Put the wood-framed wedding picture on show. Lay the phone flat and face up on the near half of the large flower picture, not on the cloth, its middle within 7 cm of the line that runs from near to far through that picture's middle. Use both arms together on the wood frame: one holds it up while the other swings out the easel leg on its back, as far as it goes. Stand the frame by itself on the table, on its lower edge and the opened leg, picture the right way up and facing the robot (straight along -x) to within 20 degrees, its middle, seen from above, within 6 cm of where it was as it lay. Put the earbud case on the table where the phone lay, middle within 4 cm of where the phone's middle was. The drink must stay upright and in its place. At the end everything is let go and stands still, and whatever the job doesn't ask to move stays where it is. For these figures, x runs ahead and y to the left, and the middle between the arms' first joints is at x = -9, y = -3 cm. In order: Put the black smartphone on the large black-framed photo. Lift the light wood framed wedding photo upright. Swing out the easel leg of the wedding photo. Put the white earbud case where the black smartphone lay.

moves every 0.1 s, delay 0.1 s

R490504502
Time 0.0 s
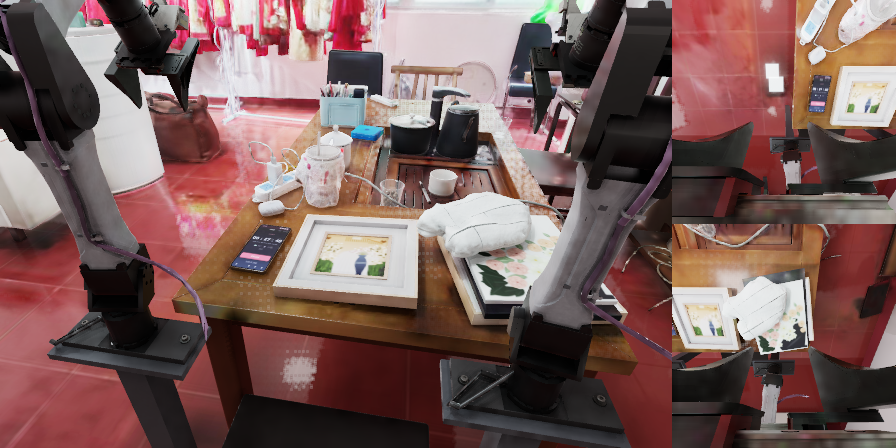C532 R589551399507589545599501483087 L421550431508587548598500482087

R480508505499500501500
R458514510498501501500
R443517513499503501500
R432522514499505502500
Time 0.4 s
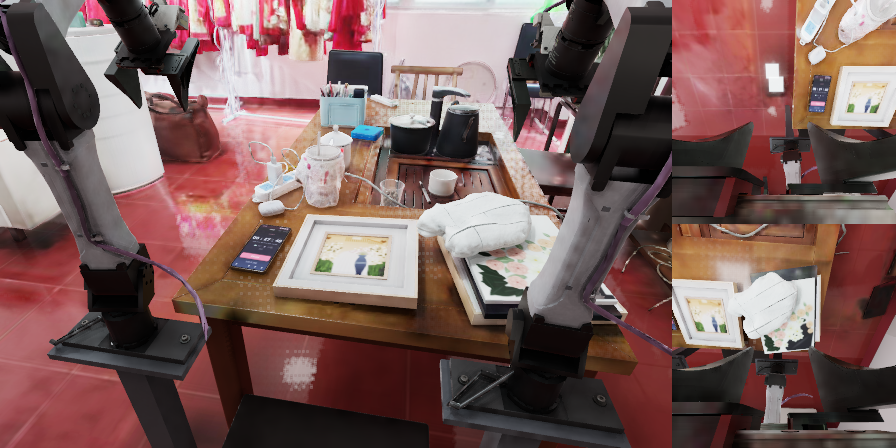C532 R577557403502591540600501491087 L421550431508587548598500482087

R431523513500509502500
R430524513501511501500
R429527515502512501500
R430532516502512501500
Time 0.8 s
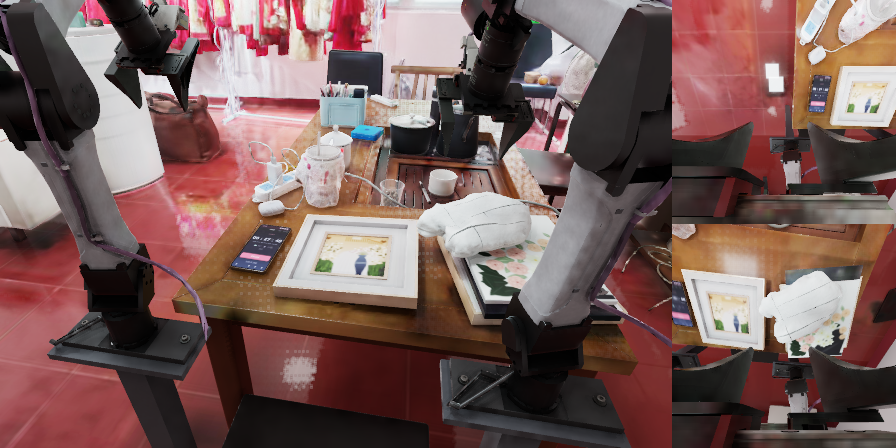C532 R547567407500592540600503492087 L421550431508587548598500482087

R430534516502513500500
R430534515504513500500
R430534515505512500500
R430534514507512501500
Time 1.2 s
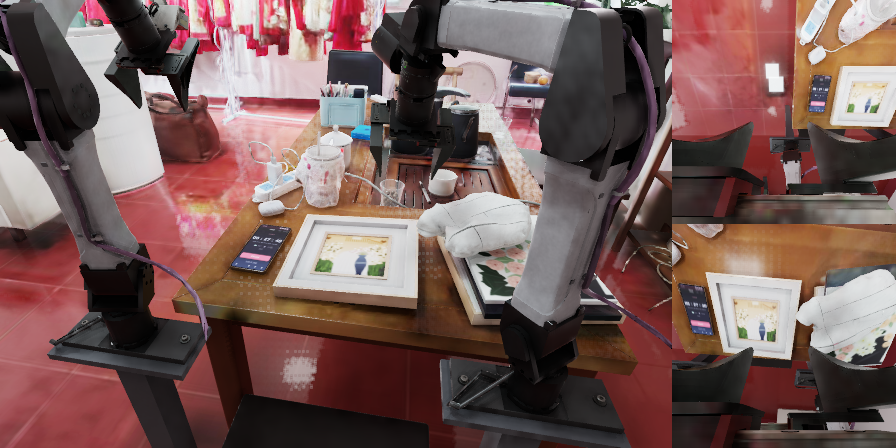C532 R525577411502591540599503490087 L421550431508587548598500482087

R430534514508512501500
R428531515510512502500
R426528518512511504500
R425525519515511505500
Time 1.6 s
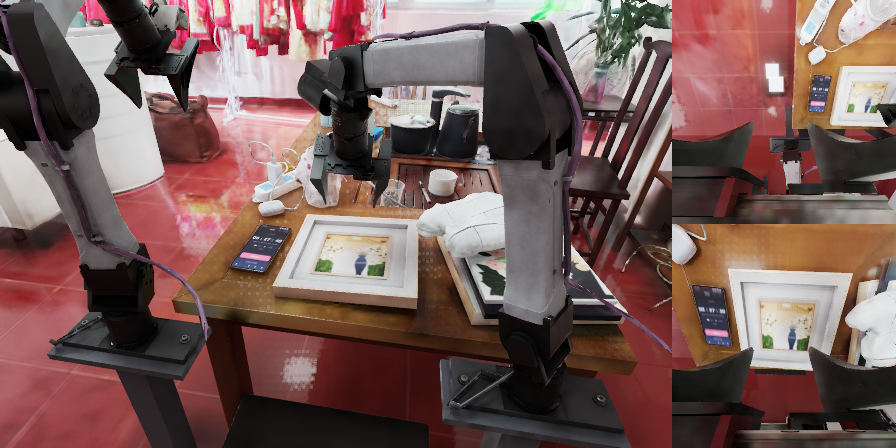C532 R497594413504589545599503485087 L421550431508587548598500482087

R425525518515510506500
R428527518515510506500
R431528518515509507500
R446525518513508506500
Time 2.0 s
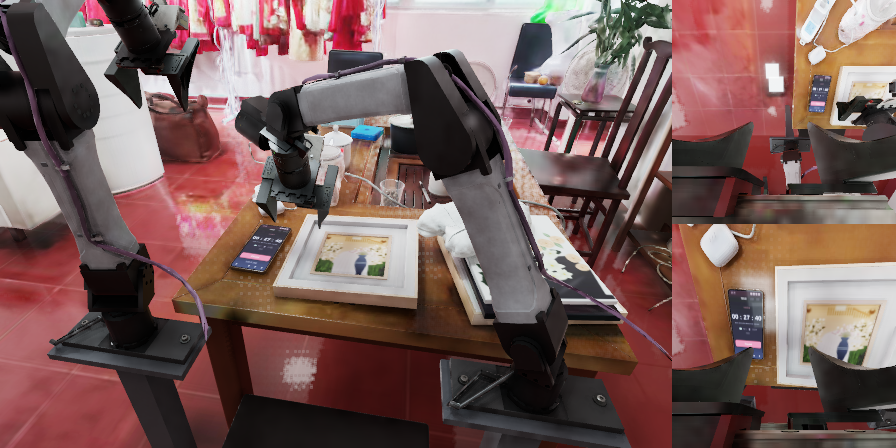C532 R473607416502584554598509482087 L421550431508587548598500482087

R459522518511507505500
R475512517509506504500
R485504516507506503500
R490497512506504503500
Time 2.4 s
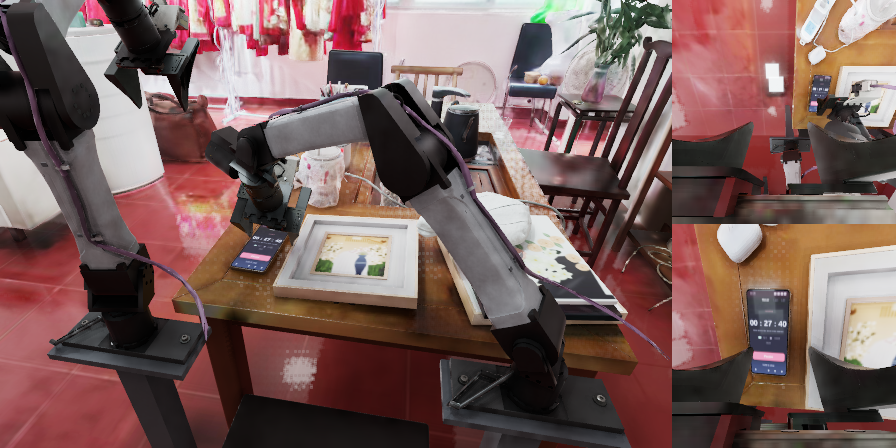C532 R467614418503582558597511479087 L421550431508587548598500482087

R492493510505503503500
R493494508505503503500
R494494508504503502500
R494494507504503502500
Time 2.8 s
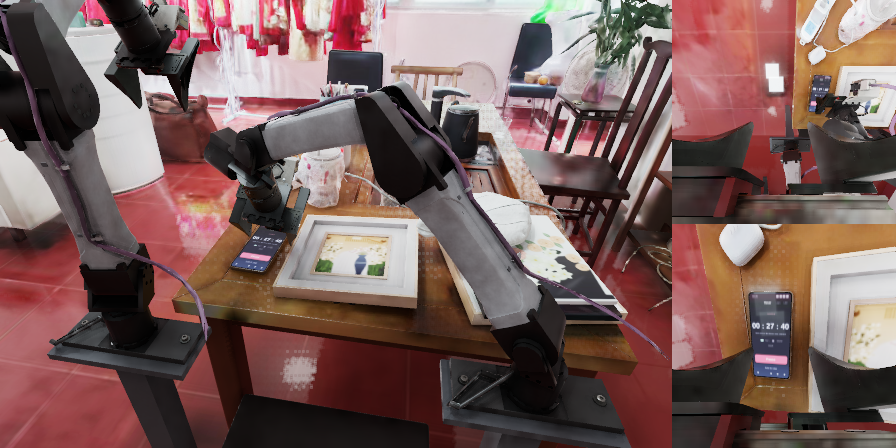C532 R466613419503581559597512479087 L421550431508587548598500482087

R494494507504503502500
R496496505503502501500
R498498503
hold
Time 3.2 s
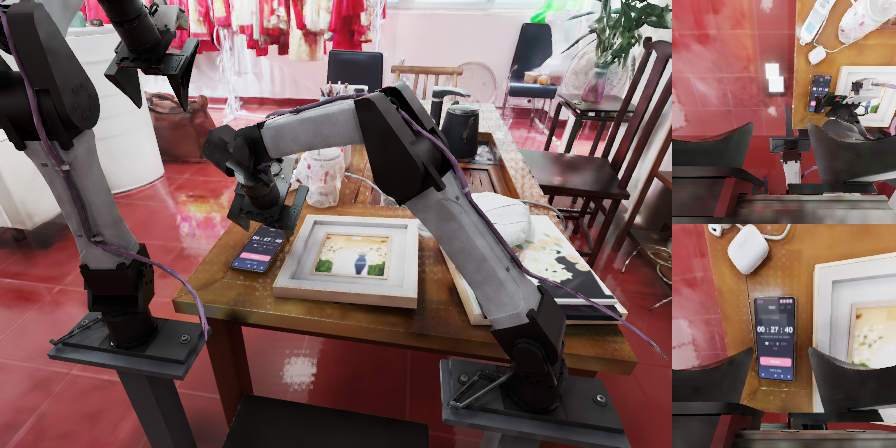C532 R465612421503579561596514477087 L421550431508587548598500482087

hold
hold
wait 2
R497504502
R495507505
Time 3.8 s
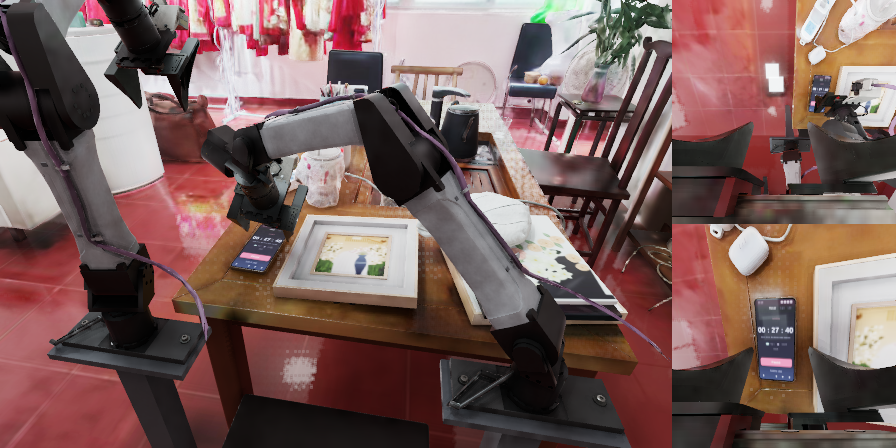C532 R464613421503579561596514477087 L421550431508587548598500482087

R495513505
R496516505
R497515503
R498513503
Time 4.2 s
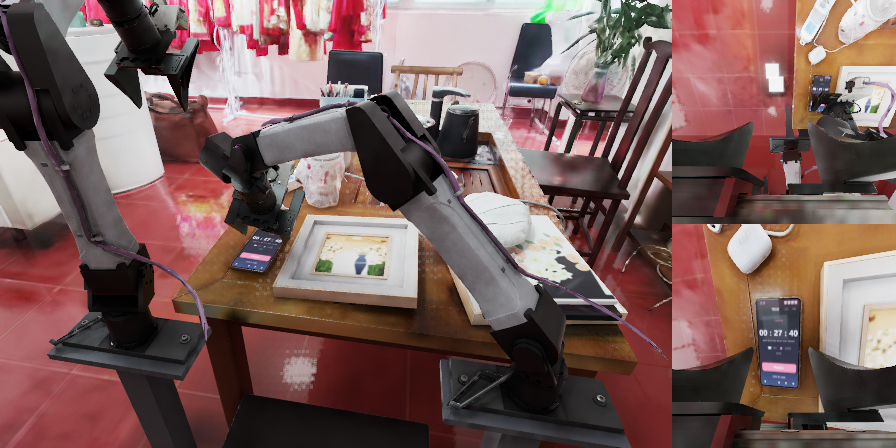C532 R462618422503579561596514477087 L421550431508587548598500482087

R495508503500500499500
R493505503499500498500
R495503502
R497502501
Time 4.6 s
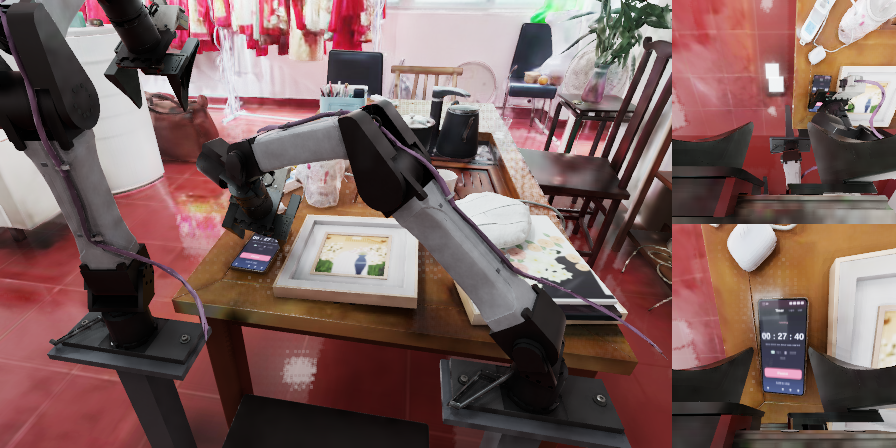C532 R460619424504579561596513477087 L421550431508587548598500482087

R498501500500500498500
R500503499499500495500
R501506499498500493500
R501508499498500491500
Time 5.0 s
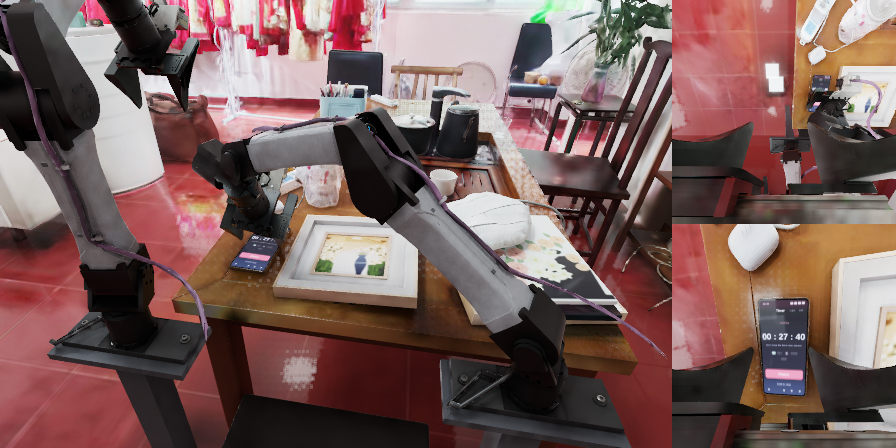C532 R460620423508580560597507477087 L421550431508587548598500482087

R502510500498500491500
R502507500499500494500
R502504500500500497500
R502503500
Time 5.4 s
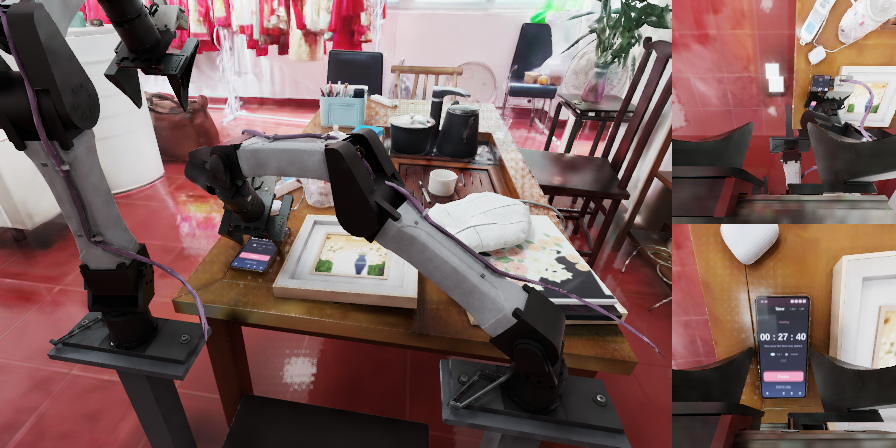C532 R460622423512580559597502477087 L421550431508587548598500482087

R503503499
R503503499
R503503499
R503503499
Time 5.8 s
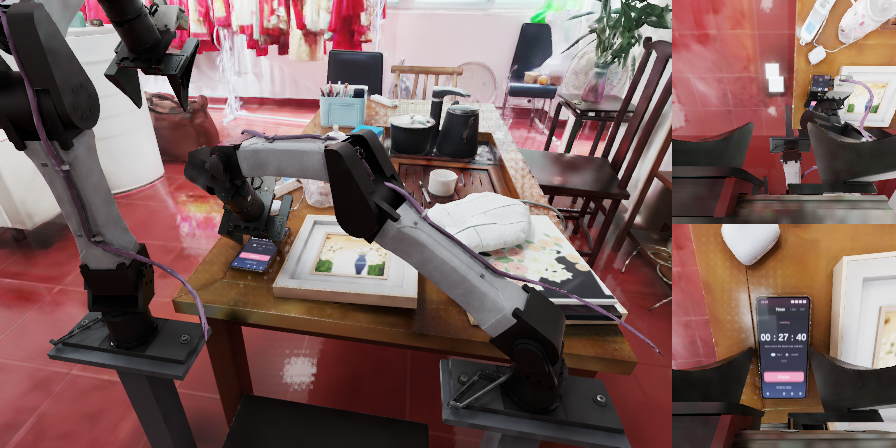C532 R460622423513580559597501477087 L421550431508587548598500482087

R503503499
R503503499
R502502499
R502502499
R501502500
R501502500
hold
R501502500
R501502499
R501502500
hold
hold
R501502499
R501502500
R501502500
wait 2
R501502499
R501502499
R501502499
R501502499499500499460
R501502499499500499460
R500502499499500499460
R499501499500500500460
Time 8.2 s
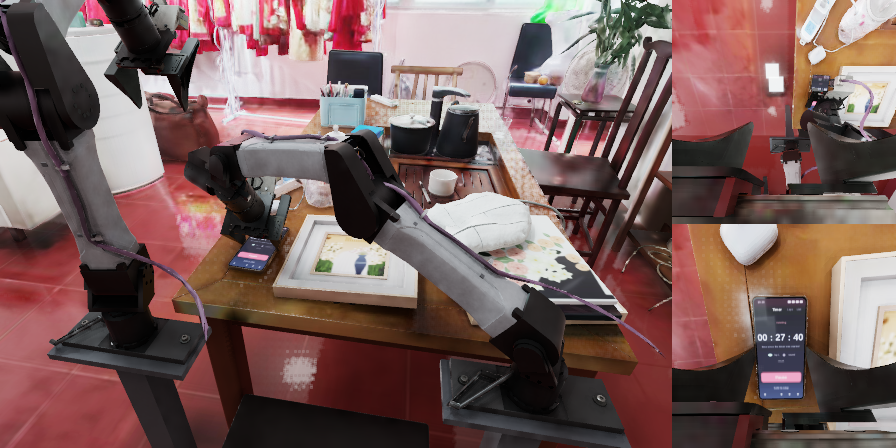C532 R460622423513580559597501477078 L421550431508587548598500482087

R499501500500499500460
hold
R501502499
R501501499
R501500499
R501493499
R502486500
R500482501
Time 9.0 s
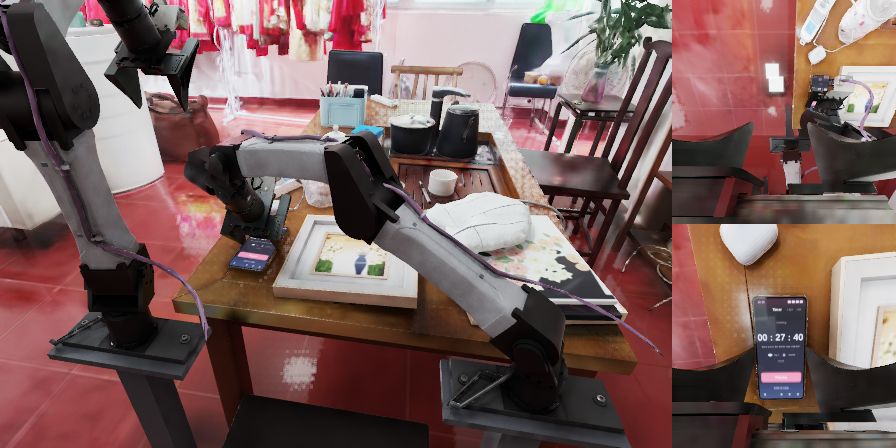C532 R461621423515580558597499477078 L421550431508587548598500482087

R498479502
R495479503502499503490
R494480504502499504490
R493480504503500504490
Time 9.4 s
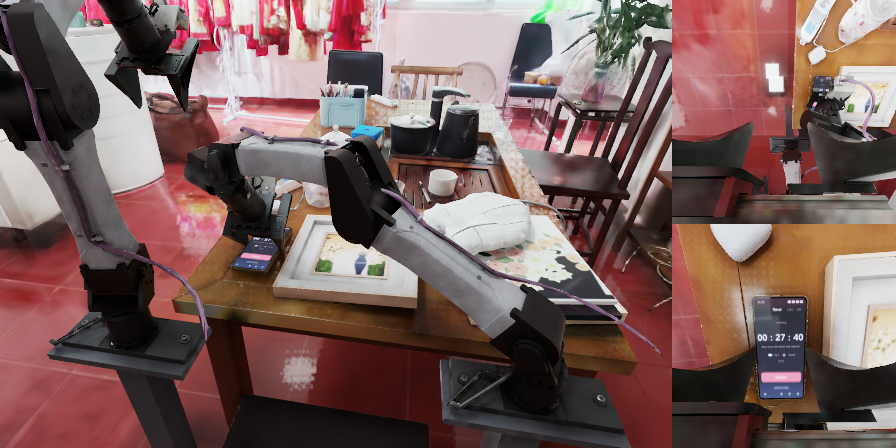C532 R462621422517581557597496477078 L421550431508587548598500482087

R492480504503500505490
R492481505503500505490
R493481505503500505490
R493481504503500505490
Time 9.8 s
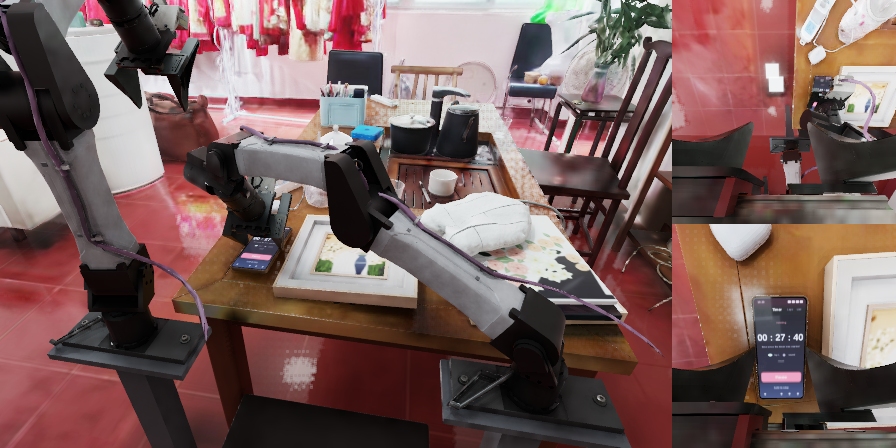C532 R462621422517581556597496477078 L421550431508587548598500482087

R494482504503500504490
R496485504503500503490
R497488503503500502490
R500496502
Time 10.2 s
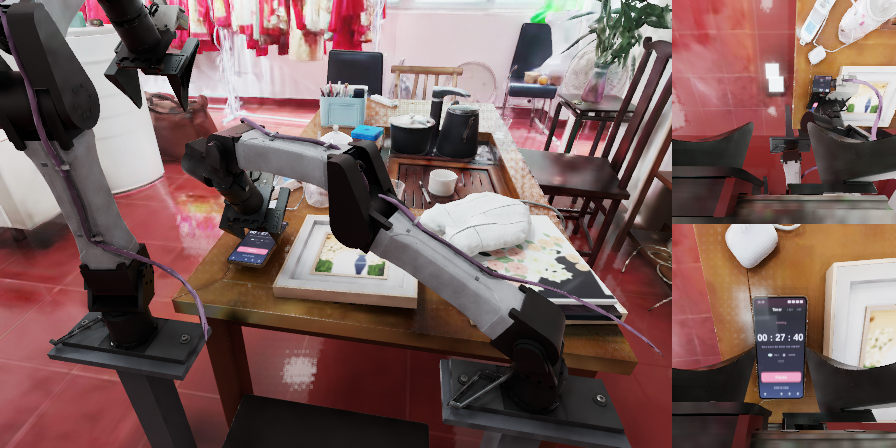C532 R460618423514581557597499477078 L421550431508587548598500482087

R501496502
R501496502
R501496501
R502495500
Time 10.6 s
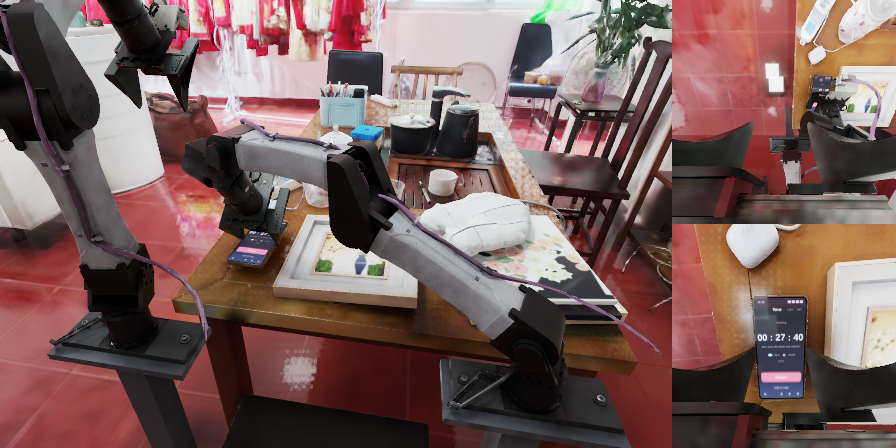C532 R460618423514580558597499477078 L421550431508587548598500482087

R502495501
R501494501
R499490501
R498489501
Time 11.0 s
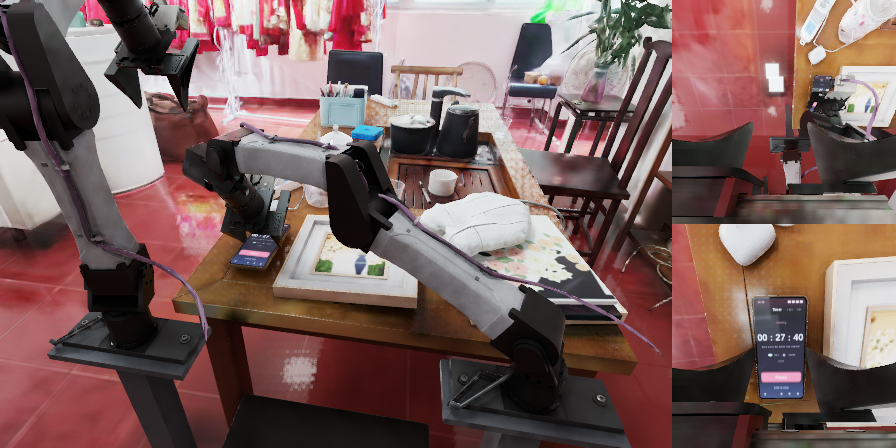C532 R461619423515580558597498477078 L421550431508587548598500482087

R498491501
R499496501
hold
hold
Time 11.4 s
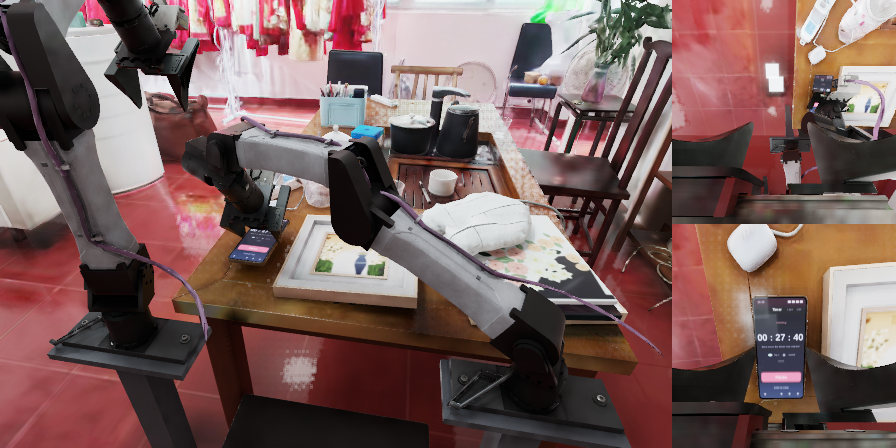C532 R461617423515580559597499477078 L421550431508587548598500482087

hold
R505493498500501500490
R510484496501502500490
R526467489501505499490
R538453485503509499490
R551449482503513499490
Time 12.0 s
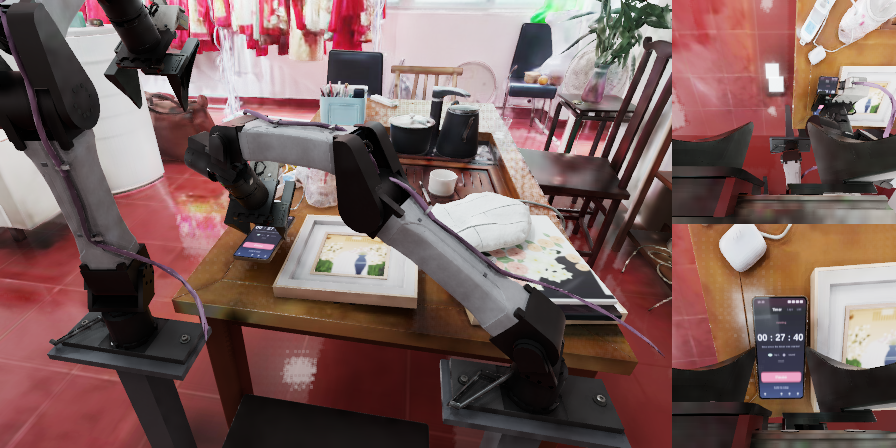C532 R469606419518579558597497474078 L421550431508587548598500482087

R561453480502516500490
R570466479501518499490
R574476479500520500490
R576483478499520500490
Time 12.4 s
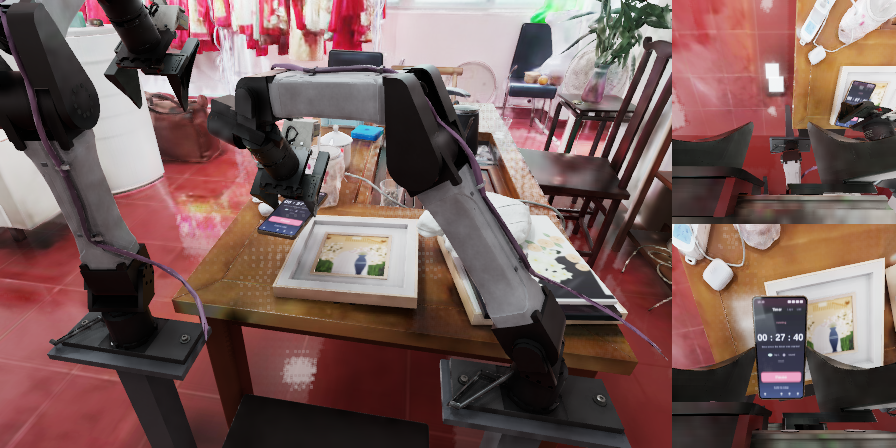C532 R487592412525578557592498461078 L421550431508587548598500482087

R576485476499520500490
R576487474499519500490
R575490474500519501490
R575493473500519501490
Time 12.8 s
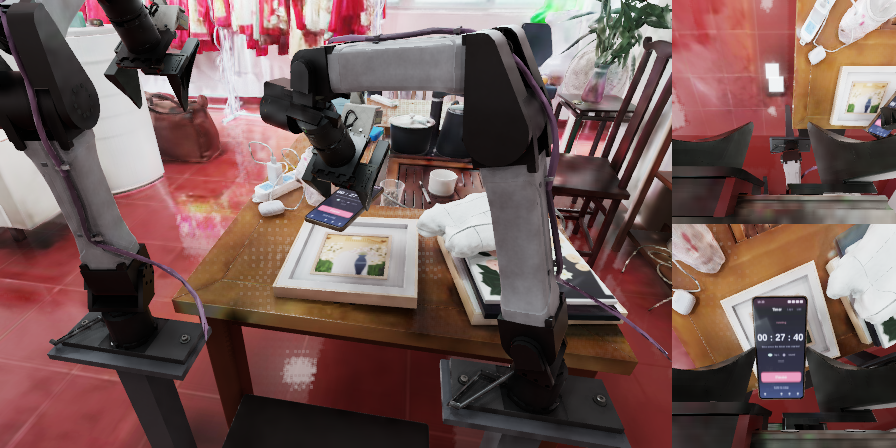C532 R515583403535579551582501443078 L421550431508587548598500482087

R576495472499519500490
R576497471499519500490
R575500471499518500490
R575504470499519499490
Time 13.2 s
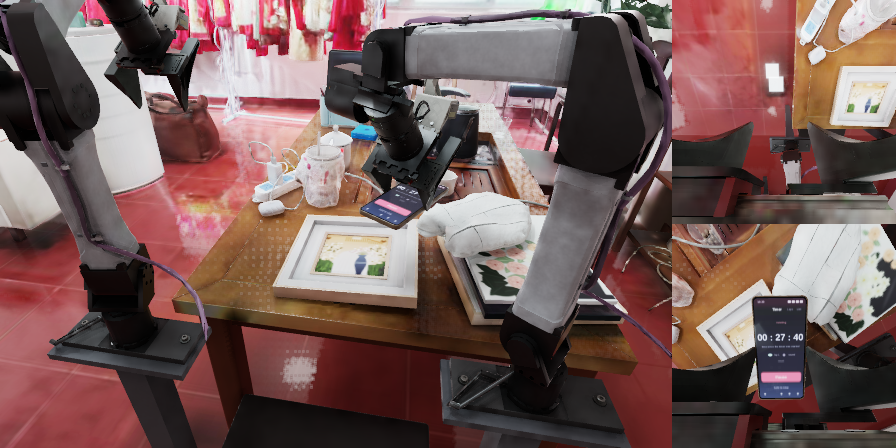C532 R541578394541579546569505428078 L421550431508587548598500482087

R574507469498519498490
R573515469496520497490
R573521469495521497490
R572532471492521497490
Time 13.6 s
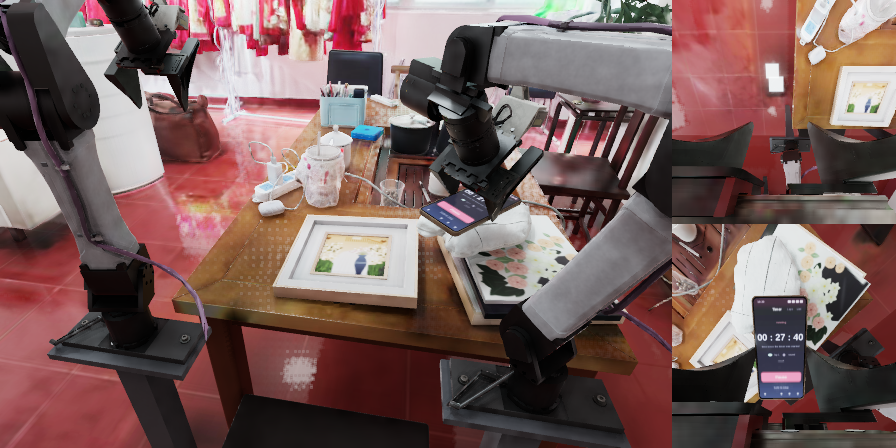C532 R566579384551578536548509413078 L421550431508587548598500482087

R568539474491521498490
R560548479489520499490
R553554481488519500490
R536553486488512501490
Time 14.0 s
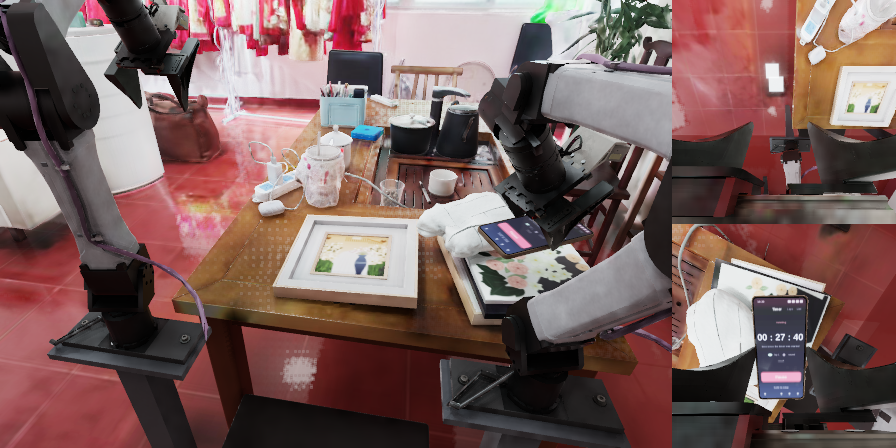C532 R588591380561577520521509403078 L421550431508587548598500482087

R521549487488507502490
R507542491489502503490
R501537492490500504490
R498530493492500504490
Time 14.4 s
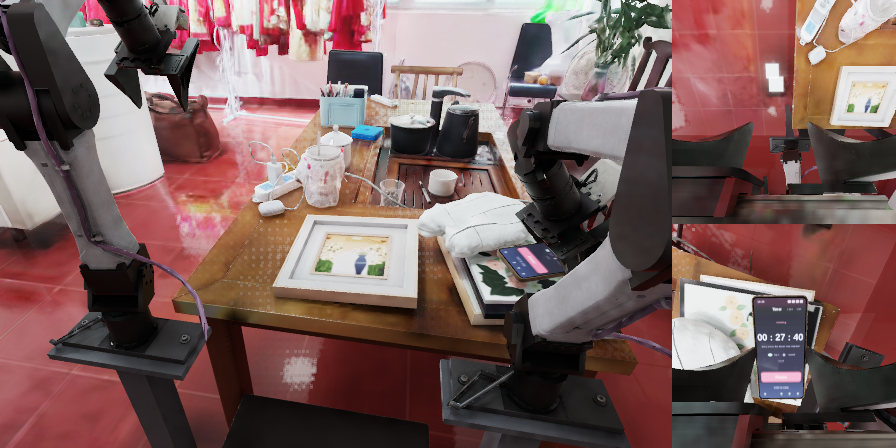C532 R592599379562577515517506402078 L421550431508587548598500482087

R497525493493500503490
R497520493493500503514
R497518494493500503510
R497516494493500503509
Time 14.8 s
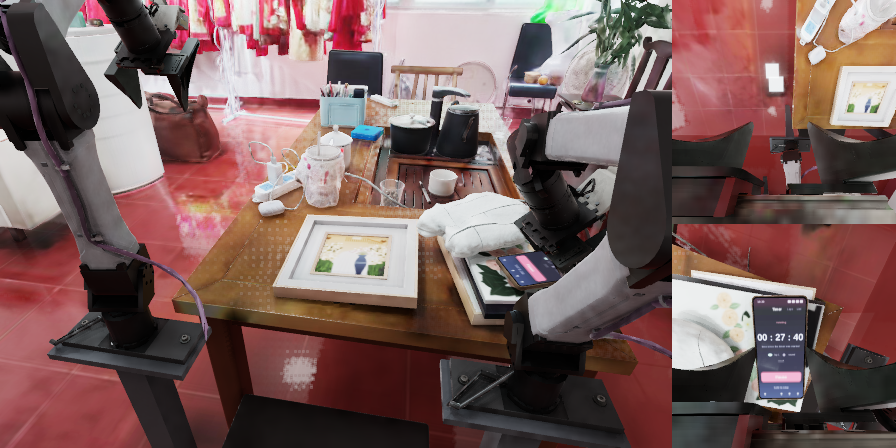C532 R592601379562577515517506402086 L421550431508587548598500482087

R497516494493500503500
R497516494493500503500
R497516494493500503500
R497514494494500503500
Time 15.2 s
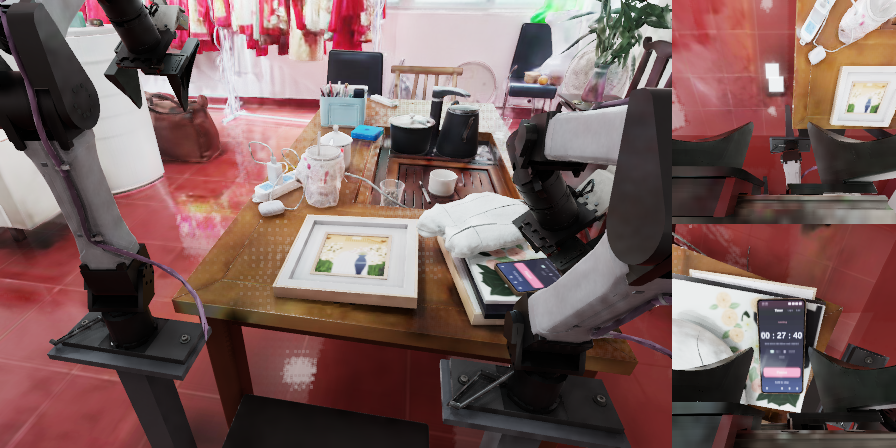C532 R592603379561578513517503401086 L421550431508587548598500482087

R497509495496500503500
R497496498
R498486499
R498470501499498501500
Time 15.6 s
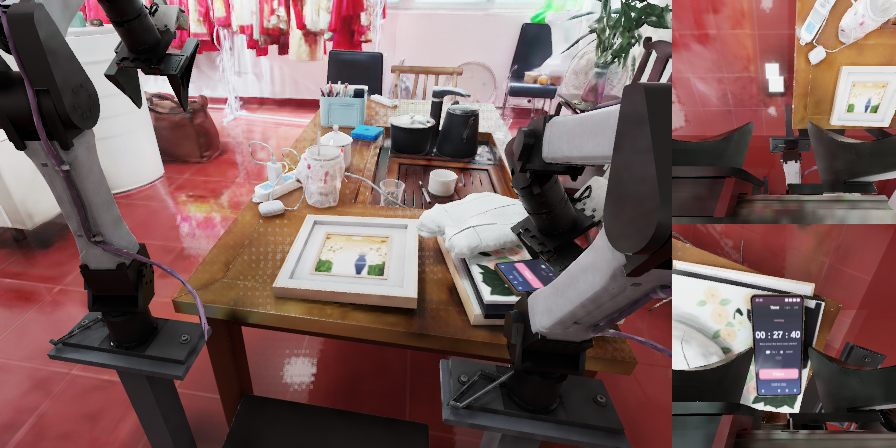C532 R591604377559580510517499401086 L421550431508587548598500482087

R498456505500496501500
R493454510498487505500
R487459512495478508500
R481468511490468512500
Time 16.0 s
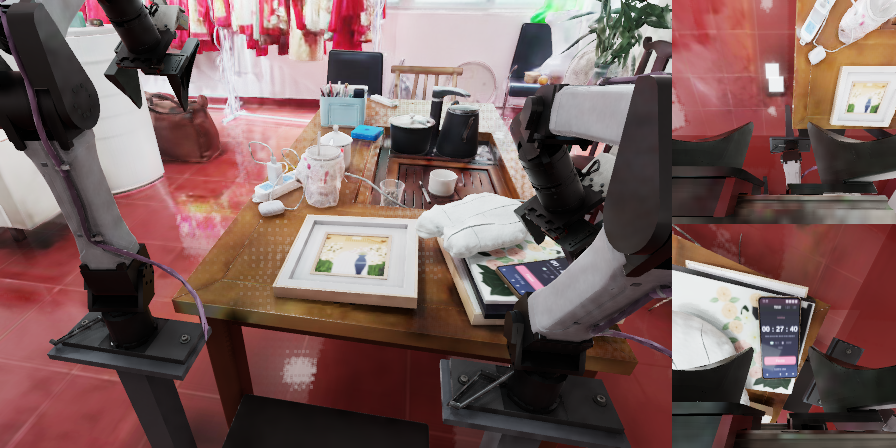C532 R589591378554583512530495405086 L421550431508587548598500482087

R476473510486462515500
R474476509484457517500
R473476509485455518500
R472476509486453518500
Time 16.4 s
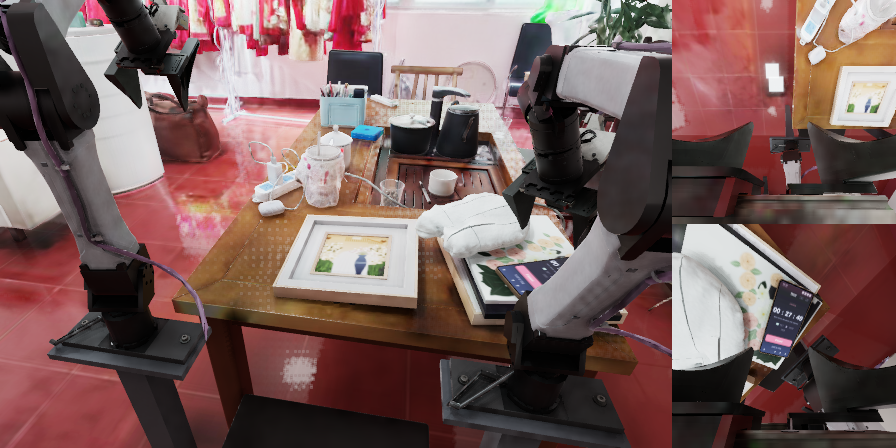C532 R583584379534593513565487425086 L421550431508587548598500482087

R472476508487452519500
R473477508489453519500
R473477508491454519500
R478481508494462516500
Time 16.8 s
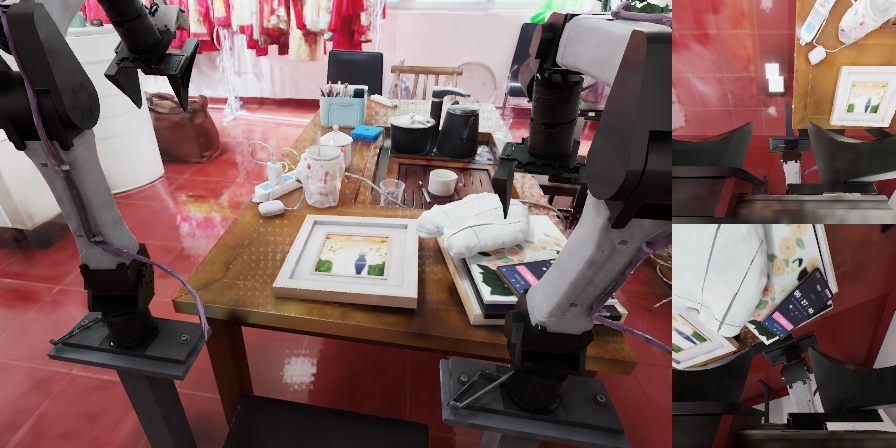C532 R577578381514599509590491457086 L421550431508587548598500482087

R482485507497470513500
R487489505499481509500
R490491504501489506500
R493493503501494504500
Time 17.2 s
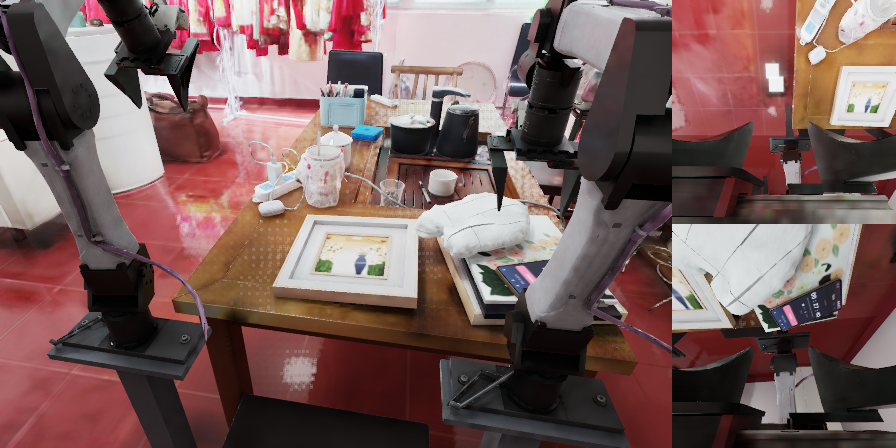C532 R575576382503600506598498479086 L421550431508587548598500482087

R494493503501496503500
R494493503501497503500
R495493503502498503500
R495495502502498502500
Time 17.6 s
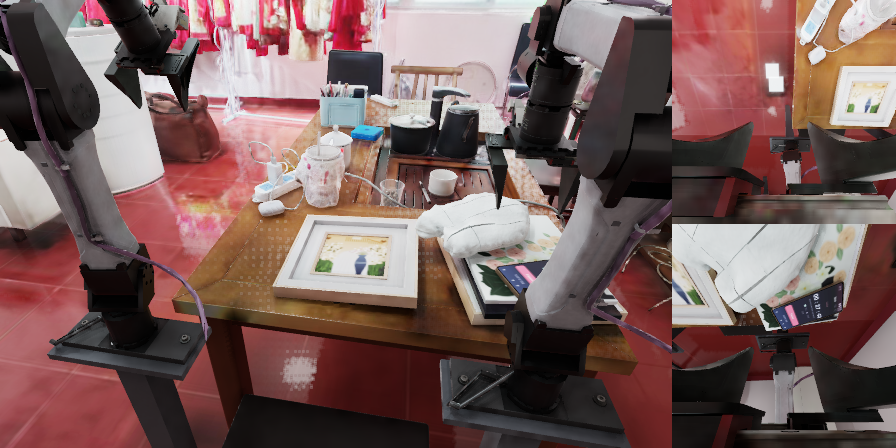C532 R574575382501600507598500481086 L421550431508587548598500482087

R497497501
R498498500
hold
hold
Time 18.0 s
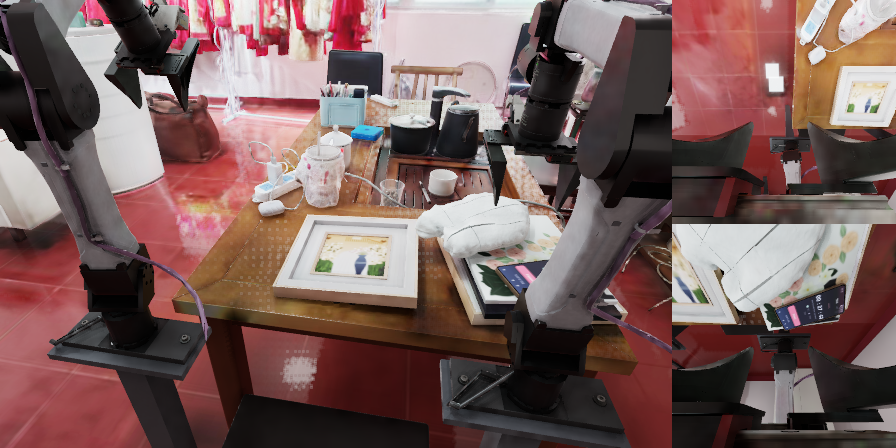C532 R573574383500600508598501482086 L421550431508587548598500482087

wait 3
L508504501499504500500
L516508502499508499500
L534519504497517498493
L548526506496525497493
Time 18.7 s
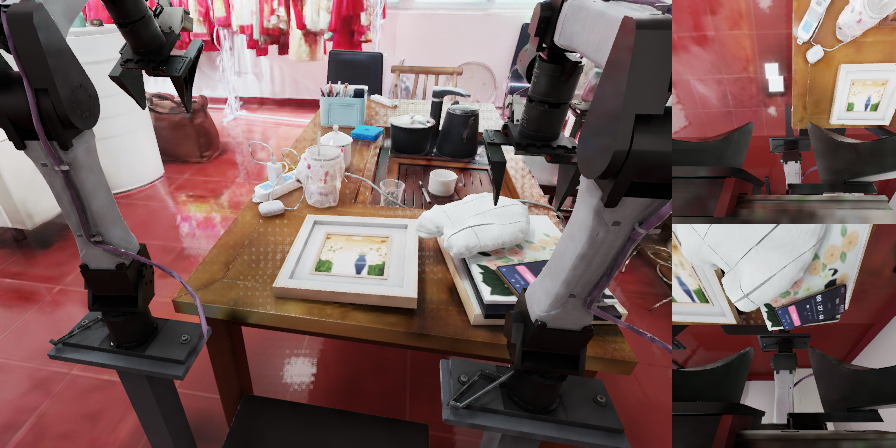C532 R573574383500600508598501482086 L427553432513588546596500473083

L560531505495531496491
L564534506495533496495
L566536504495534495492
L566537503495534495495
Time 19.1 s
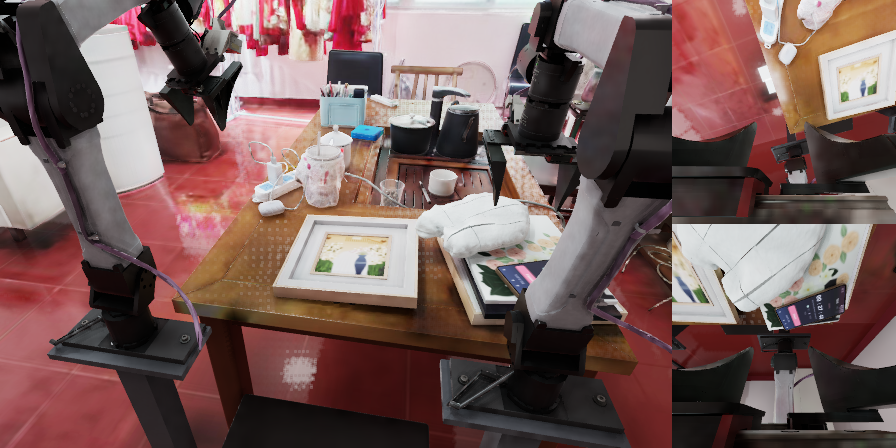C532 R573574383500600508598501482086 L445562435527589537584497446075

L566537501496534495492
L566537500497534495495
L565537498497534494492
L564537497498534494495
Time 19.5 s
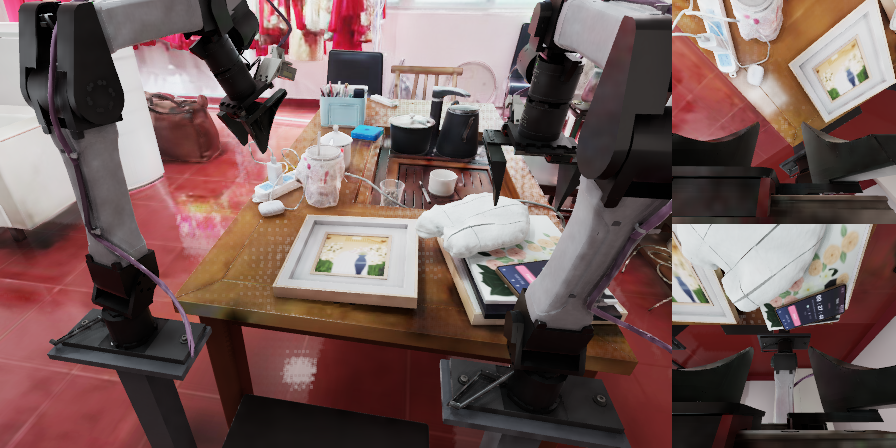C532 R573574383500600508598501482086 L469576437542588521558492419064

L564538497498533494492
L564538495499533493494
L564538495500533493492
L564536495501533492495
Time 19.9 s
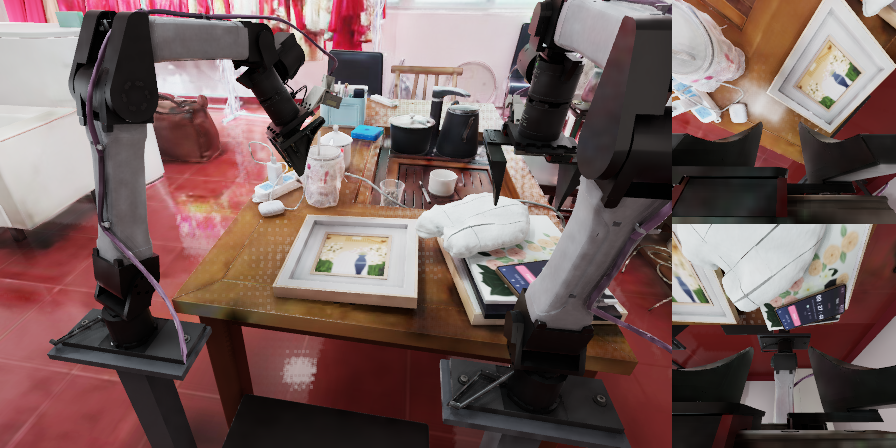C532 R573574383500600508598501482086 L488590436549587505528489405055

L565534496502532491492
L567530498504532488494
L563524498505530487493
L558521497505527488500
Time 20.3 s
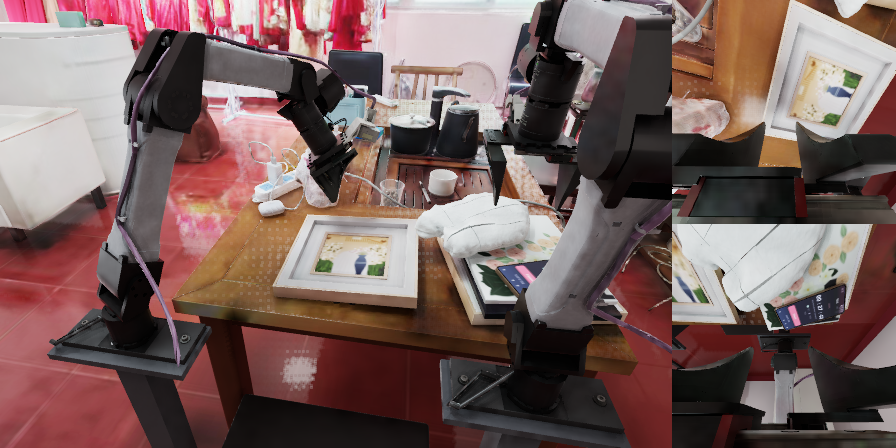C532 R573574383500600508598501482086 L507604436554584491499490400046

L542511498504520490500
L530504499503514491500
L519496500502509493500
L515493501502506494500
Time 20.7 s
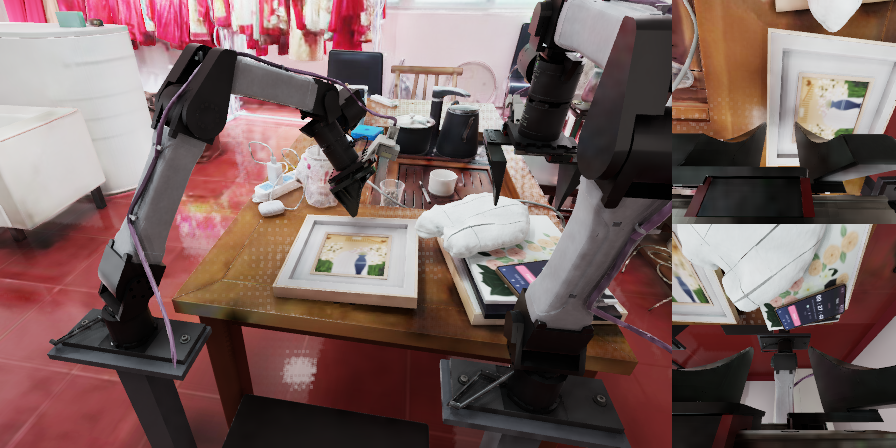C532 R573574383500600508598501482086 L513607435556582486487493401045

L512493500501505495500
L511495499500504495500
L511495499500504495500
L511495498500503496500
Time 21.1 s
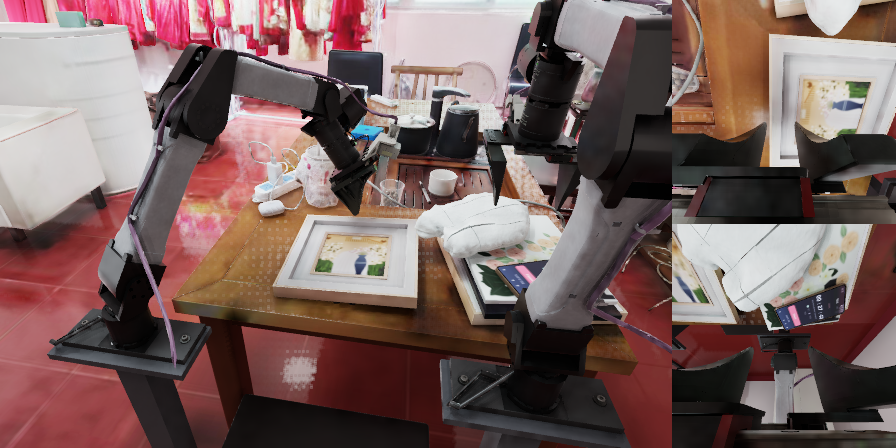C532 R573574383500600508598501482086 L514607435557581486485494401045

L509496499500502497500
L506497499
L503499500
hold
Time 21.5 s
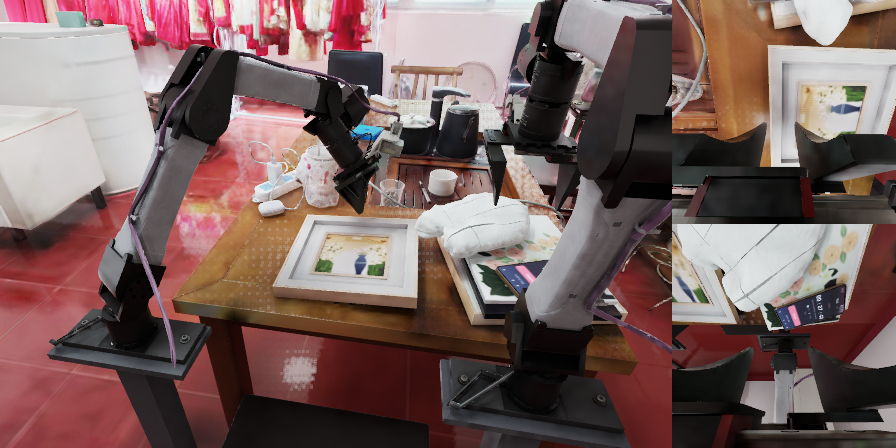C532 R573574383500600508598501482086 L516606435559579485482494402045

hold
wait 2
L500504502
L501509503500501500500
L501517504
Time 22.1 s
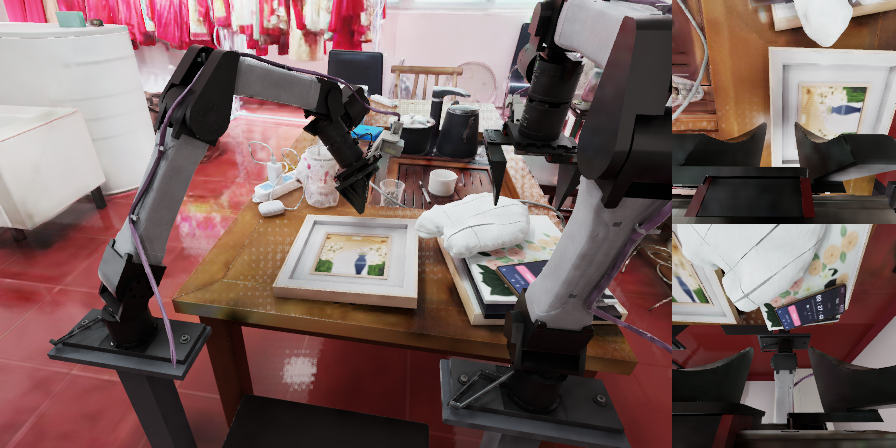C532 R573574383500600508598501482086 L517607436559579485482495402045

L501522505
L499523504
L496522501
L493523498
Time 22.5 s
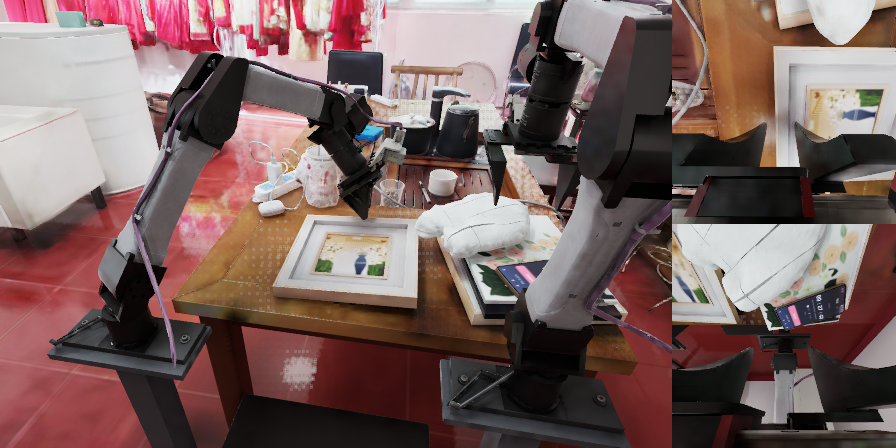C532 R573574383500600508598501482086 L519611438561578486481497402045

L490526495497500503500
L489525494496500503500
L489522494496500503500
L490516494496500503460
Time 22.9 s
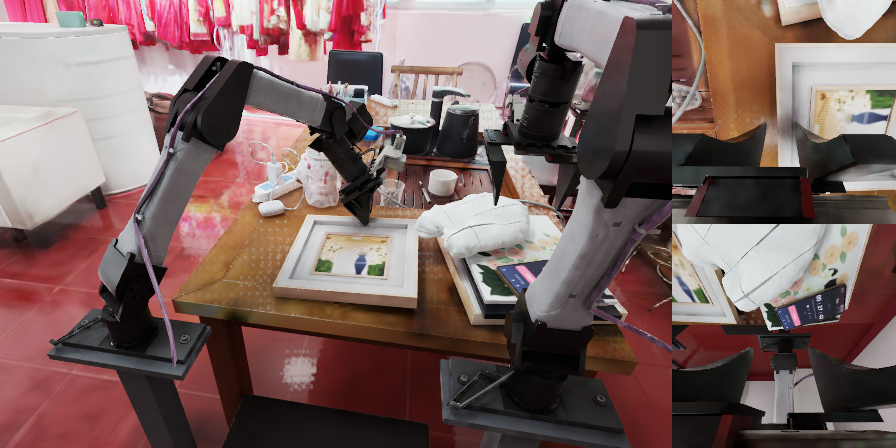C532 R573574383500600508598501482086 L519616438561578485480497402035

L491513494497500503460
L491512496498499503475
L490512497498499503476
L490512497498499503476
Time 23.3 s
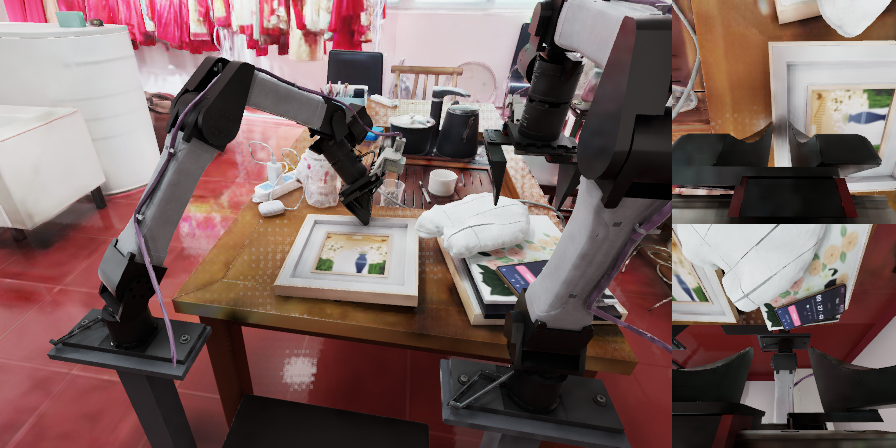C532 R573574383500600508598501482086 L519616437561578485480496402025

L490512497498499503476
L491511496498499503490
L491512496498499503490
L491511496498499503490
L491511496498499504490
L486504496504497503490
L481497497509495502490
L466483496515488502490
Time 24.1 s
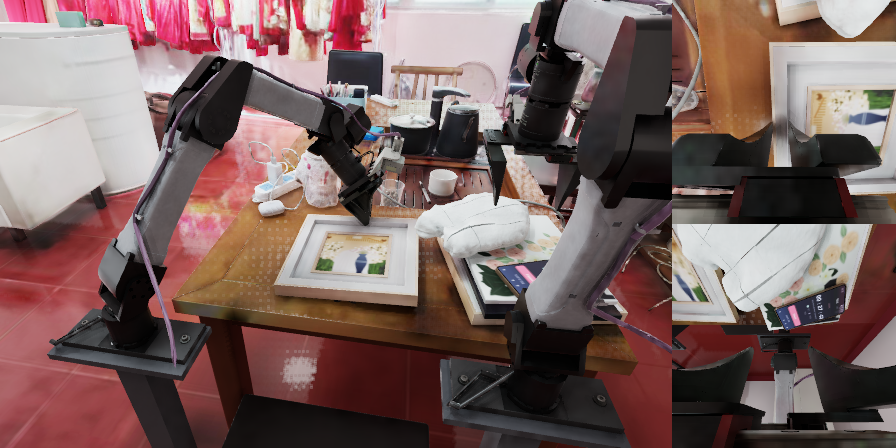C532 R573574383500600508598501482086 L519615437564576488481500402025

L454470497520482503490
L453454495526480504490
L460439496531481503490
L476430489535486502490
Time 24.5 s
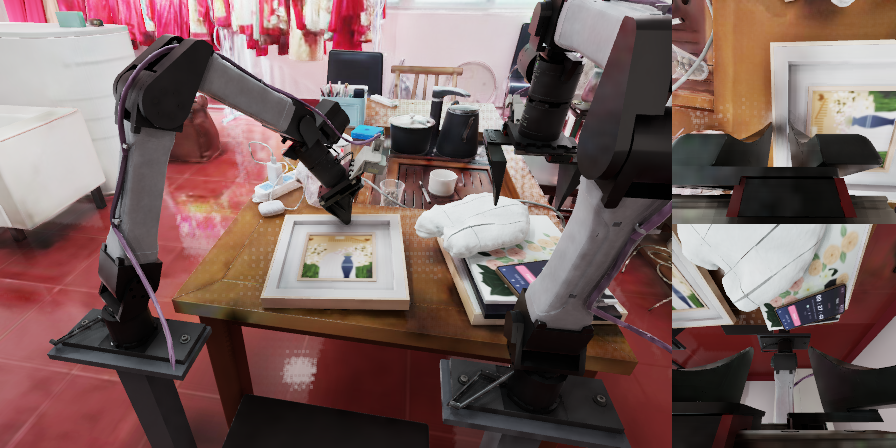C532 R573574383500600508598501482086 L506605432562576517498523403025

L485429482537490502490
L491433476537493502490
L492437473537494502490
L495441469537496501490
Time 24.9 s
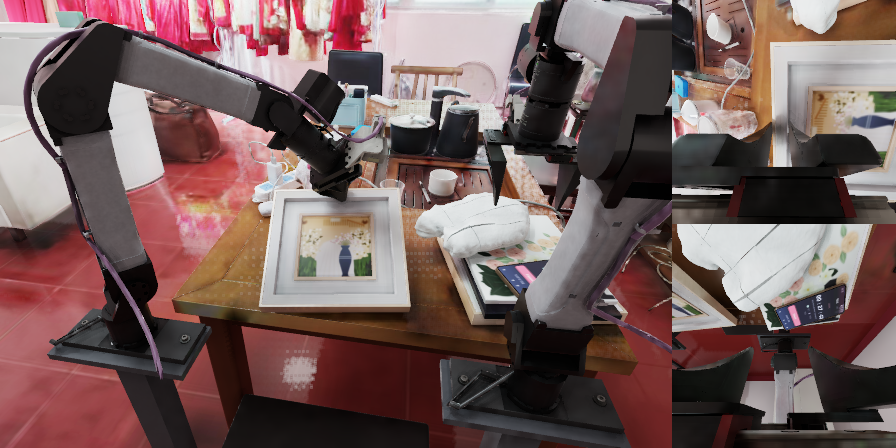C532 R573574383500600508598501482086 L507589422563567539498552414025

L497444467537498501490
L498446466535501499490
L497448466534504498490
L494447468533508496490
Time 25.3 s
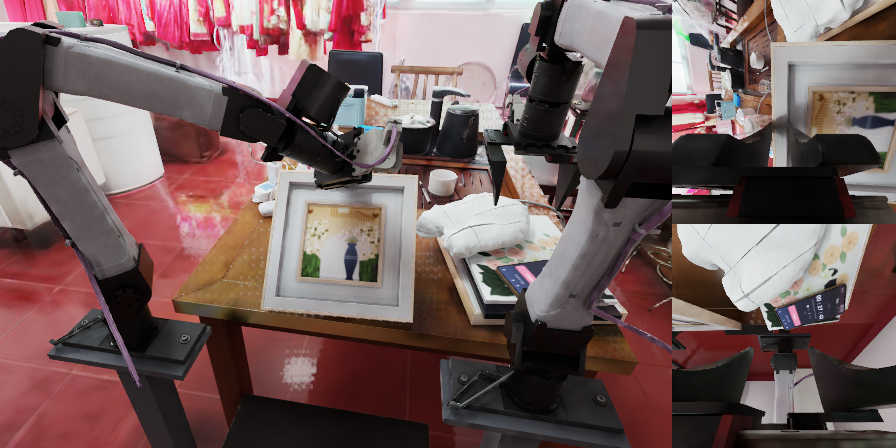C532 R573574383500600508598501482086 L512574404571548551490579440025

L493444470532511495490
R488504506498502501500 L484443479533516492490
R477507512496504502500 L478441486534520489490
R457514523492508503494 L467447497533524486490
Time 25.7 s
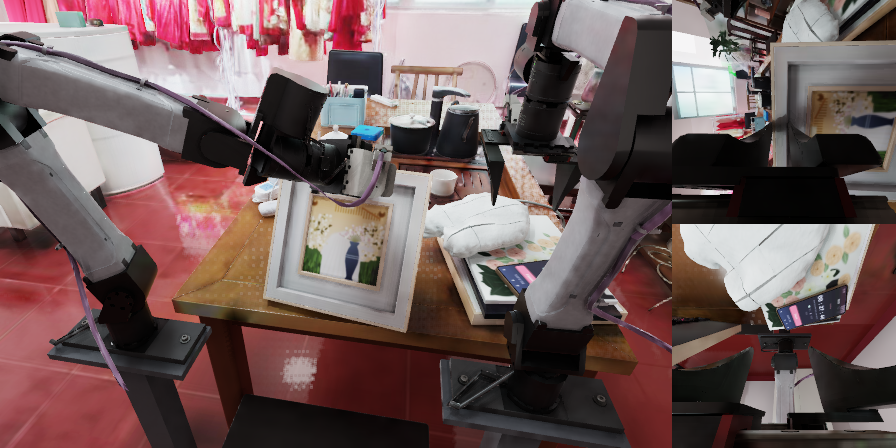C532 R568575384499600506599502484085 L509564395585528545487593467025

R443519531488513504494 L464455502531528485490
R434524535487517504493 L462470508528528486490
R431525536488521503500 L466481505526528487490
R431528536490522503493 L481488493520525489490
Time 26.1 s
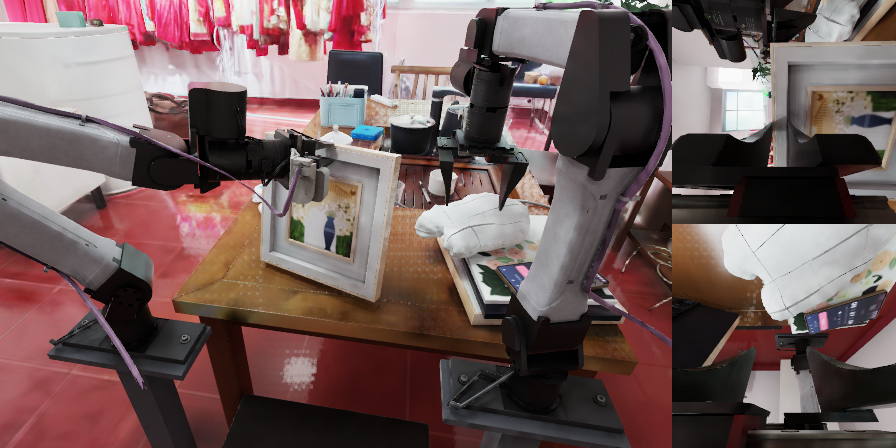C532 R548582395497600493597501476077 L495563404594509533494599489025

R430531536490523503495 L493491482515521492490
R432537535490523504493 L500494479510515494490
R433541535490522504500 L499498484507509495490
R435546533490522505493 L498504490504505497490
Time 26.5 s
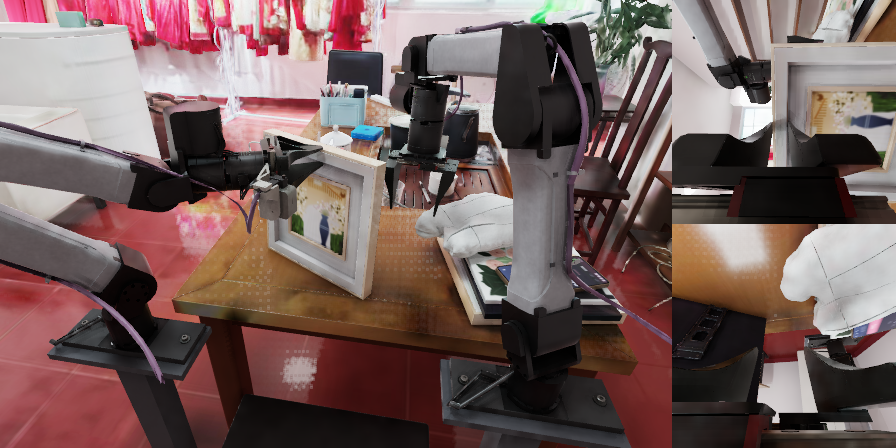C532 R527593406493598484592500460069 L495563400598501520499600499025

R436549531489522506500 L497509494502503498490
R441552526488522507494 L498510497
R445555523487522508500 L498511499
R460542515489518506500 L498508500
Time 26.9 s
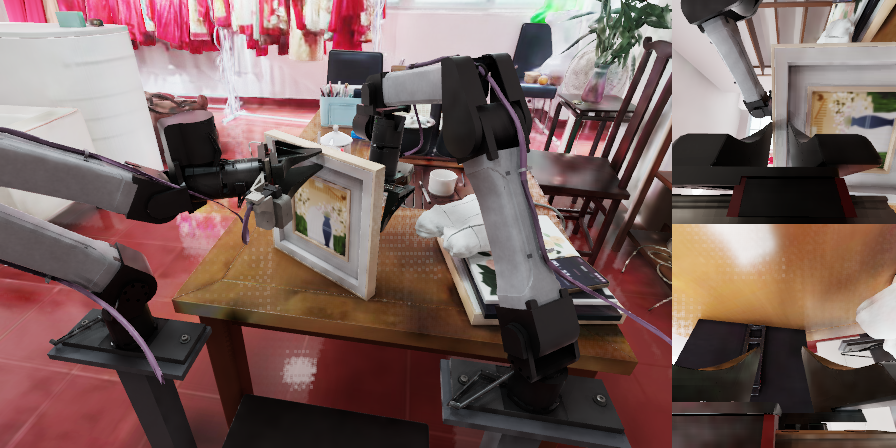C532 R510609414484596477583501444063 L495564399598497518502600503025

R473529509491514505500 L497508500
R484514506495509503500 L497508500
R489508506497506503500 L497508500
R493508504498504502500 L497508500
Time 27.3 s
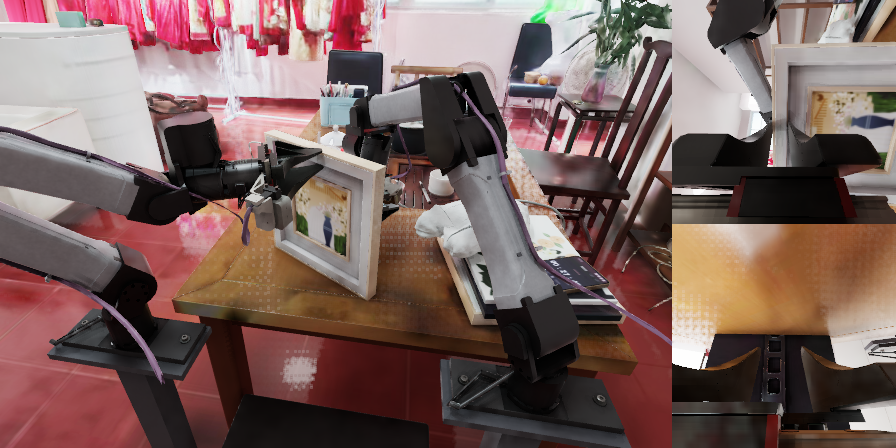C532 R505612416479594474579501438063 L495564399598497517503600503025

R495510502497503501500 L497508500
R496511502497502500500 L497508501
R497511502497502500500 L498508501
R498510501 L498507501
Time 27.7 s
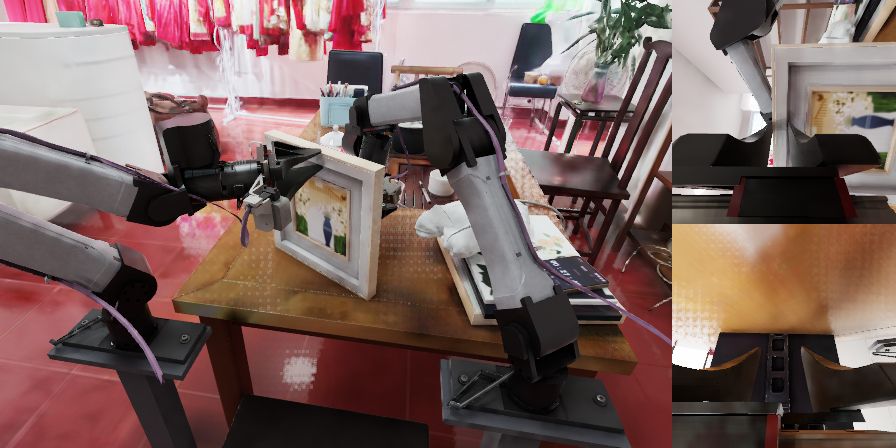C532 R504614416478594473578500437063 L495564398598496517503600503025

R499505500 L499507502
R499502501 L499506502
L499506502
L499506502
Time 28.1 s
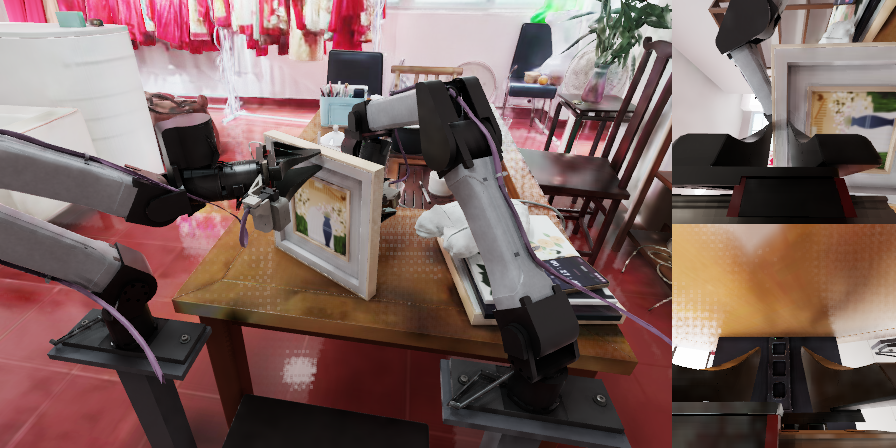C532 R504614416478593472577500436063 L494564398598496517503600504025

L499506502
R498501498 L499506502
R496501497 L499506502
R495501496 L499506502
R494501493500500499500 L499506502
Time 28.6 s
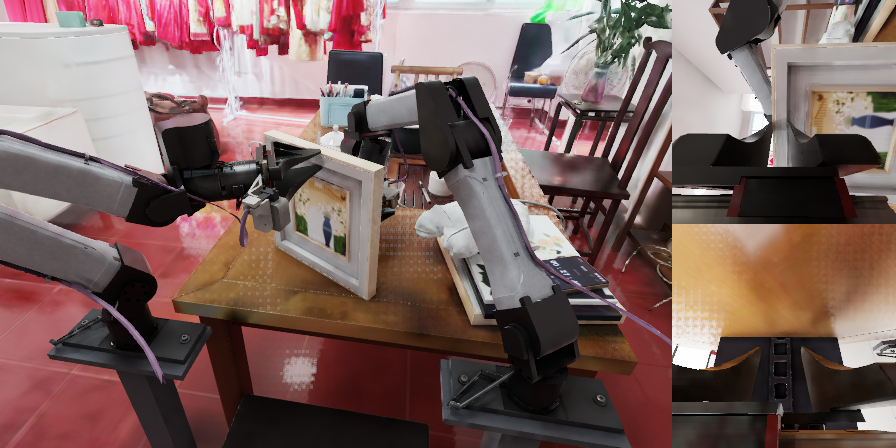C532 R503615416477594473577500436063 L494564398599496517503600504025

R494501492 L500505502
R495501491 L500505502
R496501489 L499505502
R496500489500500499500 L499506502
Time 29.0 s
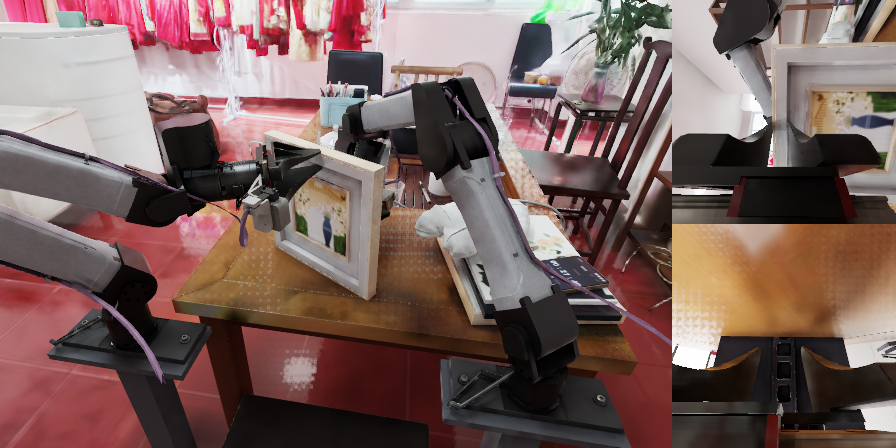C532 R500615416477594474577501436063 L494564398599496517503600504025

R496499489 L500505502
R497497488 L500505502
R496494490 L500506502
R498492490 L500506502
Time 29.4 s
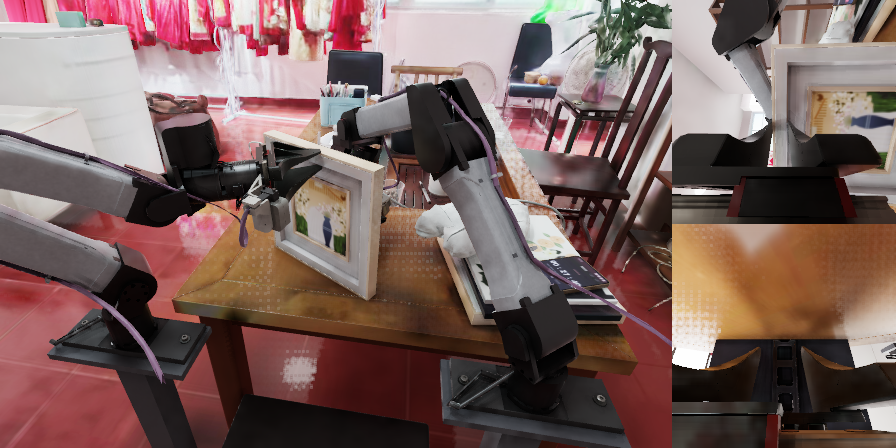C532 R498618413478594473577499436063 L494564398599496517503600504025

R497489491 L500506502
R497488490 L500506502
R497487492 L500506502
R496486491 L500506502
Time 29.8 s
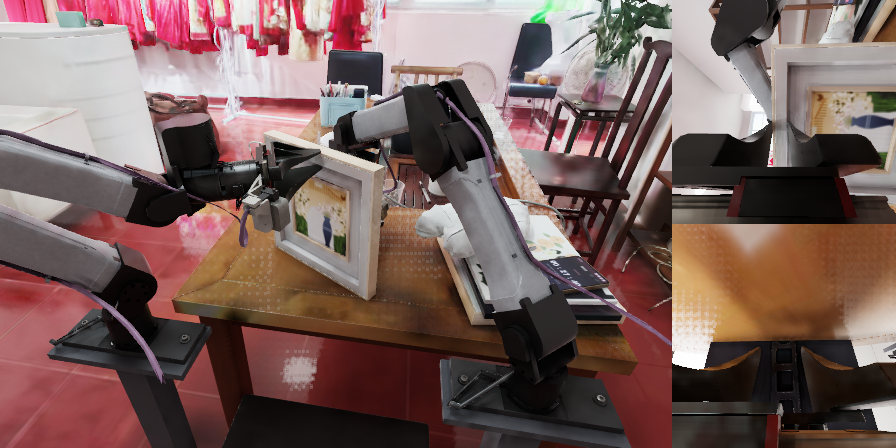C532 R497619411479594472577498436063 L494564398599496517503600504025

R496485491 L500506502
R497485491 L500506502
R497485491 L500506502
R496485489 L500506502
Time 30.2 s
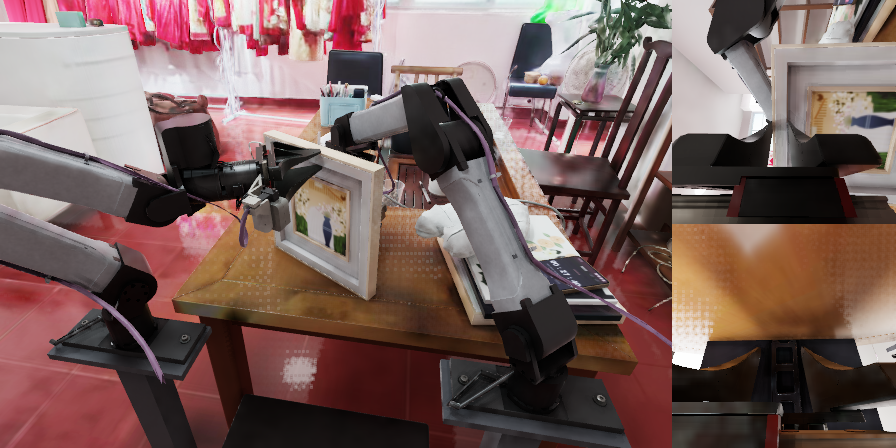C532 R496619410479594473576498435063 L494564398599496517503600504025

R495485489 L500506502
R500500500500500500500 L500506502
L500506502
L500506502
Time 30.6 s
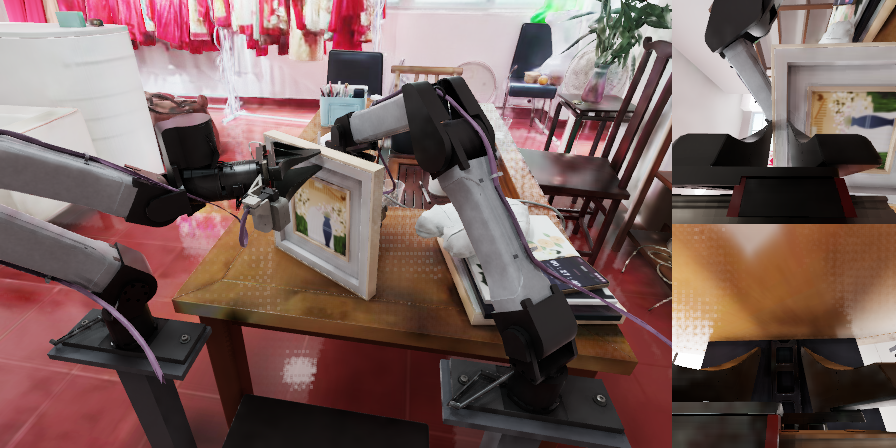C532 R496619410479594473576498435063 L494564398599496517503600504025

L500506502
R500499499500500500460 L500506502
R500499499500500500460 L500506502
R499499500500500500460 L500506502
R497499501501500501460 L501506500
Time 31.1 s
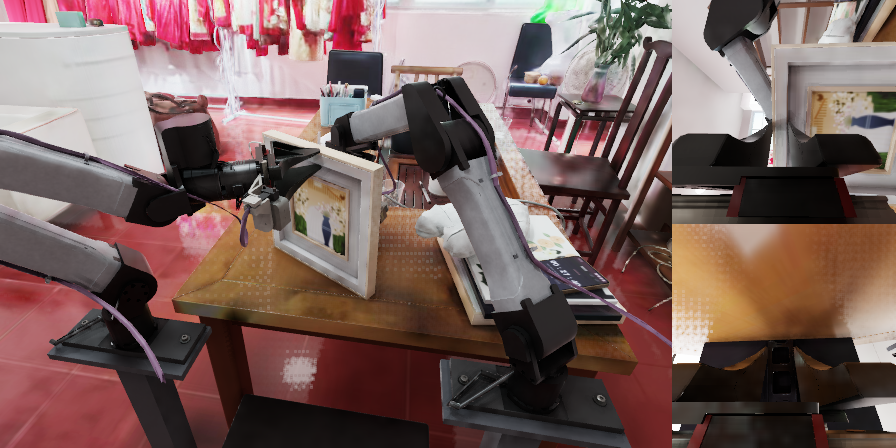C532 R497619410480594472576497435041 L494564399598496518503600504025

R497499501501500501460 L501506500
R498499501501500501460 L501506500
R498499501 L501506500
R498499501 L501506500
R498499501 L501506500
R498499501 L501506500
R498499501 L501506500
R498499501 L501506500
R498499501 L501506500
R498499501 L501506500
R503498506 L501506500
R507498512502500500490 L501506500
R513495520504500498490 L501506500
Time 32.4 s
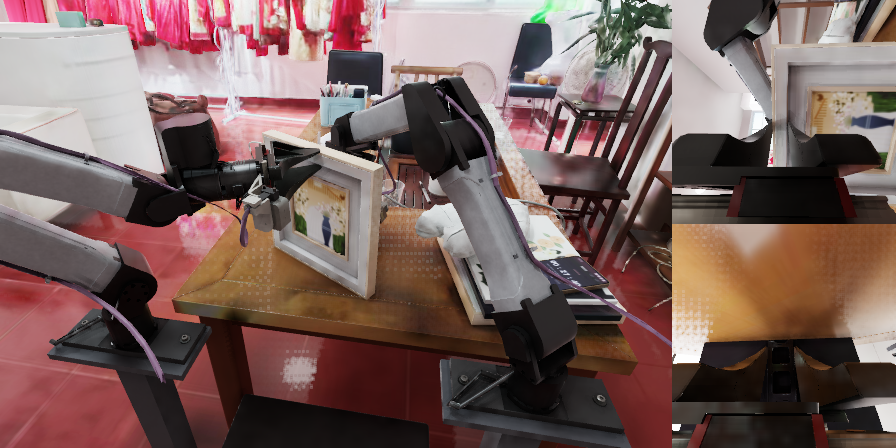C532 R497619410480594472576497436041 L494564399598496518503600504025

R517493525506500497490 L501506499
R523488530509500495490 L502506498
R527484531510501493490 L502506497
R527480528511500491490 L503506495498502501490
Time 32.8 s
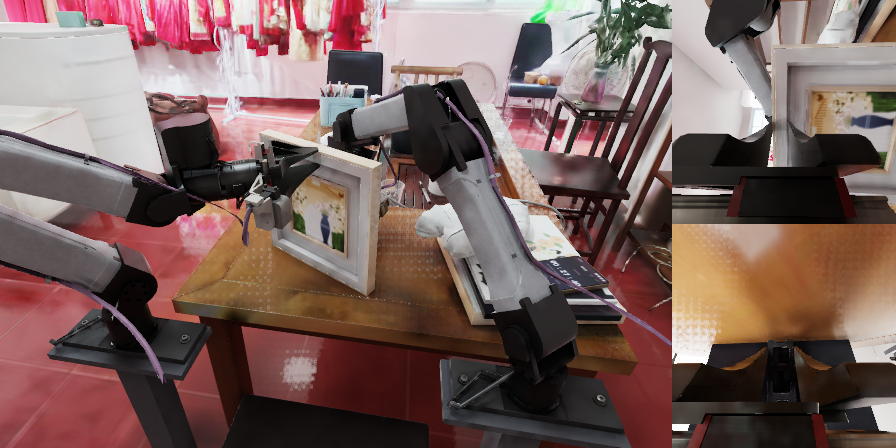C532 R499618417483596479576499435041 L493564401598496521503600504025

R525478524512500490490 L503505494498503501490
R523476519512500489490 L504506494498503502490
R523473517513500488490 L504506493498503502490
R523469516515501487490 L504505493498503501490
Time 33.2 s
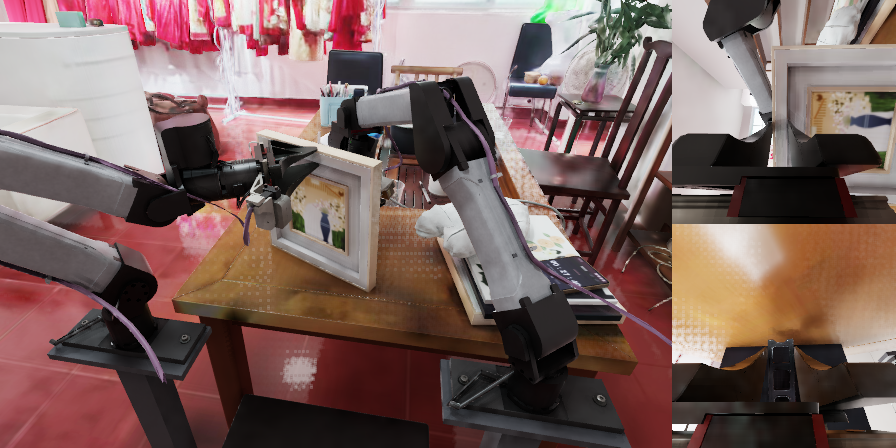C532 R503615423490599488577500436041 L493564401597496522503600504025

R522465515517501486490 L504504493498504501490
R521467512515502487490 L504505493498504501490
R520470509512502489490 L504504493498503501490
R517474505508502492490 L504505493498503501490
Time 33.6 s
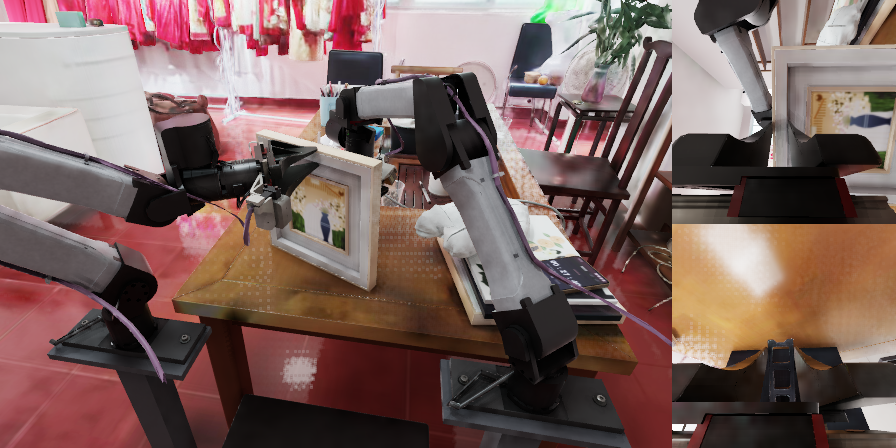C532 R505612426498600499577501436041 L493564401597496522503600504025

R515476503506502494490 L504504493498503501490
R514477502505502495490 L504504493498504501490
R514478501505502495490 L504504493498504501490
R513478501505502495490 L504504493498504501490
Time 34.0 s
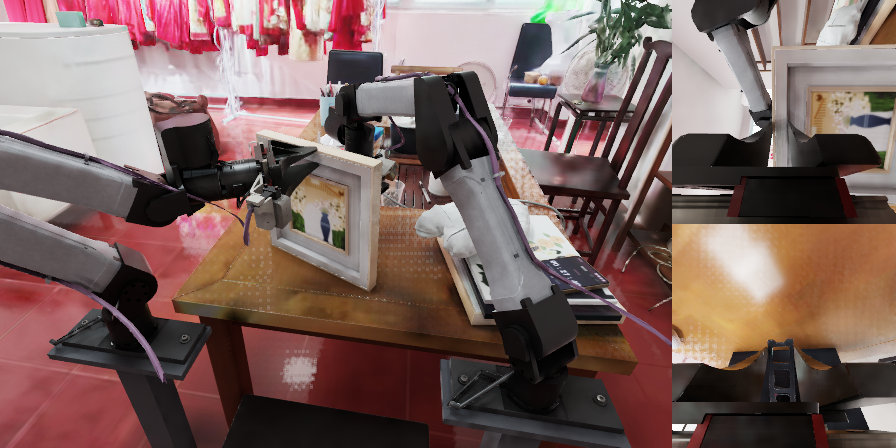C532 R506611427500600501577501436041 L493564401597496522503600504025

R512480500504501496490 L504504493498503501490
R508485498 L504504494498503501490
R503491497 L503505496498502501490
R499493497 L502505498
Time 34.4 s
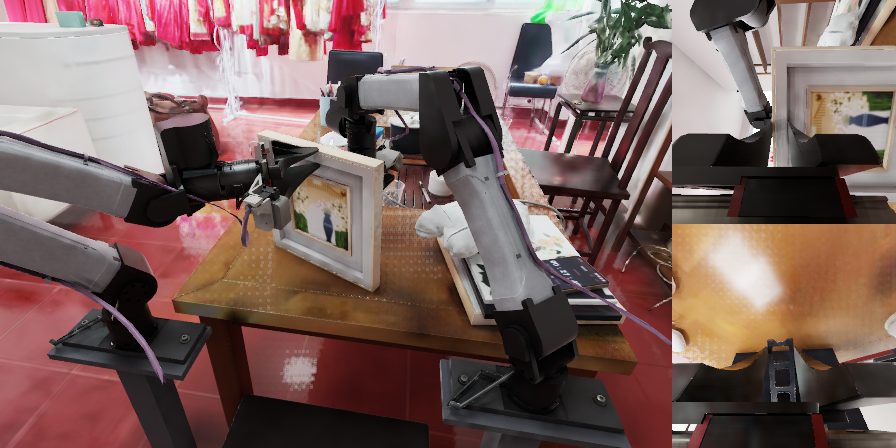C532 R509608428506600504576498435041 L494563399598496519504600504025

R498494497 L501505500
R497495498 L501505500
R497496498499499503490 L501505501
R496497498499500503490 L501505501
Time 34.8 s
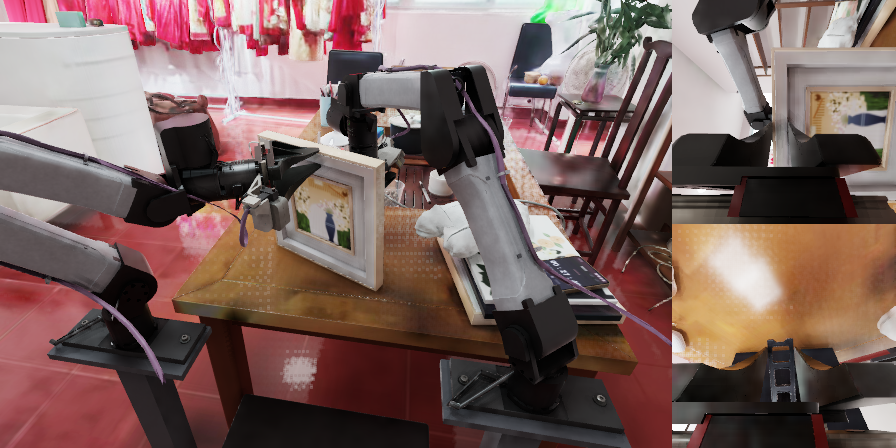C532 R510607428507600505576498435041 L494563399598496517504600505025

R495497498499500503490 L501505502
R495498498499500503490 L500506502498499501490
R495498498 L500505502498499501490
R495498498 L500506502498498501490
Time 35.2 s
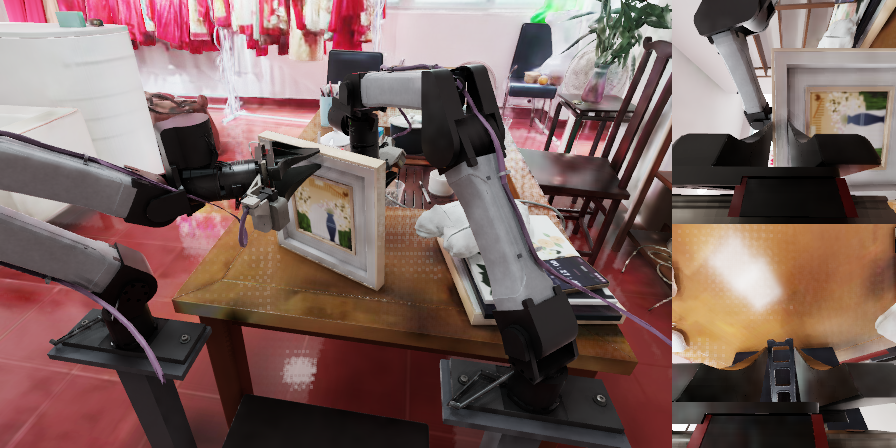C532 R511607428506600504576498435041 L494563398598496517504600505025

R495498498 L500506503497498501490
R495498498 L500506503497498502490
R495498499 L500506502497498502490
R495498499500500502528 L500505502498498501490
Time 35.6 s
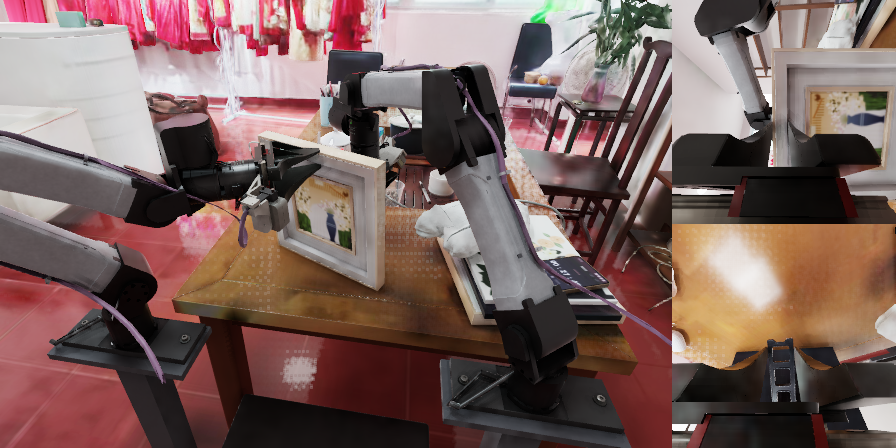C532 R510607427505600504576498435042 L494563398598496517504600505025

R496498499500500502528 L501505503498498501490
R496499500500500501525 L501506503498498501490
R506512507502500495500 L499504506497497501490
R513526507499501491500 L499505506497497501490
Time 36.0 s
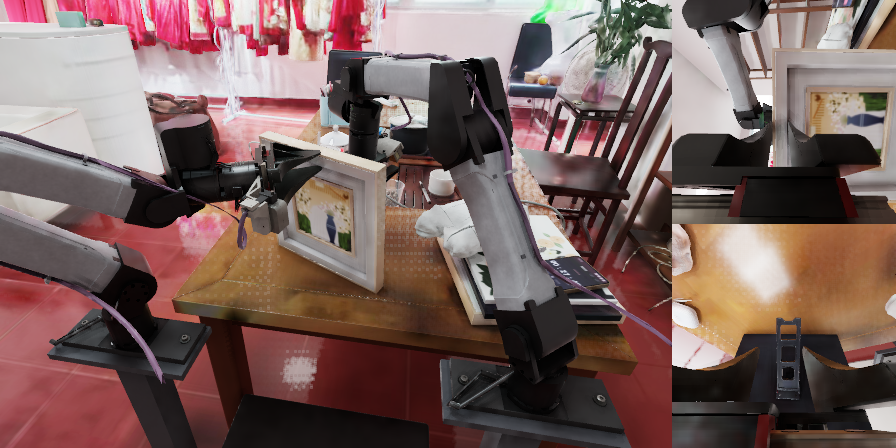C532 R506599426495600505576507436068 L494564397599496516503600505024

R515528504498501490500 L499503506498497501490
R514527504498501490500 L499504505498497501490
R512523503498501492500 L500503505498497500490
R509515504499501494500 L499504506498497501490
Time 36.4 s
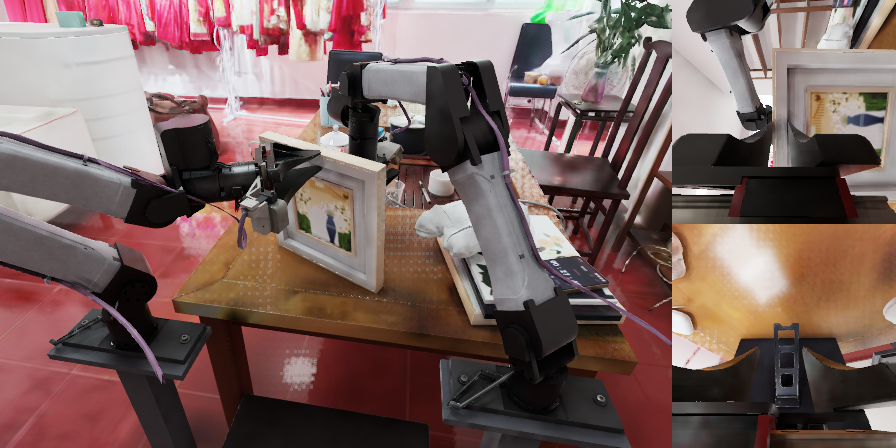C532 R508605426502600503576500435068 L494564397599496516503600505024

R508500508501500497500 L499505506497497501490
R509490512 L499504506497497501490
R522477519502497500505 L500499505498498500490
R536469525503493501505 L499493505
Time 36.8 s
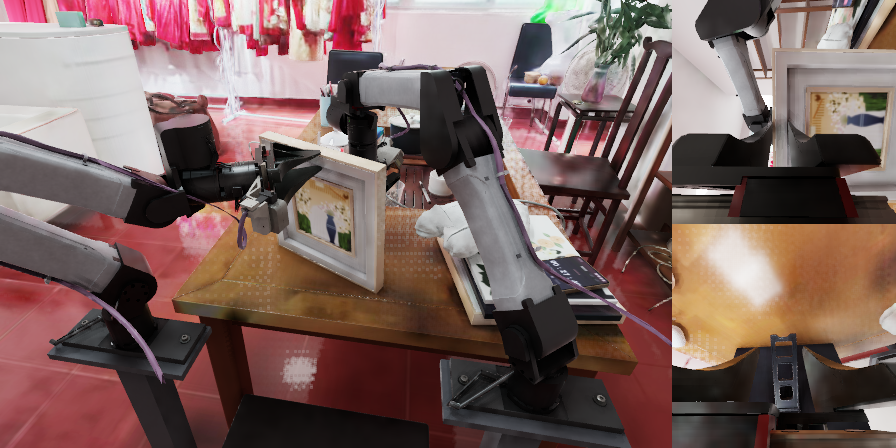C532 R511604428504600502576498435069 L494564397599496516503600505024

R554465527505487500511 L500483504
R565464525505481500508 L500473503500499499490
R566466519505478499511 L503468502500496498490
R562465518507476499507 L506462501501493497490
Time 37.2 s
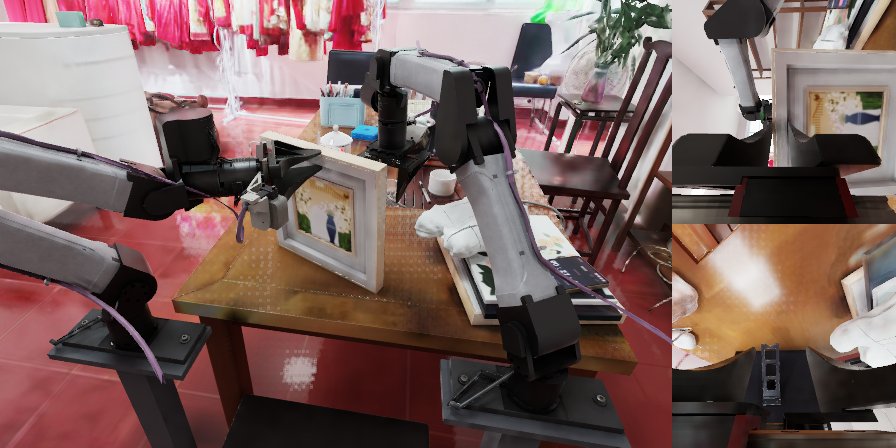C532 R530595437505600506582500442082 L495564398599502516498600501024

R541473510505480499505 L512462502500488497490
R523476504505484500500 L516462502500484497490
R508482501504489501500 L519463503500482496490
R502485499503493502500 L517463508500479496490
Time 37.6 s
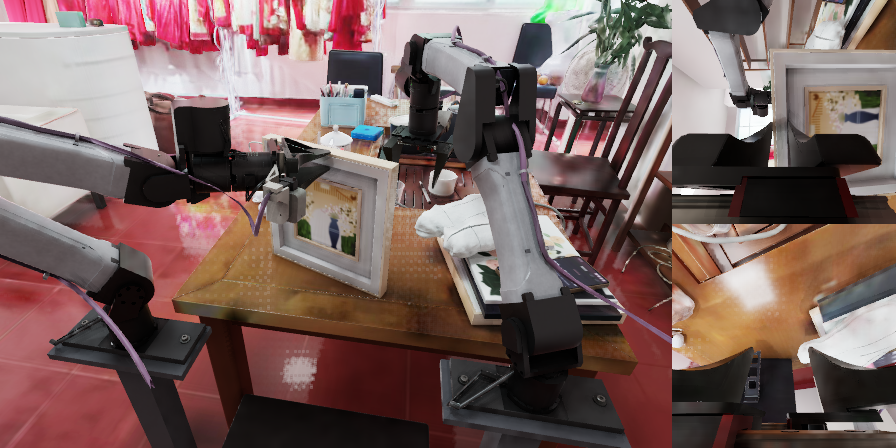C532 R542592439505599509589499454086 L501563396595511528491599492024

R500485498503495502500 L513464512499476496490
R499485498503496502500 L511465513499475495490
R498485498503497502500 L509467514499475495490
R498485498503498502500 L507470514498476496490
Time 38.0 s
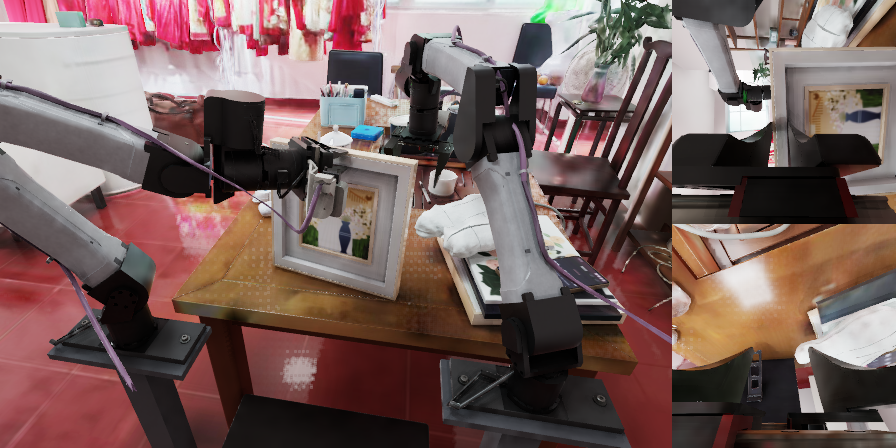C532 R542592439505599509590499456086 L506563397588517544489598484025

R498485499503498502500 L503470512500481495490
R498485499503499502500 L501471510502486494490
R498487500503499502500 L499470507504491494490
R498491500 L501469505505495494490
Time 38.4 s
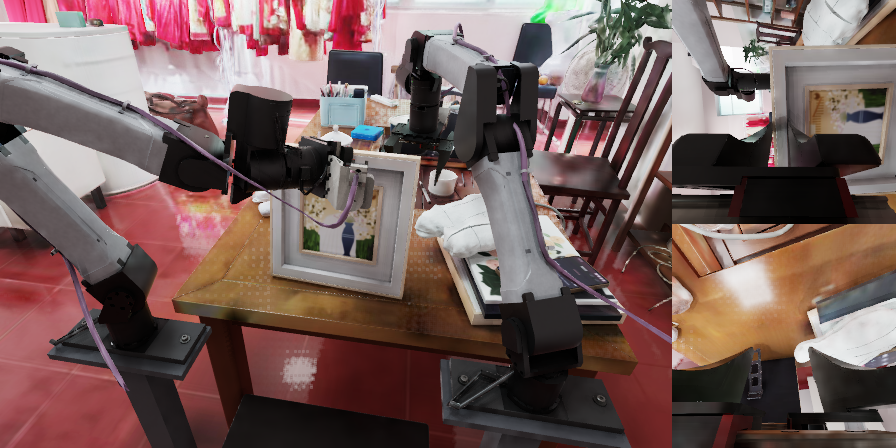C532 R542589439504599512591501458086 L507564399581520555490597478025

R498496500 L501469504505497494490
L501469504505497495490
R499502500 L501470504505498495490
R500503500 L500471504505498494490
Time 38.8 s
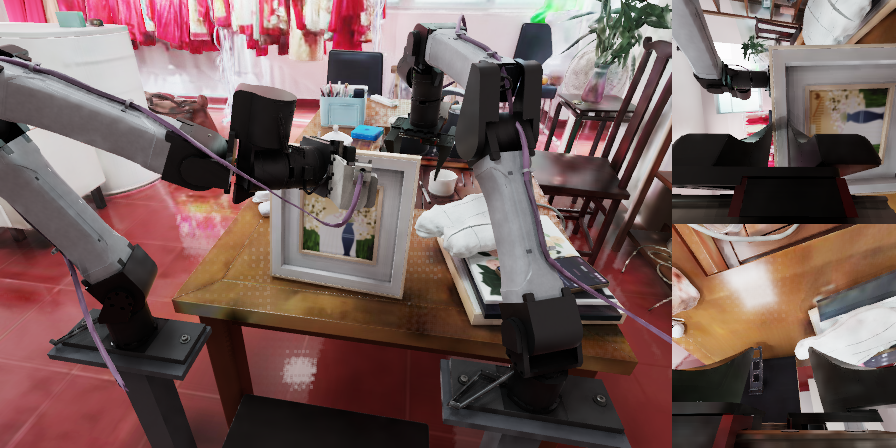C532 R542588439503599512591502458086 L507563399580521557489597479025

R500503500 L500472503505499494490
R500503500 L500475502503499494490
R500503500 L501480500502500494490
R500503500 L500487500500500495490
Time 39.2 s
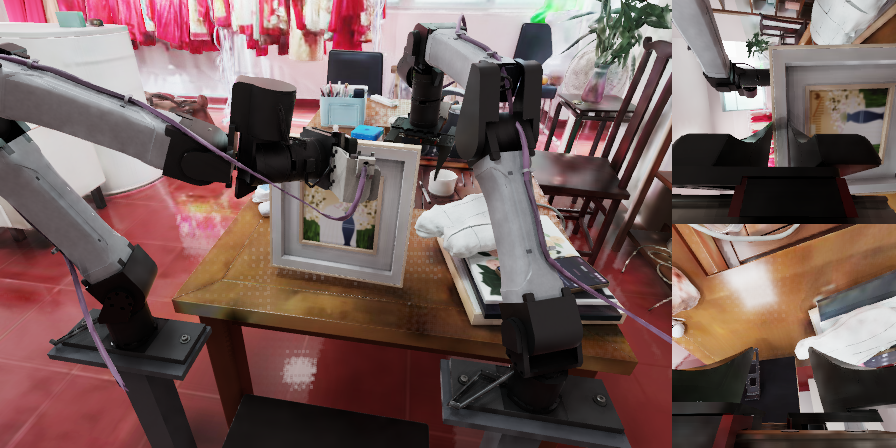C532 R542588439503599512591502458086 L508558400579516559493598483025

R500502500 L499494499
R500502500 L499497499
R500502500 L499497499
R500502501 L499498499
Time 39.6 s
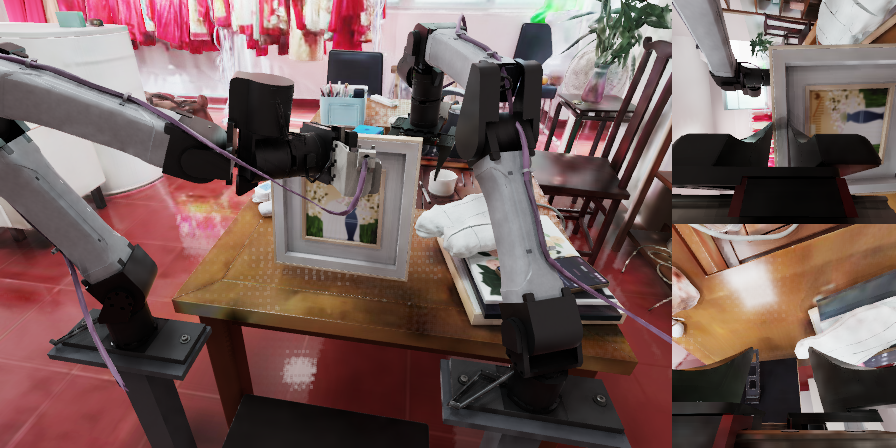C532 R542588439503599512591502458086 L508557400580515559494598483025

R500503501
R500503500
R500503500
R500503500
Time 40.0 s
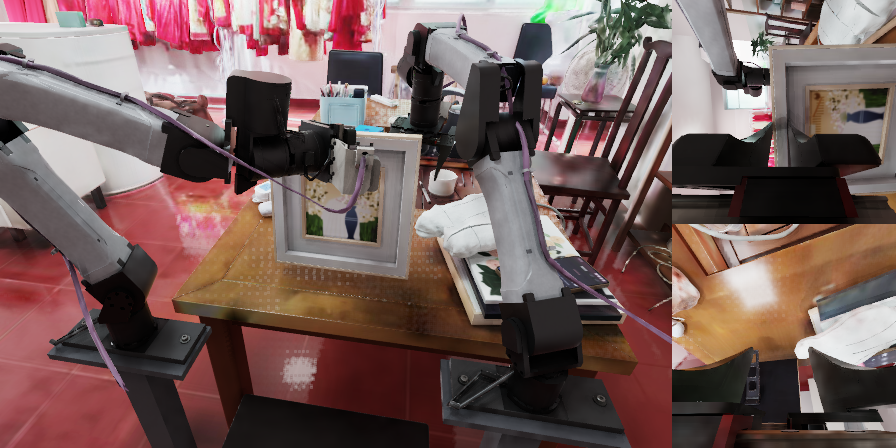C532 R542588439503599512591502458086 L507556400580515559495598483025

R501503499
R500503500
R500503500
R500502500
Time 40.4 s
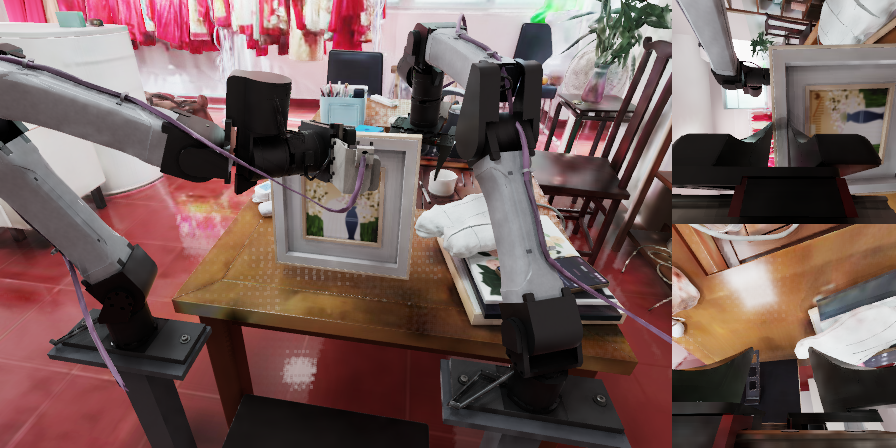C532 R542588439503599512591502458086 L507556400580515559495598482025

R500503500
R500503501
R500502500
R501502500
R501502500 L501504500500499501490
L501508500500498502490
L501514500500496503490
L501520502499494505490
L500525504499494506490
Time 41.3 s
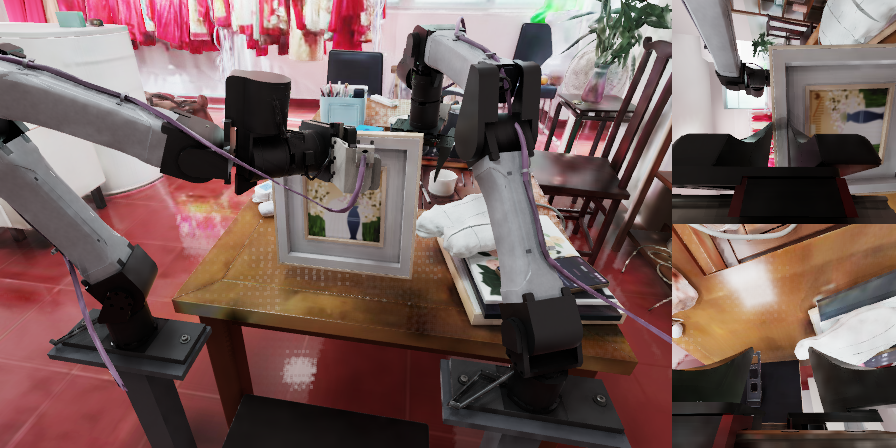C532 R542588439503599511591502458086 L508557399579514559496598482025

L499527506498495506490
L499524510497496505490
L499525513495496505490
L501525519492497507490
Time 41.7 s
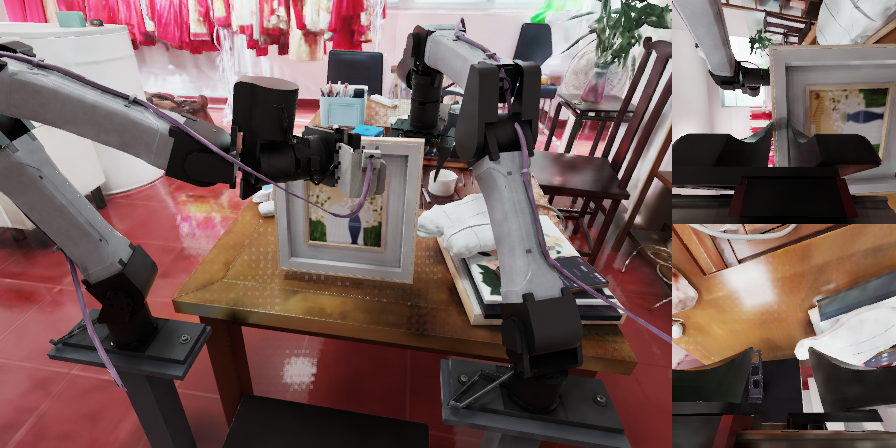C532 R542588439503599511591502458086 L509559400578516560496598479024

L502523524490498507490
L504515518492499504490
L507507515492500501490
L507508513492501502490
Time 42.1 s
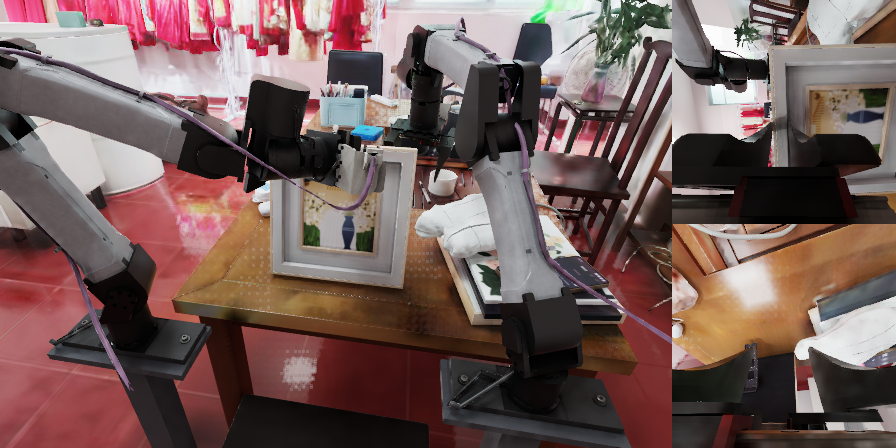C532 R542588439503599511591502458086 L508564407576526560491595471025

L507509515492501502490
L506508513493500502490
L506508511494500502490
L505509511494500502490
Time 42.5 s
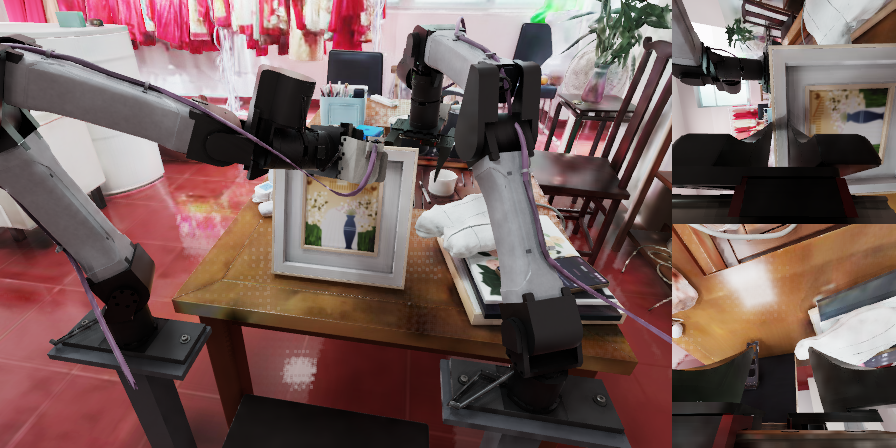C532 R542588439503599511591502458086 L509565410576530558490593465025

L504509512494500502490
L504509512494499502490
L504508509495499502490
L504507507496499502490
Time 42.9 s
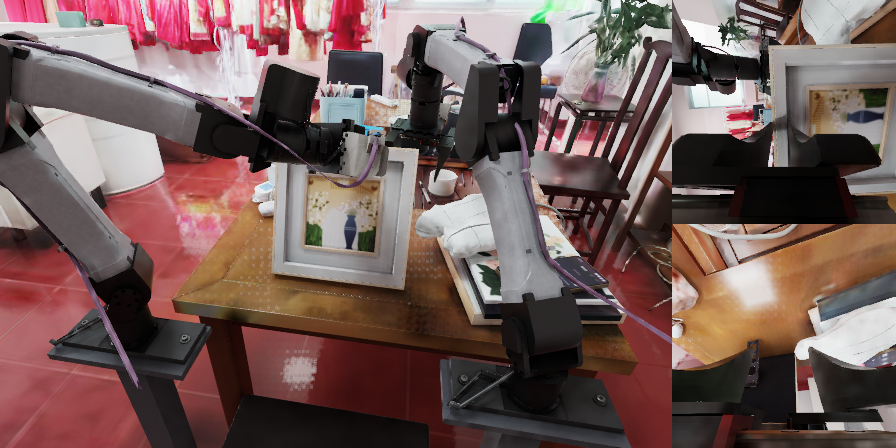C532 R542588439503599511591502458086 L510565412576533557489592461025

L502506506497499501490
L502506506
L501506506
L501506506
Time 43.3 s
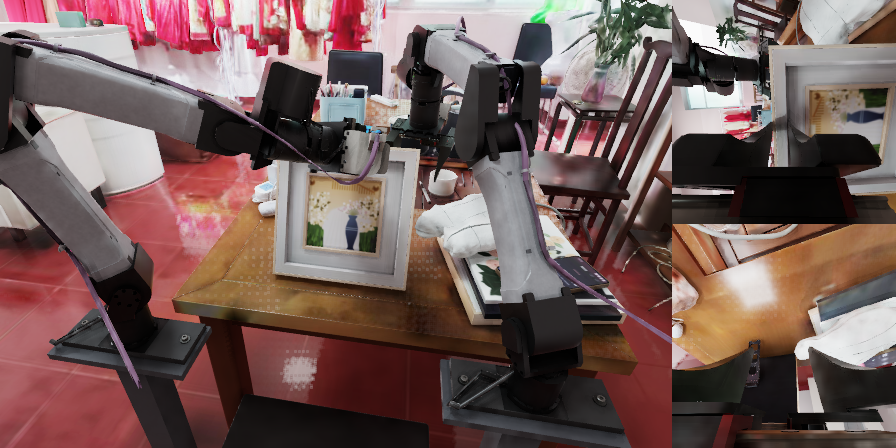C532 R542588439503599511591502458086 L510566413576534556489591460025

L500506504
L500506502
L500505501
L500505501
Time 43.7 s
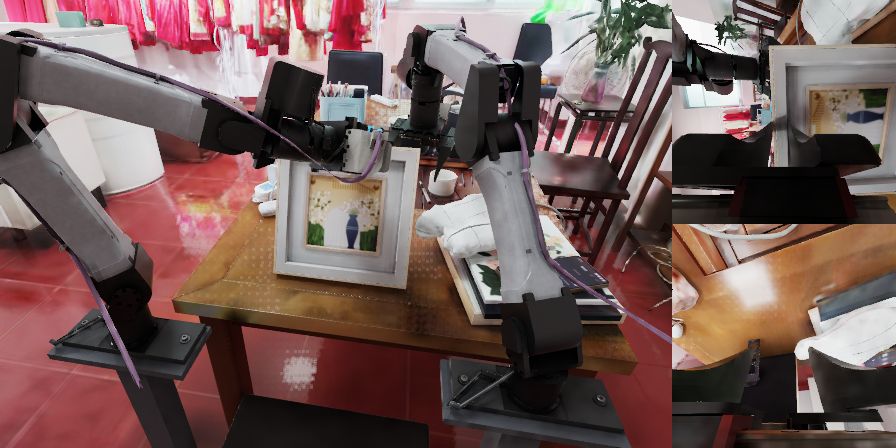C532 R542588439503599511591502458086 L510566414575534556489591460025

L499505501
L499505500
L499505500
L499504500
L499504500
L499504500
L499504500
L499504500
L499504500
L499504500
L500504500
L499504500
L499504500
L500504499
L500504500
L500504500
L500504499
L500503499500500501533
L500503499500500501533
L500502499500500501527
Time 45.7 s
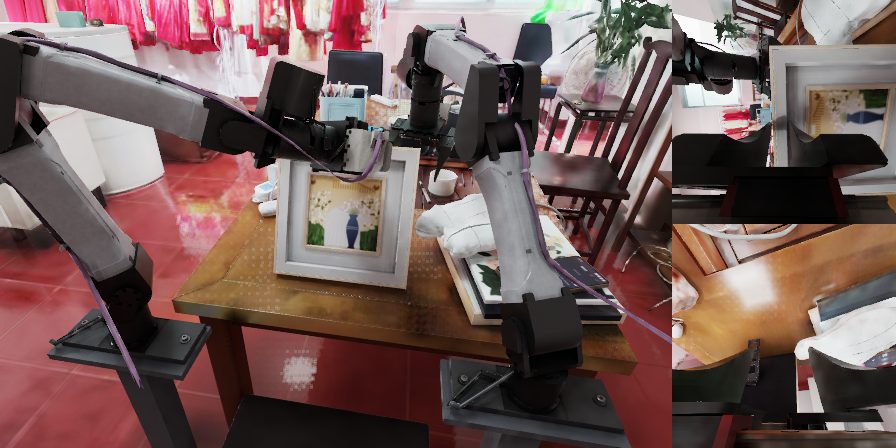C532 R542588439503599511591502458086 L511566414575534557489591459055

L499500499
L498497496
L498495492
L495488484
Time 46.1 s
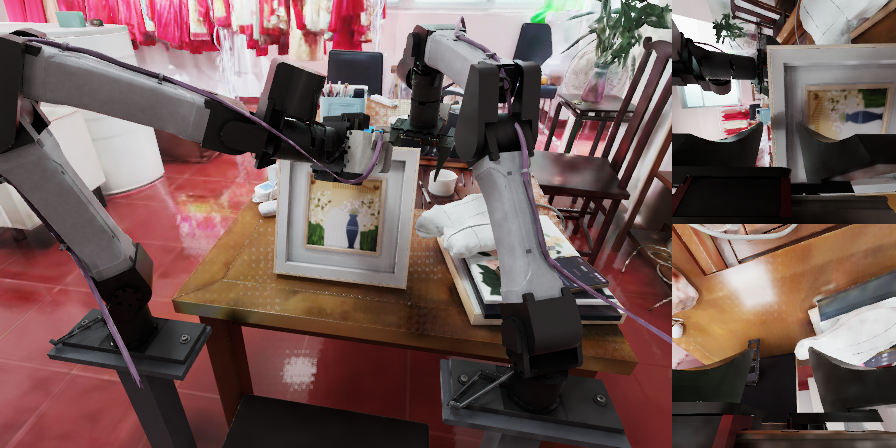C532 R542588439503599511591502458086 L510568413574537556487590458056

L492480477499500498500
L480460484494499492500
L470441496489497486500
L464429514484495481500
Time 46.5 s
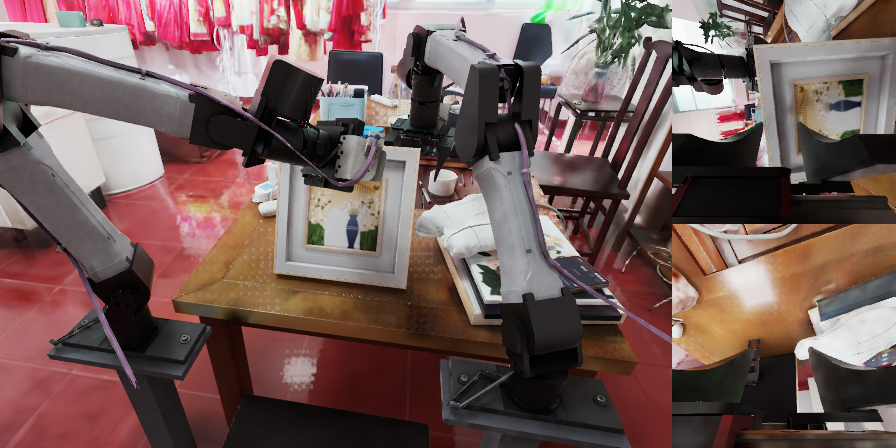C532 R542588439503599511591502458086 L502562410572542556487586451056

L461429527481494478500
L463447536480495479500
L467463539480497481500
L470483542480499484500
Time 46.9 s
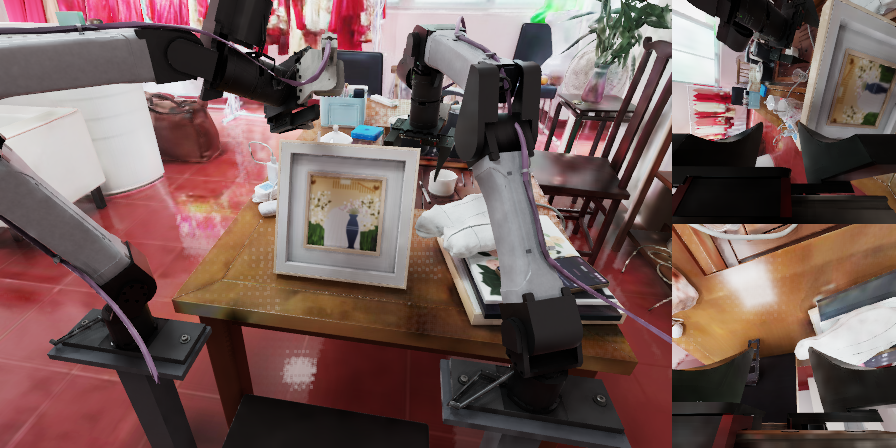C532 R542588439503599511591502458086 L484547428569540560512575435056

L475496545480501485500
L478515543479503487500
L481525540480504488500
L484535531480505488500
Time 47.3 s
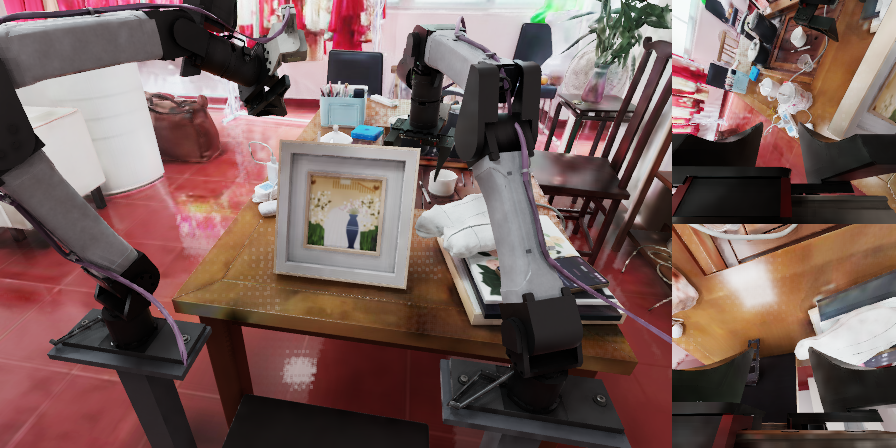C532 R542588439503599511591502458086 L473554445568546557524559423056

L487540526481505488500
L490549518481505489500
L491562511479505490500
L492572505478505491505
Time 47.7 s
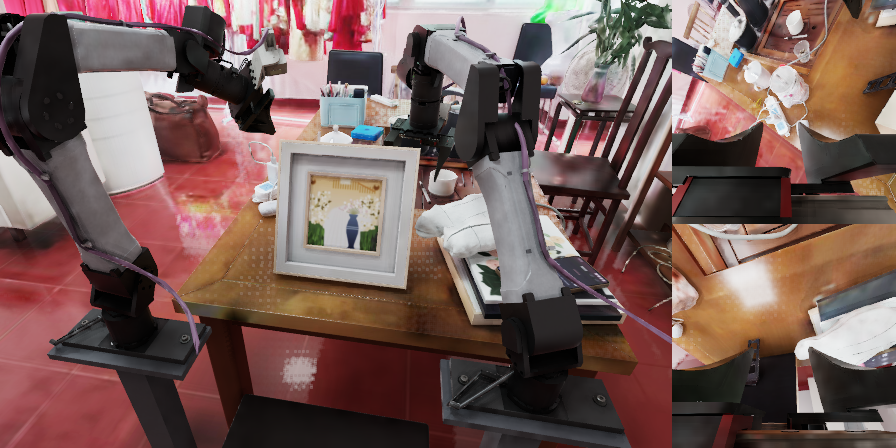C532 R542588439503599511591502458086 L466570456571550549531540414056

L492574503478504492505
L493573501479504492500
L493572501481503491500
L495564499483502491500
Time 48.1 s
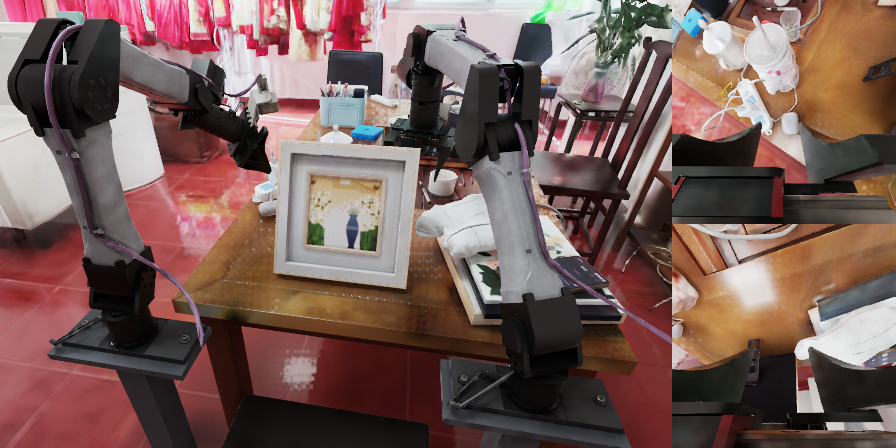C532 R542588439503599511591502458086 L460598461574556537533516407060

L496556496485502492500
L501533494490503493500
L503515493494503495500
L505503494498503496500
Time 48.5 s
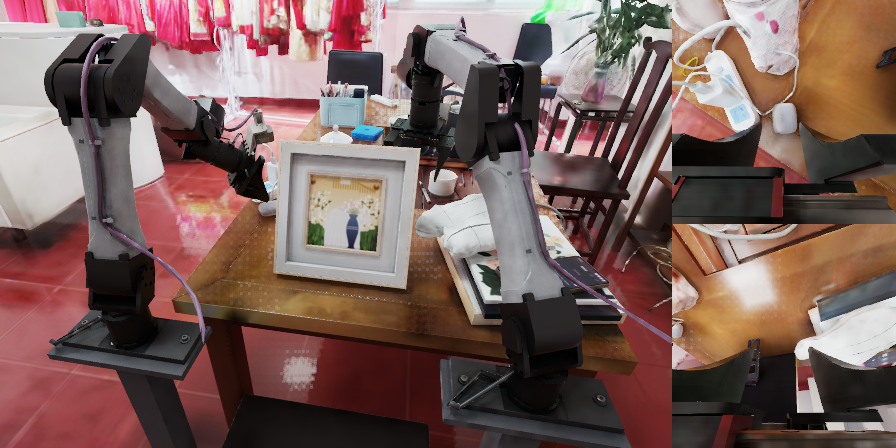C532 R542588439503599511591502458086 L458610461576557531534506406060

L505500495499503496500
L505500495499503496500
L504501494499503497500
L504501495499502497500
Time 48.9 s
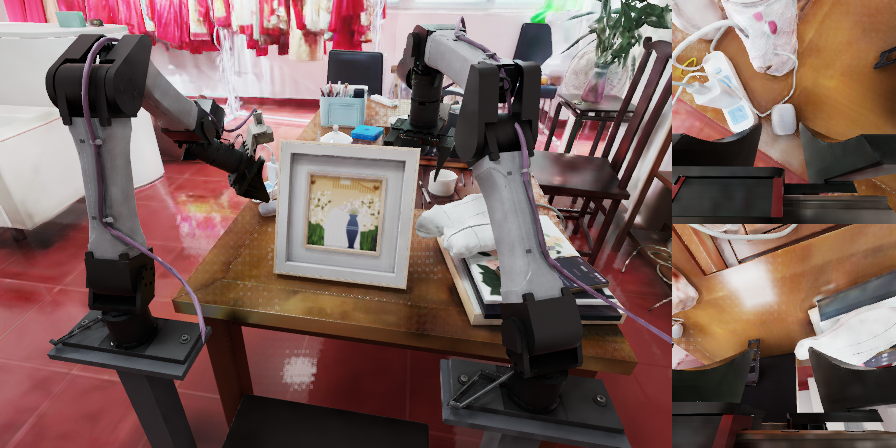C532 R542588439503599511591502458086 L459609461577556531534506406060

L503502495499502498500
L502502496
L501501497
L500501498
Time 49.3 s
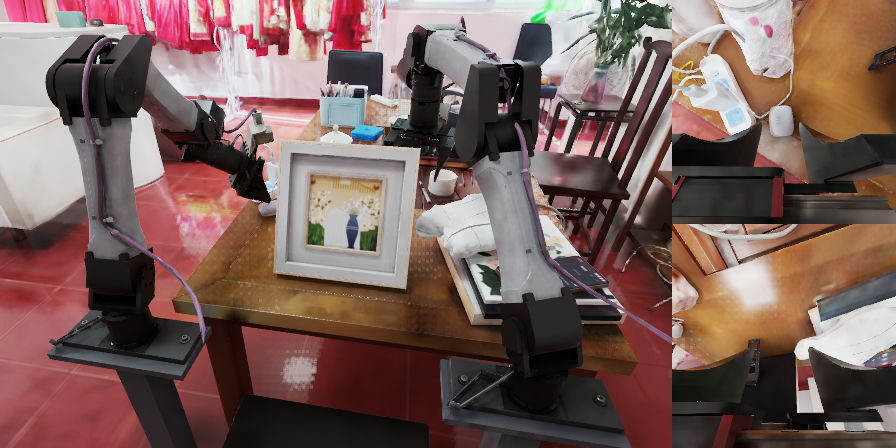C532 R542588439503599511591502458086 L460609460578555529532504405060

hold
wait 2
L498505498500496500500
L497509497500492500500
L497509497499491500500
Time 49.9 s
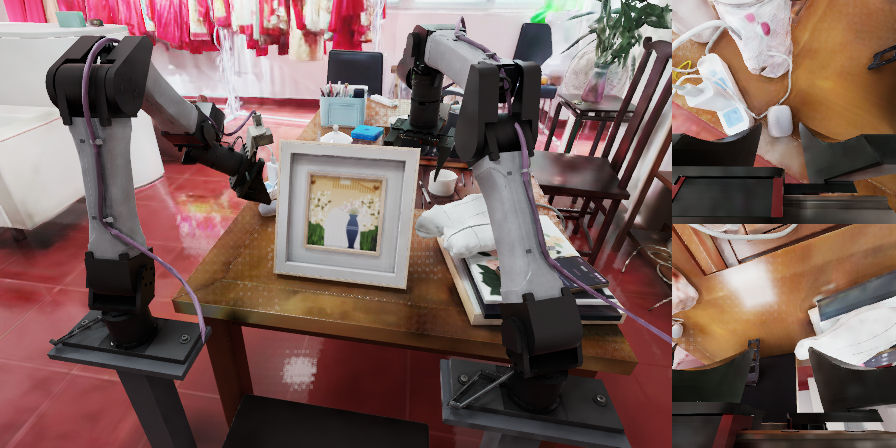C532 R542588439503599511591502458086 L460612459579554531533504406060

L497504500499491501500
L500502504500494501500
L503503506501496502500
L502502506501497502500
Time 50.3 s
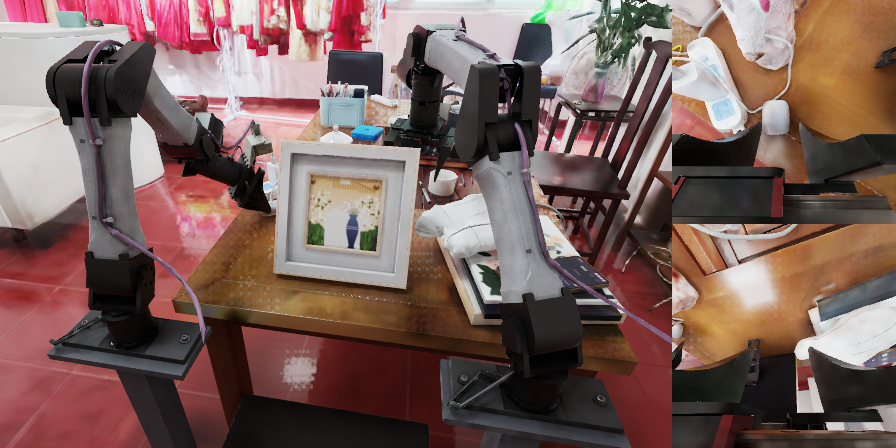C532 R542588439503599511591502458086 L459615458577554534539503408060

L503506504500497502500
L504509503
L505510503
L505510502
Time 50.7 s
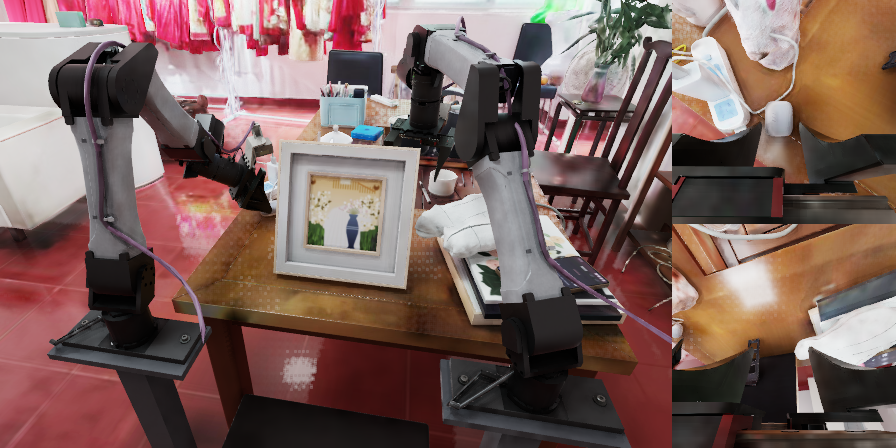C532 R542588439503599511591502458086 L459617459577554535540503408060

L504510502
L504507502
L503506502
L503505502
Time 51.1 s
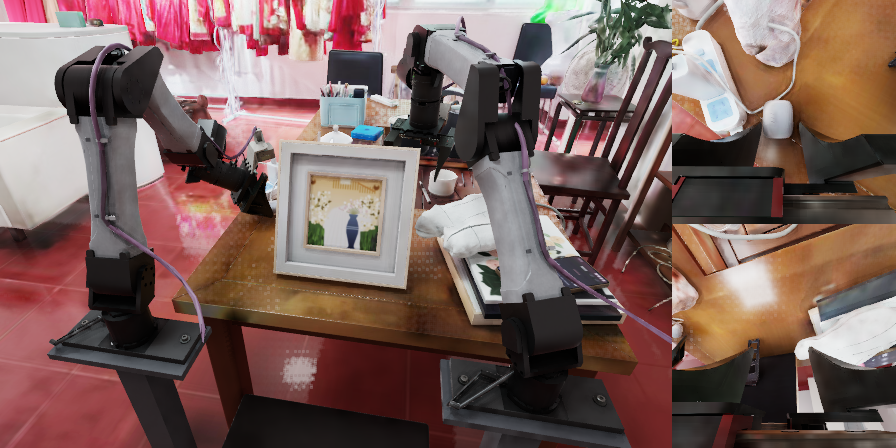C532 R542588439503599511591502458086 L460619459576554535540503408060

L503503502
L503502502
L503501502
L503501502
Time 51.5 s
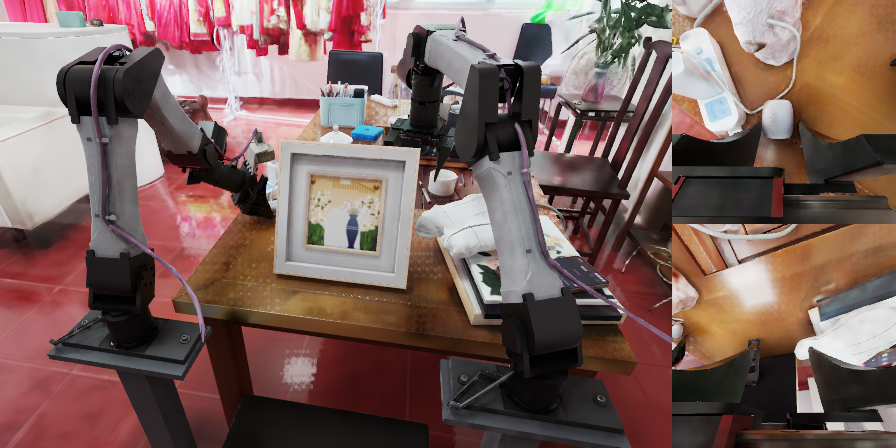C532 R542588439503599511591502458086 L460620459576554535540503408060

L503501502
L502501502
hold
hold
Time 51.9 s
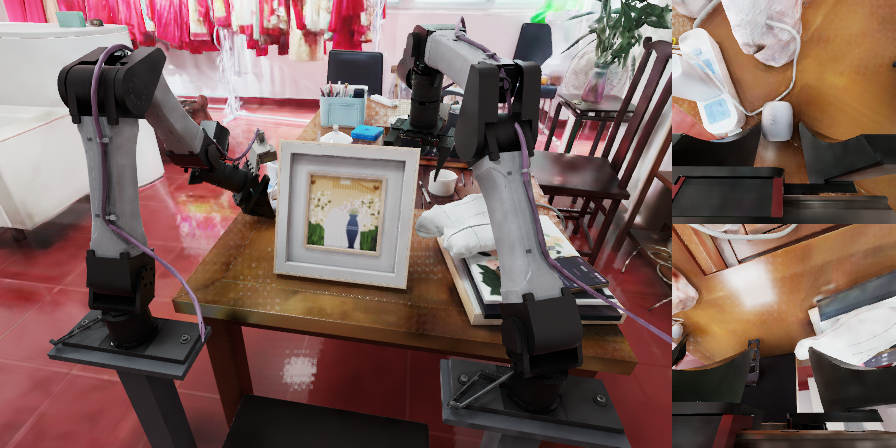C532 R542588439503599511591502458086 L460620460575555536541503409060

hold
hold
hold
hold
L501499500501500500460
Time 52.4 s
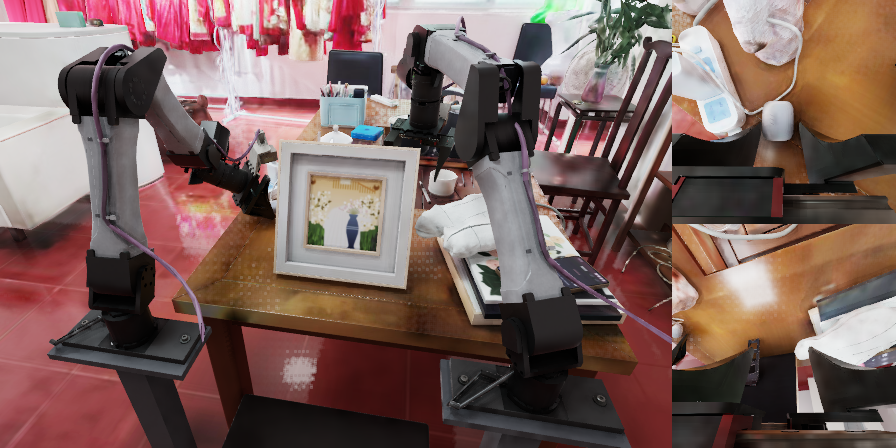C532 R542588439503599511591502458086 L460621460575556536541503409060

L501499500501500500460
L501500499500500500460
L500499499500500499460
L500499499500500499460
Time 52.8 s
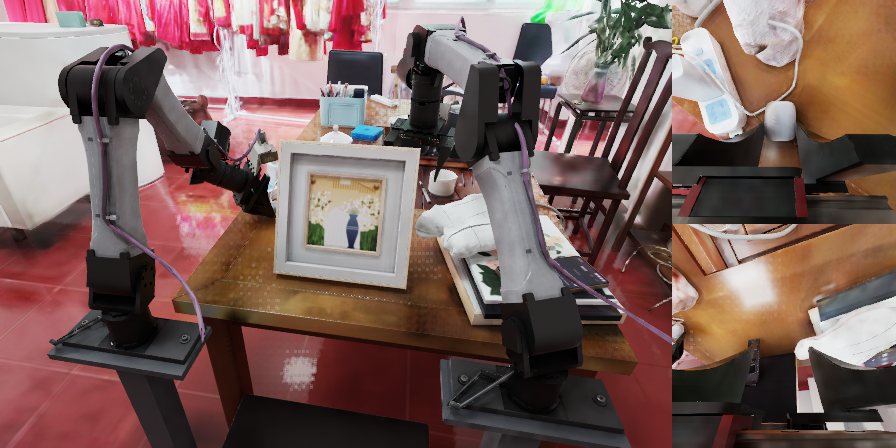C532 R542588439503599511591502458086 L460620460575555537541504409048

hold
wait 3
L500494499
L500488499
L500478499
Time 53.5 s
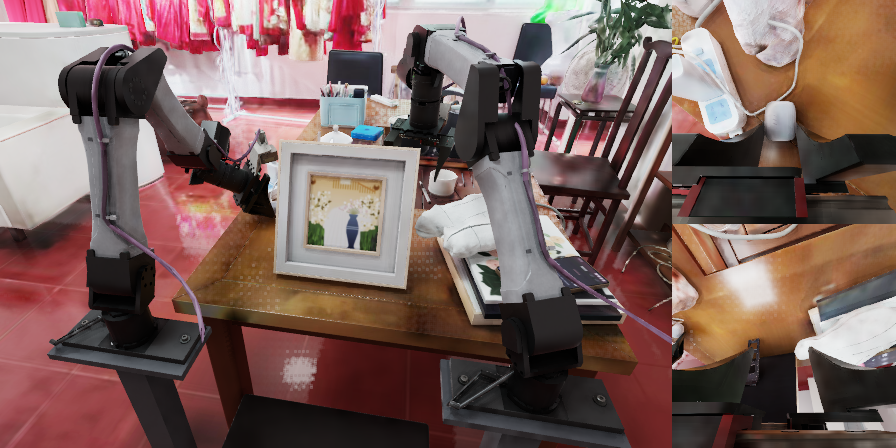C532 R542588439503599511591502458086 L461620460575555536541504409048

L500468501
L500464506503501500490
L501460513507501499490
L502463517509501499490
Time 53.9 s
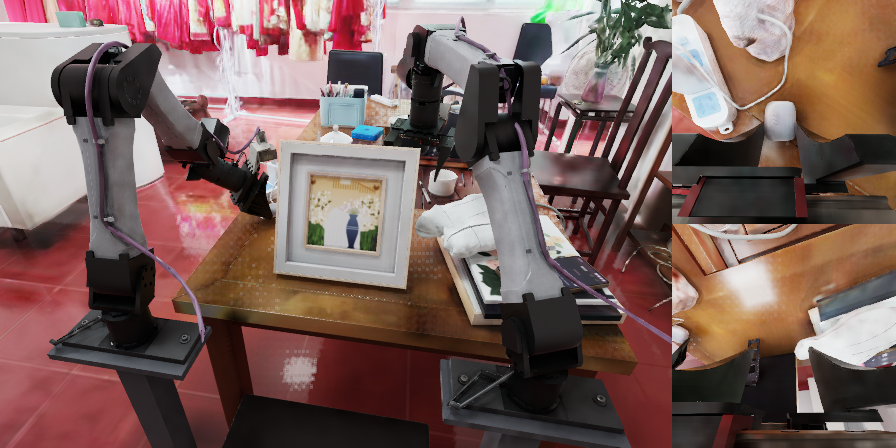C532 R542588439503599511591502458086 L460617456574558532541497409048

L502469516509500499490
L502474514508500499490
L501476513508501499490
L501476513508501499490
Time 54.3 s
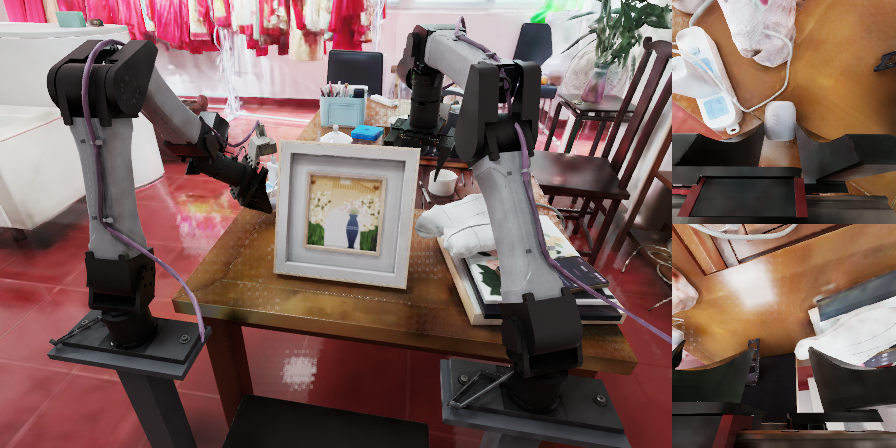C532 R542588439503599511591502458086 L460616456575558533541498409048

L501476513508501499490
L501479511507500499490
L501486507504500499490
L500495503
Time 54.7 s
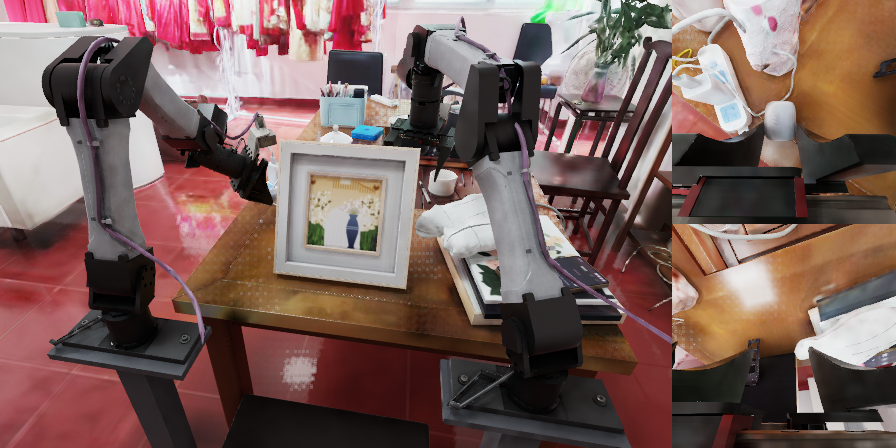C532 R542588439503599511591502458086 L461610459575555536541503409048

hold
hold
hold
L500501489500504500490
L499500479500507500490
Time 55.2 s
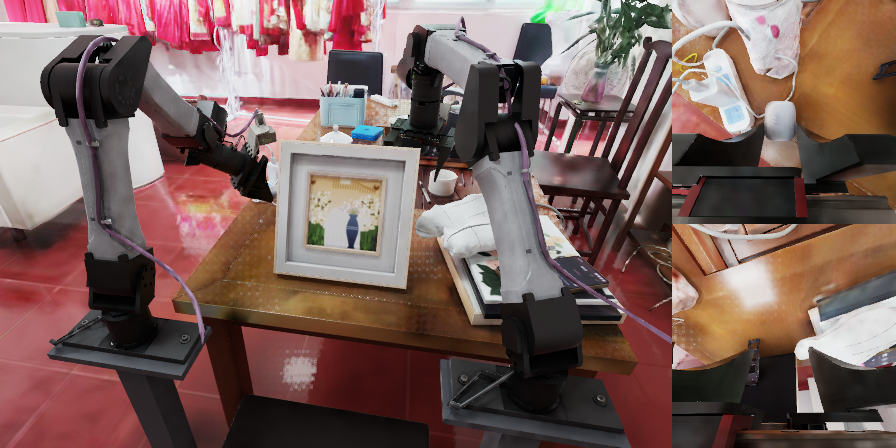C532 R542588439503599511591502458086 L461610459576555535540503408048

L498499466500511500490
L496501456501513500490
L494505450501515500490
L495507463501512500490
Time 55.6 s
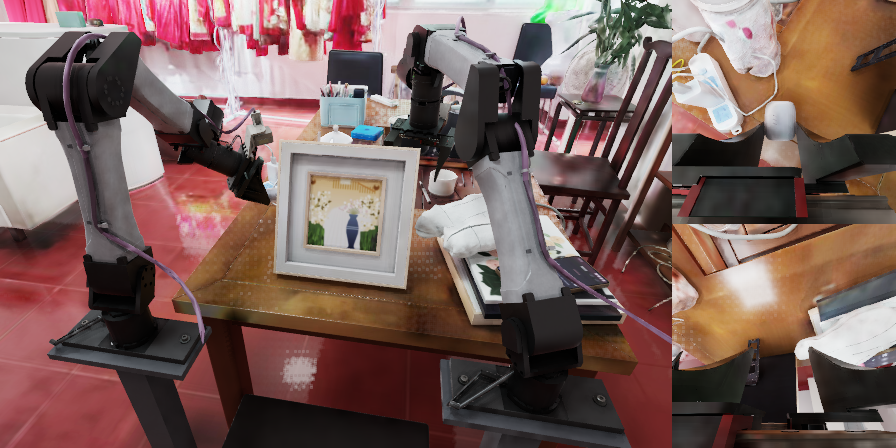C532 R542588439503599511591502458086 L460607448579556526530503405048

L496508464502512499490
L496510458501512499490
L495511448500514499490
L497509462501511499490
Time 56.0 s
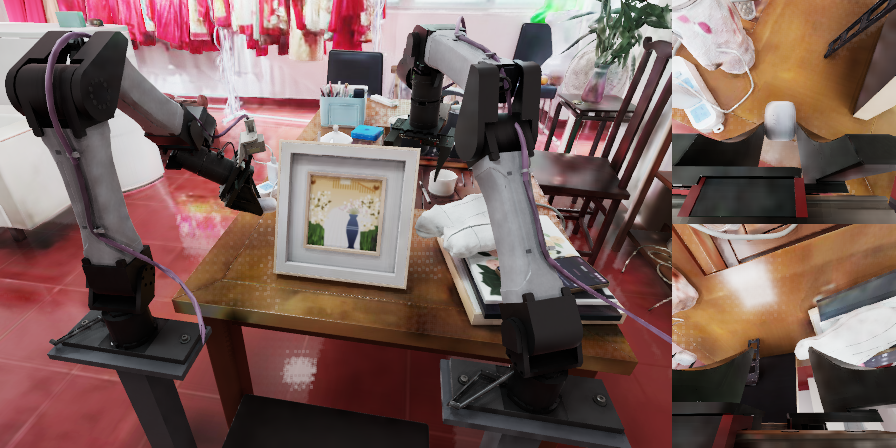C532 R542588439503599511591502458086 L459608435582555516517503401048

L499514465502511499490
L499521460500511500490
L498523458498511500490
L500526468499508500490
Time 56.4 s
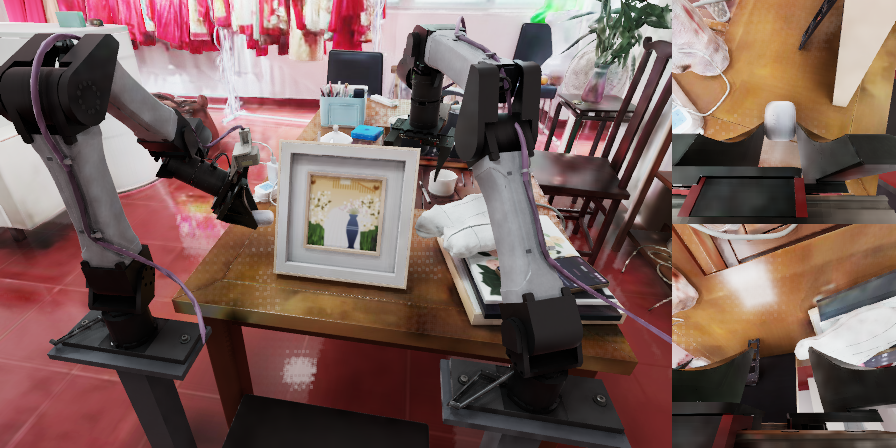C532 R542588439503599511591502458086 L459611426583555508507504400048

L503528476500506499490
L503528480499503500490
L502526482496502500490
L502522483494502500490
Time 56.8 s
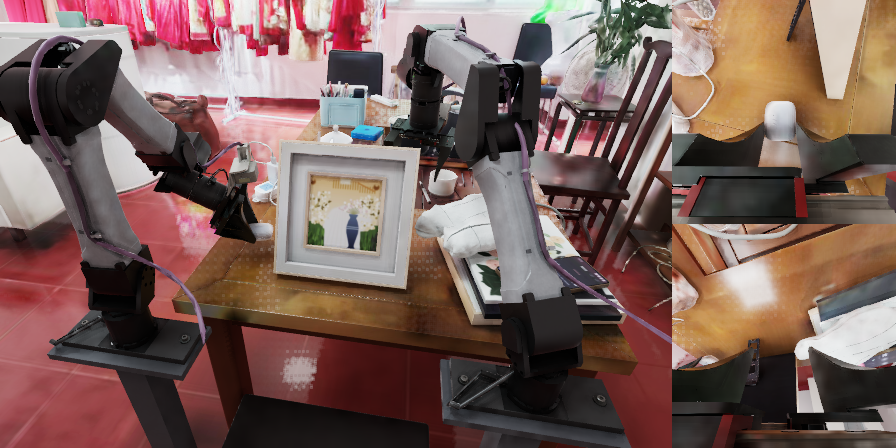C532 R542588439503599511591502458086 L459615424583554509505509401048

L501520484493501500490
L501518483493501500521
L501516483494501500521
L501516483493501500518
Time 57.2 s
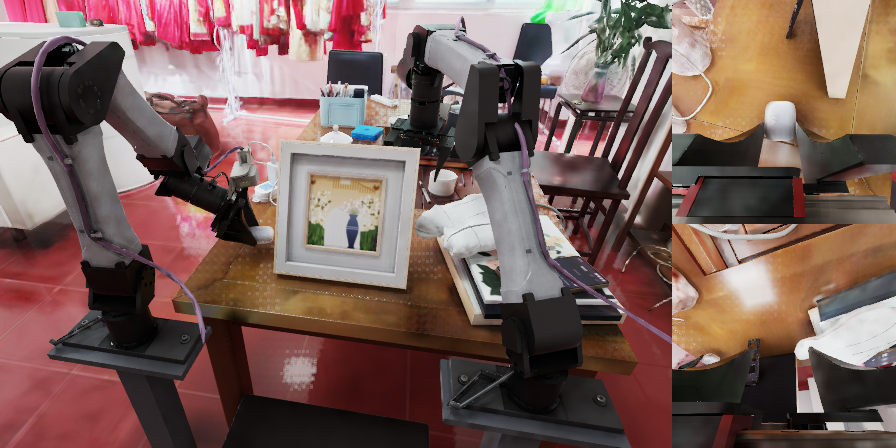C532 R542588439503599511591502458086 L459616424584554509505510401067

L501516483493501500500
L501515484493501500500
L500512487494501500500
L500507493497501500500
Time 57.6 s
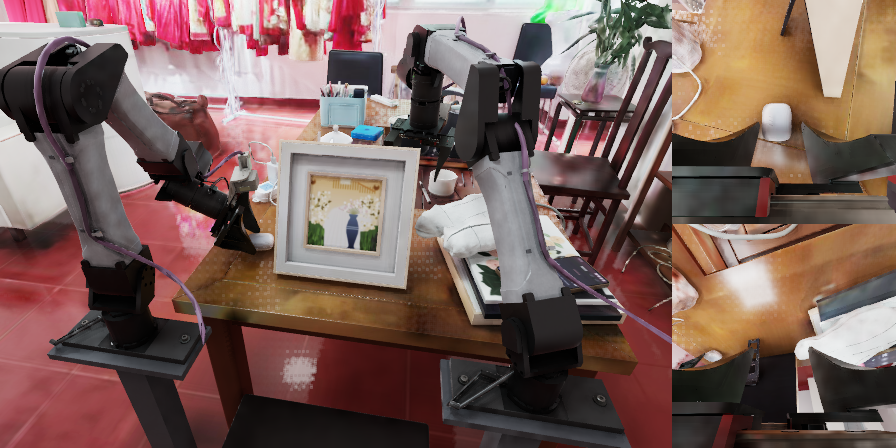C532 R542588439503599511591502458086 L459619421584554506504505400068

L500502496
L499500496
L495490497
L492479499
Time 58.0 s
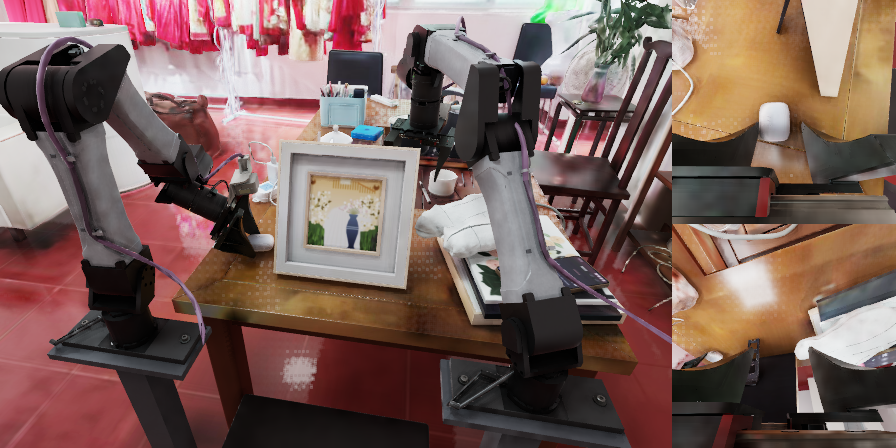C532 R542588439503599511591502458086 L459620417583555501503498400068

L485463506504497500500
L478448518510494500500
L471441522512489500500
L466441521511487500500
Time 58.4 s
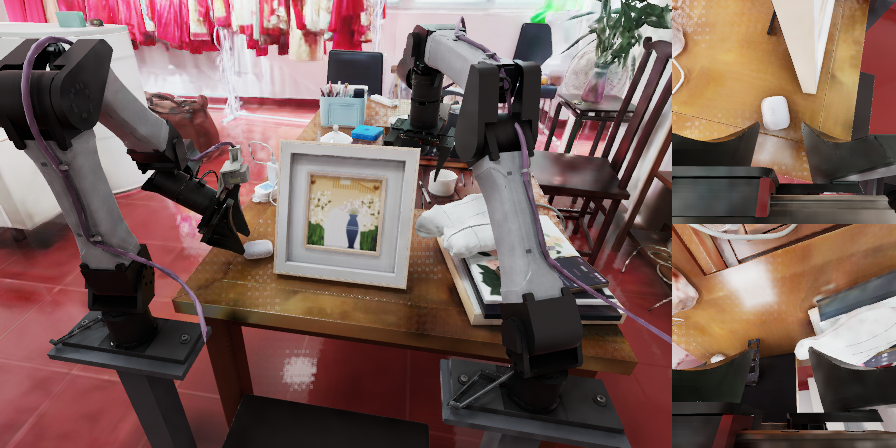C532 R542588439503599511591502458086 L453610415583556504509495400068

L471453518510488500500
L478464517510492501500
L488477513508496501500
L492483512507498501500
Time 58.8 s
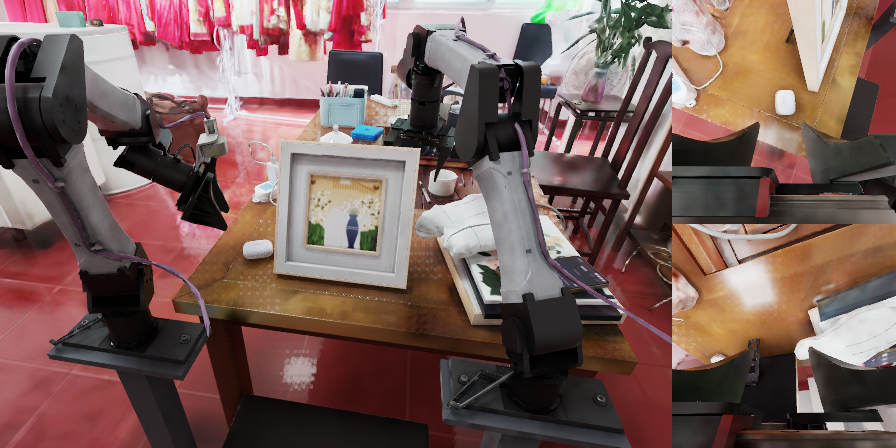C532 R542588439503599511591502458086 L446600417582555514519498402068

L494486511507498501500
L495486511507498501500
L495486510507498501500
L495487510506498501500
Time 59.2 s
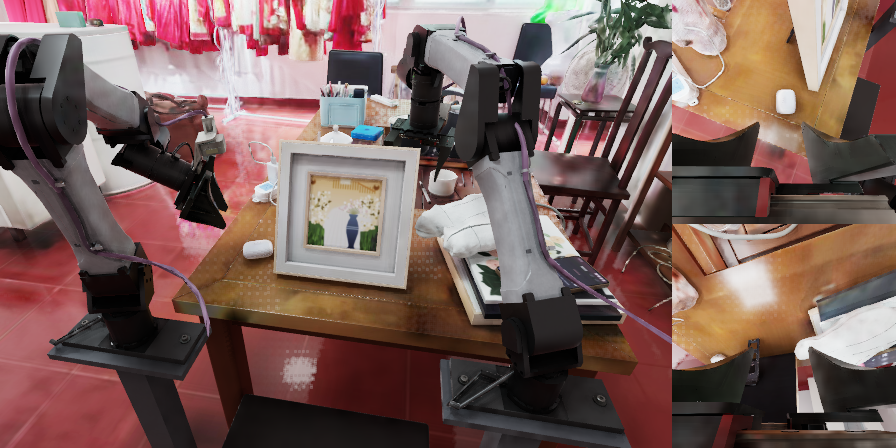C532 R542588439503599511591502458086 L446599418582555516519500402068

L496489509505499501500
L497493506503499500500
L499497502
hold
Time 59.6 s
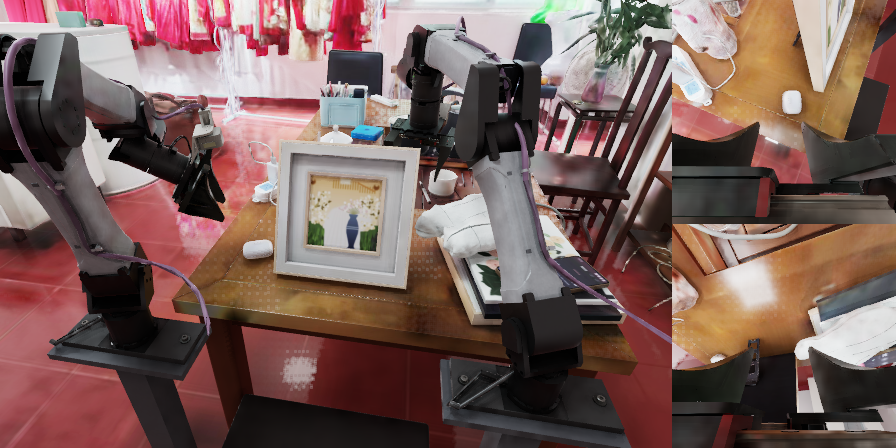C532 R542588439503599511591502458086 L445597420581555519520503402068

hold
hold
hold
hold
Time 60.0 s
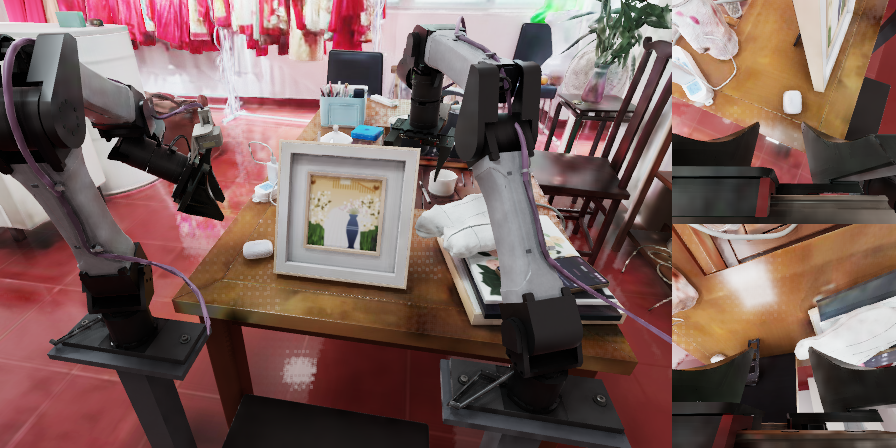C532 R542588439503599511591502458086 L445597420582555519520504402068

hold
hold
hold
hold
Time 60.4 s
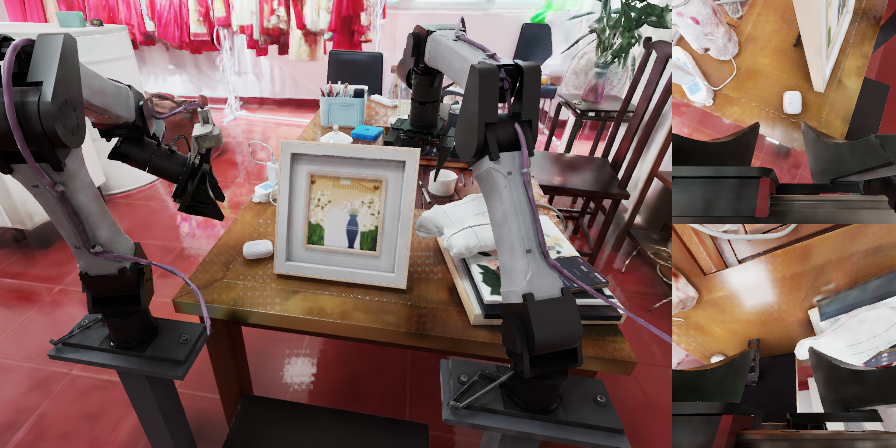C532 R542588439504599511591502458086 L445597420582555519520504402068

hold
hold
hold
hold
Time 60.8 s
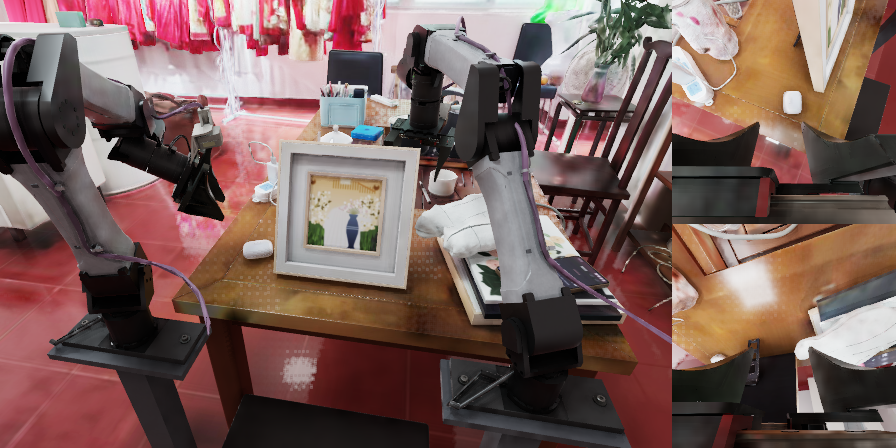C532 R542588439504599511591502458086 L445597420582555519520504402068

hold
hold
hold
hold
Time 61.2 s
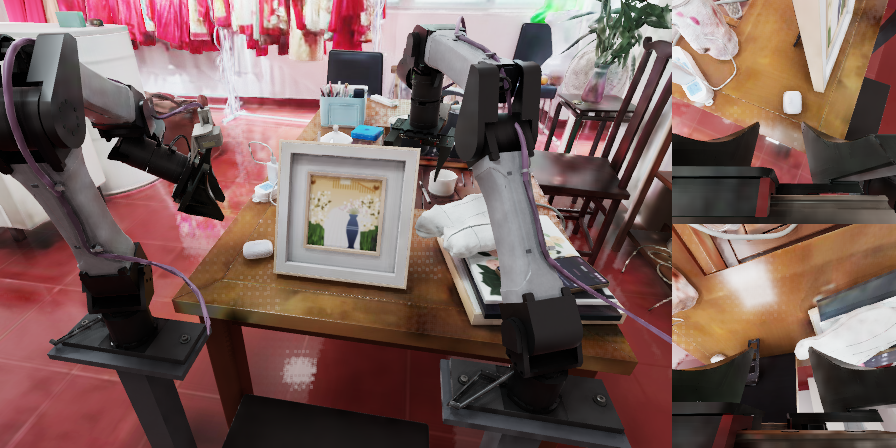C532 R542588439504599511591502458086 L445597420582555519520504402068

done
